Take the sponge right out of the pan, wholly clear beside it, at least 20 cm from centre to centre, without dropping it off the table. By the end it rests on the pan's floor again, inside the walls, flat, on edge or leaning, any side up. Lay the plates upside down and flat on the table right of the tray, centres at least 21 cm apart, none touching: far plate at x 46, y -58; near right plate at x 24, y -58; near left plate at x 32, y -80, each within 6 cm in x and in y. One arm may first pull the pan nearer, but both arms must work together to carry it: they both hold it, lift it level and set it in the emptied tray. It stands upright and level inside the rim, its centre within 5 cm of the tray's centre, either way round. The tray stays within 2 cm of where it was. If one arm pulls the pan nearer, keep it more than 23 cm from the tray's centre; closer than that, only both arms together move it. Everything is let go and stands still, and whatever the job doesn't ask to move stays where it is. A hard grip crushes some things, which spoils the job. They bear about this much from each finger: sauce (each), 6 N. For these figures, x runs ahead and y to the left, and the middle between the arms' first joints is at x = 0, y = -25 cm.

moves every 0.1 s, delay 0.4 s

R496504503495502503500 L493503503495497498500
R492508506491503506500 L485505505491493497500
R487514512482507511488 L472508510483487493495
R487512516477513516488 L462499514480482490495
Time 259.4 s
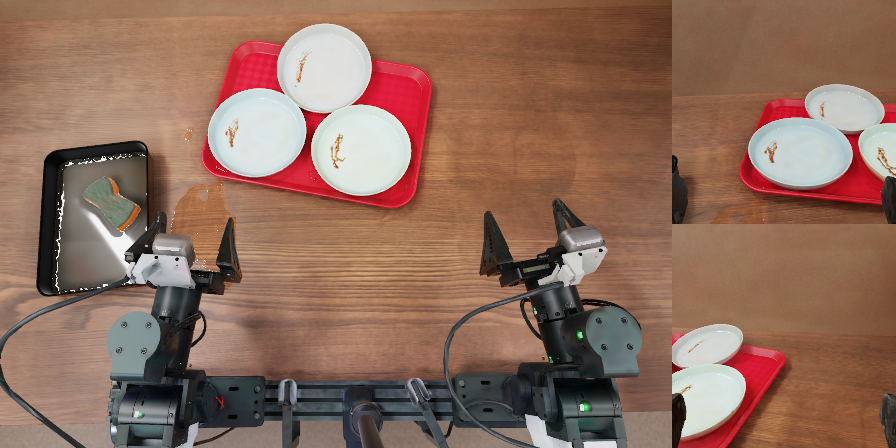C573 R557642299484503599599503516095 L444648298509510599600500491095

R485508521473518520484 L453493518477478488493
R486506524473523523490 L449492521476476487500
R484508526471524525485 L447494523475474488494
R481509526471524526490 L446494524476474489500
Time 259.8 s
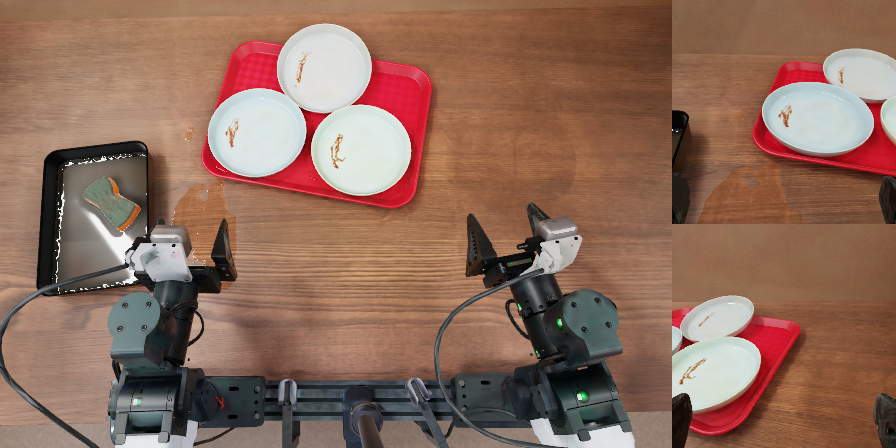C573 R551651300481521596598510517086 L438657300501529596600495501092

R476508527472523527486 L443494525476472490495
R470507528472522528490 L441495526475472491500
R465510527471520529485 L441492528477472493495
R461511528471519530490 L442493528478473494500
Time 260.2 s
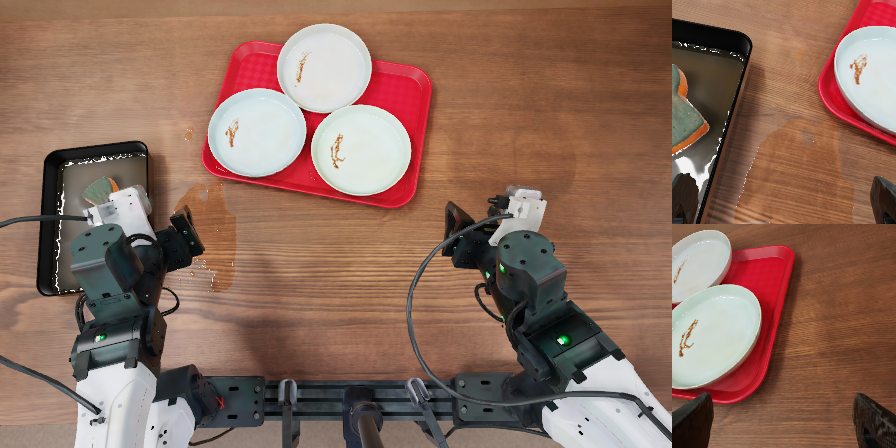C573 R544660306491555583596527493066 L423663304486565574595487530084

R462512526472517530487 L451492524485478497500
R464512525472517528491 L459491521490482499500
R470507520477513524492 L473489515497489501500
R473503517483510520500 L481487513501493503500
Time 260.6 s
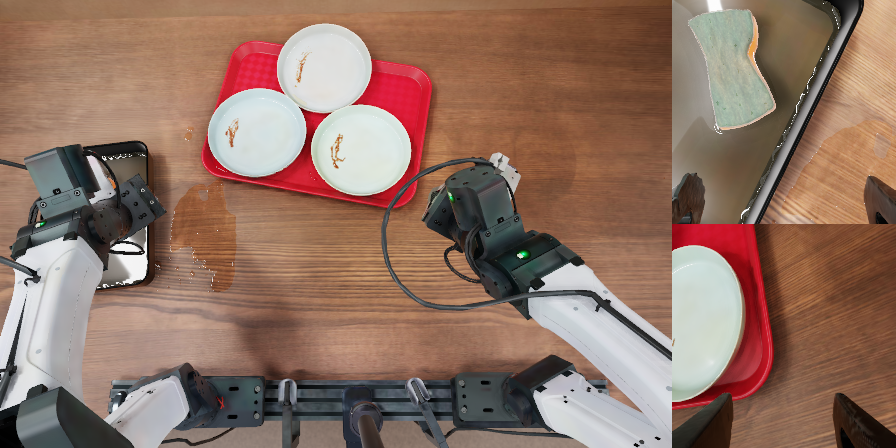C573 R536668313493581558585536460047 L408669309481591537581493558078

R482497512491507514500 L488487509503496503500
R488494510496504509500 L489487509503497503500
R493493508499502505500 L490488509503497503500
R495493509501502503500 L490488509503498503500
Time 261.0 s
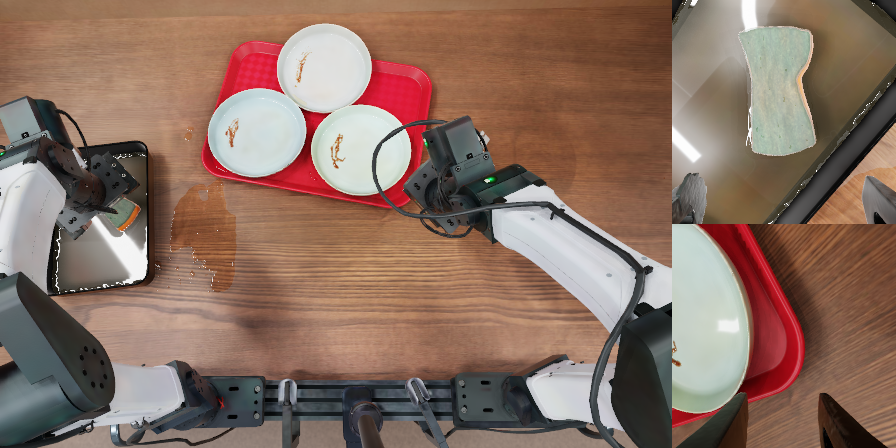C573 R528675318481593532568536436034 L399670313481596519571500571077

R497494509 L492490506502498503500
R497494509 L495495503
R498495507 L497498501
R499497505
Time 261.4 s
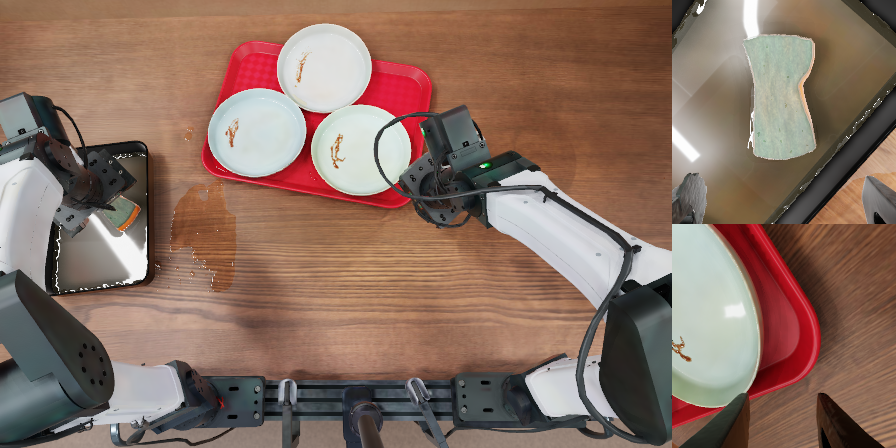C573 R525676319475593527562537431033 L398669314480596519570500572077

R500499502
hold
hold
hold
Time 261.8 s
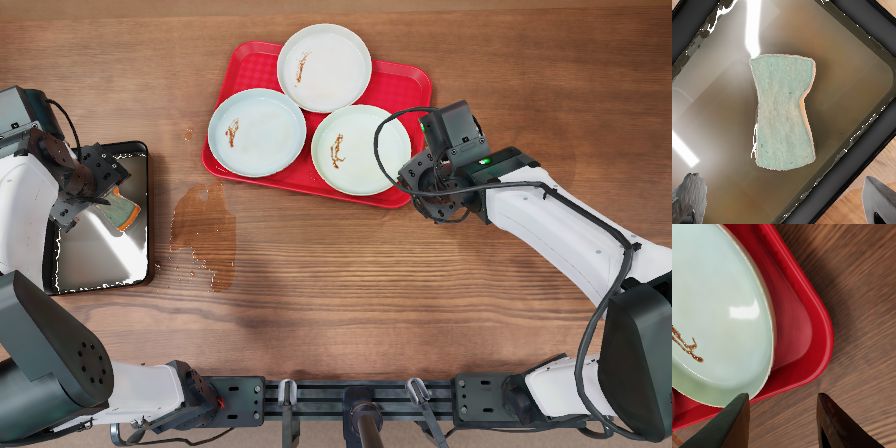C573 R524674320474592528561538431033 L396667315478595520569501573077

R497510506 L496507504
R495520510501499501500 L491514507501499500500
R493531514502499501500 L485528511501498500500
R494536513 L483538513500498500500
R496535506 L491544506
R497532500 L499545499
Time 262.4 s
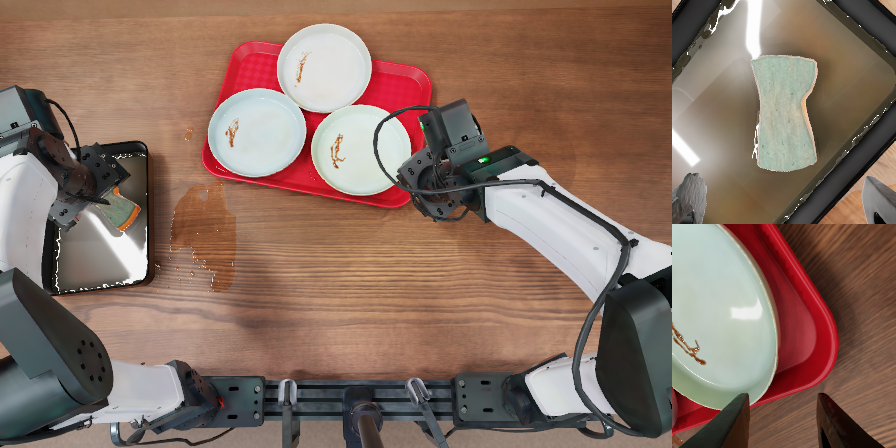C573 R524676322474592529561539431033 L395668316477595520568501573077

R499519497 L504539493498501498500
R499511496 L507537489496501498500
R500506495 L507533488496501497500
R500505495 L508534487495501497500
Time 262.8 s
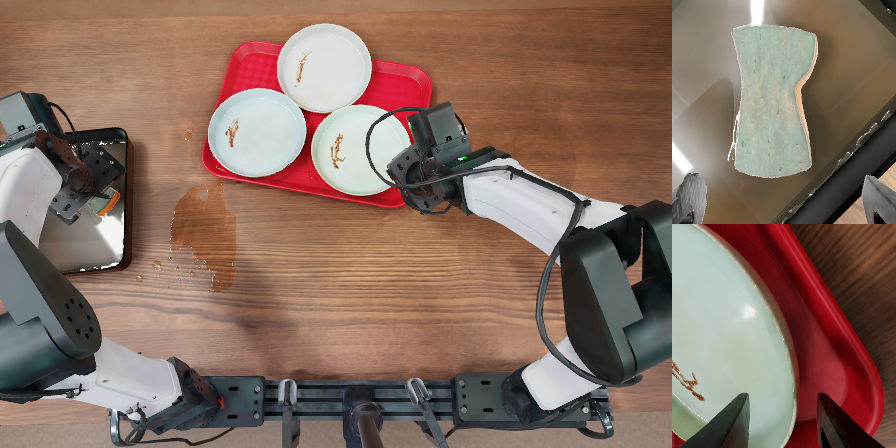C573 R521685328472591531560542432033 L389678322475594522566500575077

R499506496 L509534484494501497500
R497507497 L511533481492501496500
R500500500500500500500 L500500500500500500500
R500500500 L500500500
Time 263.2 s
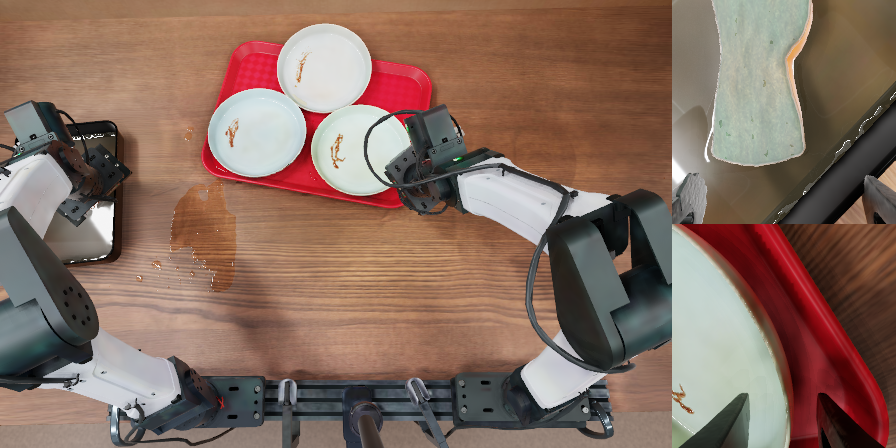C573 R521688329473591531560541432033 L388683324474593525566498575077

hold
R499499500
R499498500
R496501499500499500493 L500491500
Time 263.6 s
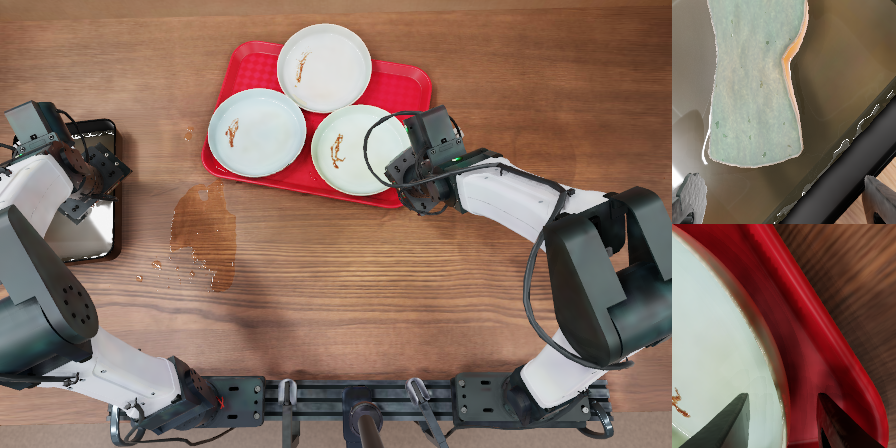C573 R521689329473591530560541431033 L388683324474593526566497575077

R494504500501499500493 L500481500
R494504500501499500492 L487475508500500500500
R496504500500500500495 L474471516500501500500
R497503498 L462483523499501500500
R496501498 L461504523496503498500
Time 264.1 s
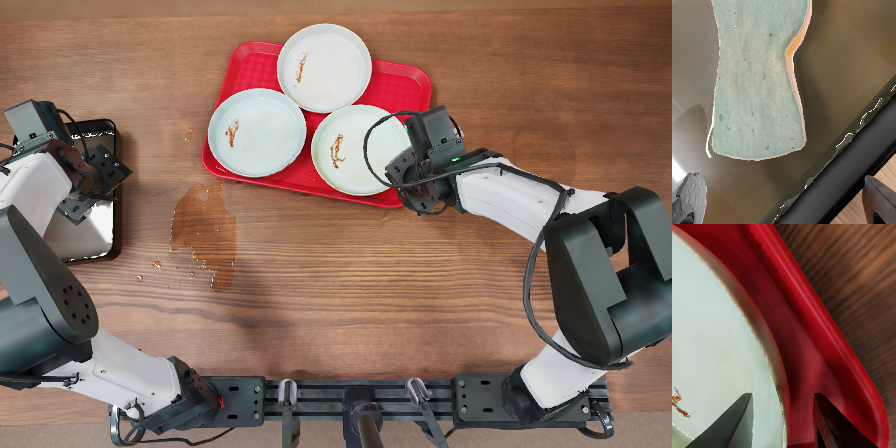C573 R521689329473591531560541431028 L388683323475594524566498575077

R496500499 L477527514496504497500
R496500499 L491537508498505498500
R496500499 L502533504500505498500
R497500499 L507531500499504498500
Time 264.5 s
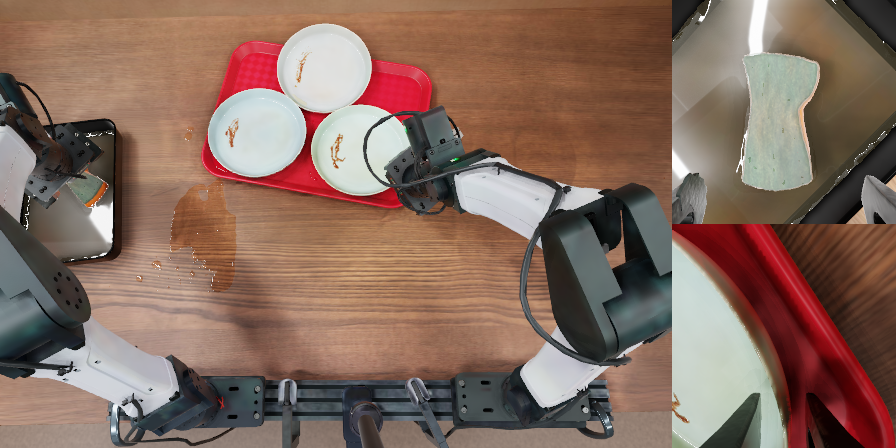C573 R521690329473591531559541431022 L378674328474594522563500577077

L510533494497504497500
L511535492497503496500
L512527492497503496500
L511520493497503496500
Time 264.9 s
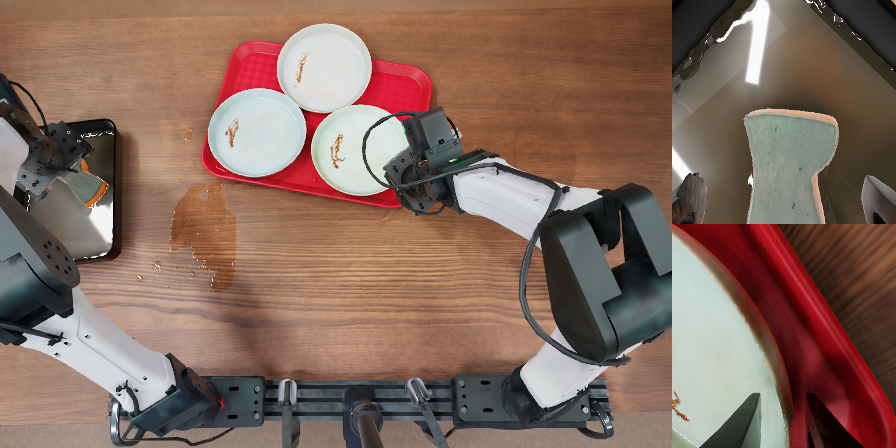C573 R520690329472591531560541431022 L371682333473594521564501577077

L510513494498503497500
L510512495498503497500
L510512495498503497500
L510512495498503497500
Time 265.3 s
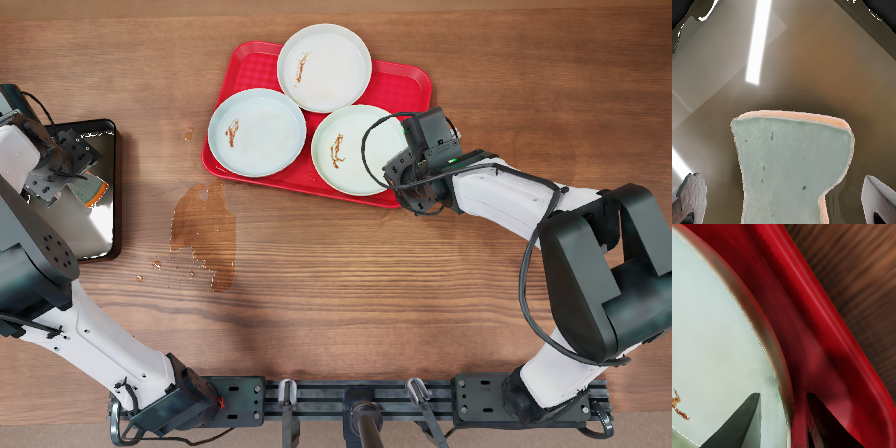C573 R520690329472591531560541431022 L372688332474594520564501577077

L509511496499503497500
L507507498499502498500
L504503500
hold
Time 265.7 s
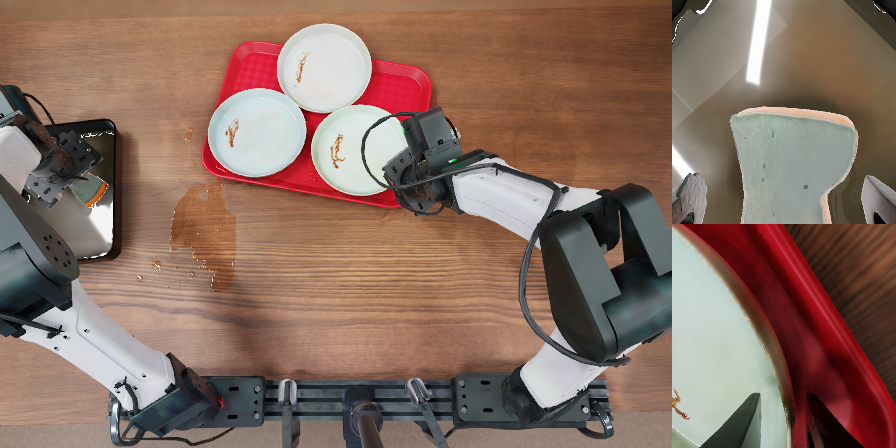C573 R520690329472591531560541431022 L372689332474595520564502577077

hold
hold
R500500500500500500477 L500500499500500500460
R500500500500500500477 L500500499500500500460
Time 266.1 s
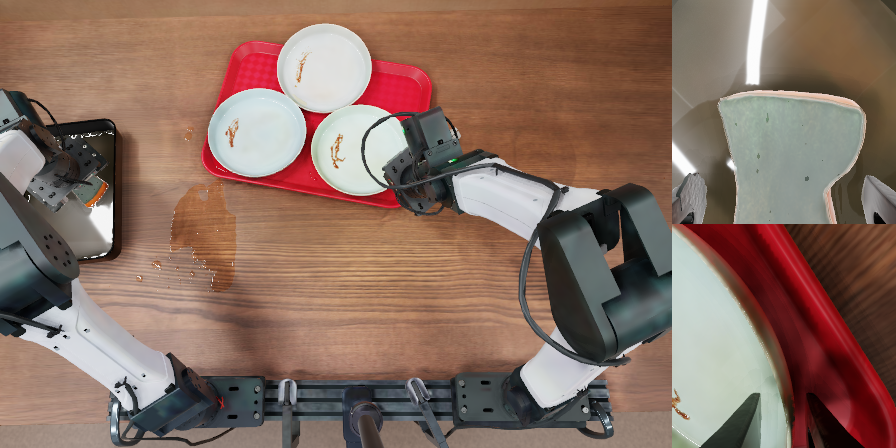C573 R520690329472591531560541431022 L374691331476595519566501575077

R500500500500500500494 L500500499500500500472
L500500500500500500482
R500498500 L500500500500500500482
R500498500 L500500500500500500482
hold
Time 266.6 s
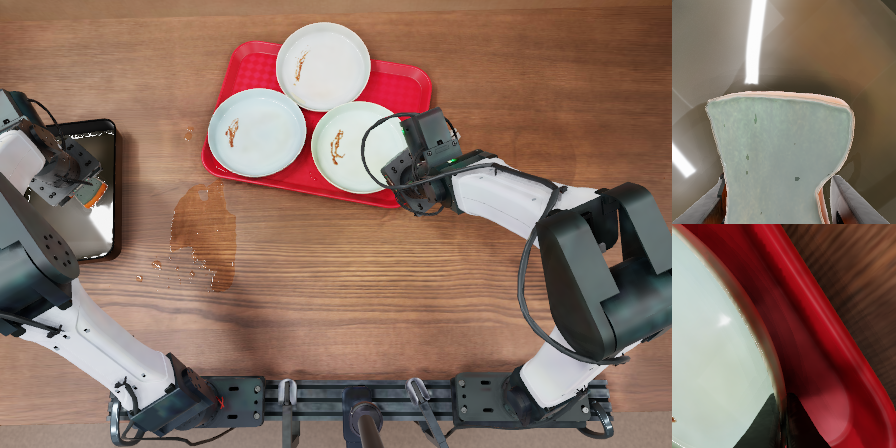C573 R520690329472591530560541431004 L374691331477595519566501575047

hold
R501487500 L500490500
R503477500 L500480500
R515457497501495490496 L500460501
R526440498502490482496 L498440505
R537426502506484473496 L510436527506508504490
R544423506509480467496 L519435550511516506490
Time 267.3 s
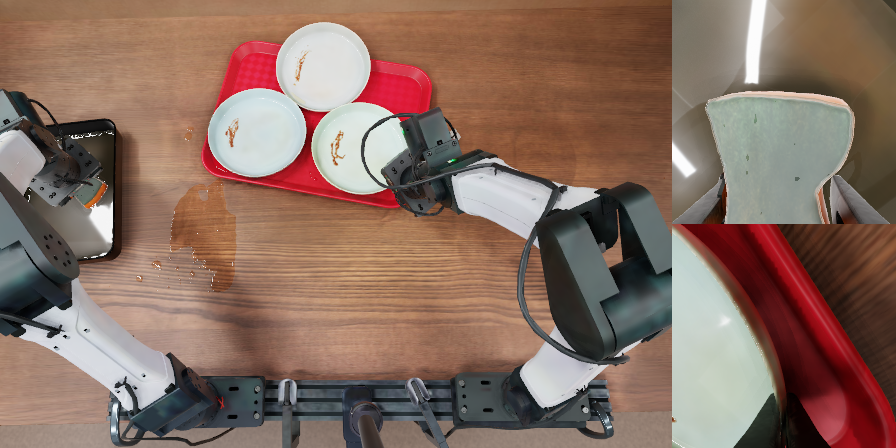C573 R520690328473592529560539430004 L374691330477595519566501575047

R551431504509478462496 L537448565511525505490
R556439502508477460496 L549462569509530504490
R558445499506477457496 L552475568508531502490
R558446497505477456497 L554489565504531501490
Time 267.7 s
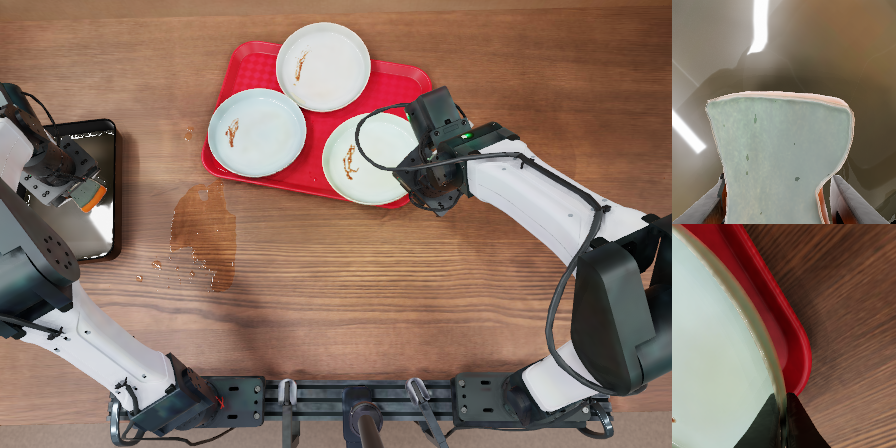C573 R528676321490598517574519435004 L377685329482598512568504573047

R558447497505477455496 L551500558502529500490
R558448496504477455496 L548502556503527500490
R559449493503477454497 L534509543504519500490
R561453489502477452496 L522517532505513501490
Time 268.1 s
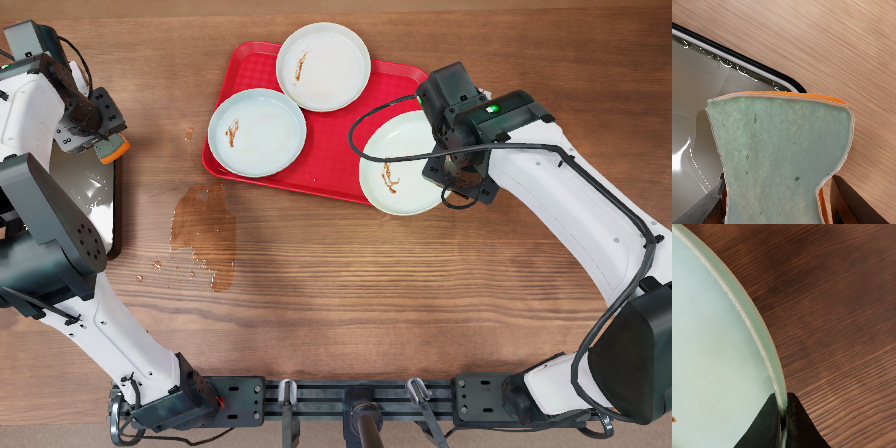C573 R543660318523596518588487455004 L393676349485596524587501549047

R563463484499478450497 L511519521505506501490
R563470483497479449497 L507519514503503500490
R559481484496482451497 L507517507
R557490481493485452497 L507518503
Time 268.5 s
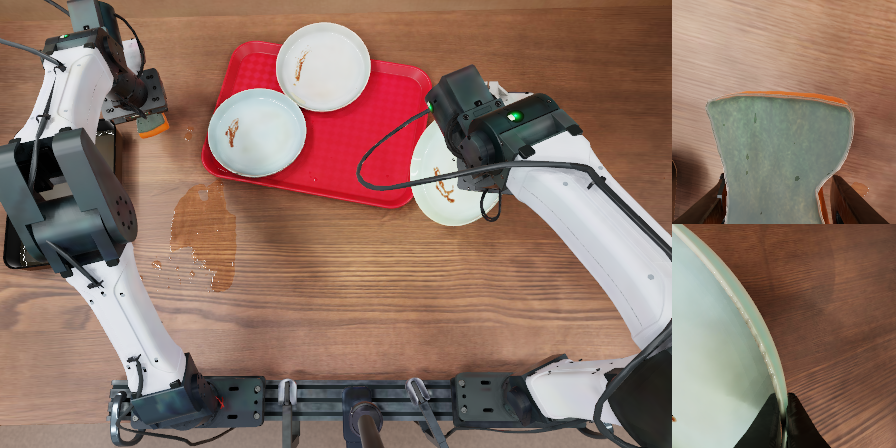C573 R558647316553579530585453475004 L407683364493596526597500526047

R551497479490489456497 L507512502
R545502477487492459497 L506505502
R539506477485494463497 L506500504
R536510477483495465497 L506499503
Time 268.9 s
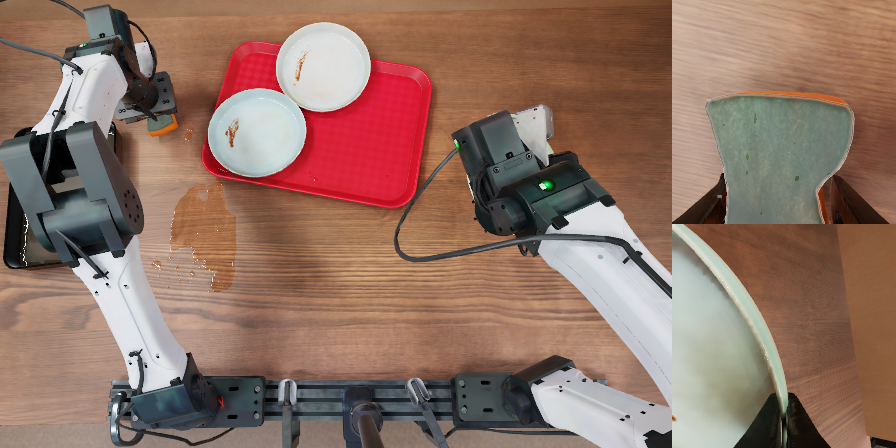C573 R571642313570551549564424488004 L408690367493596529597501523047

R533515478482496467497 L506499503501502500522
R531518480481496469497 L506499503501502500522
R525524484480496474497 L506499503501501500515
R518526488481496479497 L504500501
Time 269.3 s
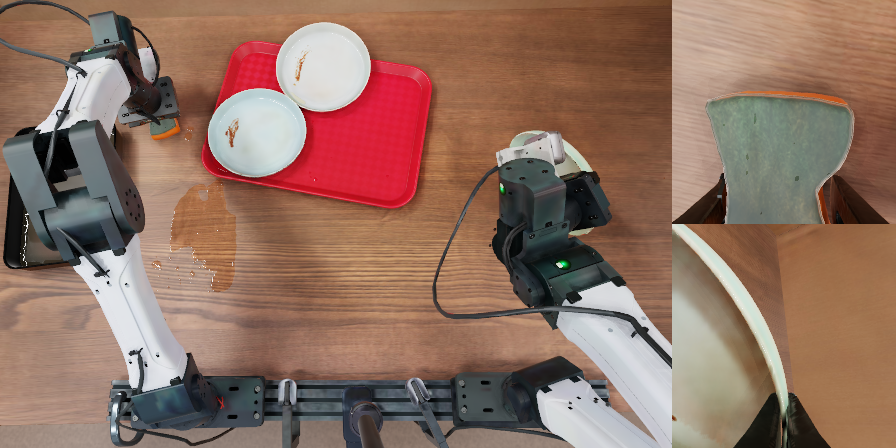C573 R582643311576525560539409489004 L408692367493596528597501523047

R510527493483496486497 L502488499
R505526496487497491497 L501476497
R503518497492499495497 L497452493
R503512497494500497497 L493428496504500501500
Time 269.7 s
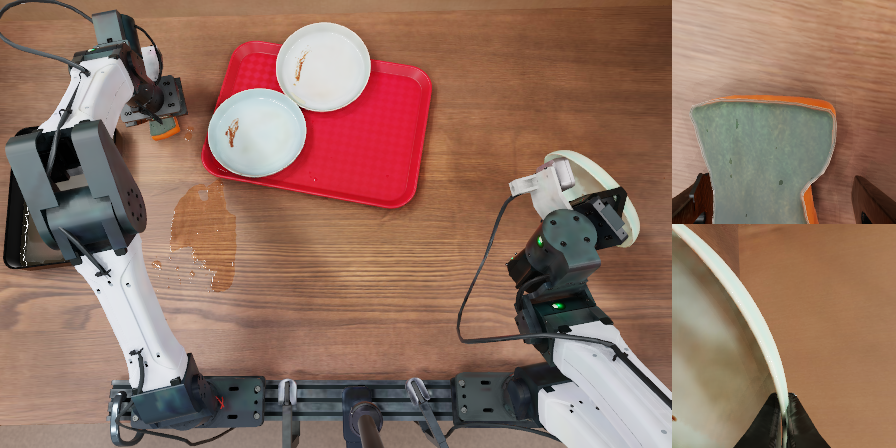C573 R591646306578507562515401493004 L409692368493595529598500522067

R504507495496501499497 L484419501509500502500
R504507494496501499497 L474418506514499503500
R504507494497501499497 L477437506512499503500
R504507495497501499497 L480456504509498502500
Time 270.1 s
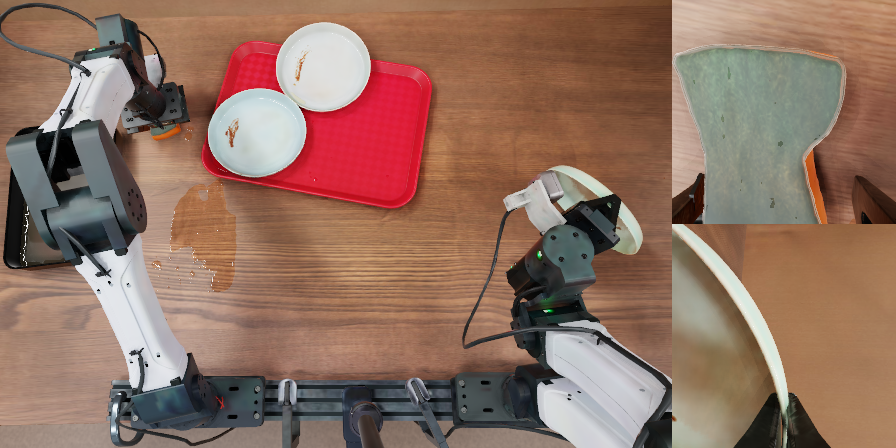C573 R592651306577506564506400503004 L411692362495598520598500521067

R504507495497502500497 L487468506507499502500
R504507495497502500497 L491470506506499502500
R503506495497502500497 L491470506506499502500
R503507496497502499497 L491470507507499502500
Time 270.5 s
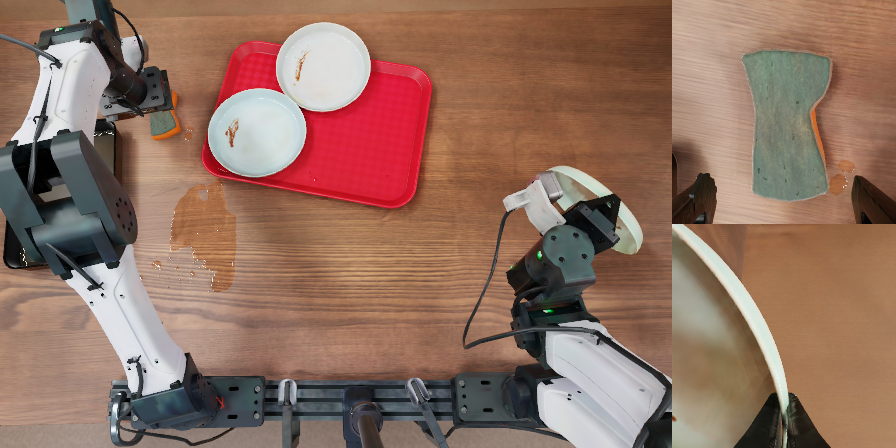C573 R592651306576506564505400503004 L408678361495597524598500520067

R503506496497501499497 L491474506506499502500
R502506497497501499497 L493479504505499501500
R502505497497501499497 L496486502503499501500
R502506497497501499497 L499494500
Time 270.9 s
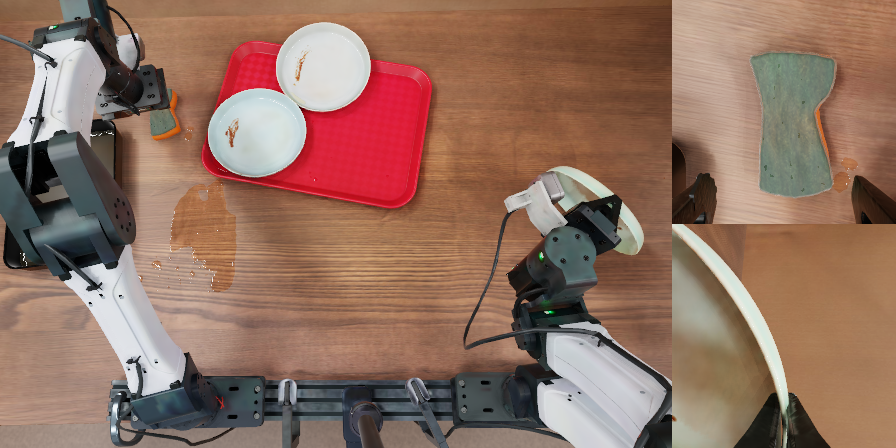C573 R592651306576506564506400503004 L408677362495597524598500520067

R502505497497501499497
R502504497497501499497 L501502500
R501504498497501499497 L500502500
R501504498 L500502500
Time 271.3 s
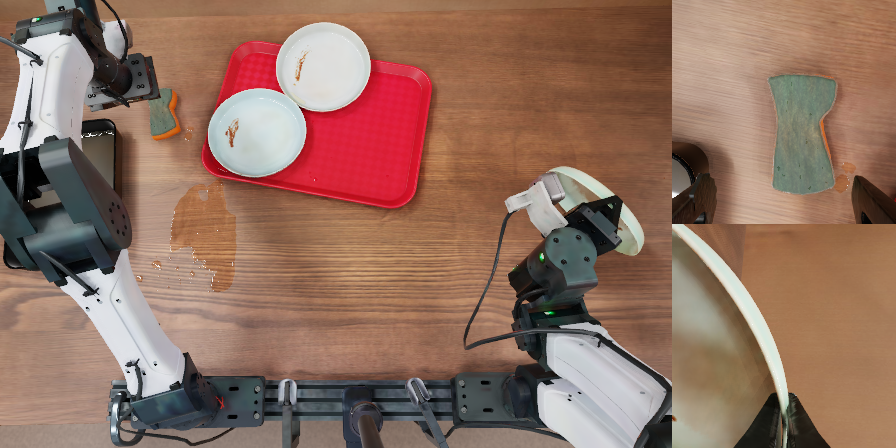C573 R592651305576506564506400502004 L405670363494595529598500521067

R501504498 L500502500
R501503498 L500502500
R501503498 L500502500
R501503498 L500503500
R501503498 L500503500
R501503498 L501503500
R501503498 L500503500
R501503498 L501502500
R501503498 L500502500
R501503498 L500503500
R501503498 L500503500
R499501497498501500514 L496503489500494499500
R496499496497501500506 L492503478500488498500
R492501494497501502508 L485503454500476496495
R488498495499499504500 L477498437502465495495
R484497497501498506511 L471494425503456495493
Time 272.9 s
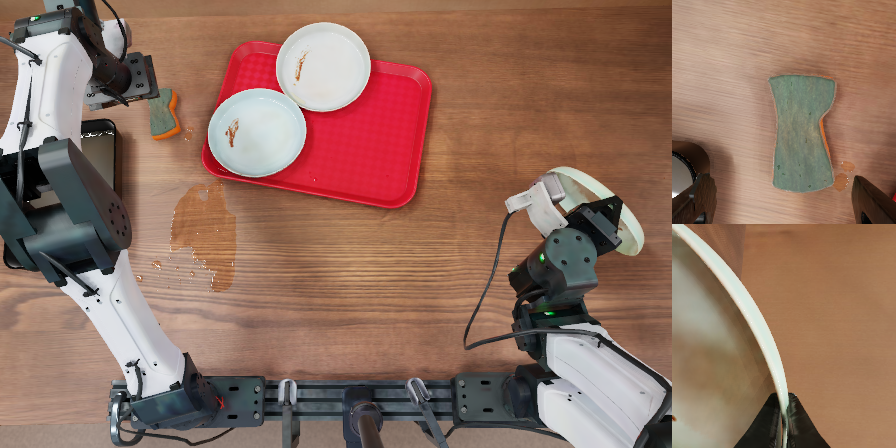C573 R592651305577506564506400502005 L405670363494595530598500521067

R481496499503497508508 L469495420503451495500
R481497499504498511515 L469500417502449494494
R481497500505498513511 L470504416501449494500
R481497502507499515514 L470505416501448494493
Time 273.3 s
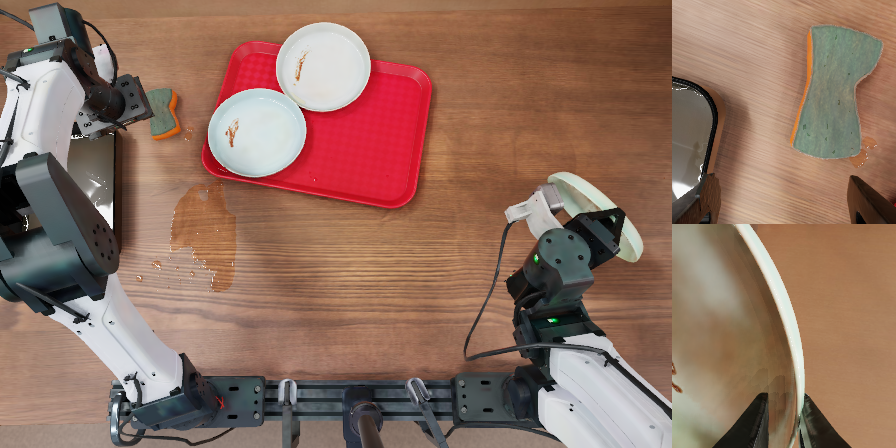C573 R592654300579511560505401513017 L401672350491595529590496543062

R479488507513500517509 L472505417502448494495
R479485511516501519513 L473505419502450495494
R479488511515502519509 L476506421502452495500
R480493512513502519512 L483507436501462495500
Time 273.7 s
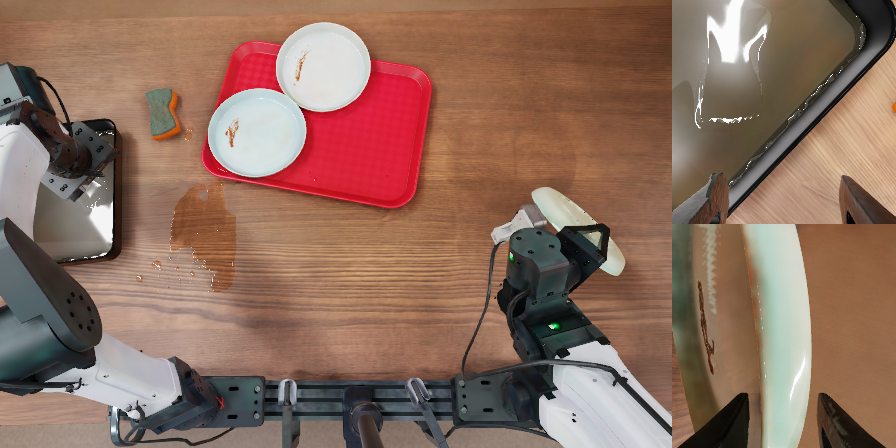C573 R589662295578525557507405532036 L391670324483596524558490581054

R479497513512501520508 L490509448500470495500
R479502514510501520508 L498509468499482497500
R478505514509500520505 L503509480498490497500
R478508515507500520507 L506508487498495498500
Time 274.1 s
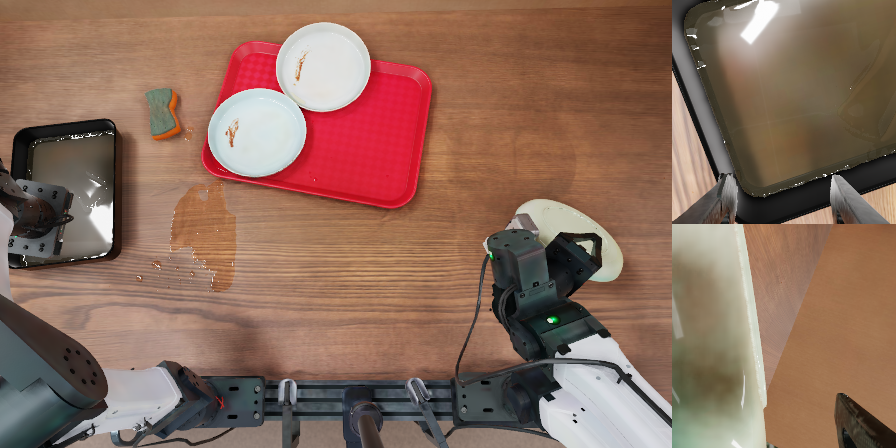C573 R586665291577535554516408536053 L381669299477596517510485598047

R478510514506500519505 L506508488497497498500
R479511515505500518505 L506508488497498498500
R481511515504500518500 L505508489497498499500
R483511515504500517500 L504506491
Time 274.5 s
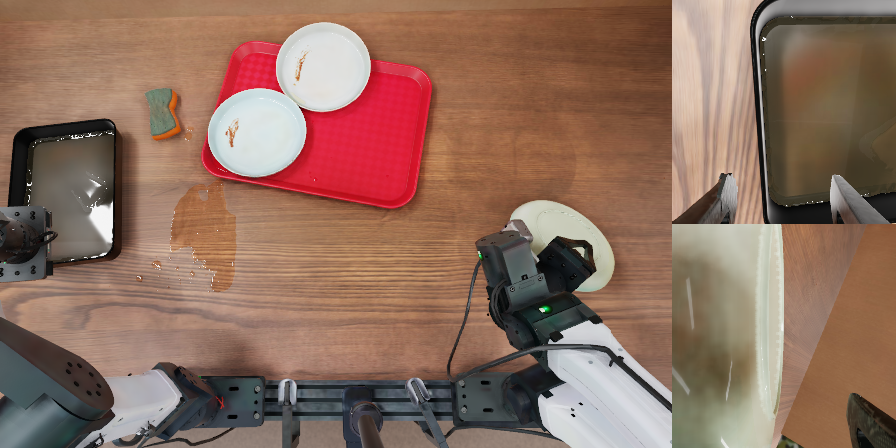C573 R584672289574546550528412540064 L379669292476596514491484598047

R485511515504500516500 L502503494
R487510514503500514505 L500501497
R488510512503500512505
R486505508504499509500
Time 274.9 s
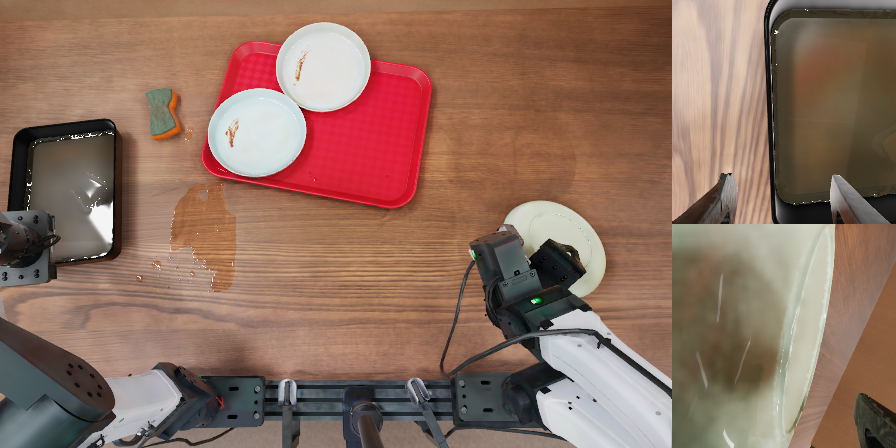C573 R581679289568557546538419544070 L380670290478597512489485598047

R483500505505499507500
R478495502506500506500
R474493500508500506500
R472490501510502506500
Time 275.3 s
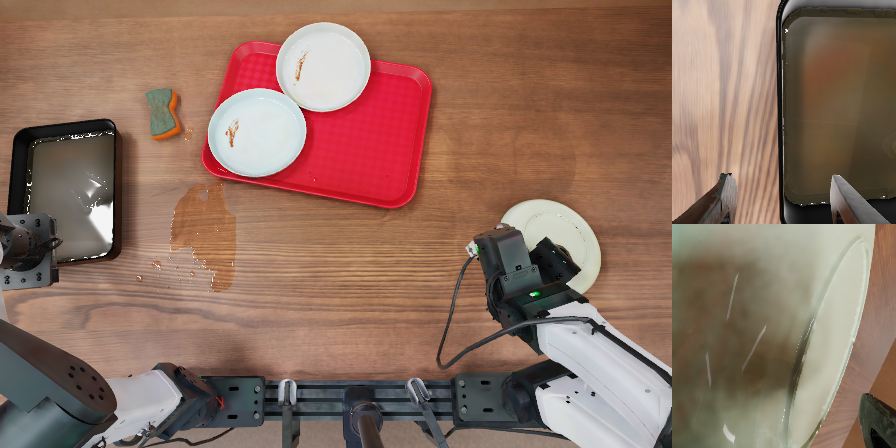C573 R580684289563565543546424546074 L380671289477597511489486598047

R470488503513503506500
R468481505514504508500
R466474508515505509500
R457458517515508515500
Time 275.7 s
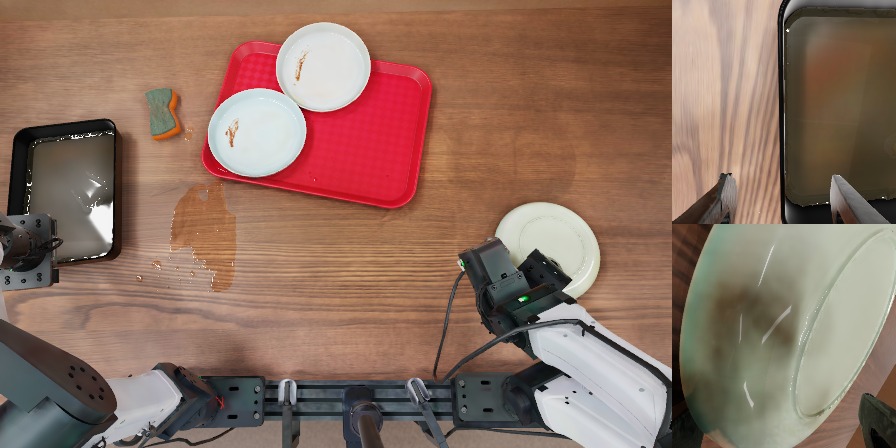C573 R577686284562567541544427552075 L380671289477597511489486598047

R448447524515511519500
R434449538513516528500
R426456545510519533500
R422475550505520537492
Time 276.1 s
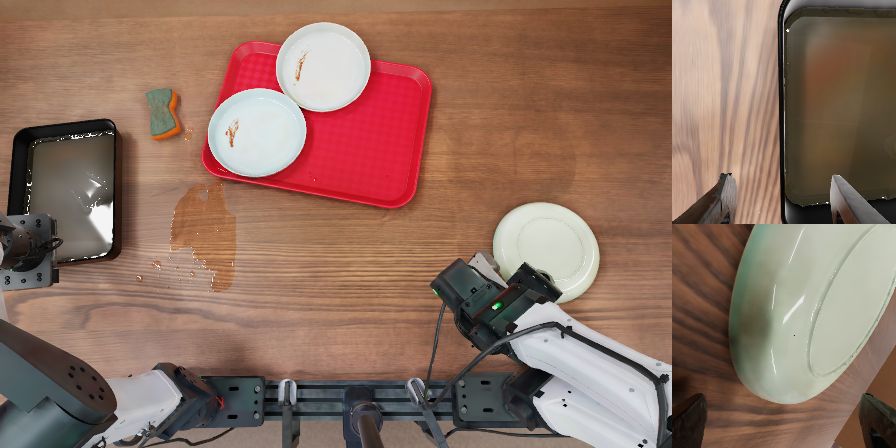C573 R572683278564566540541427555074 L380671289477597511489486598047

R422489552501521539492
R423500553498522539490
R420501555498522540494
R417500556498522541492
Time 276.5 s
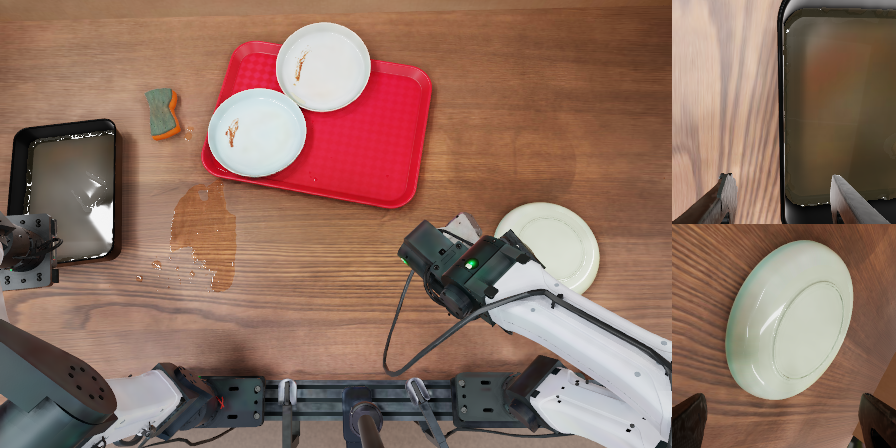C573 R556668289557574536560433544073 L380671289477597511489486598047

R416499556498522541494
R415497557498523541491
R415496556497523541494
R415494556497523541491
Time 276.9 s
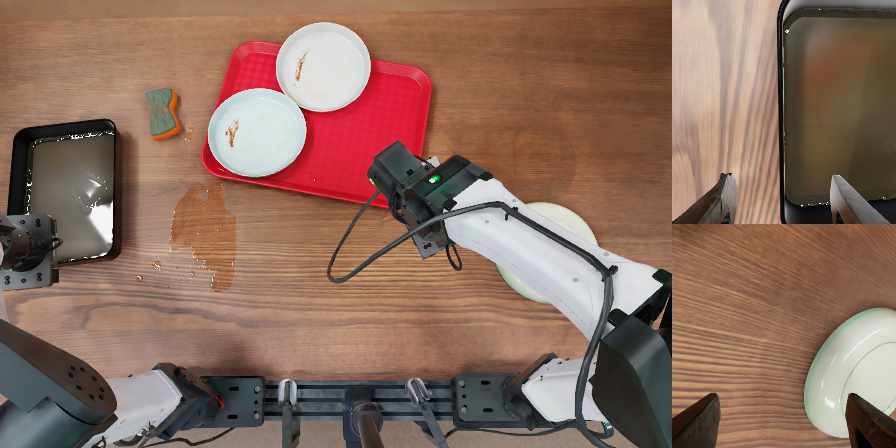C573 R537670304538590520585457530061 L380671289477597511489486598047

R415493557497523541494
R419491554496521539492
R422490550496520537495
R434487540496517532495
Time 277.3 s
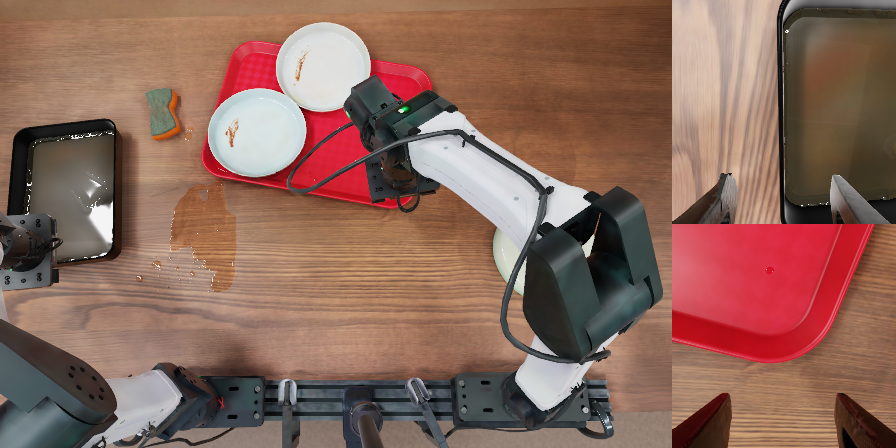C573 R517674322510599509599489510049 L380671289477597511489486598047

R445484531497514527500
R461481520499509519500
R471479515501505514500
R478479511503503511500
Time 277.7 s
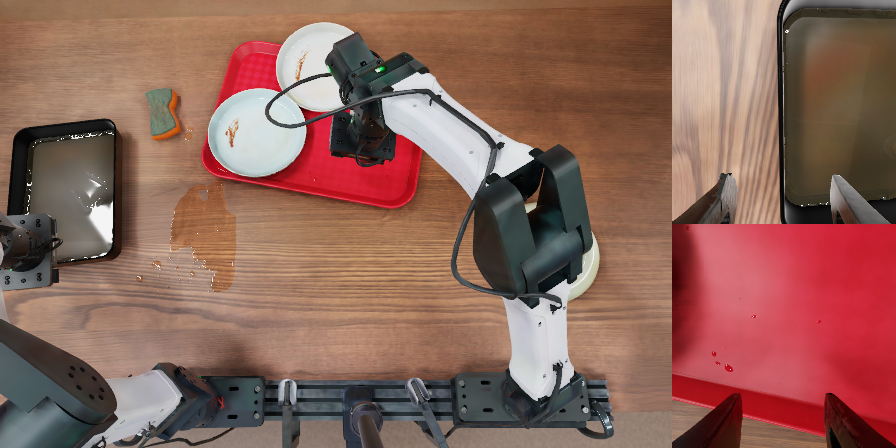C573 R498678338481598506597520488040 L380671289477597511489486598047

R481481511504501509500
R483482510504501508500
R484482509504501507500
R486485508503501506500
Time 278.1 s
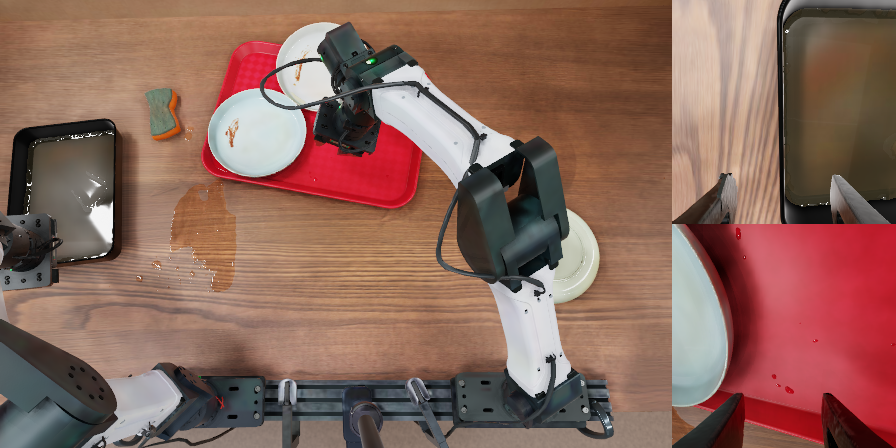C573 R491678342469595504593531478038 L380671289477597511489486598047

R489489505502500504500
R493495502
R497499500
R499502499
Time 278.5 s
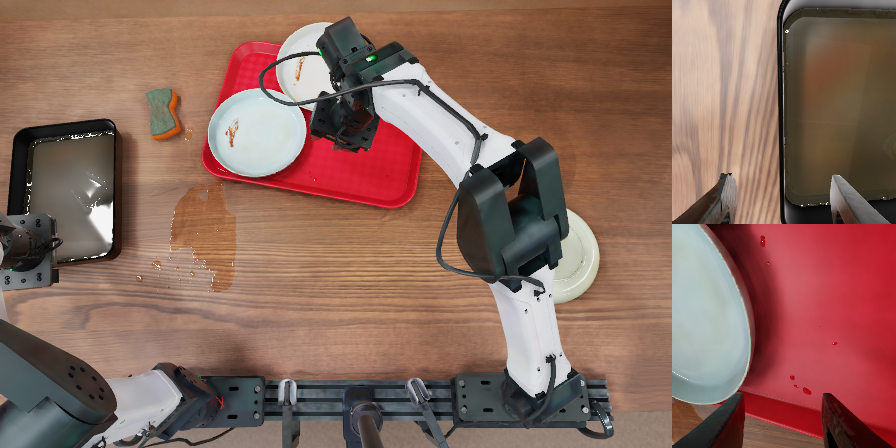C573 R488676344465593506591536478038 L380671289477597511489486598047

R500502500
R500502500
hold
hold
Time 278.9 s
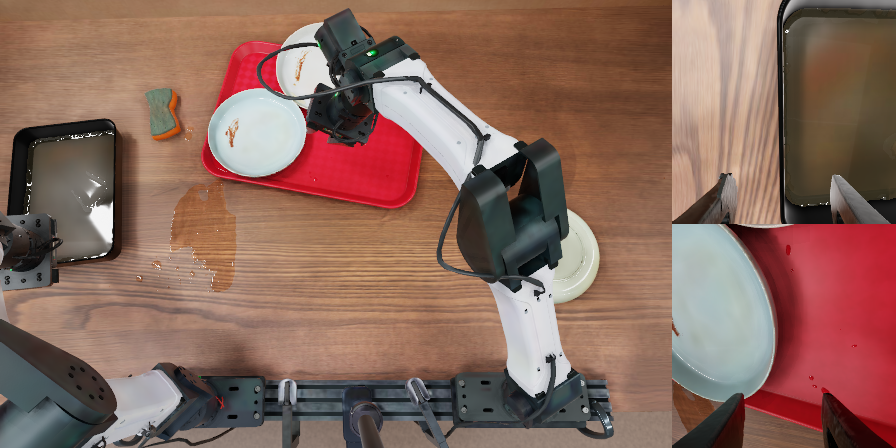C573 R487673345462592508589539477038 L380671289477597511489486598047

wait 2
R497507502 L499509501
R494514504501500501500 L498517502
R490524505 L499528502
R488532503500500500500 L499538502498499497500
R487535500 L500538500497499496500
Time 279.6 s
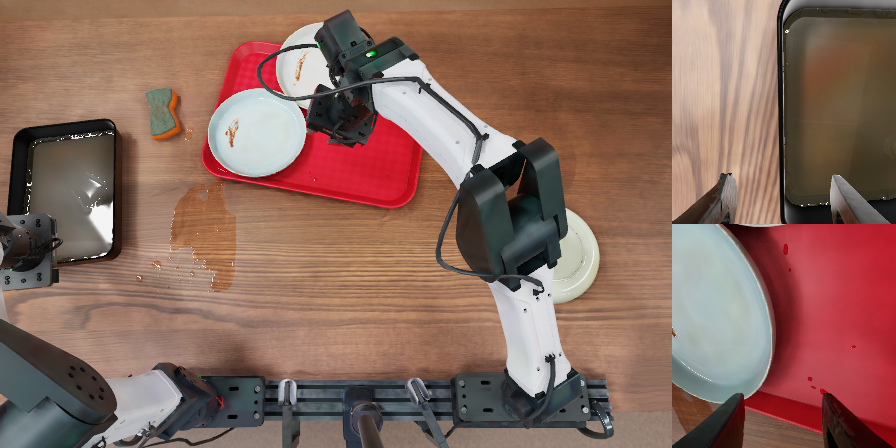C573 R487674345462592507589539477038 L380671289477597511489486598047

R487534498499500500500 L500533499497499496500
R489528496 L499526500498499497500
R492523495 L498523500
R496518492497500498500 L500517499
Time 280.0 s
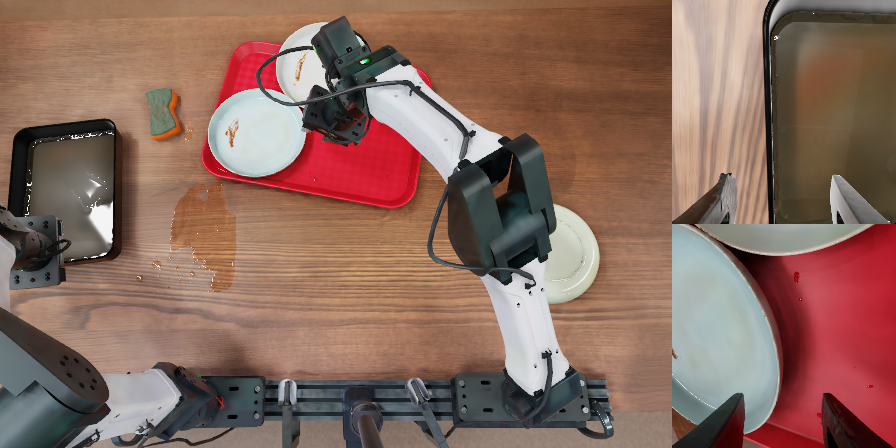C573 R484680349460591511588542478038 L378678291475596513489484598047

R497513492497499498500 L501512498498500498500
R498507493 L502508498
R498503494 L502507498
R496503495 L502507498
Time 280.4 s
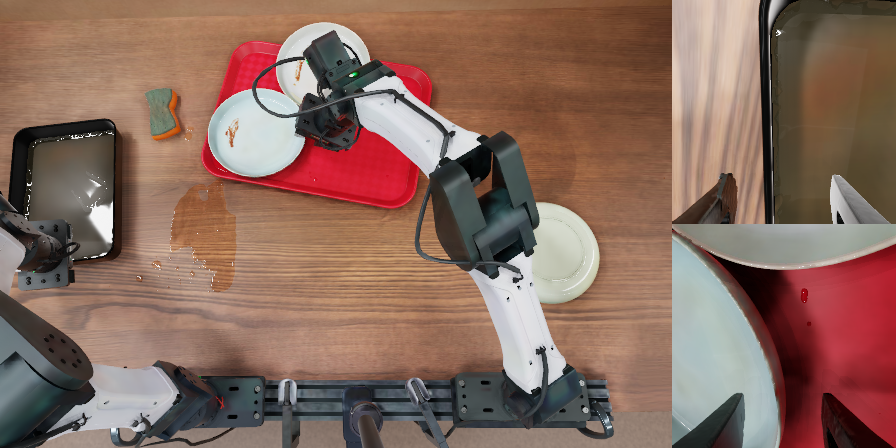C573 R480688350459590512588543478038 L377685291476596512488485598047

R493503496 L501506498
R491504497499500499493 L501505499
R491503498499500499493 L501503499
R494503497499500499487
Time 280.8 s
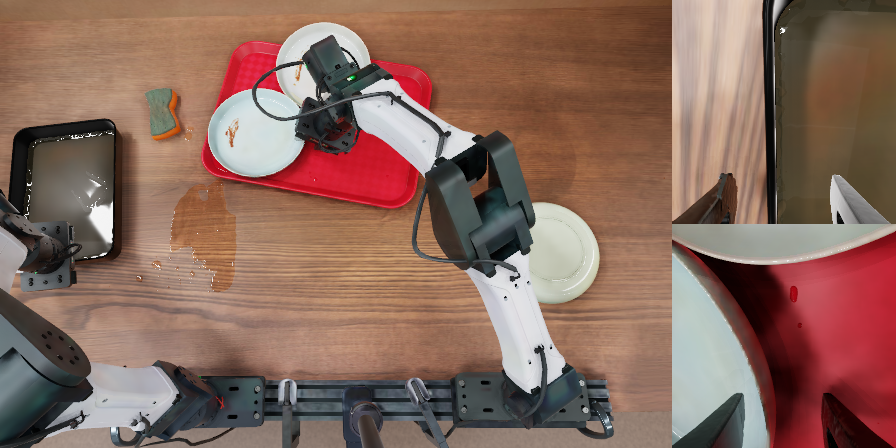C573 R480689350459591511588542478038 L377686291476596512488485598047

R497503498499500499490
R499502497499500499495
R499502497
R500502497
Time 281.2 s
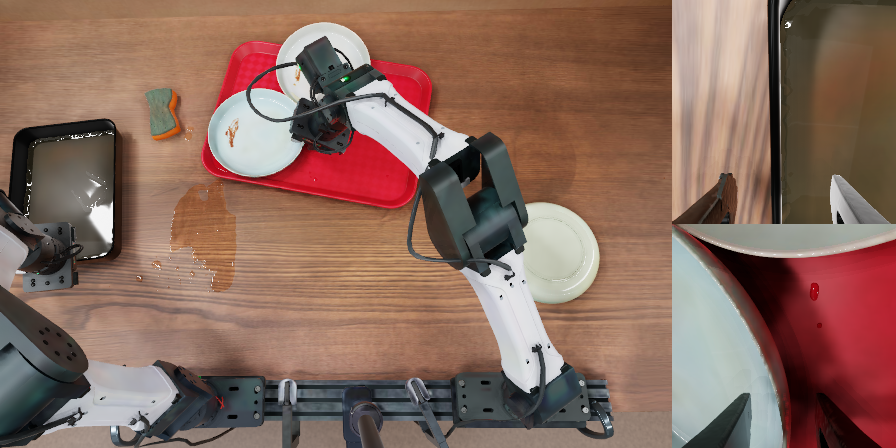C573 R478690350459591510588542479029 L378687291477597511488486598047

R500502497
R500502498
R499501498
hold
hold
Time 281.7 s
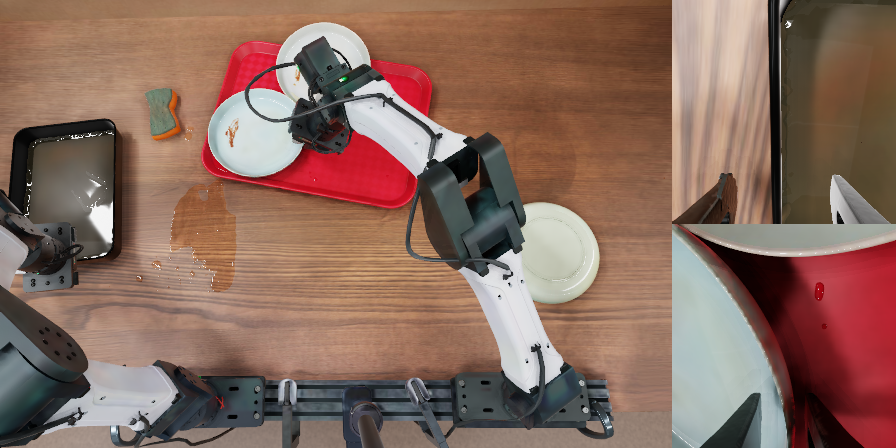C573 R477690350459591510588542478022 L378687291477597511488486598047

hold
hold
hold
R501500501500500500478 L500500500500500499460
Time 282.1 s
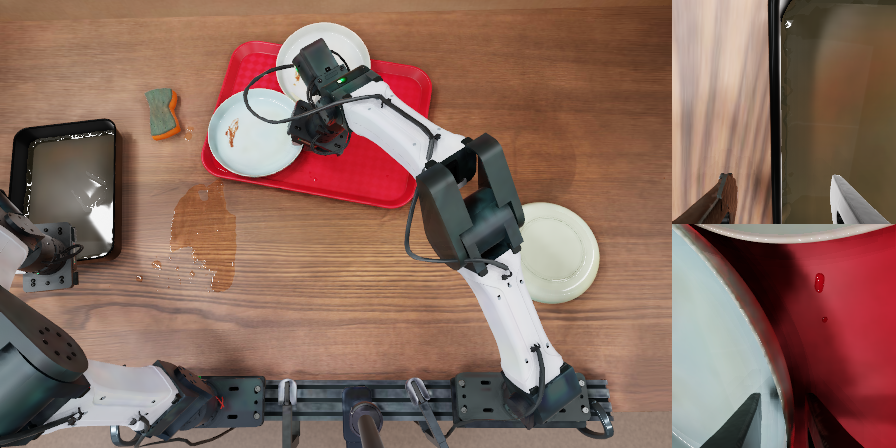C573 R477691349459591509588542478022 L378687291477597511488486598047

R501500501500500500478 L500500500500500499460
R500500501500500500494 L500500501500500500475
R500498501 L500499501501500500495
R500498501
hold
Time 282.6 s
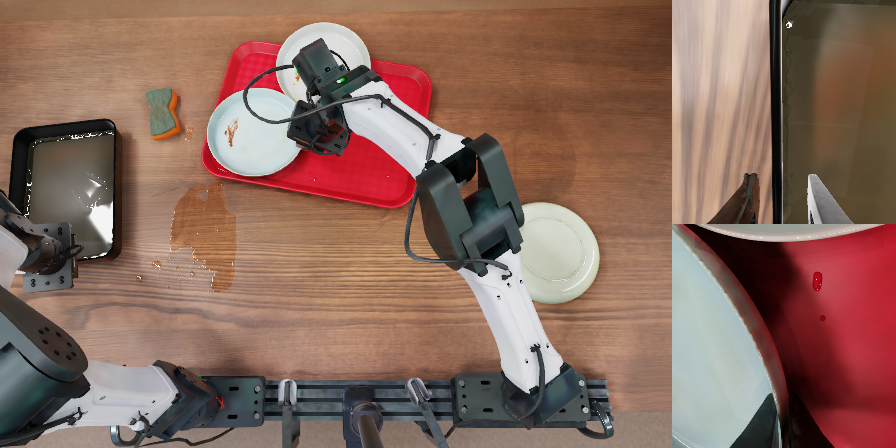C573 R477691349460591509589541478005 L377688290477597511488486598015

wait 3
R501488501 L496500496500506500497
R503478501 L492502491500511500497
R520464500504498495496 L488502485500520500497
R536452500507496490496 L487502481500526500497
R553437498511493484496 L489502480499530501497
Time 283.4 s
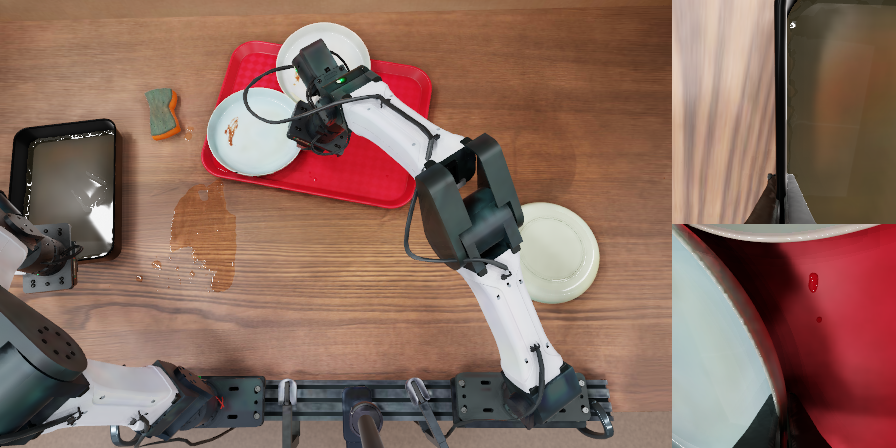C573 R477691349460591509589540478004 L377688290477597510488487598004

R566428501515491481496 L491502482499532501497
R574430502517490478496 L494502485499533500497
R580438498516489476496 L496502488499535500497
R584450494515488473496 L499502494499536500497
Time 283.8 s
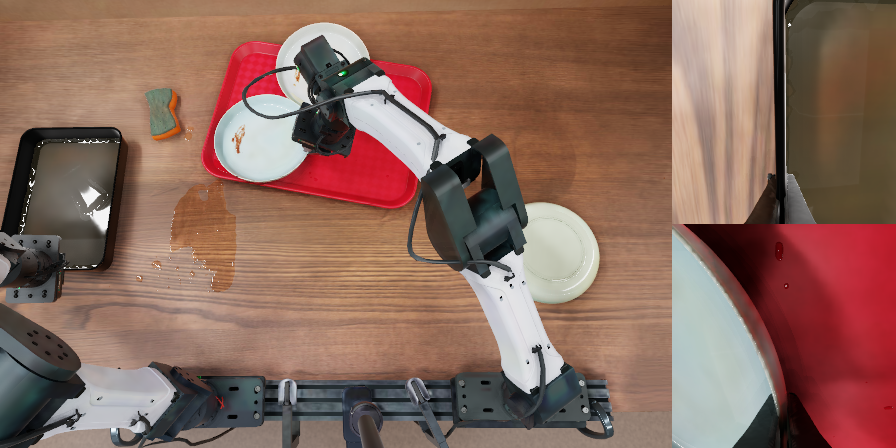C573 R483687345469595504593531479004 L373688286480597516504484599004

R587456492514488471496 L499501499500537500497
R589459491513488469496 L501501503500538500497
R590458490513488468496 L502501505500538500497
R591460489513488467496 L504501507500538500497
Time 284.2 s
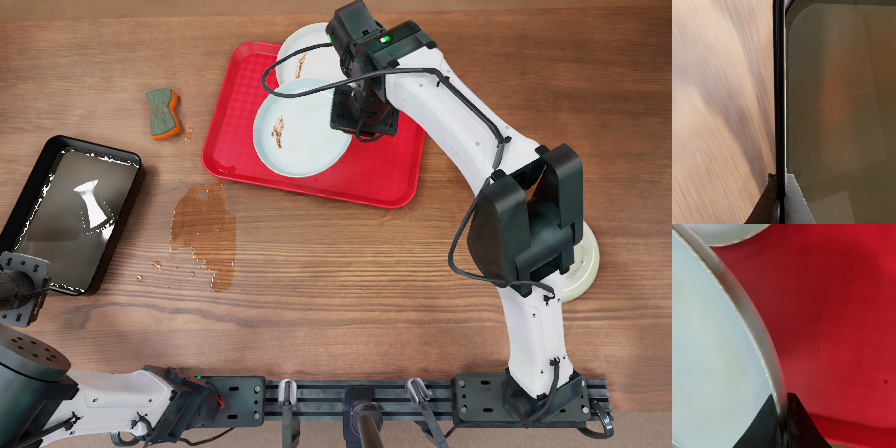C573 R503667344488598513599513491004 L368688280484596521529485594004

R593461488513489467496 L505501509501538500497
R593463488513489466496 L507501512501537500497
R594464486511489465496 L509501515502537500497
R594466484510489464496 L513501519502536500497
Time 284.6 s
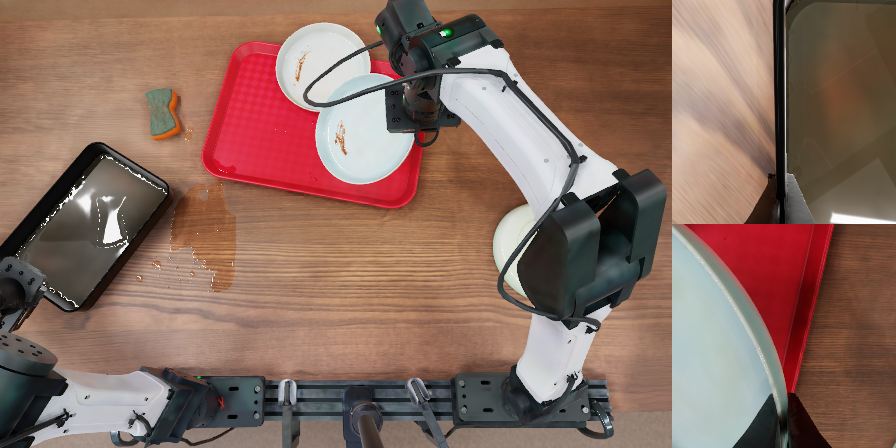C573 R528657341513596524599486502004 L368688280492597524557485581004

R594467482509489463496 L515501522502536500497
R594471478507489462496 L519501528502537500497
R593474475504490461496 L522501532503537500497
R590483473502490461496 L526501537503537499497
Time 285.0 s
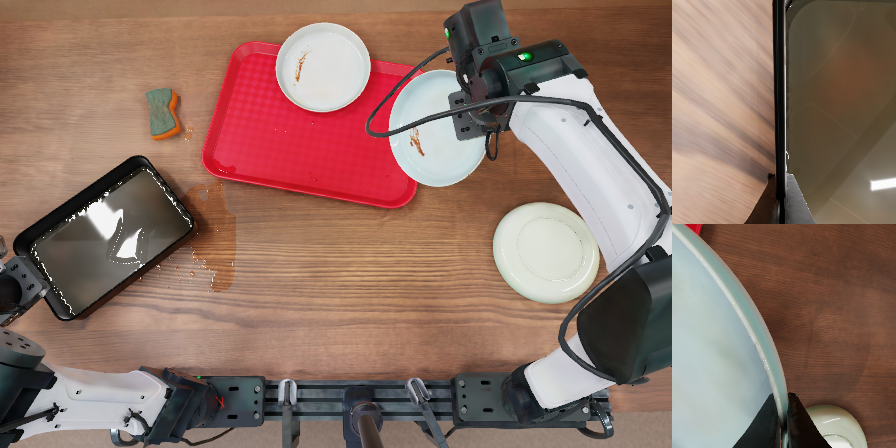C573 R554648339536584541590458508004 L369688282500597525579485560004

R587491472499490461496 L529501539503536499497
R582504471496490463496 L531501543503535499497
R574515473494490465496 L534500545503534498497
R566523477494488468496 L531500542502530498497
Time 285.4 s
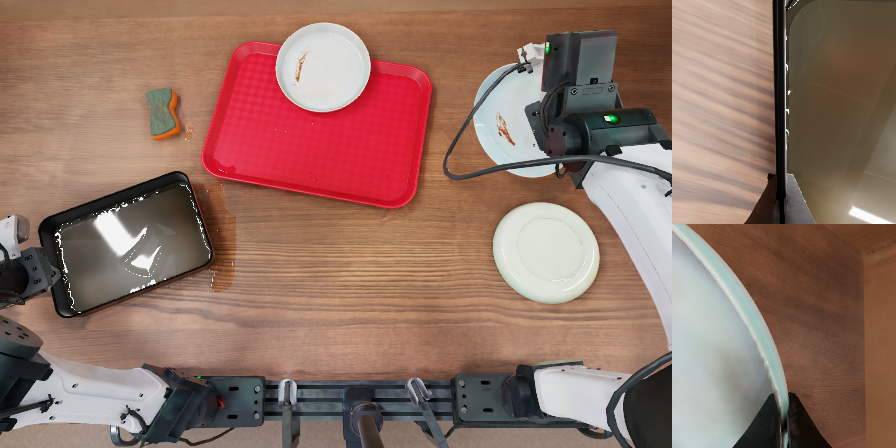C573 R583638338555560558571430504004 L374688288508597523593485532004

R560528480494487470496 L529500538502526498497
R554535485493487474496 L520501526503517498497
R547542489492486477496 L513500517503510498497
R537538492494486481496 L508500510502506497497
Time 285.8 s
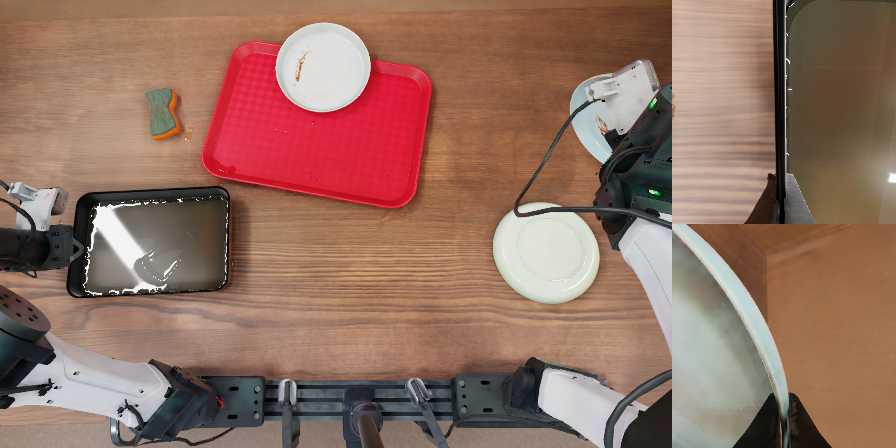C573 R612636332570528565541409496004 L382688299515597520599485500004

R530532493496487483496 L507500509502505497497
R518527495497488488496 L507500510502505497497
R511525496497490491496 L507500510502505497497
R502518499498493495496 L507500508502504498497
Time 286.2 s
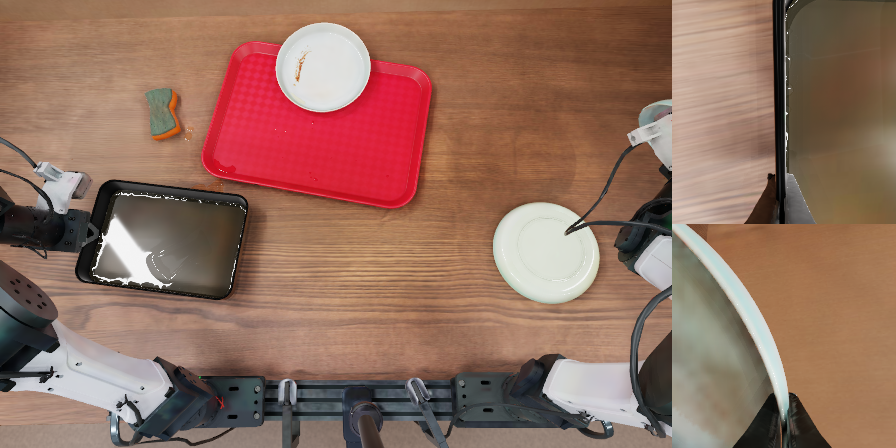C573 R635643327572505569512401495004 L387688305518597518598485486004

R498512500499495497496 L506500506502502498497
R498507499499497498496 L505500505502501498497
R499506498 L505500504502500497497
R500506497 L505500504
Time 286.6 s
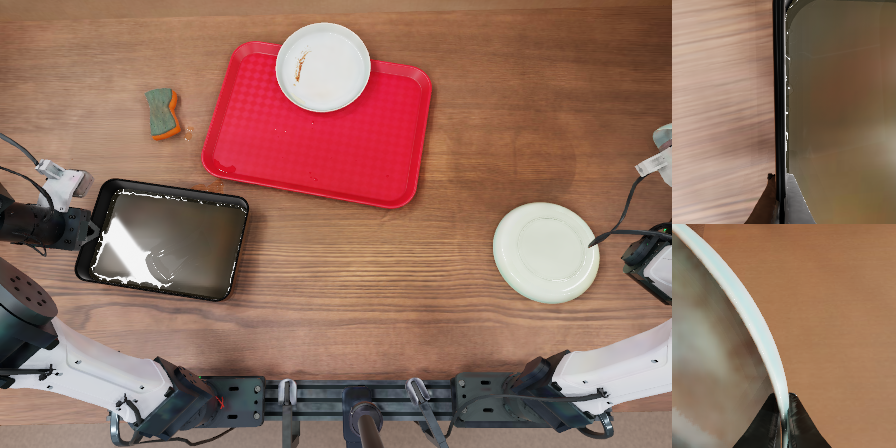C573 R644652325566498575500400497004 L387688306518597517597485483004

R500505496 L504500504
R500505496 L504501504
R500505496 L504500504
R500505496 L504500503
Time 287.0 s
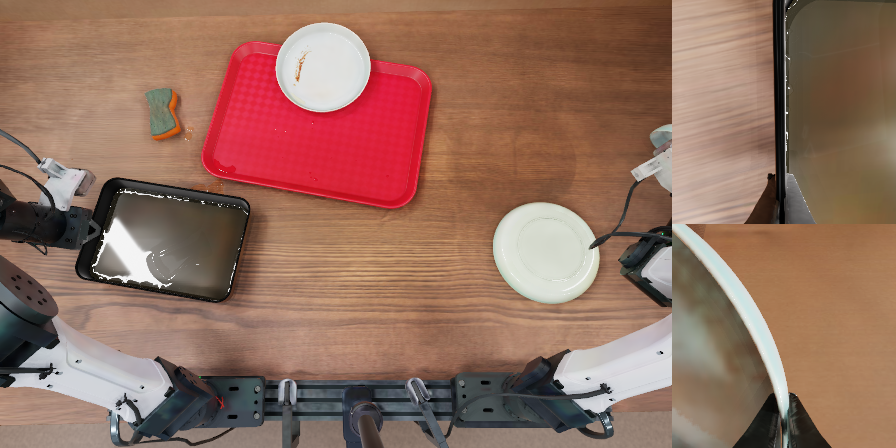C573 R644653326563495577497400497004 L387688306518597517597485482004

R500505496 L504500503
R500505497 L504500504
R500505497 L504500504
R500505497 L504500503
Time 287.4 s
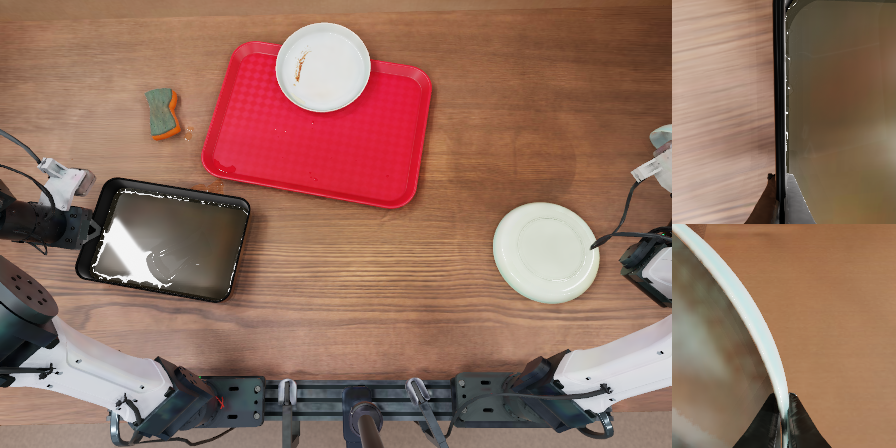C573 R644653326563495578496400497004 L387688307519597517597485482004

R499505497 L504500503
R499505498 L504500503
R499504498 L504500503
R499504499 L504500503
R499504499 L504500503
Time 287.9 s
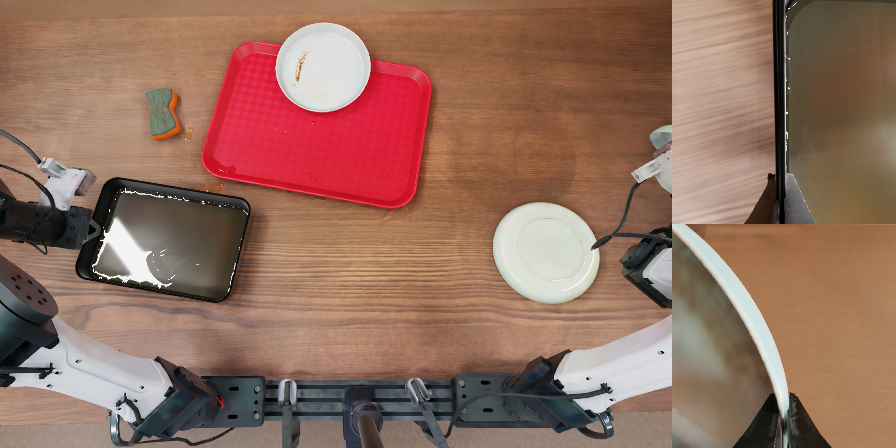C573 R644653326562495578496400497004 L387688307519597517597485482004

R500504499 L504500503
R500504499 L504500503
R500504499 L504500503
R500504499 L504500503
R500504499 L504500503
R500503499 L504500503
R500503499 L504500503
R500503499 L504500503
L504500503
R499501498499501501514 L504500503
R497501497499500502506 L504500503
R495499495498500502507 L504500503
R496481497502499498500 L504500503
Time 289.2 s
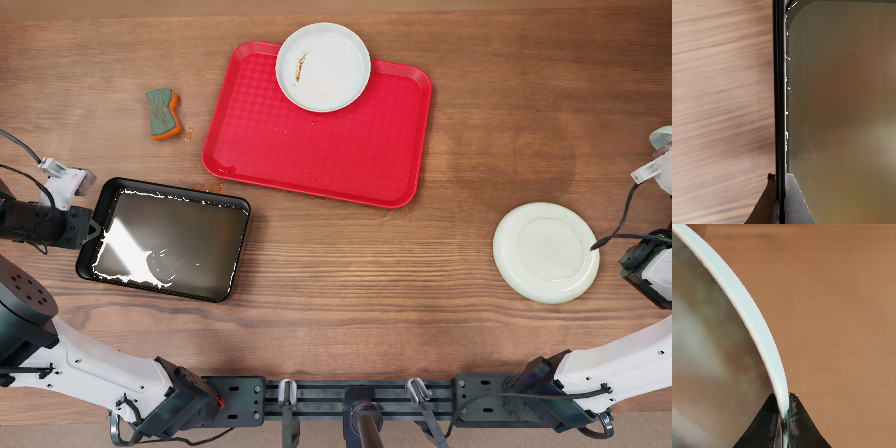C573 R643653326562495578496400496004 L387688307519597517597484481004

R496475496502499498511 L504500503
R496467496503499496509 L504500503
R496465497503499496516 L504500503
R496468497501499497512 L504500503
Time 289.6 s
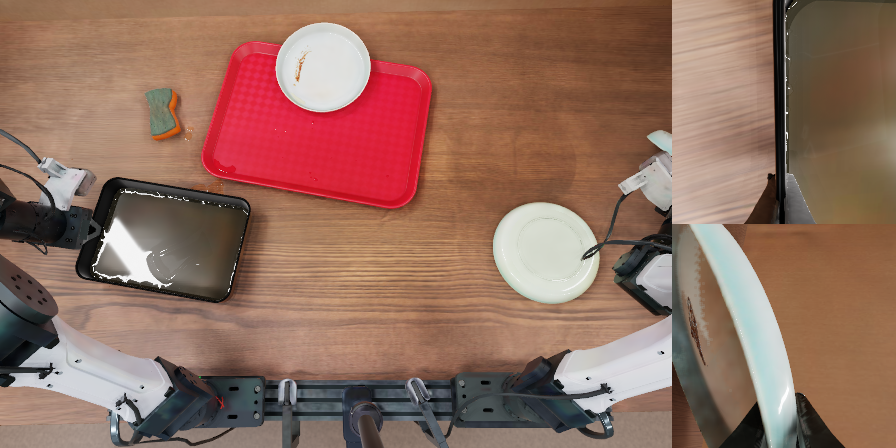C573 R641663323563509577506400506013 L387688307519597517597484481004

R497472498500499498515 L504500503
R498472499499499498509 L504500503
R500475501499498498512 L504500503
R500476502499498498508 L504500503
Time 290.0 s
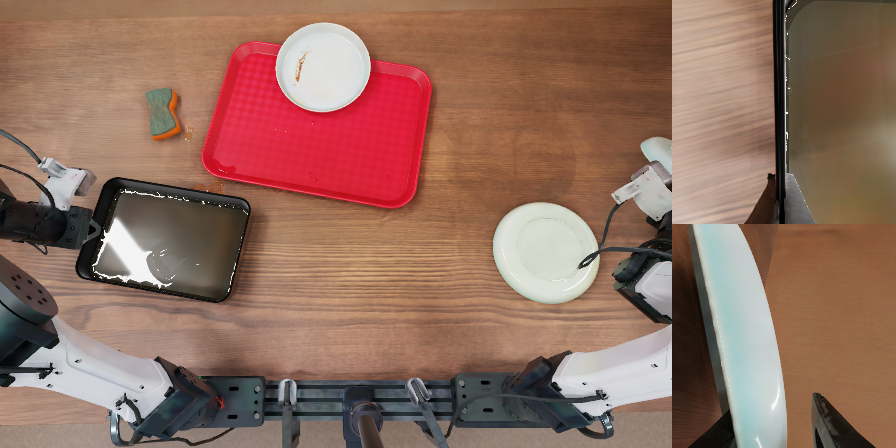C573 R638666319562520576514402514031 L387688307519597517597484481004

R502479503499498498512 L504500503
R503479506499498498509 L504500503
R505480508499498498509 L504500503
R507479510499498498505 L504500503
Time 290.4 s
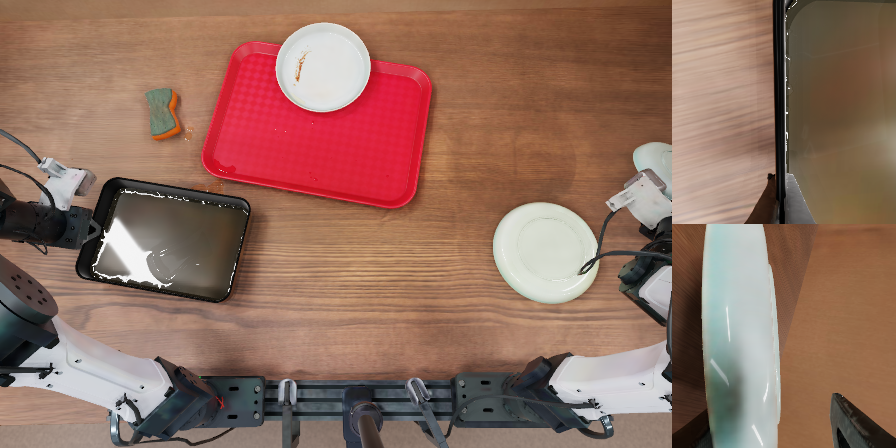C573 R635670315560535572523406526048 L387688307519597517597484481004

R511477513500498498506 L504500503
R513475517501498497500 L504500503
R515475519502498496506 L504500503
R515480519501498497500 L504500503
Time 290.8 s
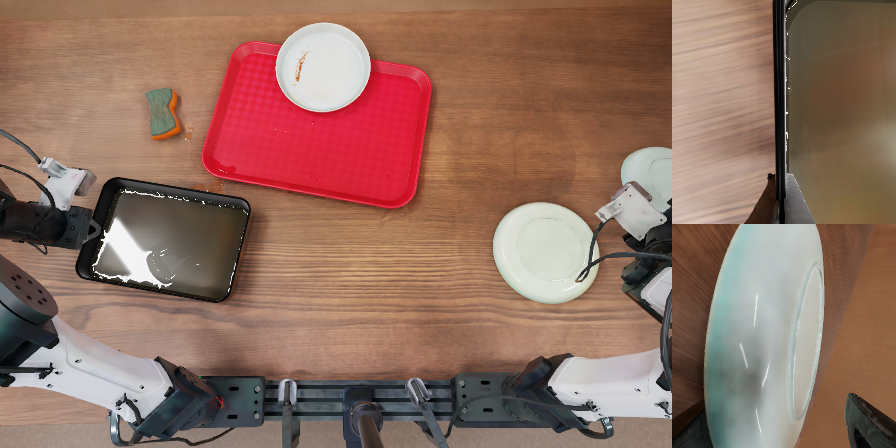C573 R632679311554552566534415539062 L387688307519597517597484481004

R514485519500497498505 L504500502
R514488519500497498500 L504500502
R514486520501497497500 L504500503
R513488519501498498500 L504500503
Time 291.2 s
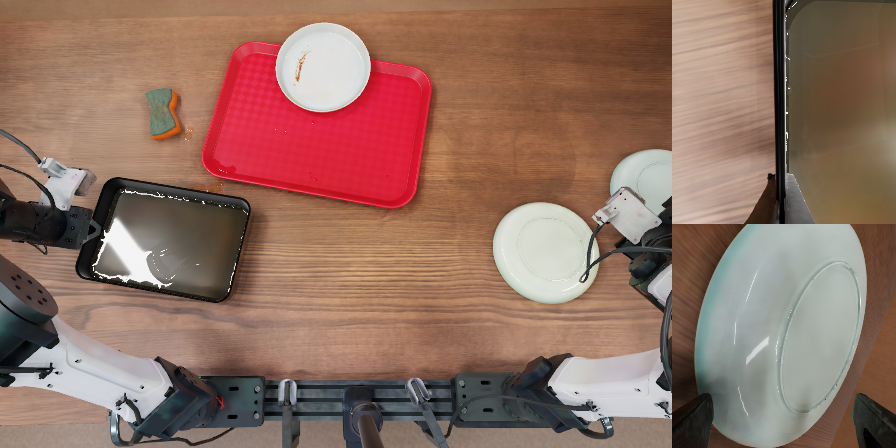C573 R631684309550563560541422547069 L387688307519597517597484481004

R508488514502498497500 L504500502
R504487508503498497500 L504500502
R498487501503498496500 L504500502
R492487495503498496500 L504500502
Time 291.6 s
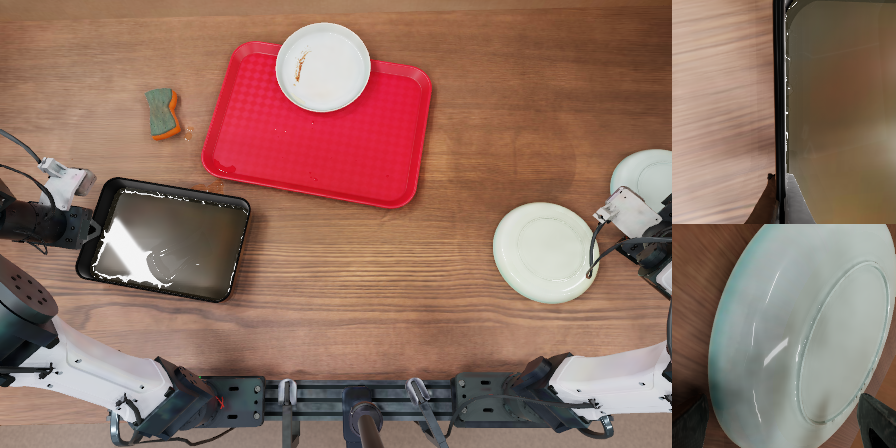C573 R632686310546569556545428552073 L387688307519597517597484481004

R488487490503498497500 L504500502
R487487488503497497500 L504500502
R488480489504498497500 L504500502
R489473490504498497500 L504500502
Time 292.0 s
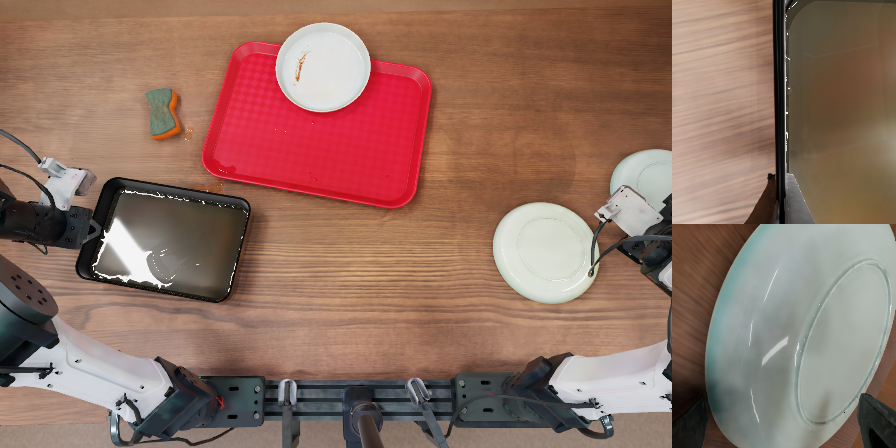C573 R631687309546569555545428553073 L387688307519597517597484481004

R482454500504502501500 L504500502
R476436511506505503500 L504500502
R469424532510512506500 L504500502
R466420551514519508500 L504500502
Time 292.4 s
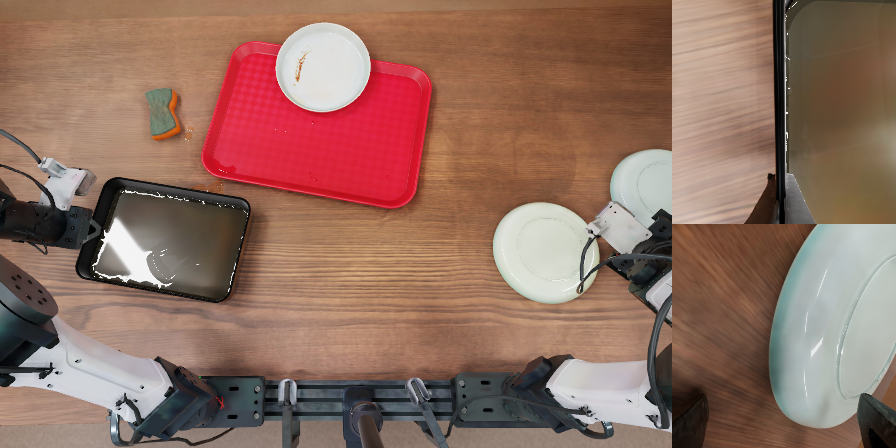C573 R625687302545572553546430555073 L387688307519597517597484481004

R458438560514525513496 L504500502
R452455562514529516500 L504500502
R447469563514532519493 L504500502
R443476562513533521495 L504500502
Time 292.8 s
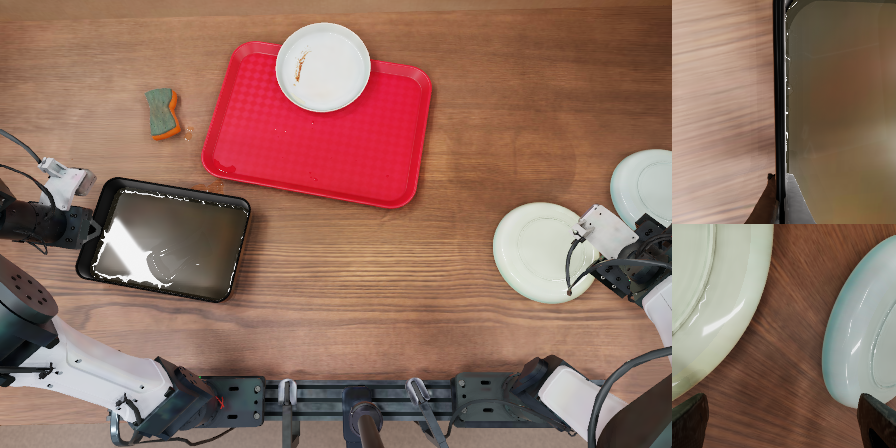C573 R610679298536583542558444560073 L387688307519597517597484481004

R440477564513533523493 L504500502
R437477566514533524495 L504500502
R432478567514532526493 L503500502
R427480566513531528495 L504500502
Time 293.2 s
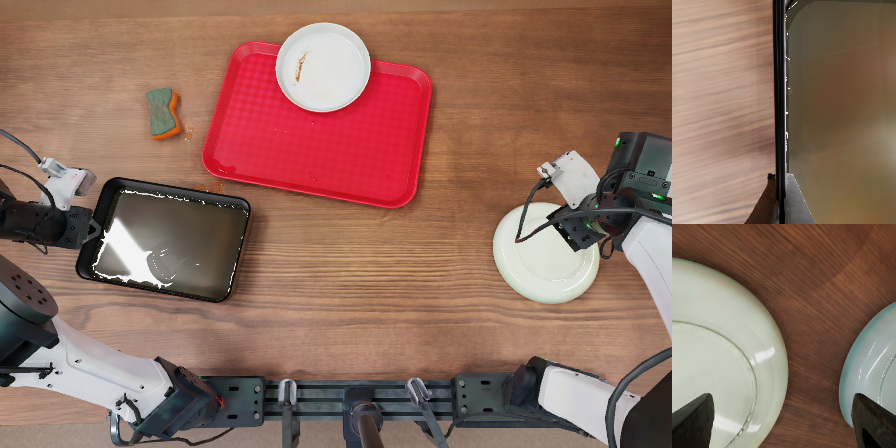C573 R591673311529590532578458547066 L387688307519597517597484481004

R423481566512530530493 L503500502
R420482565511529531495 L503500502
R418481564510528532493 L503500502
R416481562509528533495 L503500502
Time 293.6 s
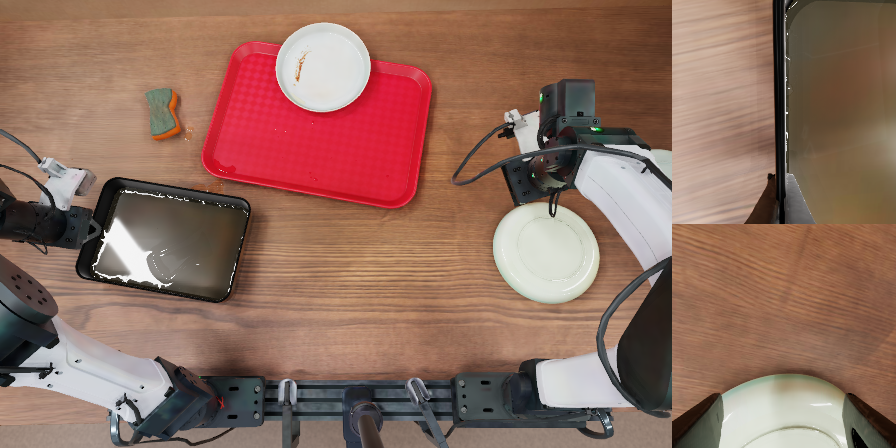C573 R573674325521595524594474521058 L387688307519597517597484481004

R414481561508527534493 L503500503
R413481559507526534495 L503500503
R415480556507525533494 L503500502
R417478554507523532500 L503500502
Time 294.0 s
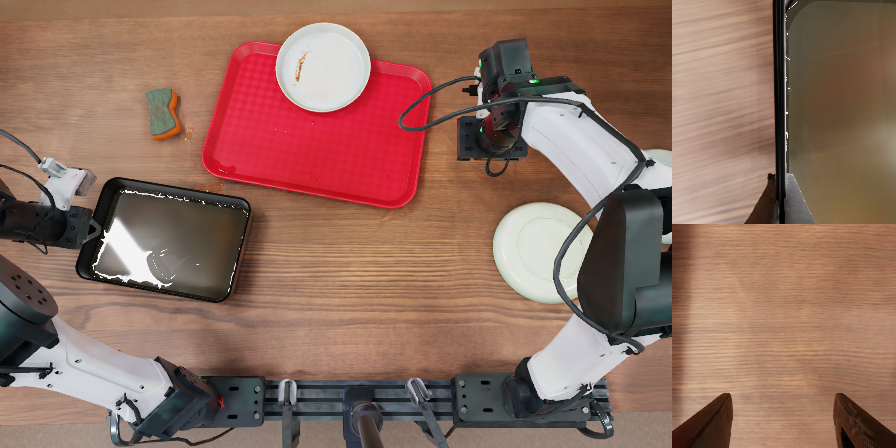C573 R552677341505597523600497493049 L387688307519597517597484481004

R431475546506519528500 L504500502
R443474539506515524500 L504500502
R460472529507509517500 L504500502
R471471522508504512500 L504500502
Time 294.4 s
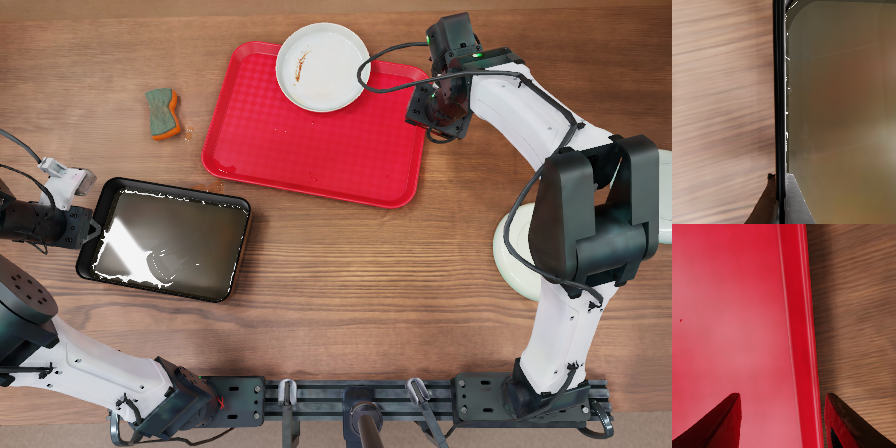C573 R530680355487596525592521467041 L387688307519597517597484481004

R477470518509501509500 L504500502
R478470518509499508500 L504500502
R478470517509498508500 L504500502
R479470517510497507500 L504500502
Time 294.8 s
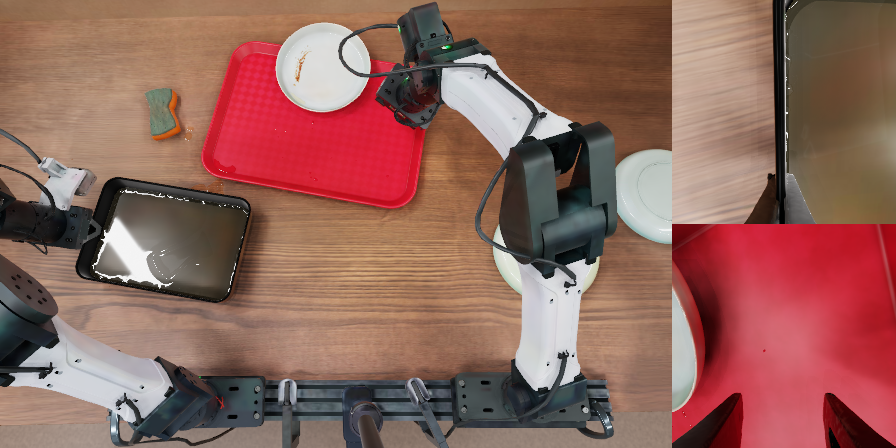C573 R519682362477593527581534452040 L387688307519597517597484481004

R482475513508497506500 L504500502
R489483507505498503500 L504500502
R495488505503499502500 L504500502
R499492503 L504500502
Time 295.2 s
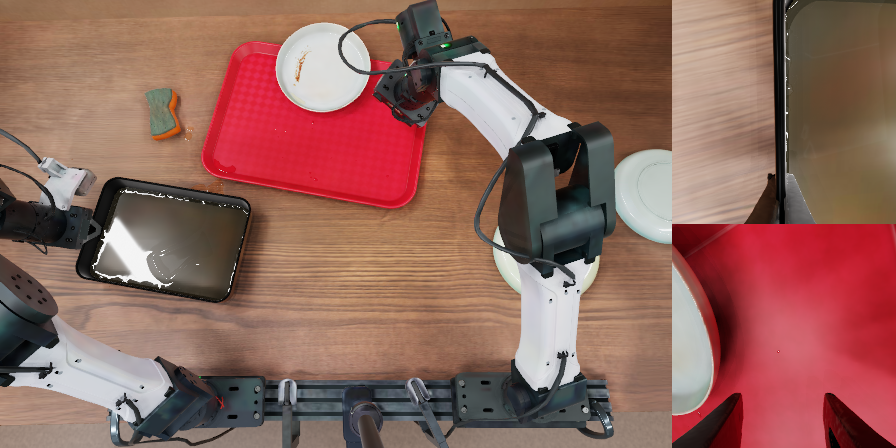C573 R517679364474592530579538451040 L387688307519597517597484481004

R500494502 L504500502
R501495501 L504500502
R501496501 L503500502
R501496501 L503500502
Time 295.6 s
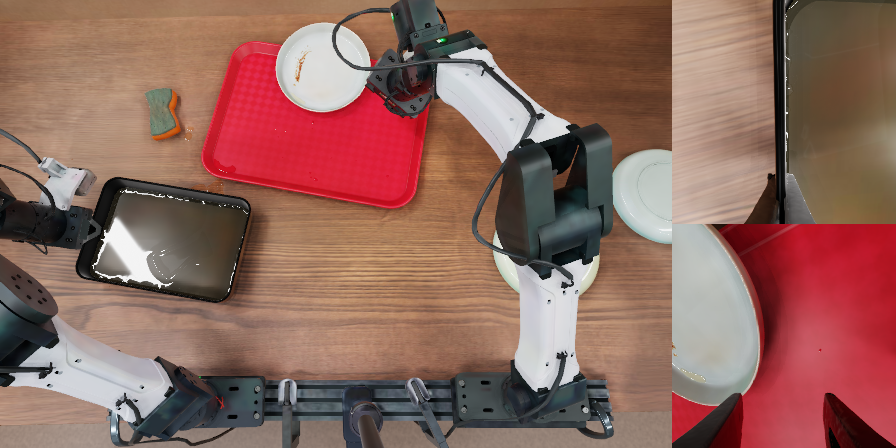C573 R513676366470590533578543455040 L387688307519597517597484481004

R501496501 L503500502
R501496501 L503500502
R501496501 L503500502
R501496501 L503500502
R501496501 L503500502
R501496501 L503500502
R501496501 L503500502
R501496501 L503500502
R501497501 L503500502
R501497500 L503500502
L503500502
L503500502
L503500502
R501503500 L503500502
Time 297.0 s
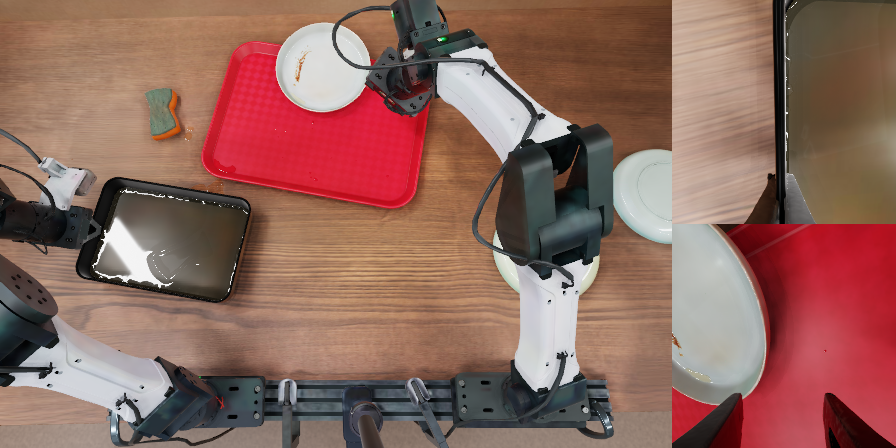C573 R513675367470589534578544455040 L387688307519597517597484481004

R501503500 L503500502
R496513506 L503500502
R491523512501500500500 L503500502
R488535519 L503500502
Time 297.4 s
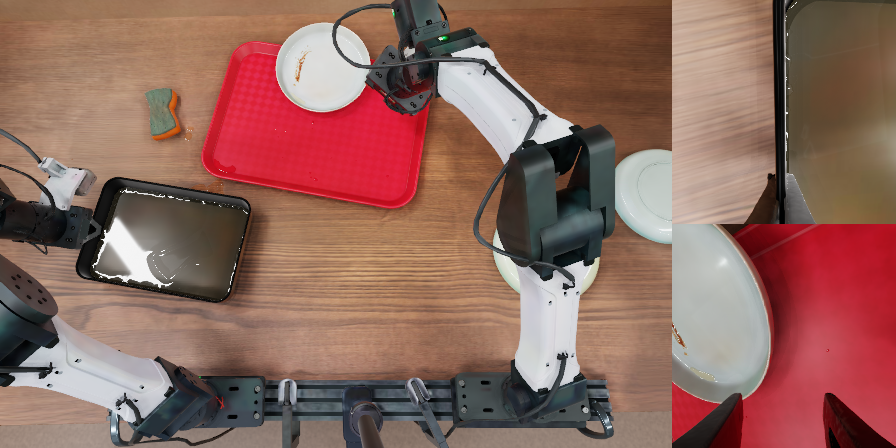C573 R513674367469589534578544455040 L387688307519597517597484481004

R486554518498500500500 L503500502
R486562511494500499500 L503500502
R487557505494500499500 L503500502
R489539501495499499500 L503500502
R492527499496499499500 L503500502
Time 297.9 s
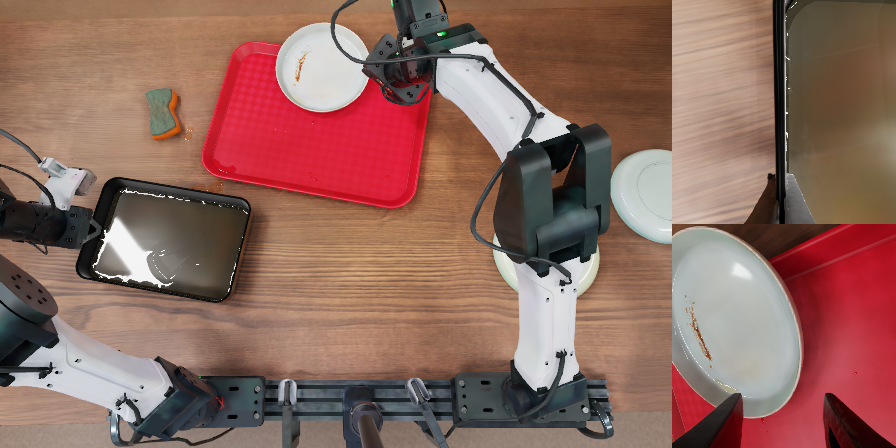C573 R511673373467585541577549459040 L387688307519597517597484481004

R494522498497500499500 L503500502
R495525495496500499500 L503500502
R494527495495500499500 L503500502
R492528496495500498500 L503500502
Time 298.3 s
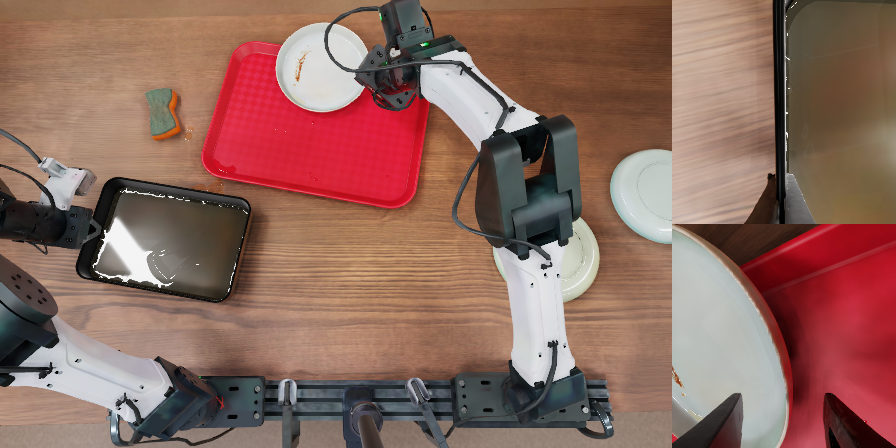C573 R508683376467586539577548458040 L387688307519597517597484481004

R491526498495499498492 L503500502
R491520500496500499492 L503500502
R494518499497500499486 L503500502
R496518498497500499489 L503500502
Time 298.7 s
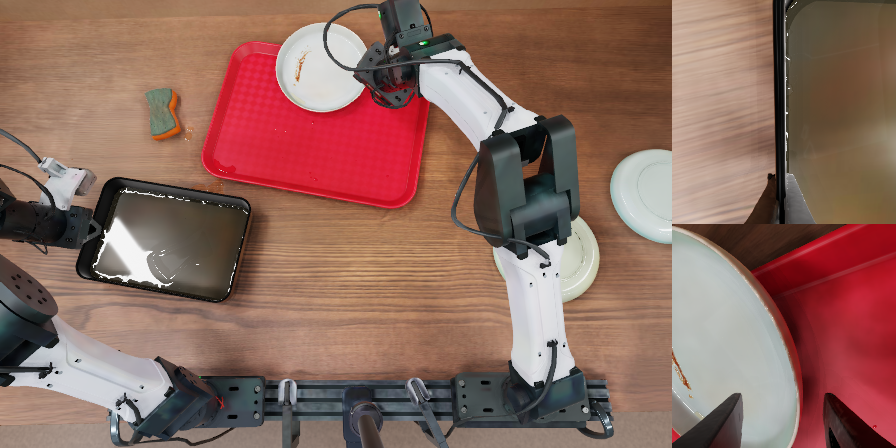C573 R507683377467586540577549458040 L387688307519597517597484481004

R498519496496500498495 L503500502
R498519496496500498500 L503500502
R498518496496500498500 L503500502
R498518496497500499500 L503500502
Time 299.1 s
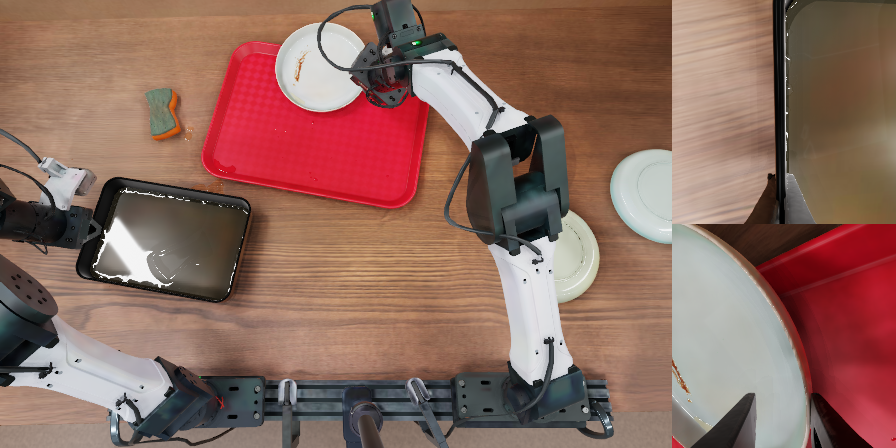C573 R505684378467586539577549458025 L387688307519597517597484481004

R498517496497500499500 L503500502
R499511496 L503500502
R501507498 L503500502
R501503499 L503500502
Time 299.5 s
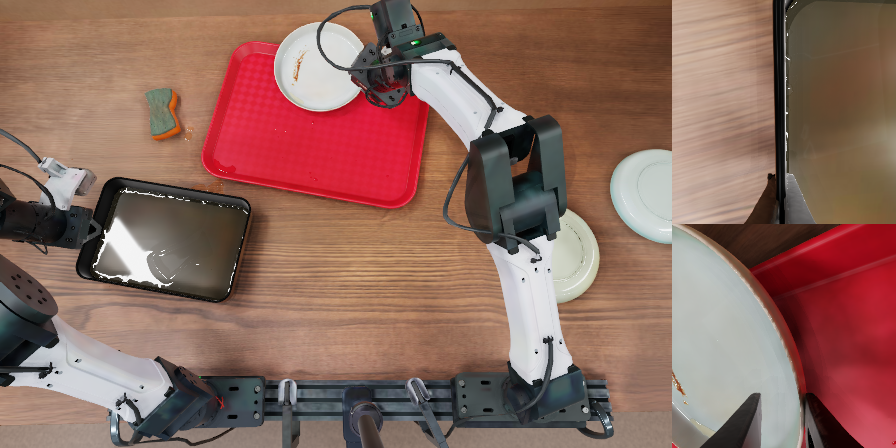C573 R505686378467586538577548458022 L387688307519597517597484481004

R502503499 L503500502
R502502499 L503500502
R501503499 L503500502
R501503499 L503500502
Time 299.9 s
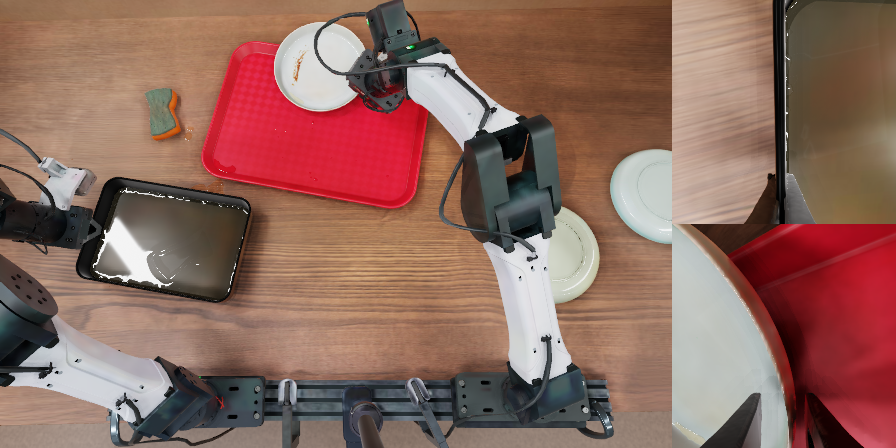C573 R504689377467587536577547457022 L387688307519597517597484481004

R501503499 L503500502
R501503499 L503500502
R501503499 L503500502
R501503499 L503500502
R501502499 L503500502
R501502499 L503500502
L503500502
L503500502
L503500502
L503500502
R499501501 L503500502
R499504502 L503500502
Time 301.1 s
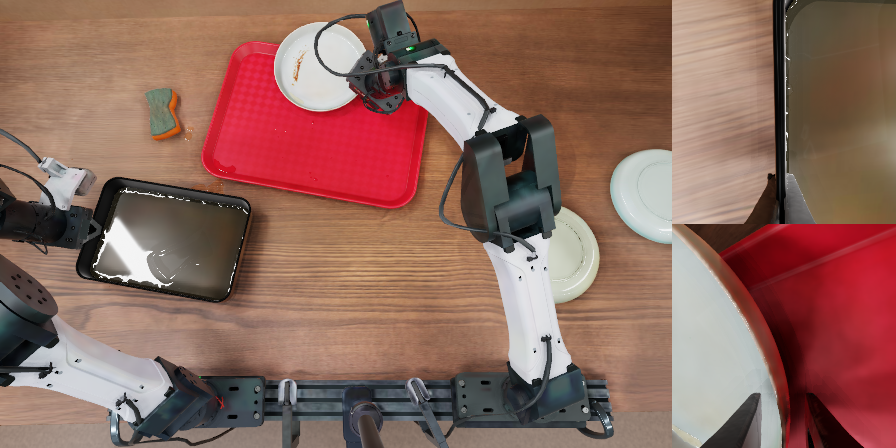C573 R505689377468588536577546457022 L387688307519597517597484481004

R499503502 L503500502
R499501502 L503500502
R498497503501500500478 L503500502
R498496503501500500478 L503500502
R499496503501500500494 L503500502
R499497503501500500495 L503500502
R499497503501500500495 L503500502
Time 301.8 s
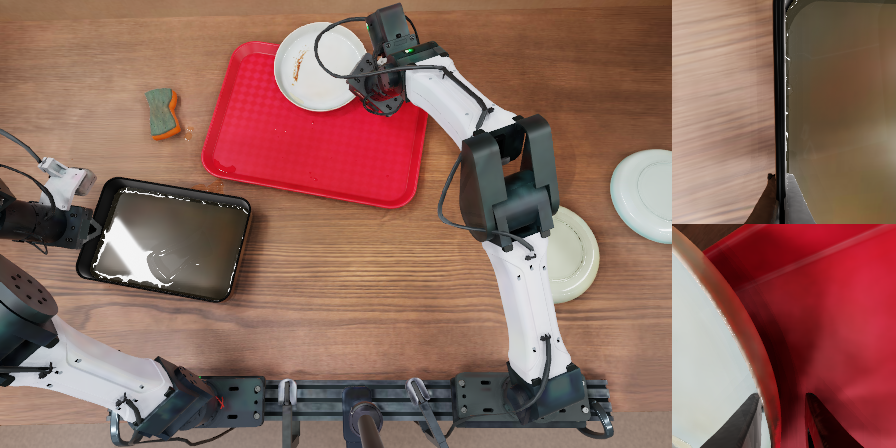C573 R505691377468588535577546456014 L387688307519597517597484481004

R499497503501500500495 L503500502
R499497503 L503500502
R499497503 L503500502
R501484502 L503500502
R504471500 L503500502
R518451498502497490495 L503500502
R531432498504494480495 L503500501
R544416501508490469495 L503500502
R551405508514487464495 L503500502
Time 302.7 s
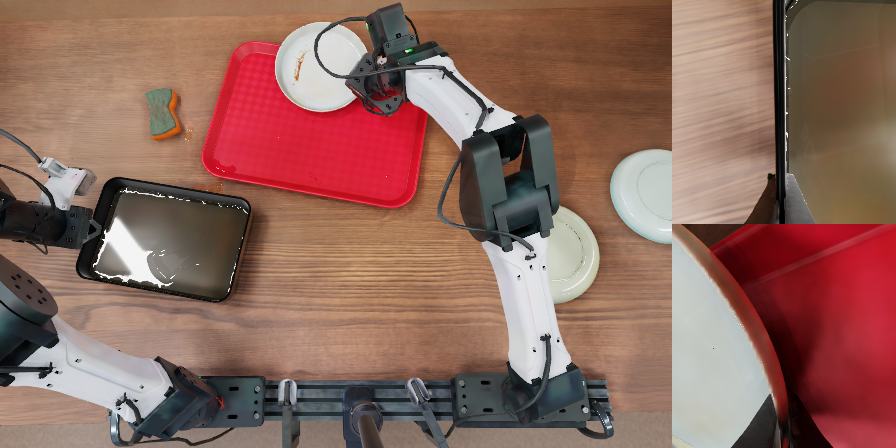C573 R505691377468588535577546456005 L387688307519597517597484481004

R555404513518484461495 L503500502
R558413511517482458496 L503500502
R562423505514482456496 L503500502
R564427502513482454496 L503500502
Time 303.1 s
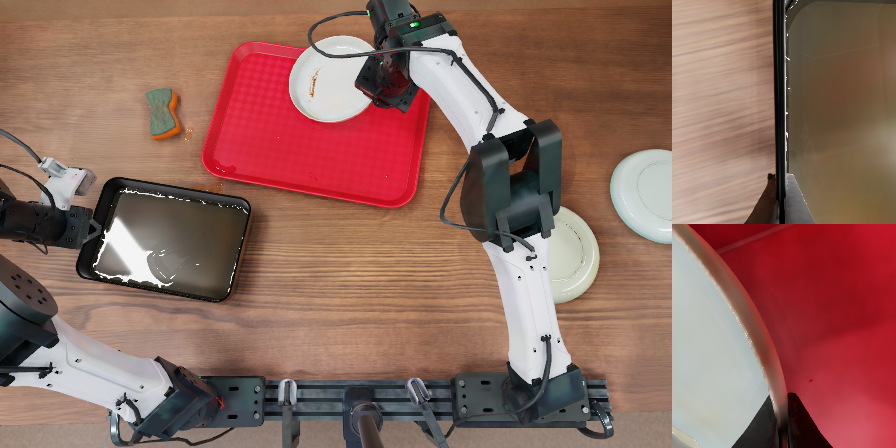C573 R513681369487596523588522459005 L387688307519597517597484481004

R566424498512483454496 L503500501
R568418495512483453496 L503500502
R570419493511484452496 L503500501
R573425489509486450496 L503500501
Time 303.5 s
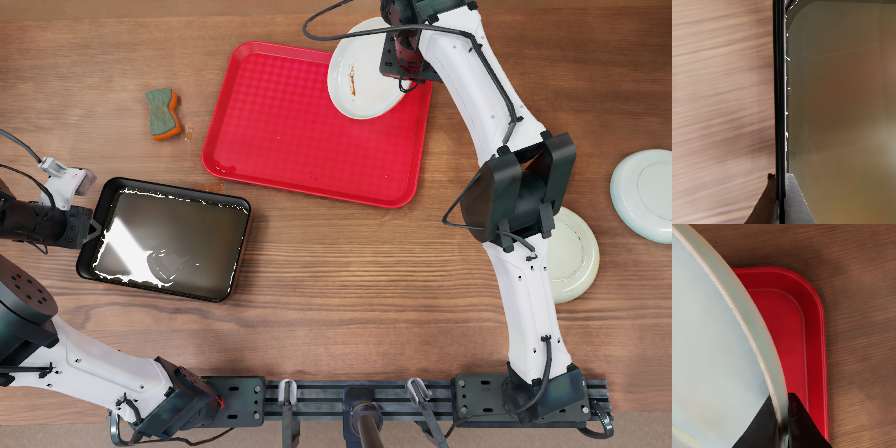C573 R529665370522593531596485477005 L387688307519597517597484481004

R571438486506488451496 L503500502
R567447483503490452496 L503500501
R559460481500492456496 L503500502
R553469480497493460496 L503500502
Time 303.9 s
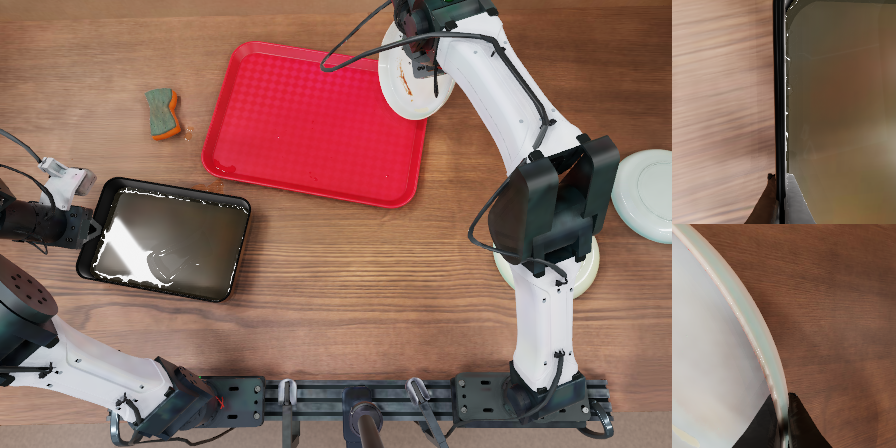C573 R545652370550572547584447492005 L387688307519597517597484481004

R547478480495495463496 L503500501
R543483482494495466496 L503500501
R539488483493496468496 L503500501
R537491484493496469496 L503500501
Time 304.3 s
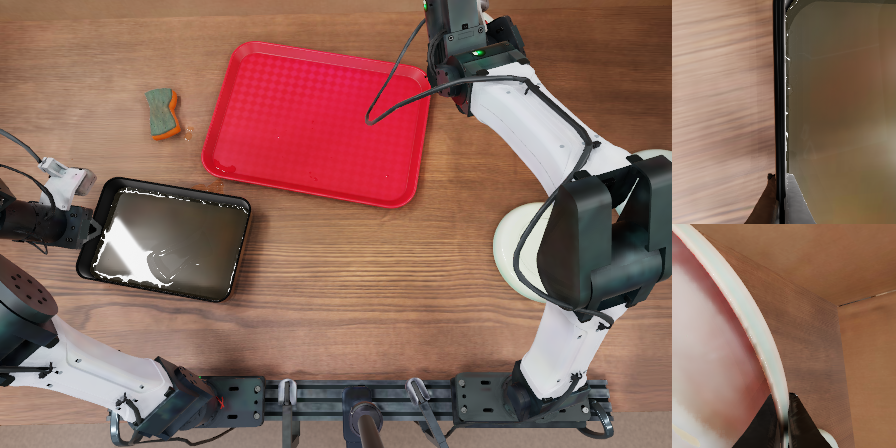C573 R561646369567541562557418493005 L387688307519597517597484481004

R535494486494496470496 L503500501
R534501490493495470496 L503500501
R526513495490495474496 L503500501
R519522499487494477496 L503500501
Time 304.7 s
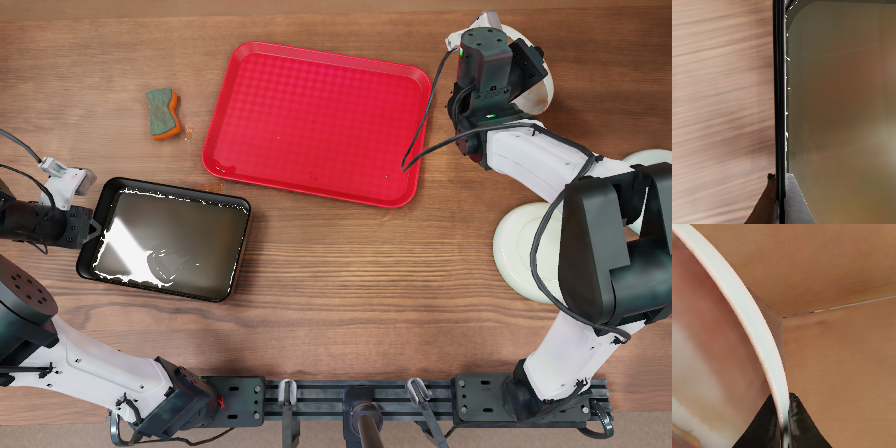C573 R573648366572518567530405493005 L387688307519597517597484481004

R508516502490494485496 L503500501
R502508505494495491496 L503500501
R500500505497497495496 L503500501
R501500503498498497496 L503500501
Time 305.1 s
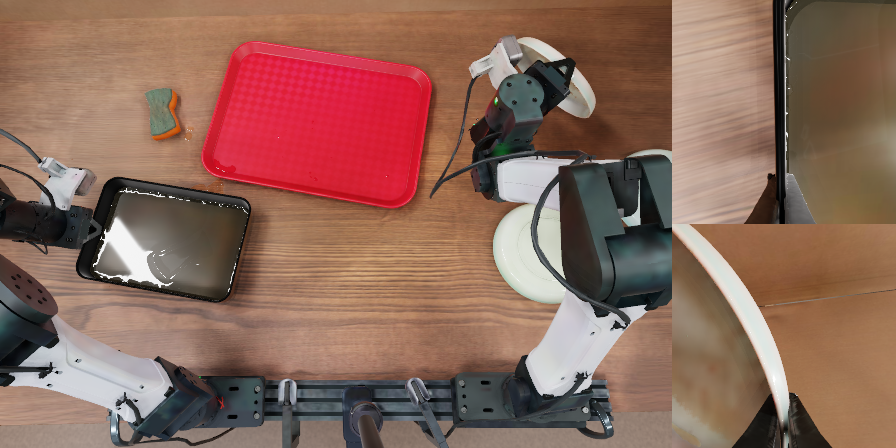C573 R584650361573499568506400492005 L387688307519597517597484481004

R502499503 L502500501
R502500503
R502499502
R503499502
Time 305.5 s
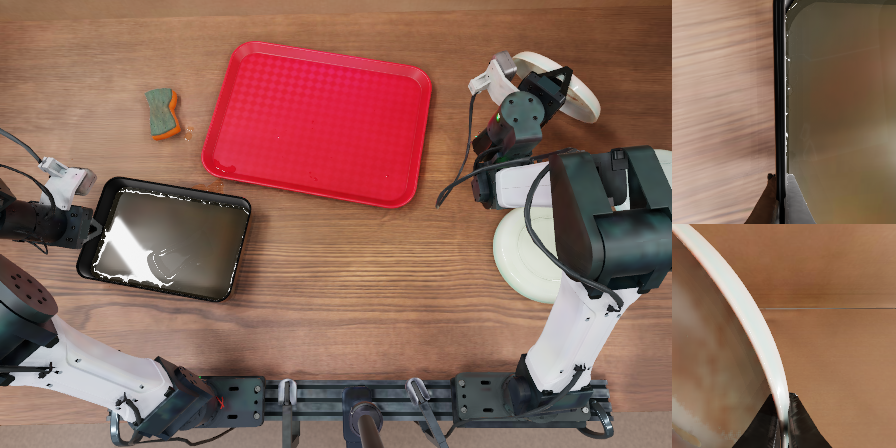C573 R584654361571496570497400497005 L388688307520596518597483481004

R503499502
R503499502
R502499501
hold
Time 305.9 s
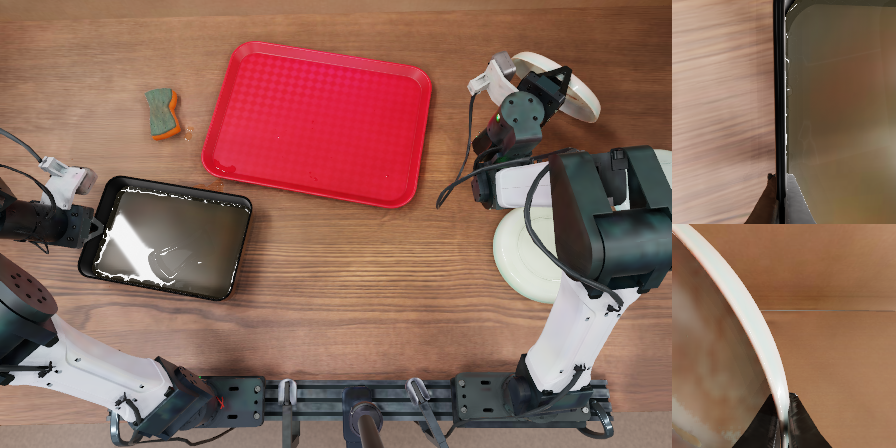C573 R584654361570496571496400498005 L388688308521596519597482481004

hold
R499500499500500501514
R497500497499500502505
R494501494499500503507
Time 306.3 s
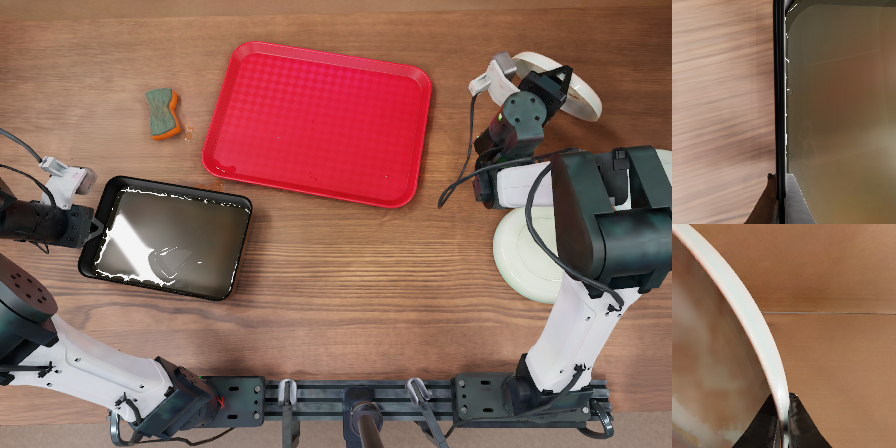C573 R585654362570496572495400499005 L388688308521596519597482481004

R492497491500500504500
R489495489500500506512
R487490487500501508509
R485486487502501510516
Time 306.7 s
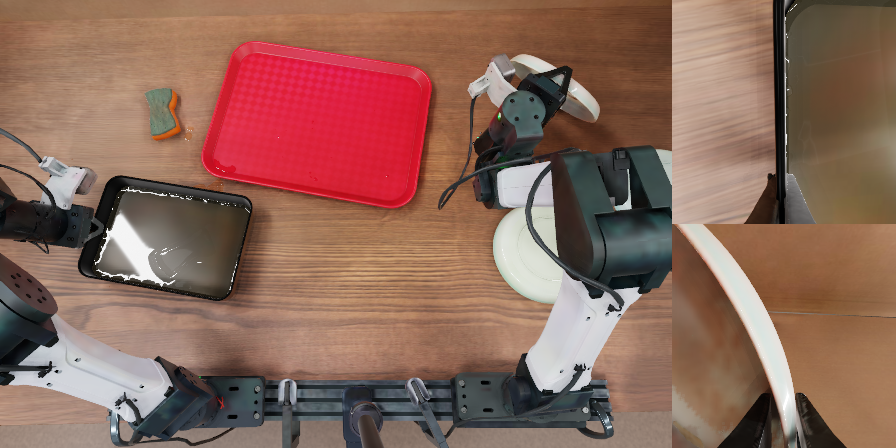C573 R585656362570498572495400503012 L388688308521596519597482481004

R484484488503501512512
R485487489503501513514
R486489490503502513509
R486490492504502513513
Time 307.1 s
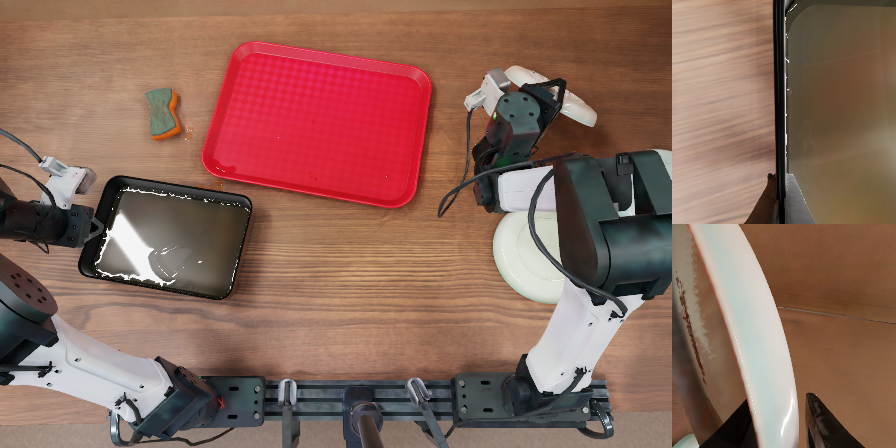C573 R584662359570509571498401515025 L388688308521596519597482481004

R486491494504502514509
R485490498504502514512
R484488503505501515508
R483487508506501516509
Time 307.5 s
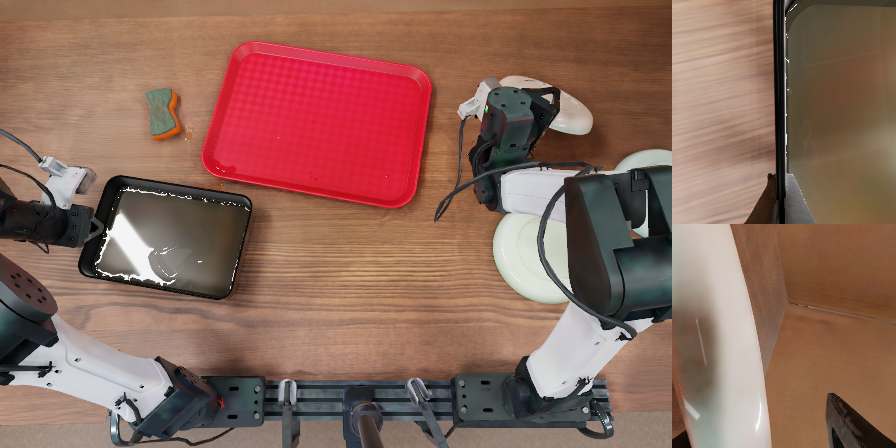C573 R581666355569524568507404527045 L388688308521596519597482481004

R483489509506501516505
R484492510506501516506
R485495510505501516500
R486498511503501515506
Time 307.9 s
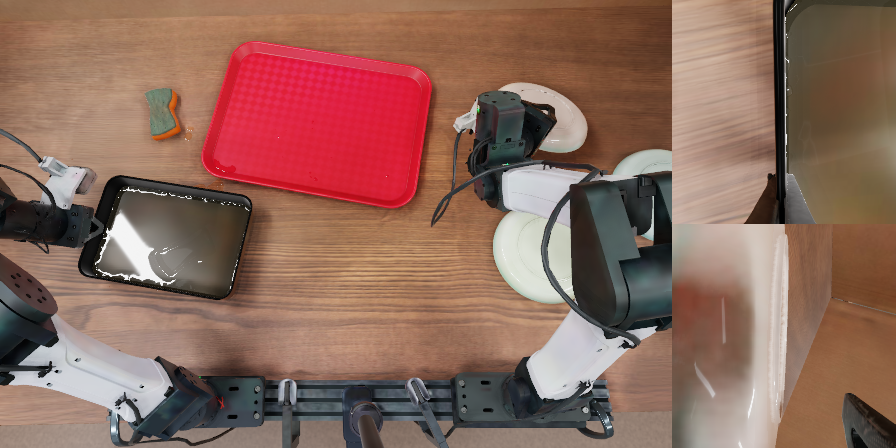C573 R581674350568540561518410539060 L388688308521596519597482481004

R488501511502501514500
R489503512502501513500
R492507511500501511500
R494507511500501510505
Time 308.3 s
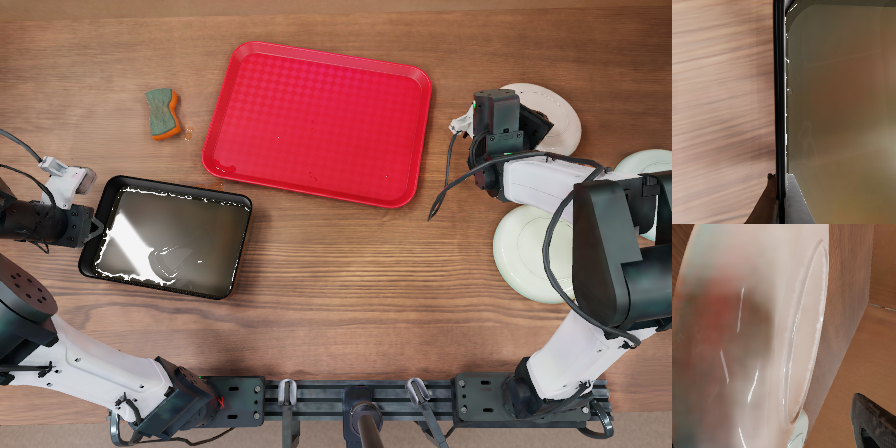C573 R578679348563553557530416546068 L388688308521596519597482481004

R494504511501501509505
R491498508503501507500
R488493505505501505500
R484490500506501503500
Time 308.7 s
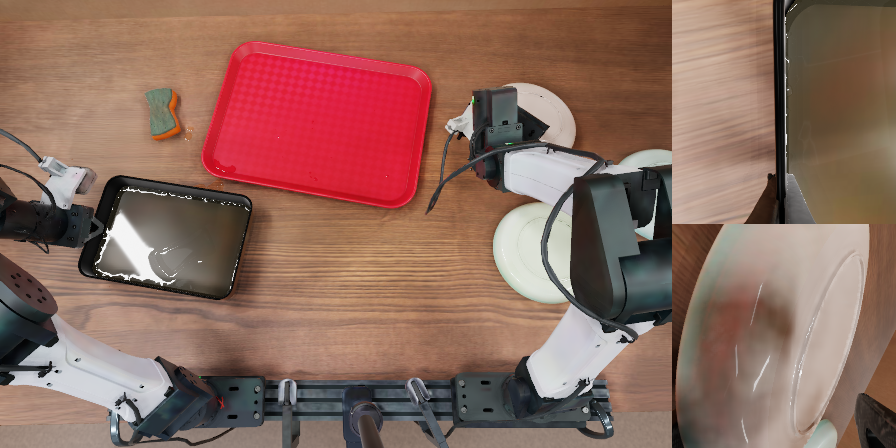C573 R576684348557563552539423551072 L388688308521596519597482481004

R480490494505501503500
R475490487505500502500
R473490482504500501500
R475483481504501501500
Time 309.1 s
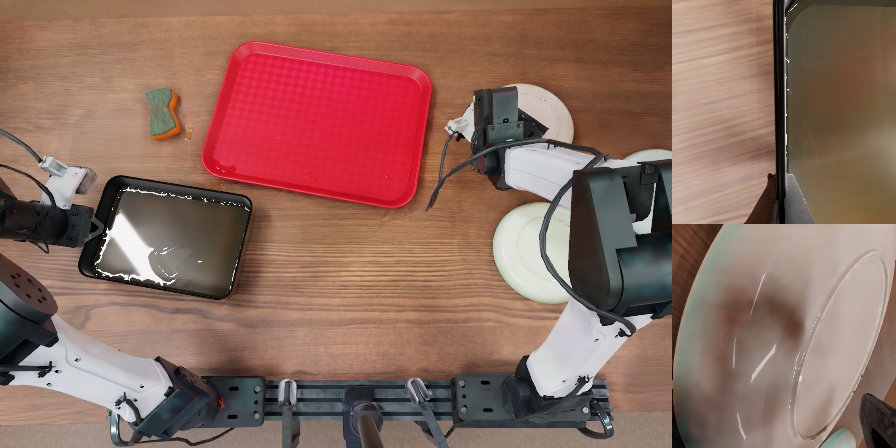C573 R576686348554567550543426552075 L388688308521596519597482481004

R477476482504501501500
R471460481506504504500
R463444482508507507500
R448437484511512513500
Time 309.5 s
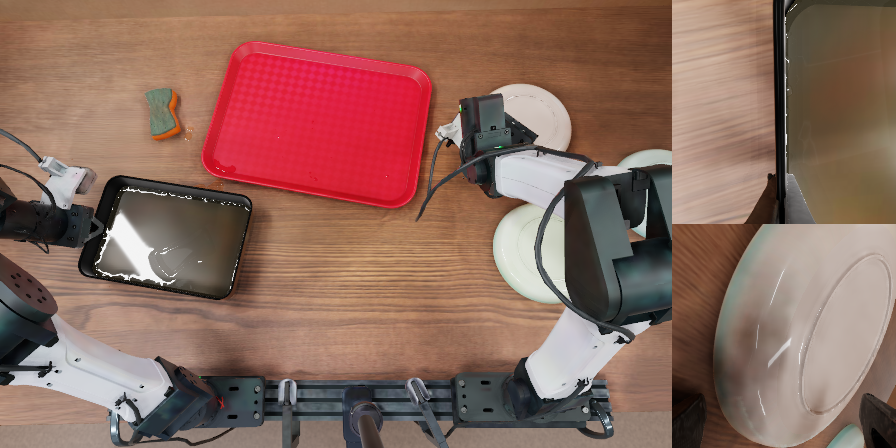C573 R570686344553568550544427553075 L388688308521596519597482481004

R436433491516516518500
R425449489518520523493
R418467484517523526493
R414482479515525529491
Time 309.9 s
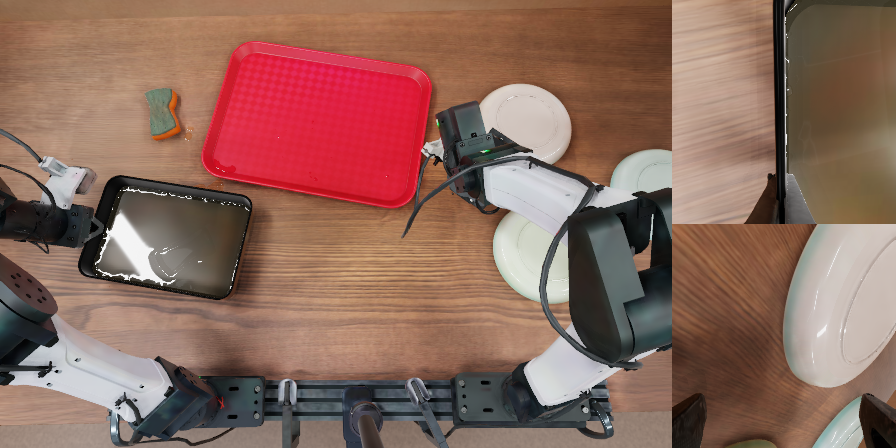C573 R562681332553574542545434560075 L388688308521596519597482481004

R412492477512526530494
R412499473509527530492
R412500471507527530494
R411500469506526530491
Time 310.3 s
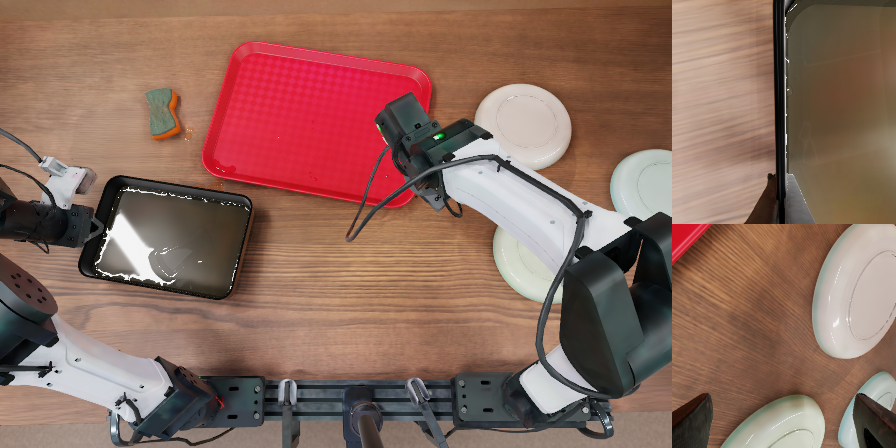C573 R540668325547579539562439548068 L388688308521596519597482481004

R411499468505526530494
R412499466503525530492
R412499465502525529494
R413499463501525528492
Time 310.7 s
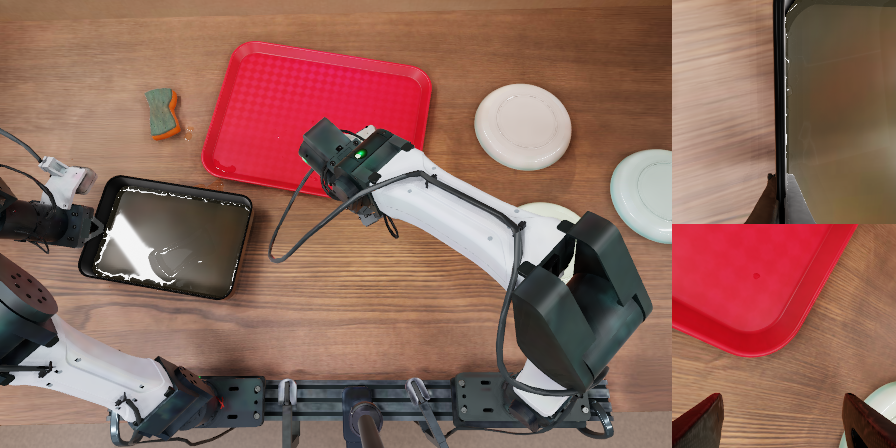C573 R514669316534587534584455530057 L388688308521596519597482481004

R413500462500524528494
R419499464500523526493
R425498467500522524495
R439495475501518521500
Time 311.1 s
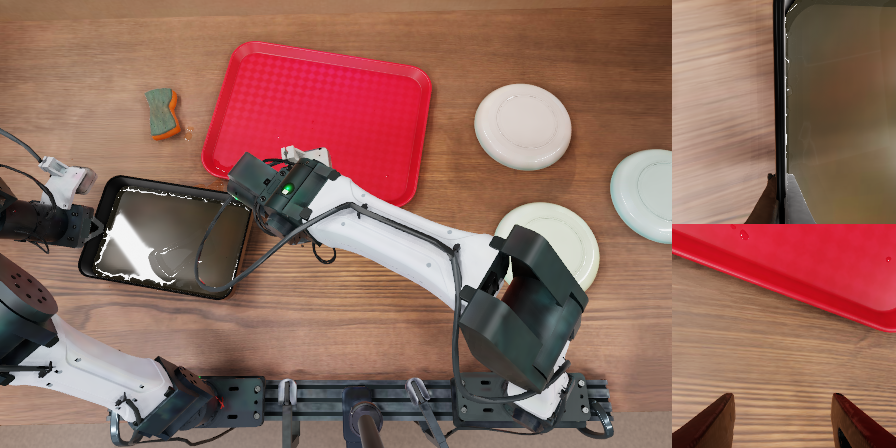C573 R487670305517594531597479511046 L388688308521596519597482481004

R451494481501515517500
R469493488501510512500
R480492494501506508500
R487492496502503505500
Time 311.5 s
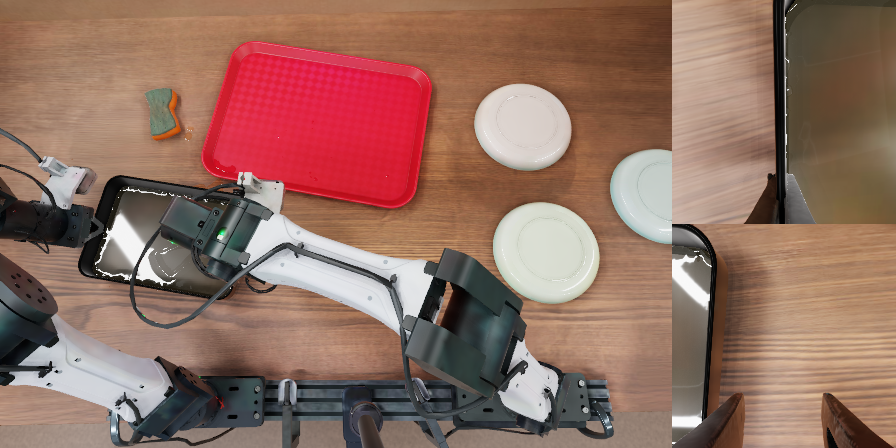C573 R464673295502596528600501492038 L388688308521596519597482481004

R488492496502501505500
R489492496502501504500
R489493496502500504500
R490493496502500503500
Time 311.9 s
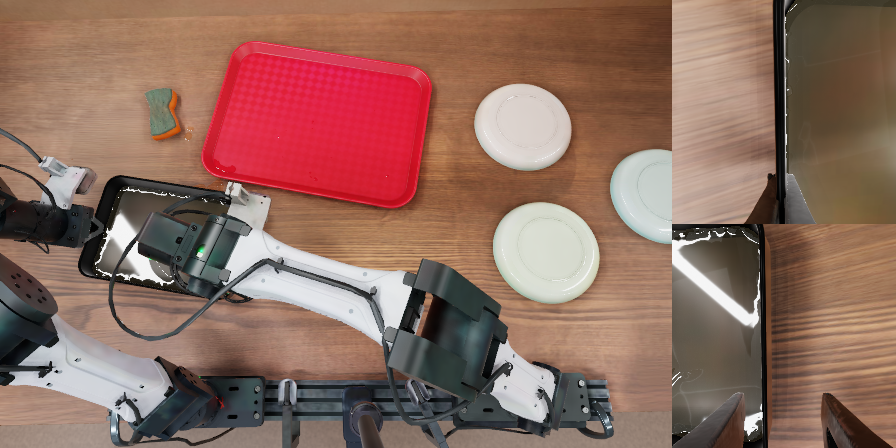C573 R457673292496596528598509482038 L388688308521596519597482481004

R493495497
R497497500
hold
R501500502
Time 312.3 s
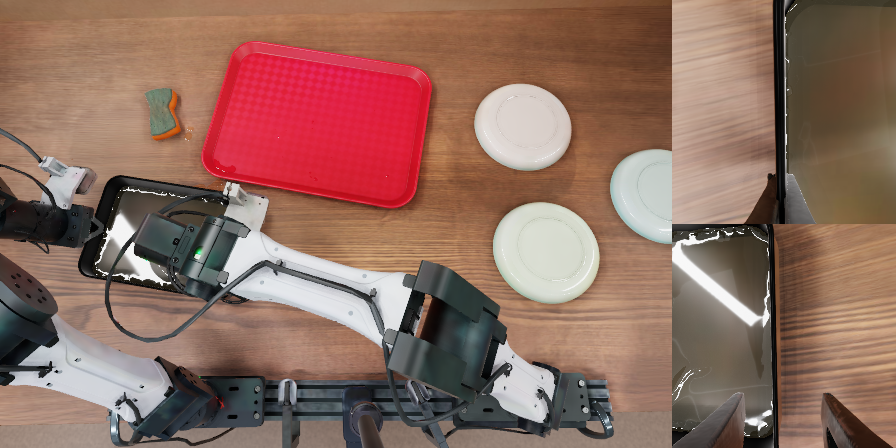C573 R456673291494596528597512481038 L388688308521596519597482481004

R501500502
R501500502
hold
hold
hold
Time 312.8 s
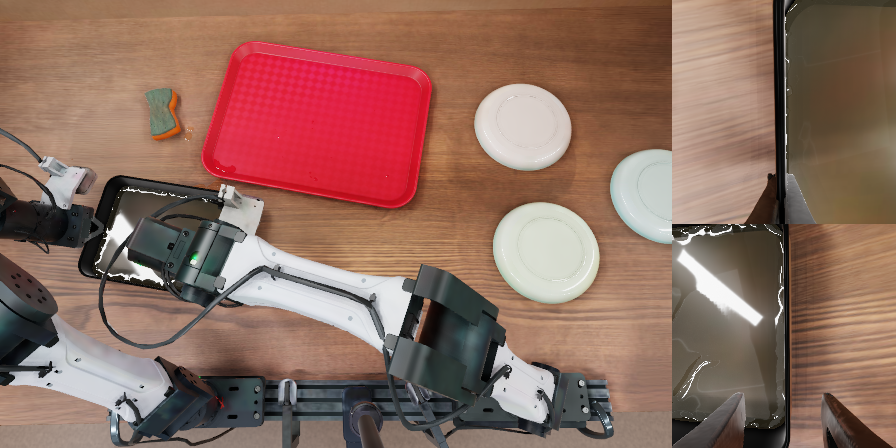C573 R454671290493595529597513481038 L388688308521596519597482481004

R500509506
R499518512500498500500
R500528514
R505536513498498496500
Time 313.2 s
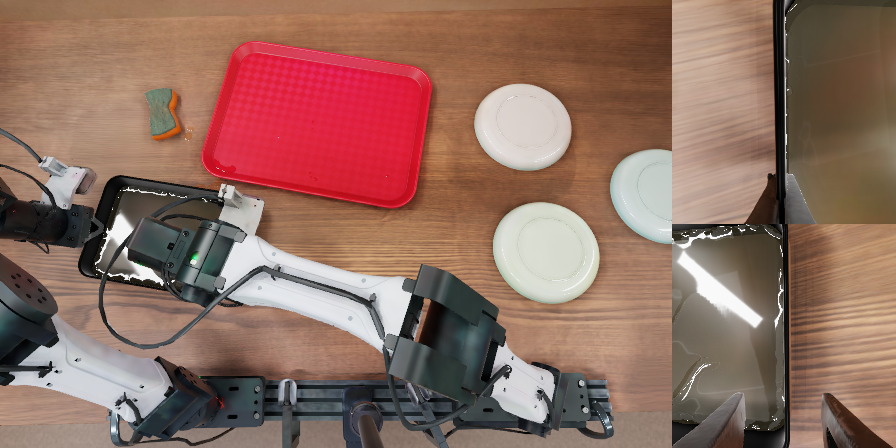C573 R454671291493595530597513481038 L388688308521596519597482481004

R510537511497498495500
R511535508497498495500
R510529505497498495500
R509525503497499496500
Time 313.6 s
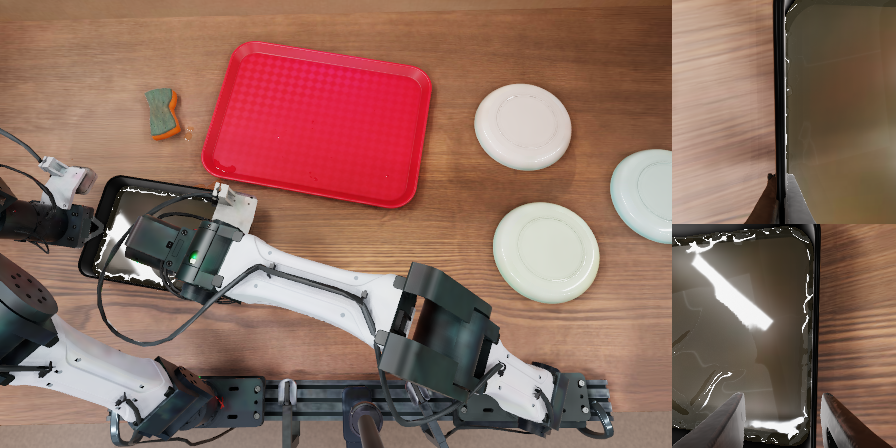C573 R450675293488594532597518482038 L388688308521596519597482481004

R509520502497499496500
R510515501497499497500
R510511500497499497500
R510510499497499497500
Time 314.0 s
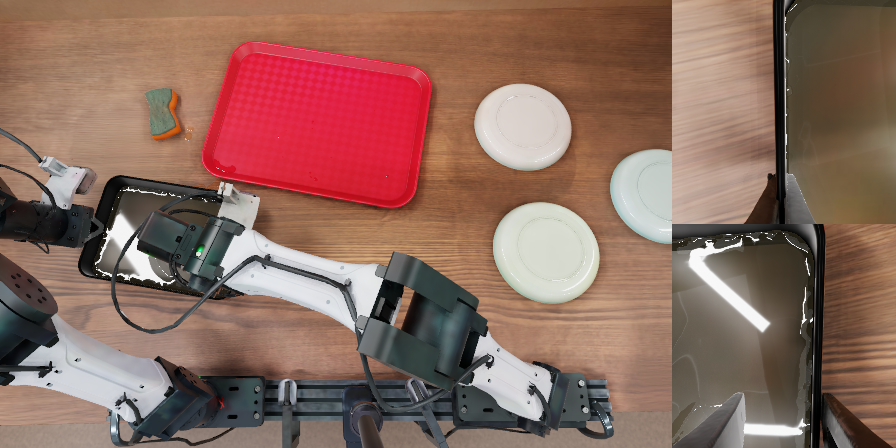C573 R450683296490594532597517483038 L388688308521596519597482481004

R510510499497499497500
R510510499497499497500
R508507499497499498500
R505504499
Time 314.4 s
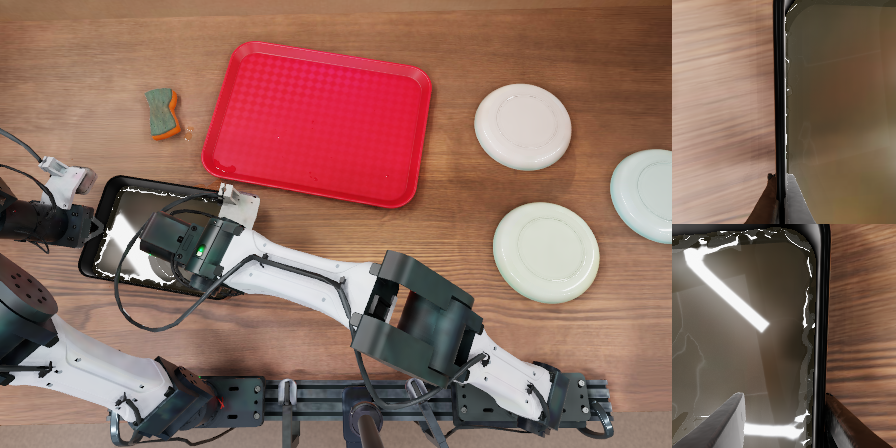C573 R450684297490594532597516483038 L388688308521596519597482481004

R502501499
hold
R499498500
R499498500
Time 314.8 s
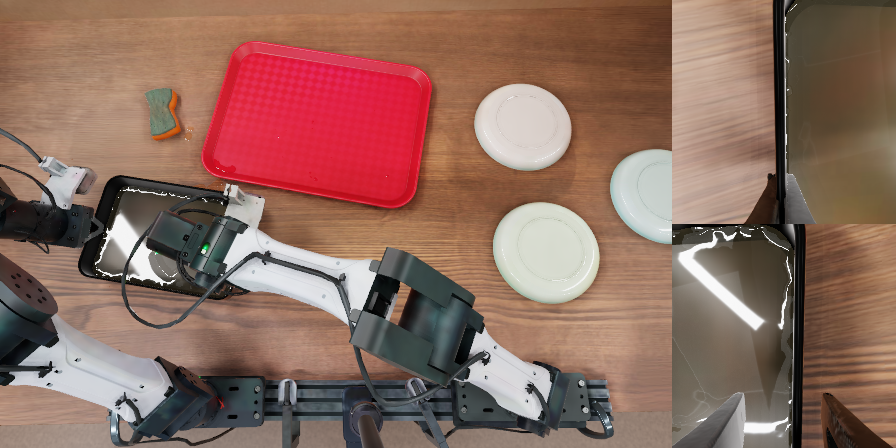C573 R452687297492595530598513483038 L388688308521596519597482481004

R499498500
R500498501
R500498500
R500498500
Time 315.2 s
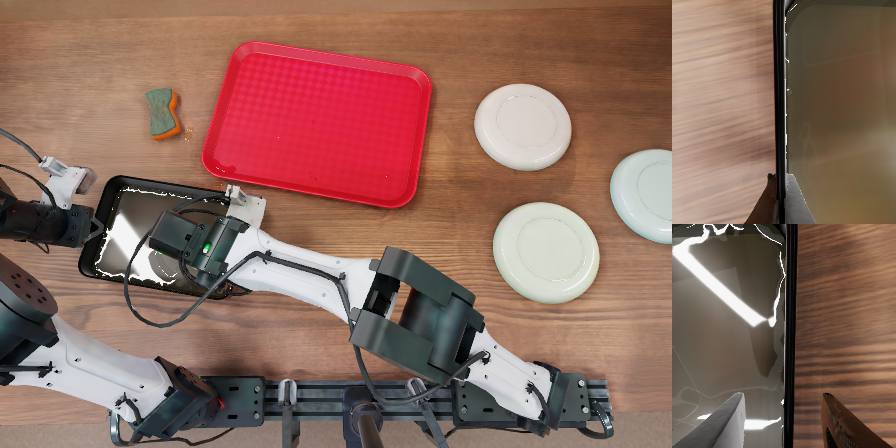C573 R453688296492596528598513484038 L388688308521596519597482481004

R500498500
R499497501
R499497501
R499497501
R499497500
R499497500
R499497501
R499497501
R499497500
R499498500501501500462
R499497501501501500462
R499498501501500500486
R498497501
R498497501
R498497501
R498497501
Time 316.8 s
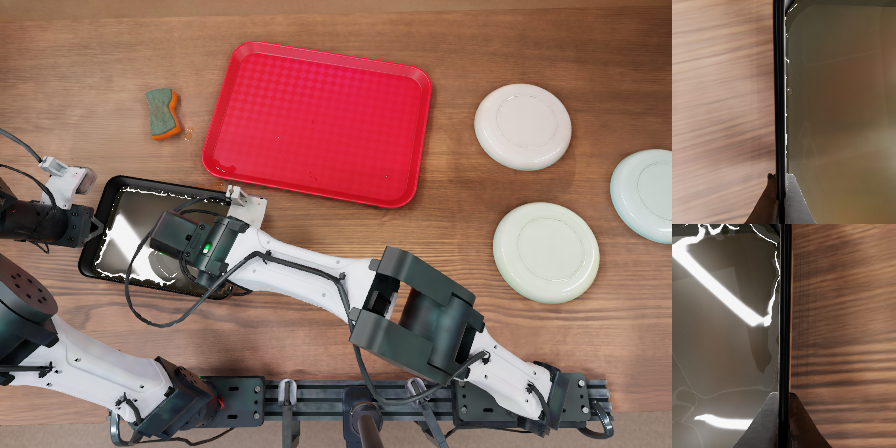C573 R453688296493596528598512484005 L388688308521596519597483481004

R498497501
R498497501
R498498501
R498488502 L500491500
R499479502 L500482500
R500468504 L501470503
R499460507502501503496 L501459507
R511462522504501504496 L513459524504501503497
R523468536505502505496 L526463539506501503497
R536476547505502504496 L538473549507501501497
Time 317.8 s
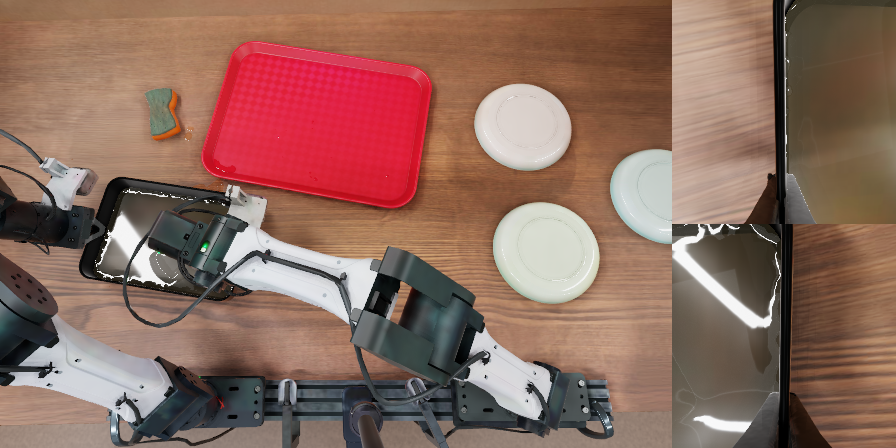C573 R454686295495596526598509484004 L389688306522596517597481482004

R541482548504501503496 L543480550506501500497
R541485546504500504496 L543483549505501500497
R541485545504500504496 L543484549505501500497
R542486544504500503496 L544486549505502499497
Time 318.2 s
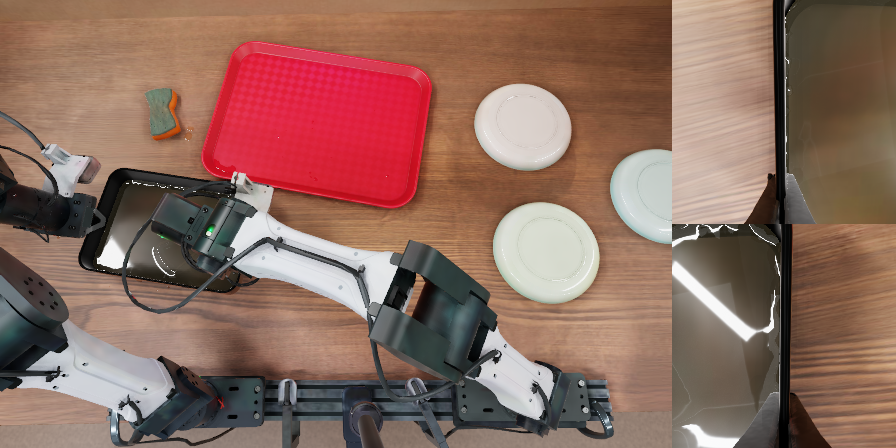C573 R459680300496597525598509483004 L394681311520597514597482483004

R543488544503499503496 L545491549504502498497
R543491543503500503496 L546494549504503498497
R543491543502500503496 L546494549503503498497
R543490542502500503496 L546493549504503498497
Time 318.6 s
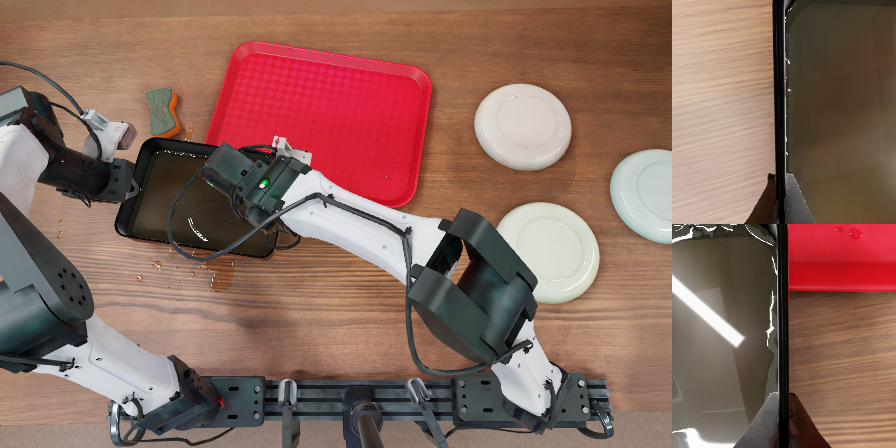C573 R473679313495596526598510482004 L408679324518597515597484483004

R543489542503500503496 L547491550504503499497
R543489541503500504496 L547491549504503499497
R544489540502500504496 L547491549504503499497
R543489540502500504496 L546492548504503499497
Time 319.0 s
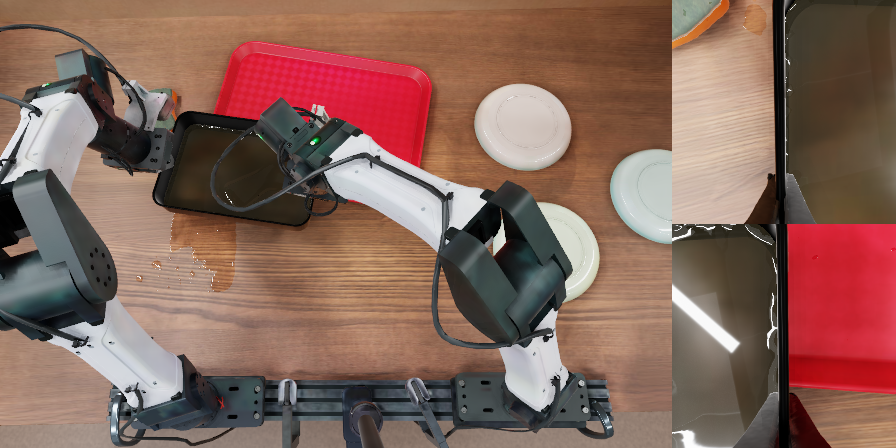C573 R487679326495596526598510482004 L421679337519597515597484484004

R541489541502500504496 L545492548504503499497
R536492541503499504496 L540494546504502499497
R531495542503498504496 L535497544504501499497
R518506531502497505496 L522508533503500500497
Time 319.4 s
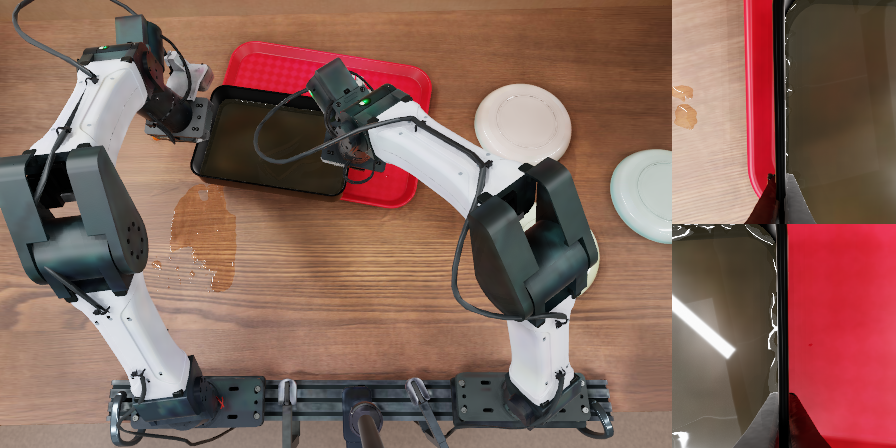C573 R502679339495597526598510481004 L436679350519597515597484483004

R509514522502497505496 L512516523
R500517513501497505496 L504518514
R496517510502498505496 L500518511503501501497
R496514505501499505496 L500516507
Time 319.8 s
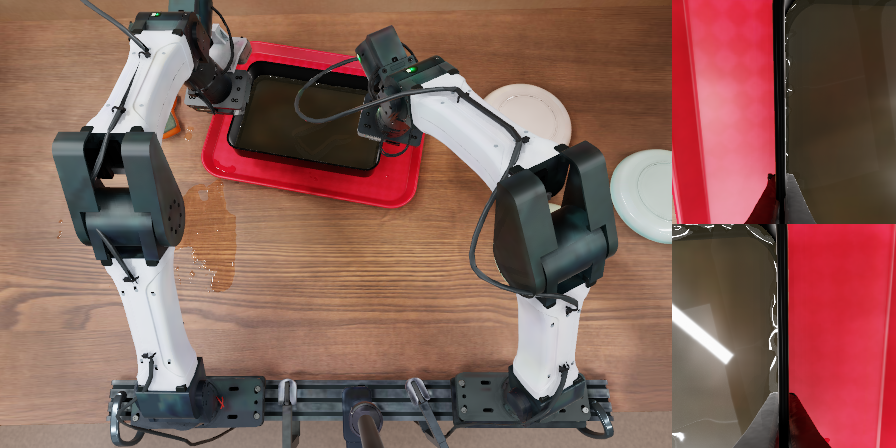C573 R515679350497596527597509479004 L451679362520597515597483480004

R497515501500499505496 L500519503
R497512499499499504496 L500516501
R497509500499499504496 L500512502
R497506500499499504496 L500510502
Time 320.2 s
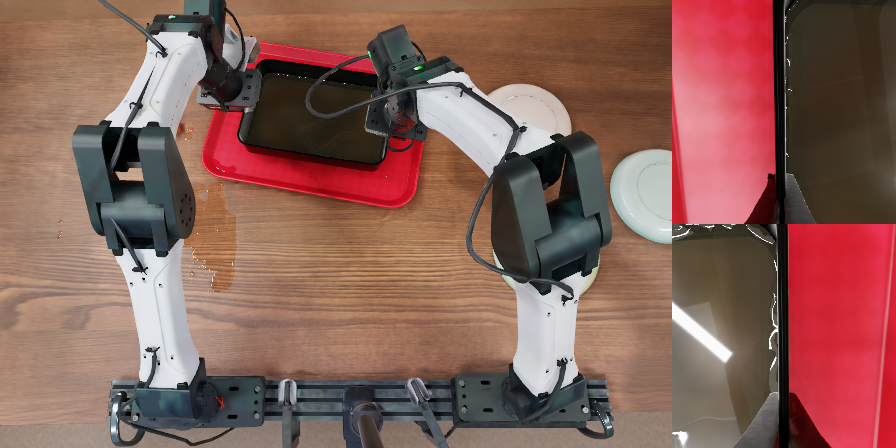C573 R517684354496596529598510481004 L452684366519597517597484481004

R497505500499499504496 L500509503
R496505500499499505496 L500509502
R496505500499499505496 L500509502
R497504500499499504496 L500507502
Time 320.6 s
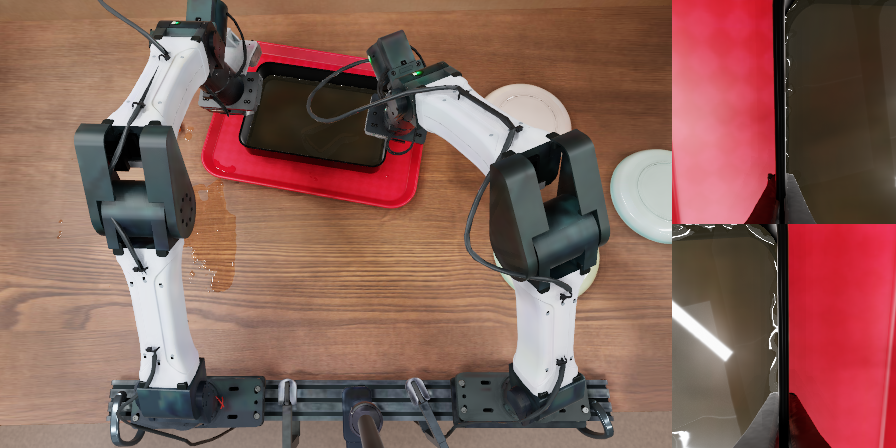C573 R517686354496596529598510481004 L452686365519597517597484481004

R497502500499499504496 L500505501
R497501500499500503496 L500505501
R497501499499500503496 L500504501
R498501499499500503496 L500504501
R498501499499500503496 L500504501
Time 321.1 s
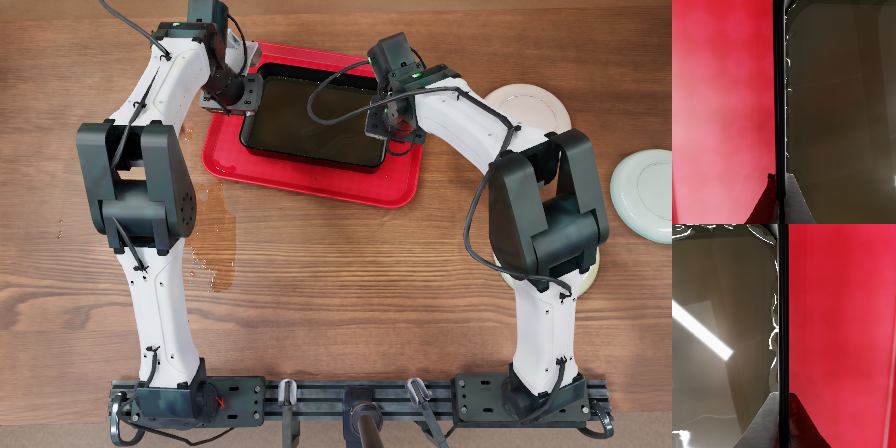C573 R517687354495596529598511481004 L452687366519597517597484481004

R498500499 L500504500
R498500499 L500504499
R498500499 L500504499
R498500499 L500504499
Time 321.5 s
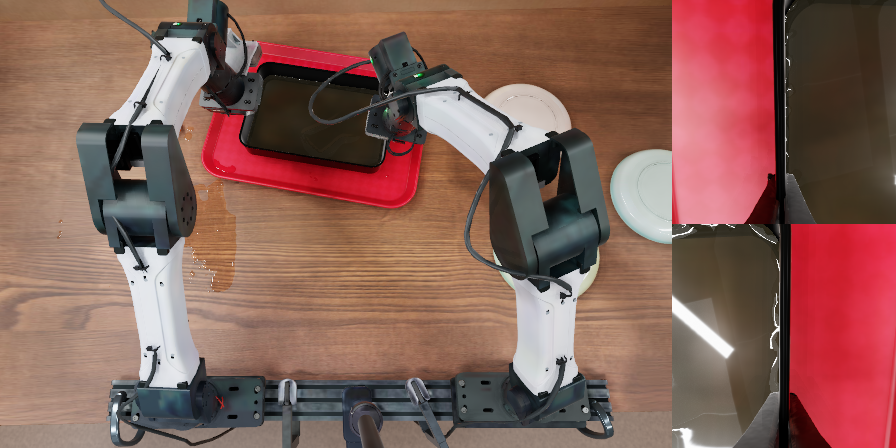C573 R517687355494595529598512482004 L452687366519596518597484481004

R498501499 L500504498
R498502499 L500504498
R498502499499501501531 L500503498499500500532
R498502499499501501531 L500503498499500500532
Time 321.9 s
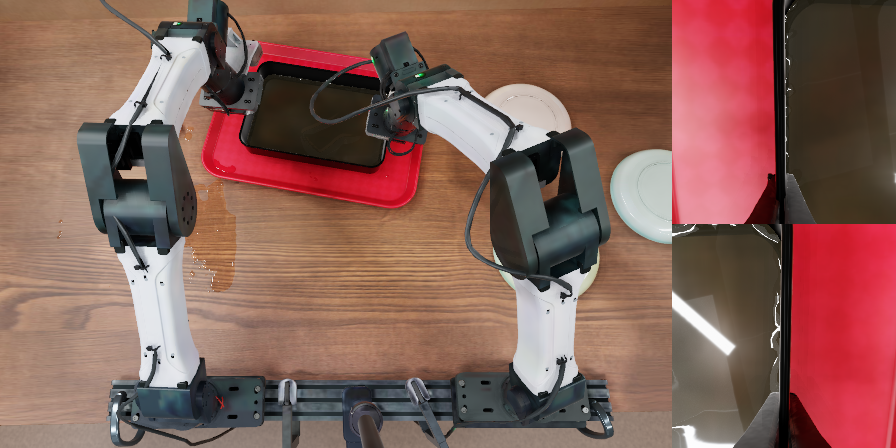C573 R517687355493596529598512483004 L452687367519596518597484480004

R501503497499500497519 L500499499499499499520
R505504497500499493500 L500488502502497499500
R508504498501499491500 L500485503503497499500
R508504499501499491500 L500486502502497499500
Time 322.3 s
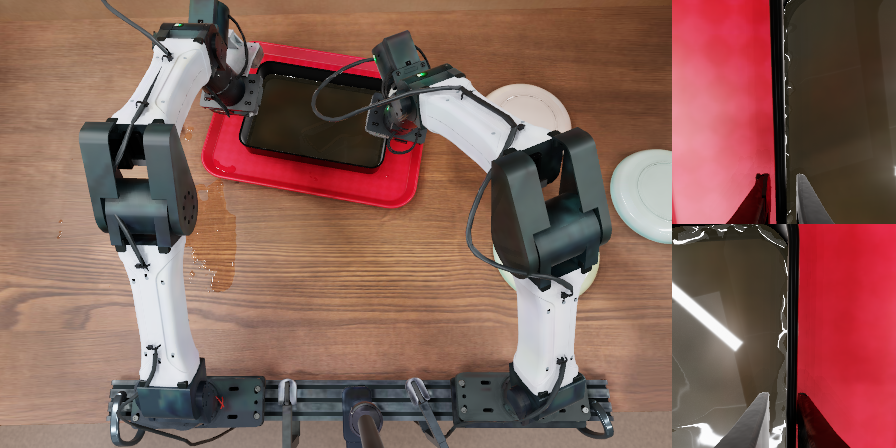C573 R516687355488595529597518481024 L452689366519597516596485478024

R509504499501499492500 L500486502502497499500
R508503500501499493500 L500486502502498499500
R506492497501499495500 L500476503503498499500
R505481493500499497500 L500467503503499499500
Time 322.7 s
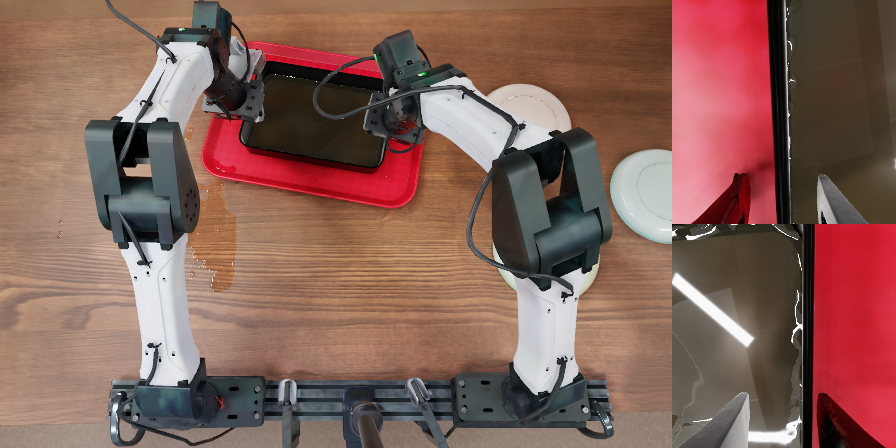C573 R515687355486595528596520480034 L452691365519597514596484478035

R506462486 L496450505504499500500
R506441483503499501500 L492435510506498501500
R517437470506500502500 L467441514510491504513
R528448456505500502500 L444454514513484506513
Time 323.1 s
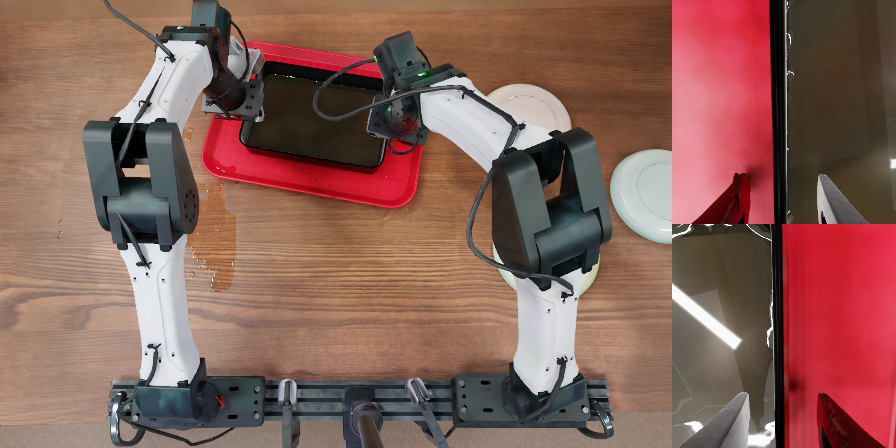C573 R518688354492596526597514480034 L453690364519597513597483480035

R538470442 L421475509511478509519
R543483439 L409496500506475511513
R546489438 L414508495502476511516
R544488439 L423511494502478511510
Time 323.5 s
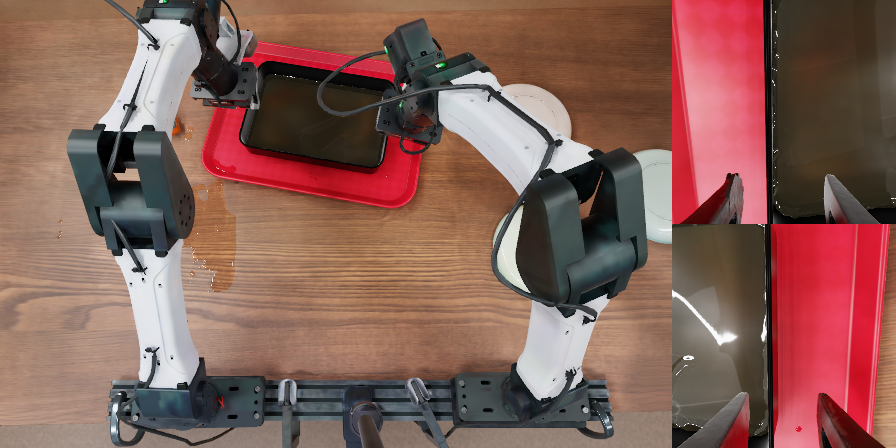C573 R521672346492596528597514481034 L450675364519597515597483483044

R541487439 L439505496503482510510
R540489437 L452499497502486509505
R537492440499497502500 L470495498502491507500
R534494444499497502500 L481495501502495505500
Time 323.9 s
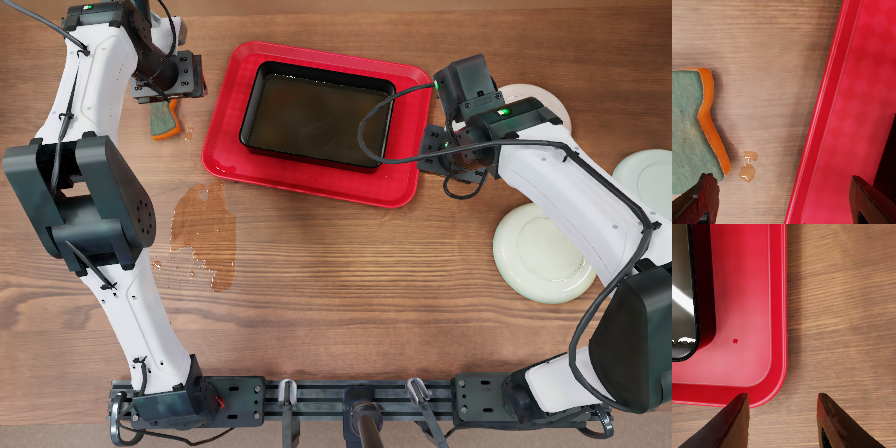C573 R536665326493596528597513480034 L424672365506596527599492507067

R525497456499496502500 L488495501502497504500
R517499466499496502500 L490496501501498504500
R506503480499496503500 L490496501501498504500
R500506488498497503500 L490496501501498504500
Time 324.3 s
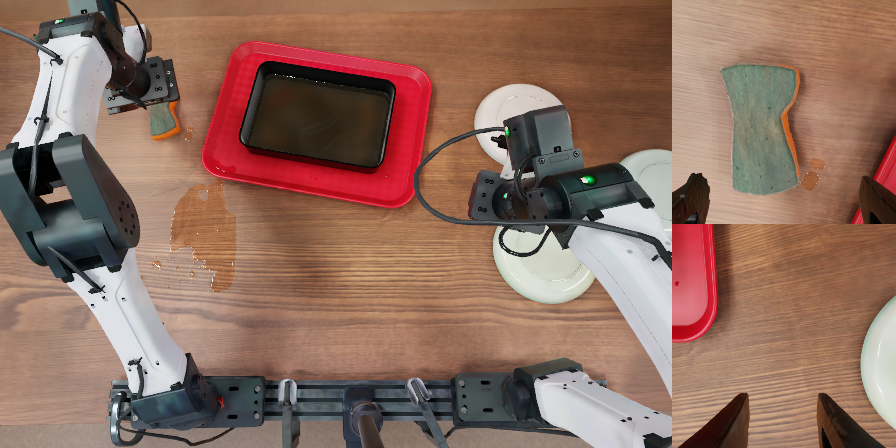C573 R551659306495595530597512478034 L412674364498596528598496519074

R497508492497498503500 L491496501501498503500
R497509493497499503500 L493496501
R497509493497499503500 L496497501
R497508493497499503500 L499497501
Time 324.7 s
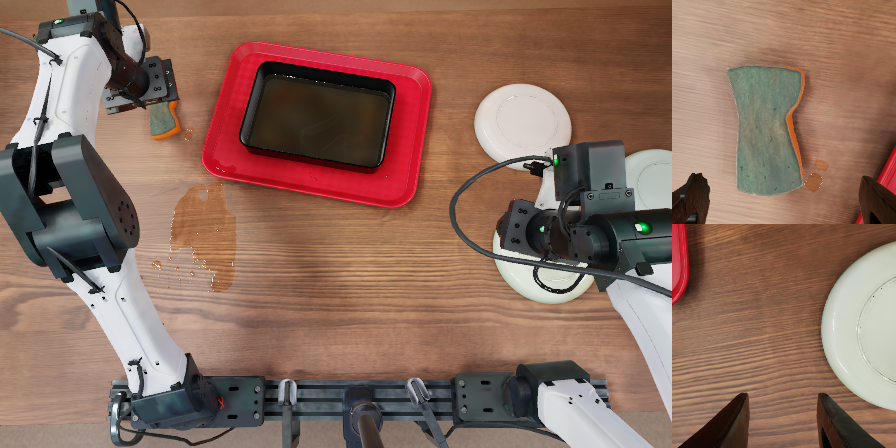C573 R558656297494595531597512480034 L412674364497596528598497520074

R497505495 L500497502
R498502497 L501498502
R499501498 L501498502
L501499502
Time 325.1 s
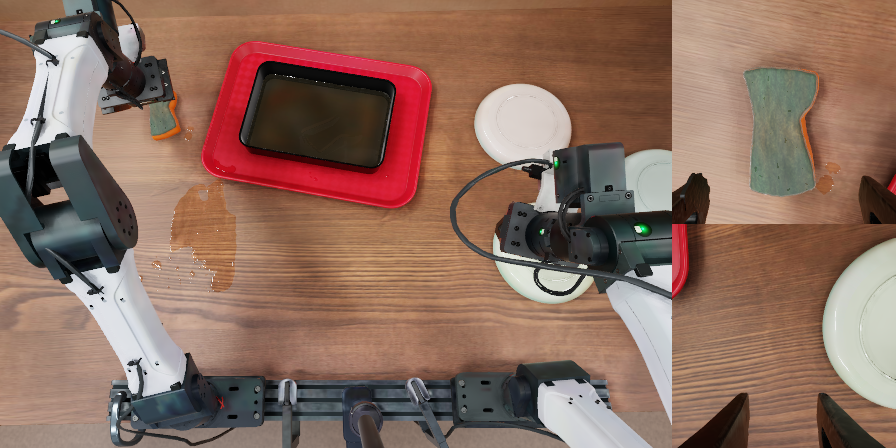C573 R558657296493595530597513481034 L410673363494596528598500522074

L501499501
L501499501
L501499501
L501499501
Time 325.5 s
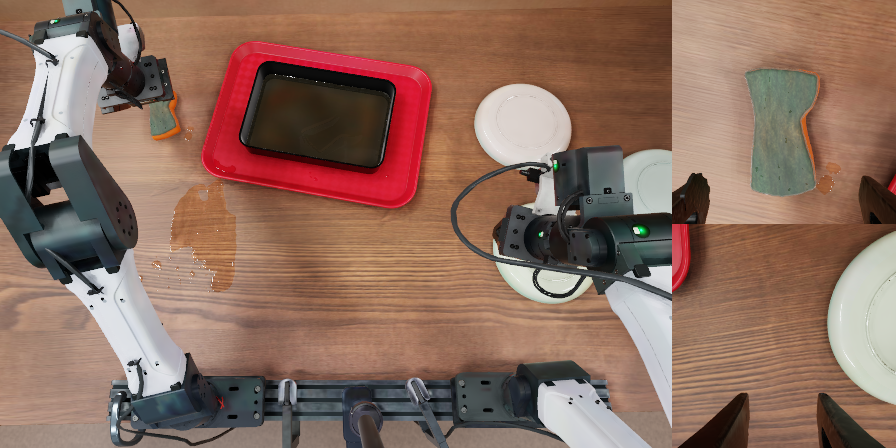C573 R557658295491595529597515481034 L409673363494596528598500522074

L500499501
L500499501
L501499501
L501499501
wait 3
L497507507
L494515512
L494532512
L495556506497500499500
L497570495492500498500
L500576484488500497500
L501570482488500497500
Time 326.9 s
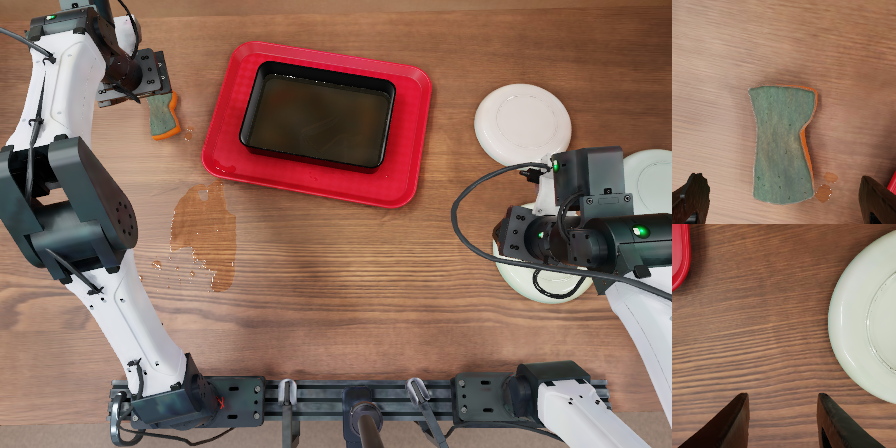C573 R557658295491595529597515481034 L409670367493594534598500522074

L501563483489500497500
L501553484489500498500
L501548483489500498500
L501543483490500498500
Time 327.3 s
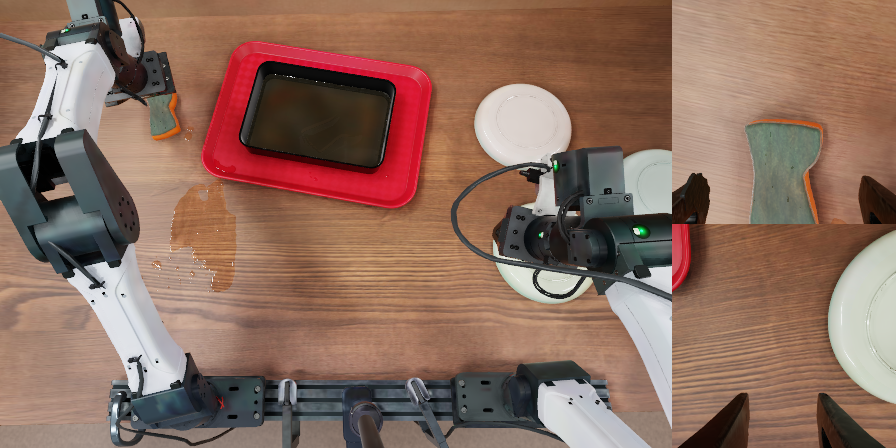C573 R557658295491595529597515481034 L407678371491592538598500522074

L501542483490500498500
L502541483490500497500
L502540484490500497500
L501535486491500498500
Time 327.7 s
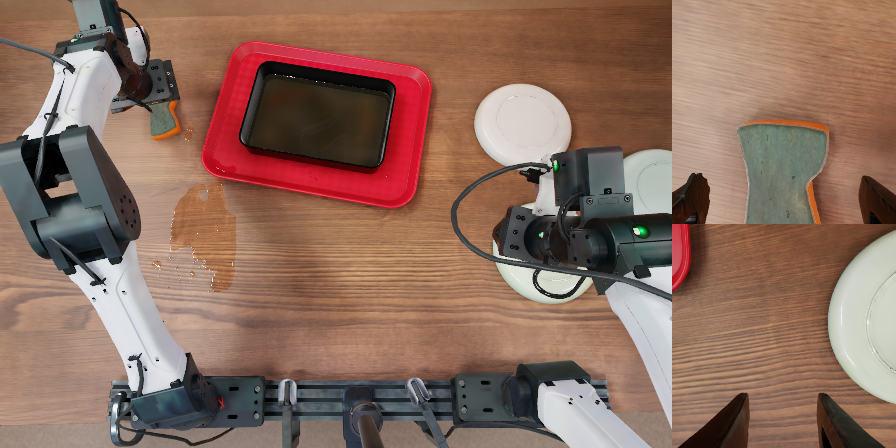C573 R557658295491595529597515481034 L407682371492592538598500522074

L500523490494500499500
L500509495
hold
L500498500
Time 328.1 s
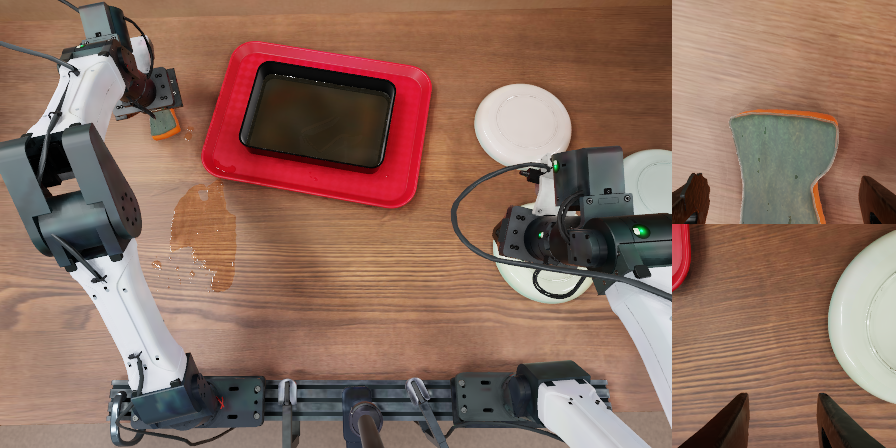C573 R557658295491595529597515481034 L408688369493594533597500522074

hold
hold
hold
hold
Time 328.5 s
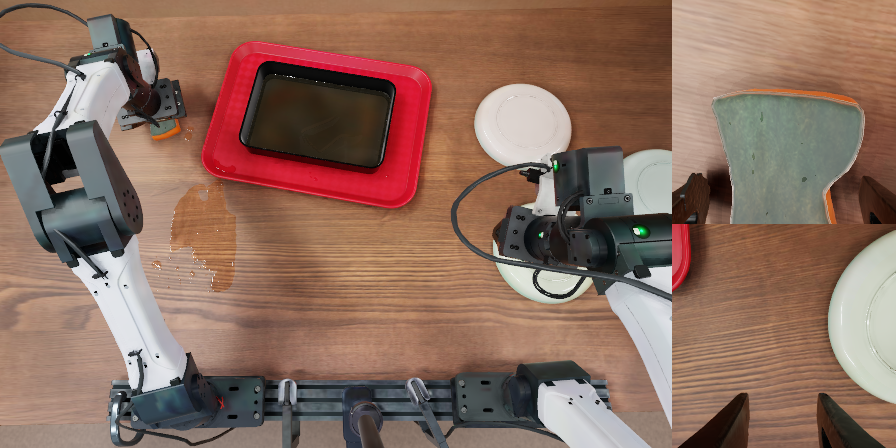C573 R557658295491595529597515481034 L408692367493595529597500522074

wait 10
L500498500500500500460
L500498501500500500460
L500498501501500500474
L500498502501500500482
L499498502501500500482
L499497502501500500482
L499497502
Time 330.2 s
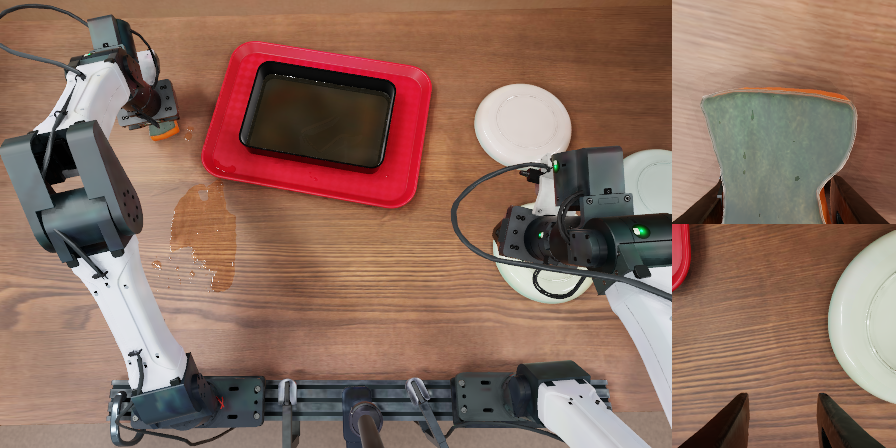C573 R557658295491595528597515481034 L408693366494596529598500522047

L499498502
L499487502
L499477502
L502457502
L503438506503501501490
L524433510507504502490
L545433514511507502490
L568448508509510501490
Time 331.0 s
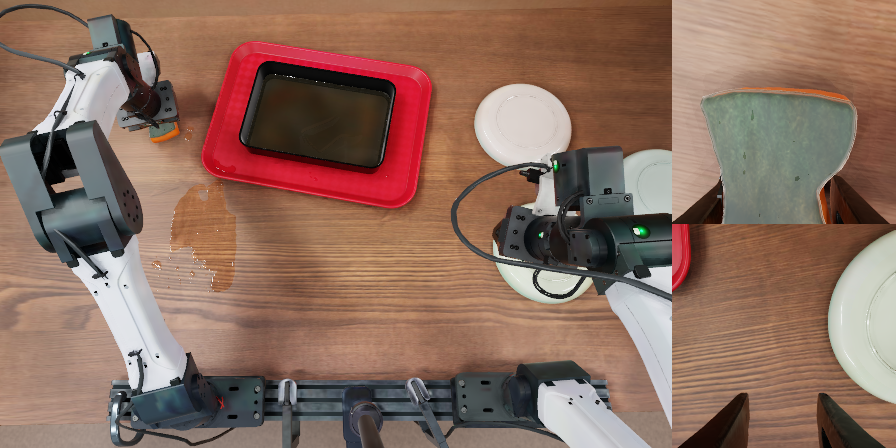C573 R557658295491595528597515481034 L408692364495597525598500522047

L583467501505511500490
L585484493501510500490
L581492490500509500490
L578490490501508500490
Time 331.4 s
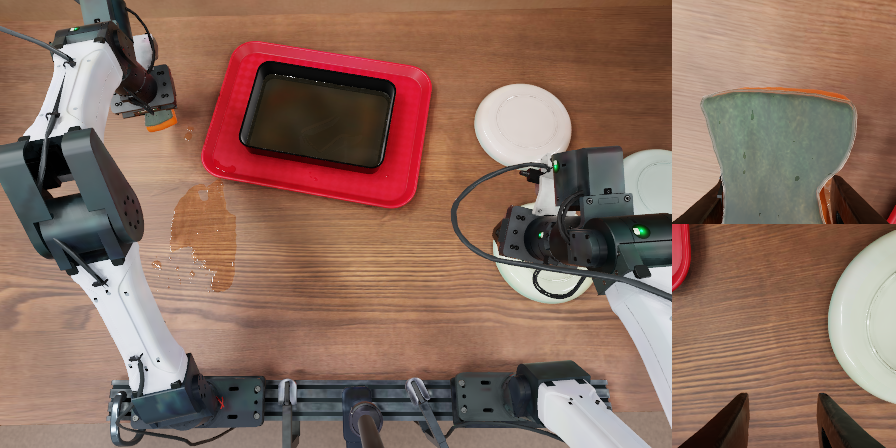C573 R557658295491595528597515481034 L415678365495596527598500518047

L577485492503507500490
L576482493504507500490
L575483492503507500490
L562496495503505500490
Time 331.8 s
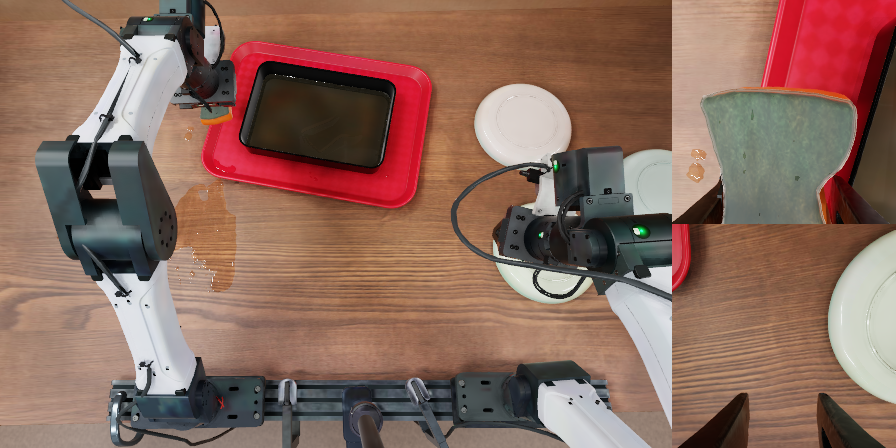C573 R557658295491595528597515481034 L443674363500596527600499502047

L550507501504502500490
L530522505504499500490
L516538502
L506549496497497502490
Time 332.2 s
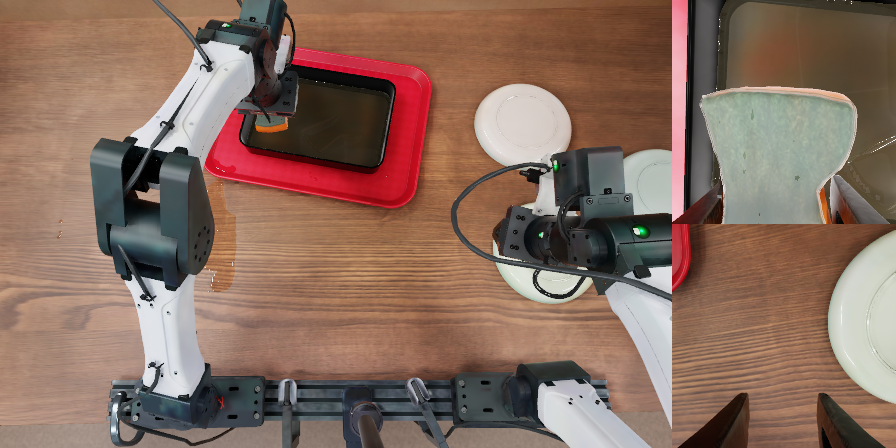C573 R557658295491595528597515481034 L468674359503596526599500489047

L503554491494498503490
L504545492495499502490
L505535494497499502490
L505525495497499502490
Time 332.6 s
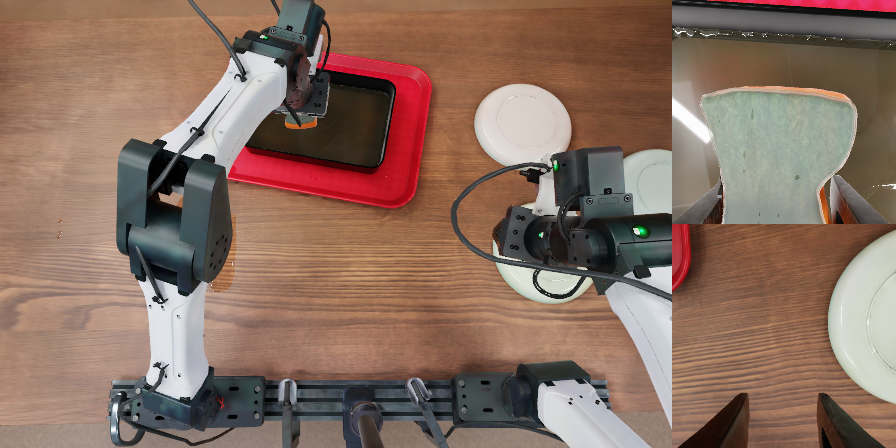C573 R557658295491595528597515481034 L479676362506594534599498487047

L505519494497499502490
L505517494497499501490
L504516495497499501490
L504515495497499501522
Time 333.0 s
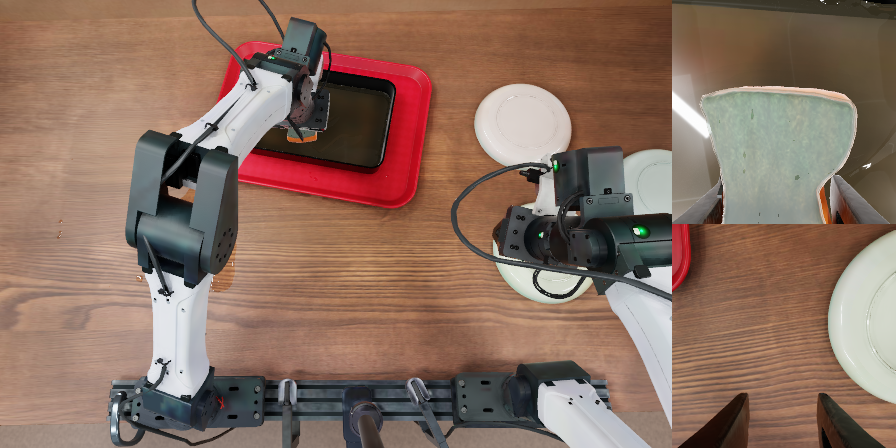C573 R557658295491595528597515481034 L478686361505595532599499487047

L504515495497499501522
L504513495498500501515
L503509496
L500505498
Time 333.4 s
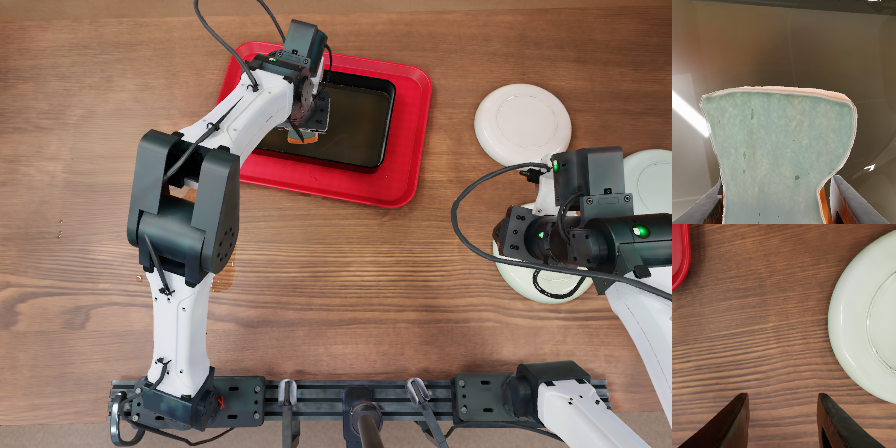C573 R557658295491595528597515481034 L478687361505595532599499488049

L499503499
hold
hold
L499490499
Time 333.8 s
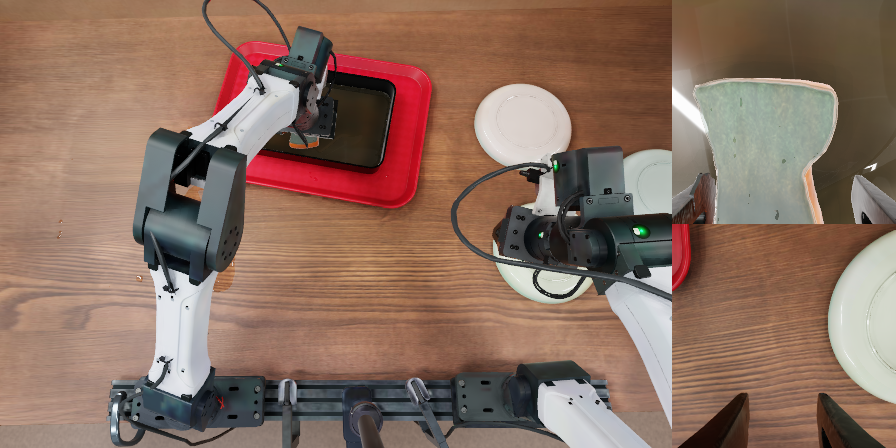C573 R557658295491595528597515481034 L480690359504595530599499488067

L499481499
L499460497
L500437500
L495418495507500498500
L489406488512500496500
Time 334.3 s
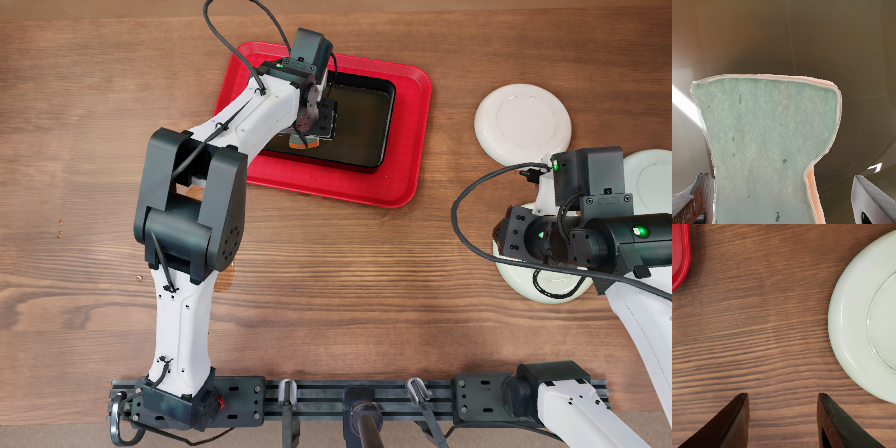C573 R557658295491595528597515481034 L479690359503596529599500488067

L477418471512500496500
L465444452508500497500
L458470442504500499500
L455481440503500499500
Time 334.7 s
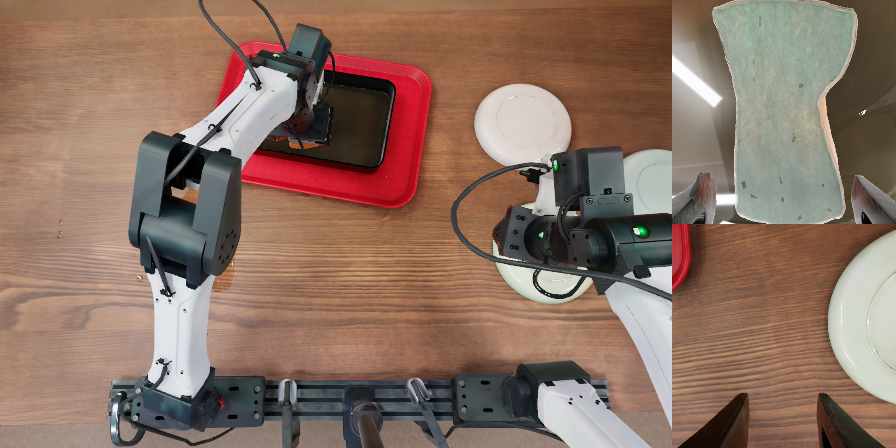C573 R557658295491595528597515481034 L477683352501598521599502488067

L457480441504501498500
L459476443505502498500
L463476448506503497500
L466480450505504497500
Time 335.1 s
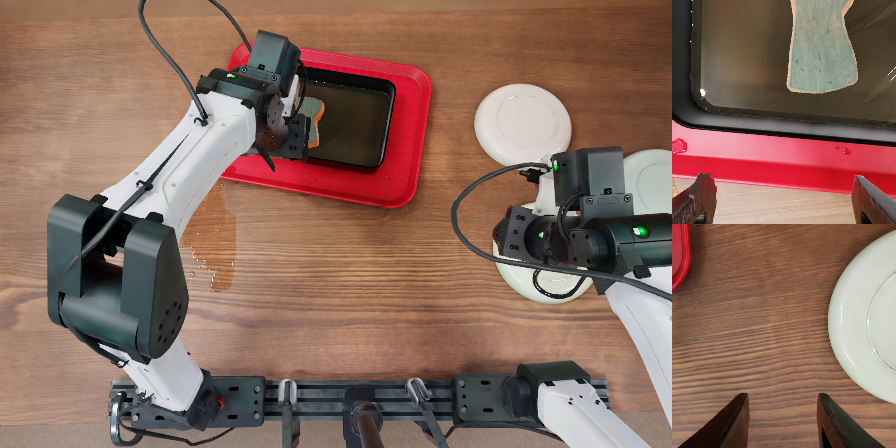C573 R557658295491595528597515481034 L467669335501597526599501489067

L475485459503504497500
L482488468503504498500
L492490483503504498500
L497492491502504498500
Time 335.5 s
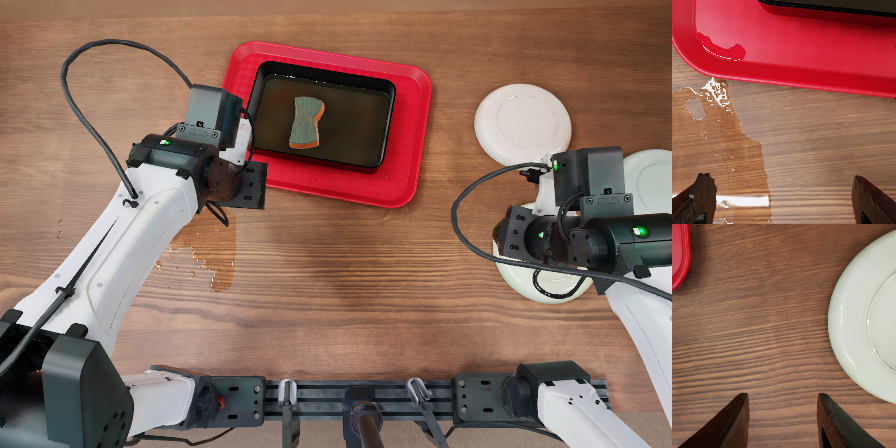C573 R557658295491595528597515481034 L452665316500596528600502491067

L501492497502503497500
L501493497502503497500
L501493497502502497500
L500493497502502498500
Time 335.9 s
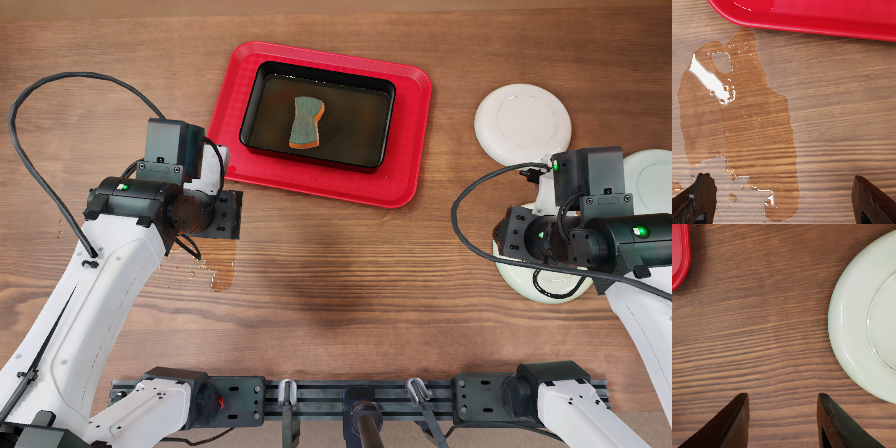C573 R557658295491595528597515481034 L446664306501596529600502490067

L501493498502501498500
L501495499
L500498499
hold
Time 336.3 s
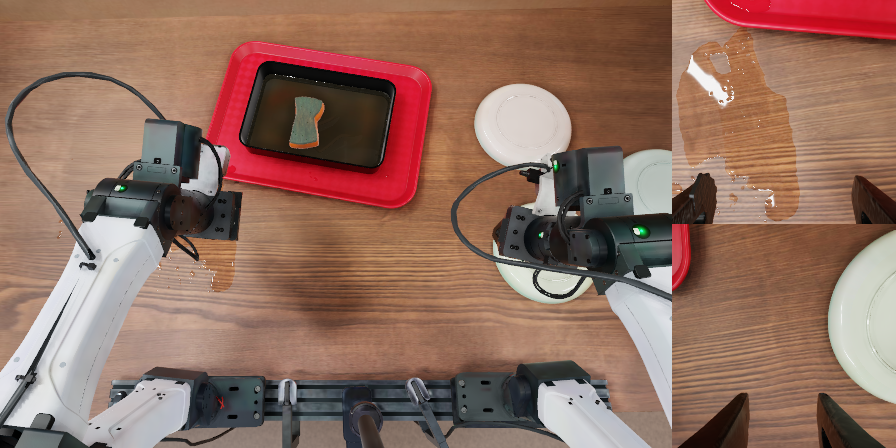C573 R557658295491595528597515481034 L446663306502596529599501489067

hold
hold
hold
hold
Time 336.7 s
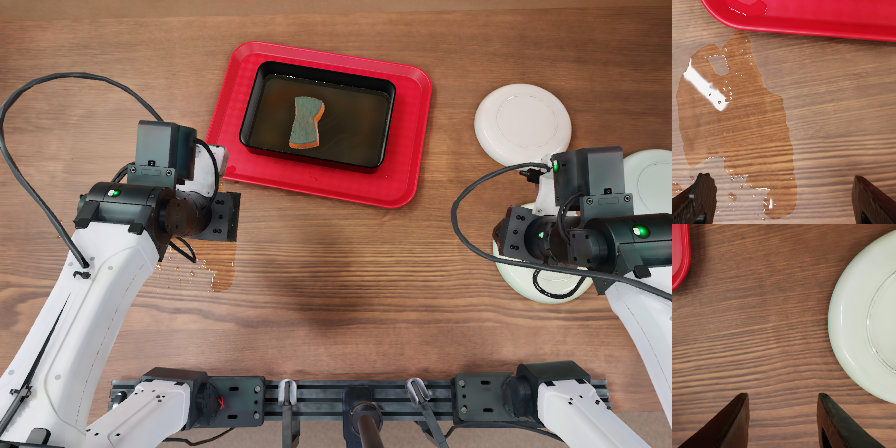C573 R557658295491595528597515481034 L446662306504595530599500488067

hold
hold
hold
hold
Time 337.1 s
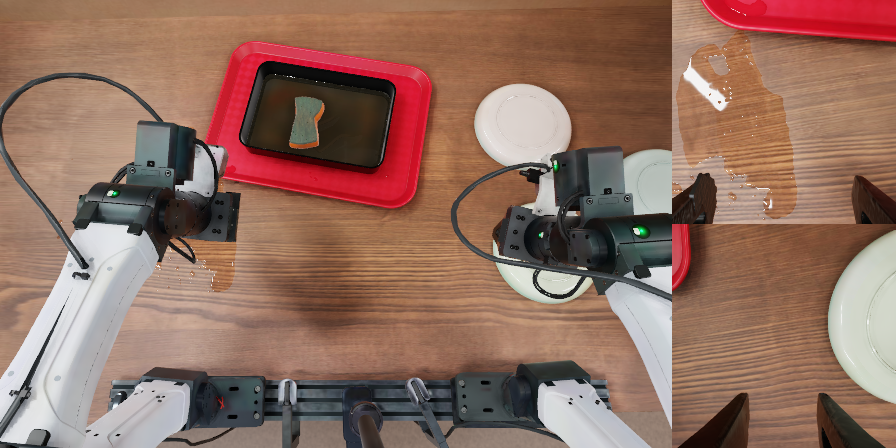C573 R557658295491595528597515481034 L446662306504595530599500488067

hold
hold
hold
hold
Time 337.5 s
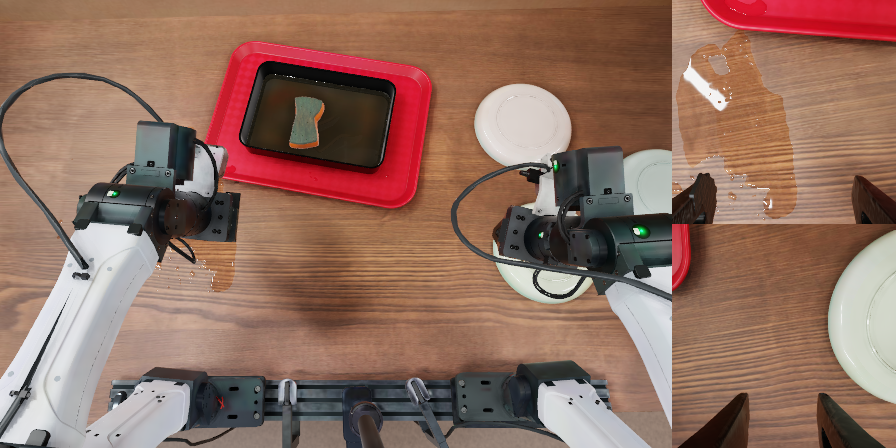C573 R557658295491595528597515481034 L446662306504595530599500488067

hold
hold
hold
hold
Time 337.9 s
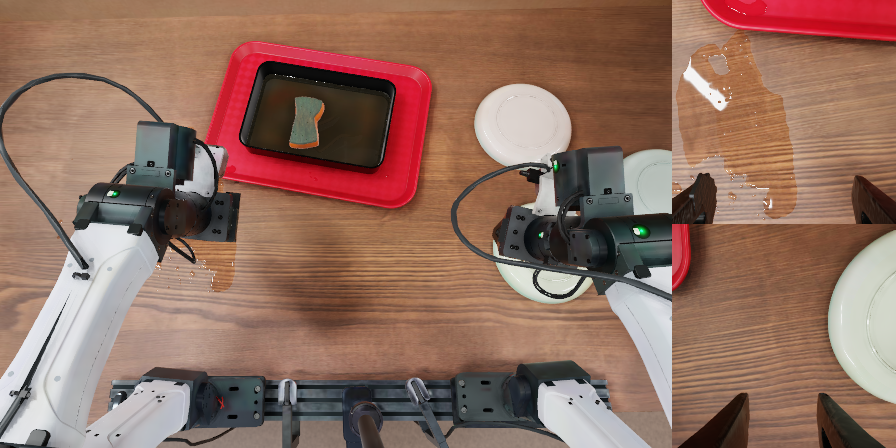C573 R557658295491595528597515481034 L446662306504595530599500488067

done
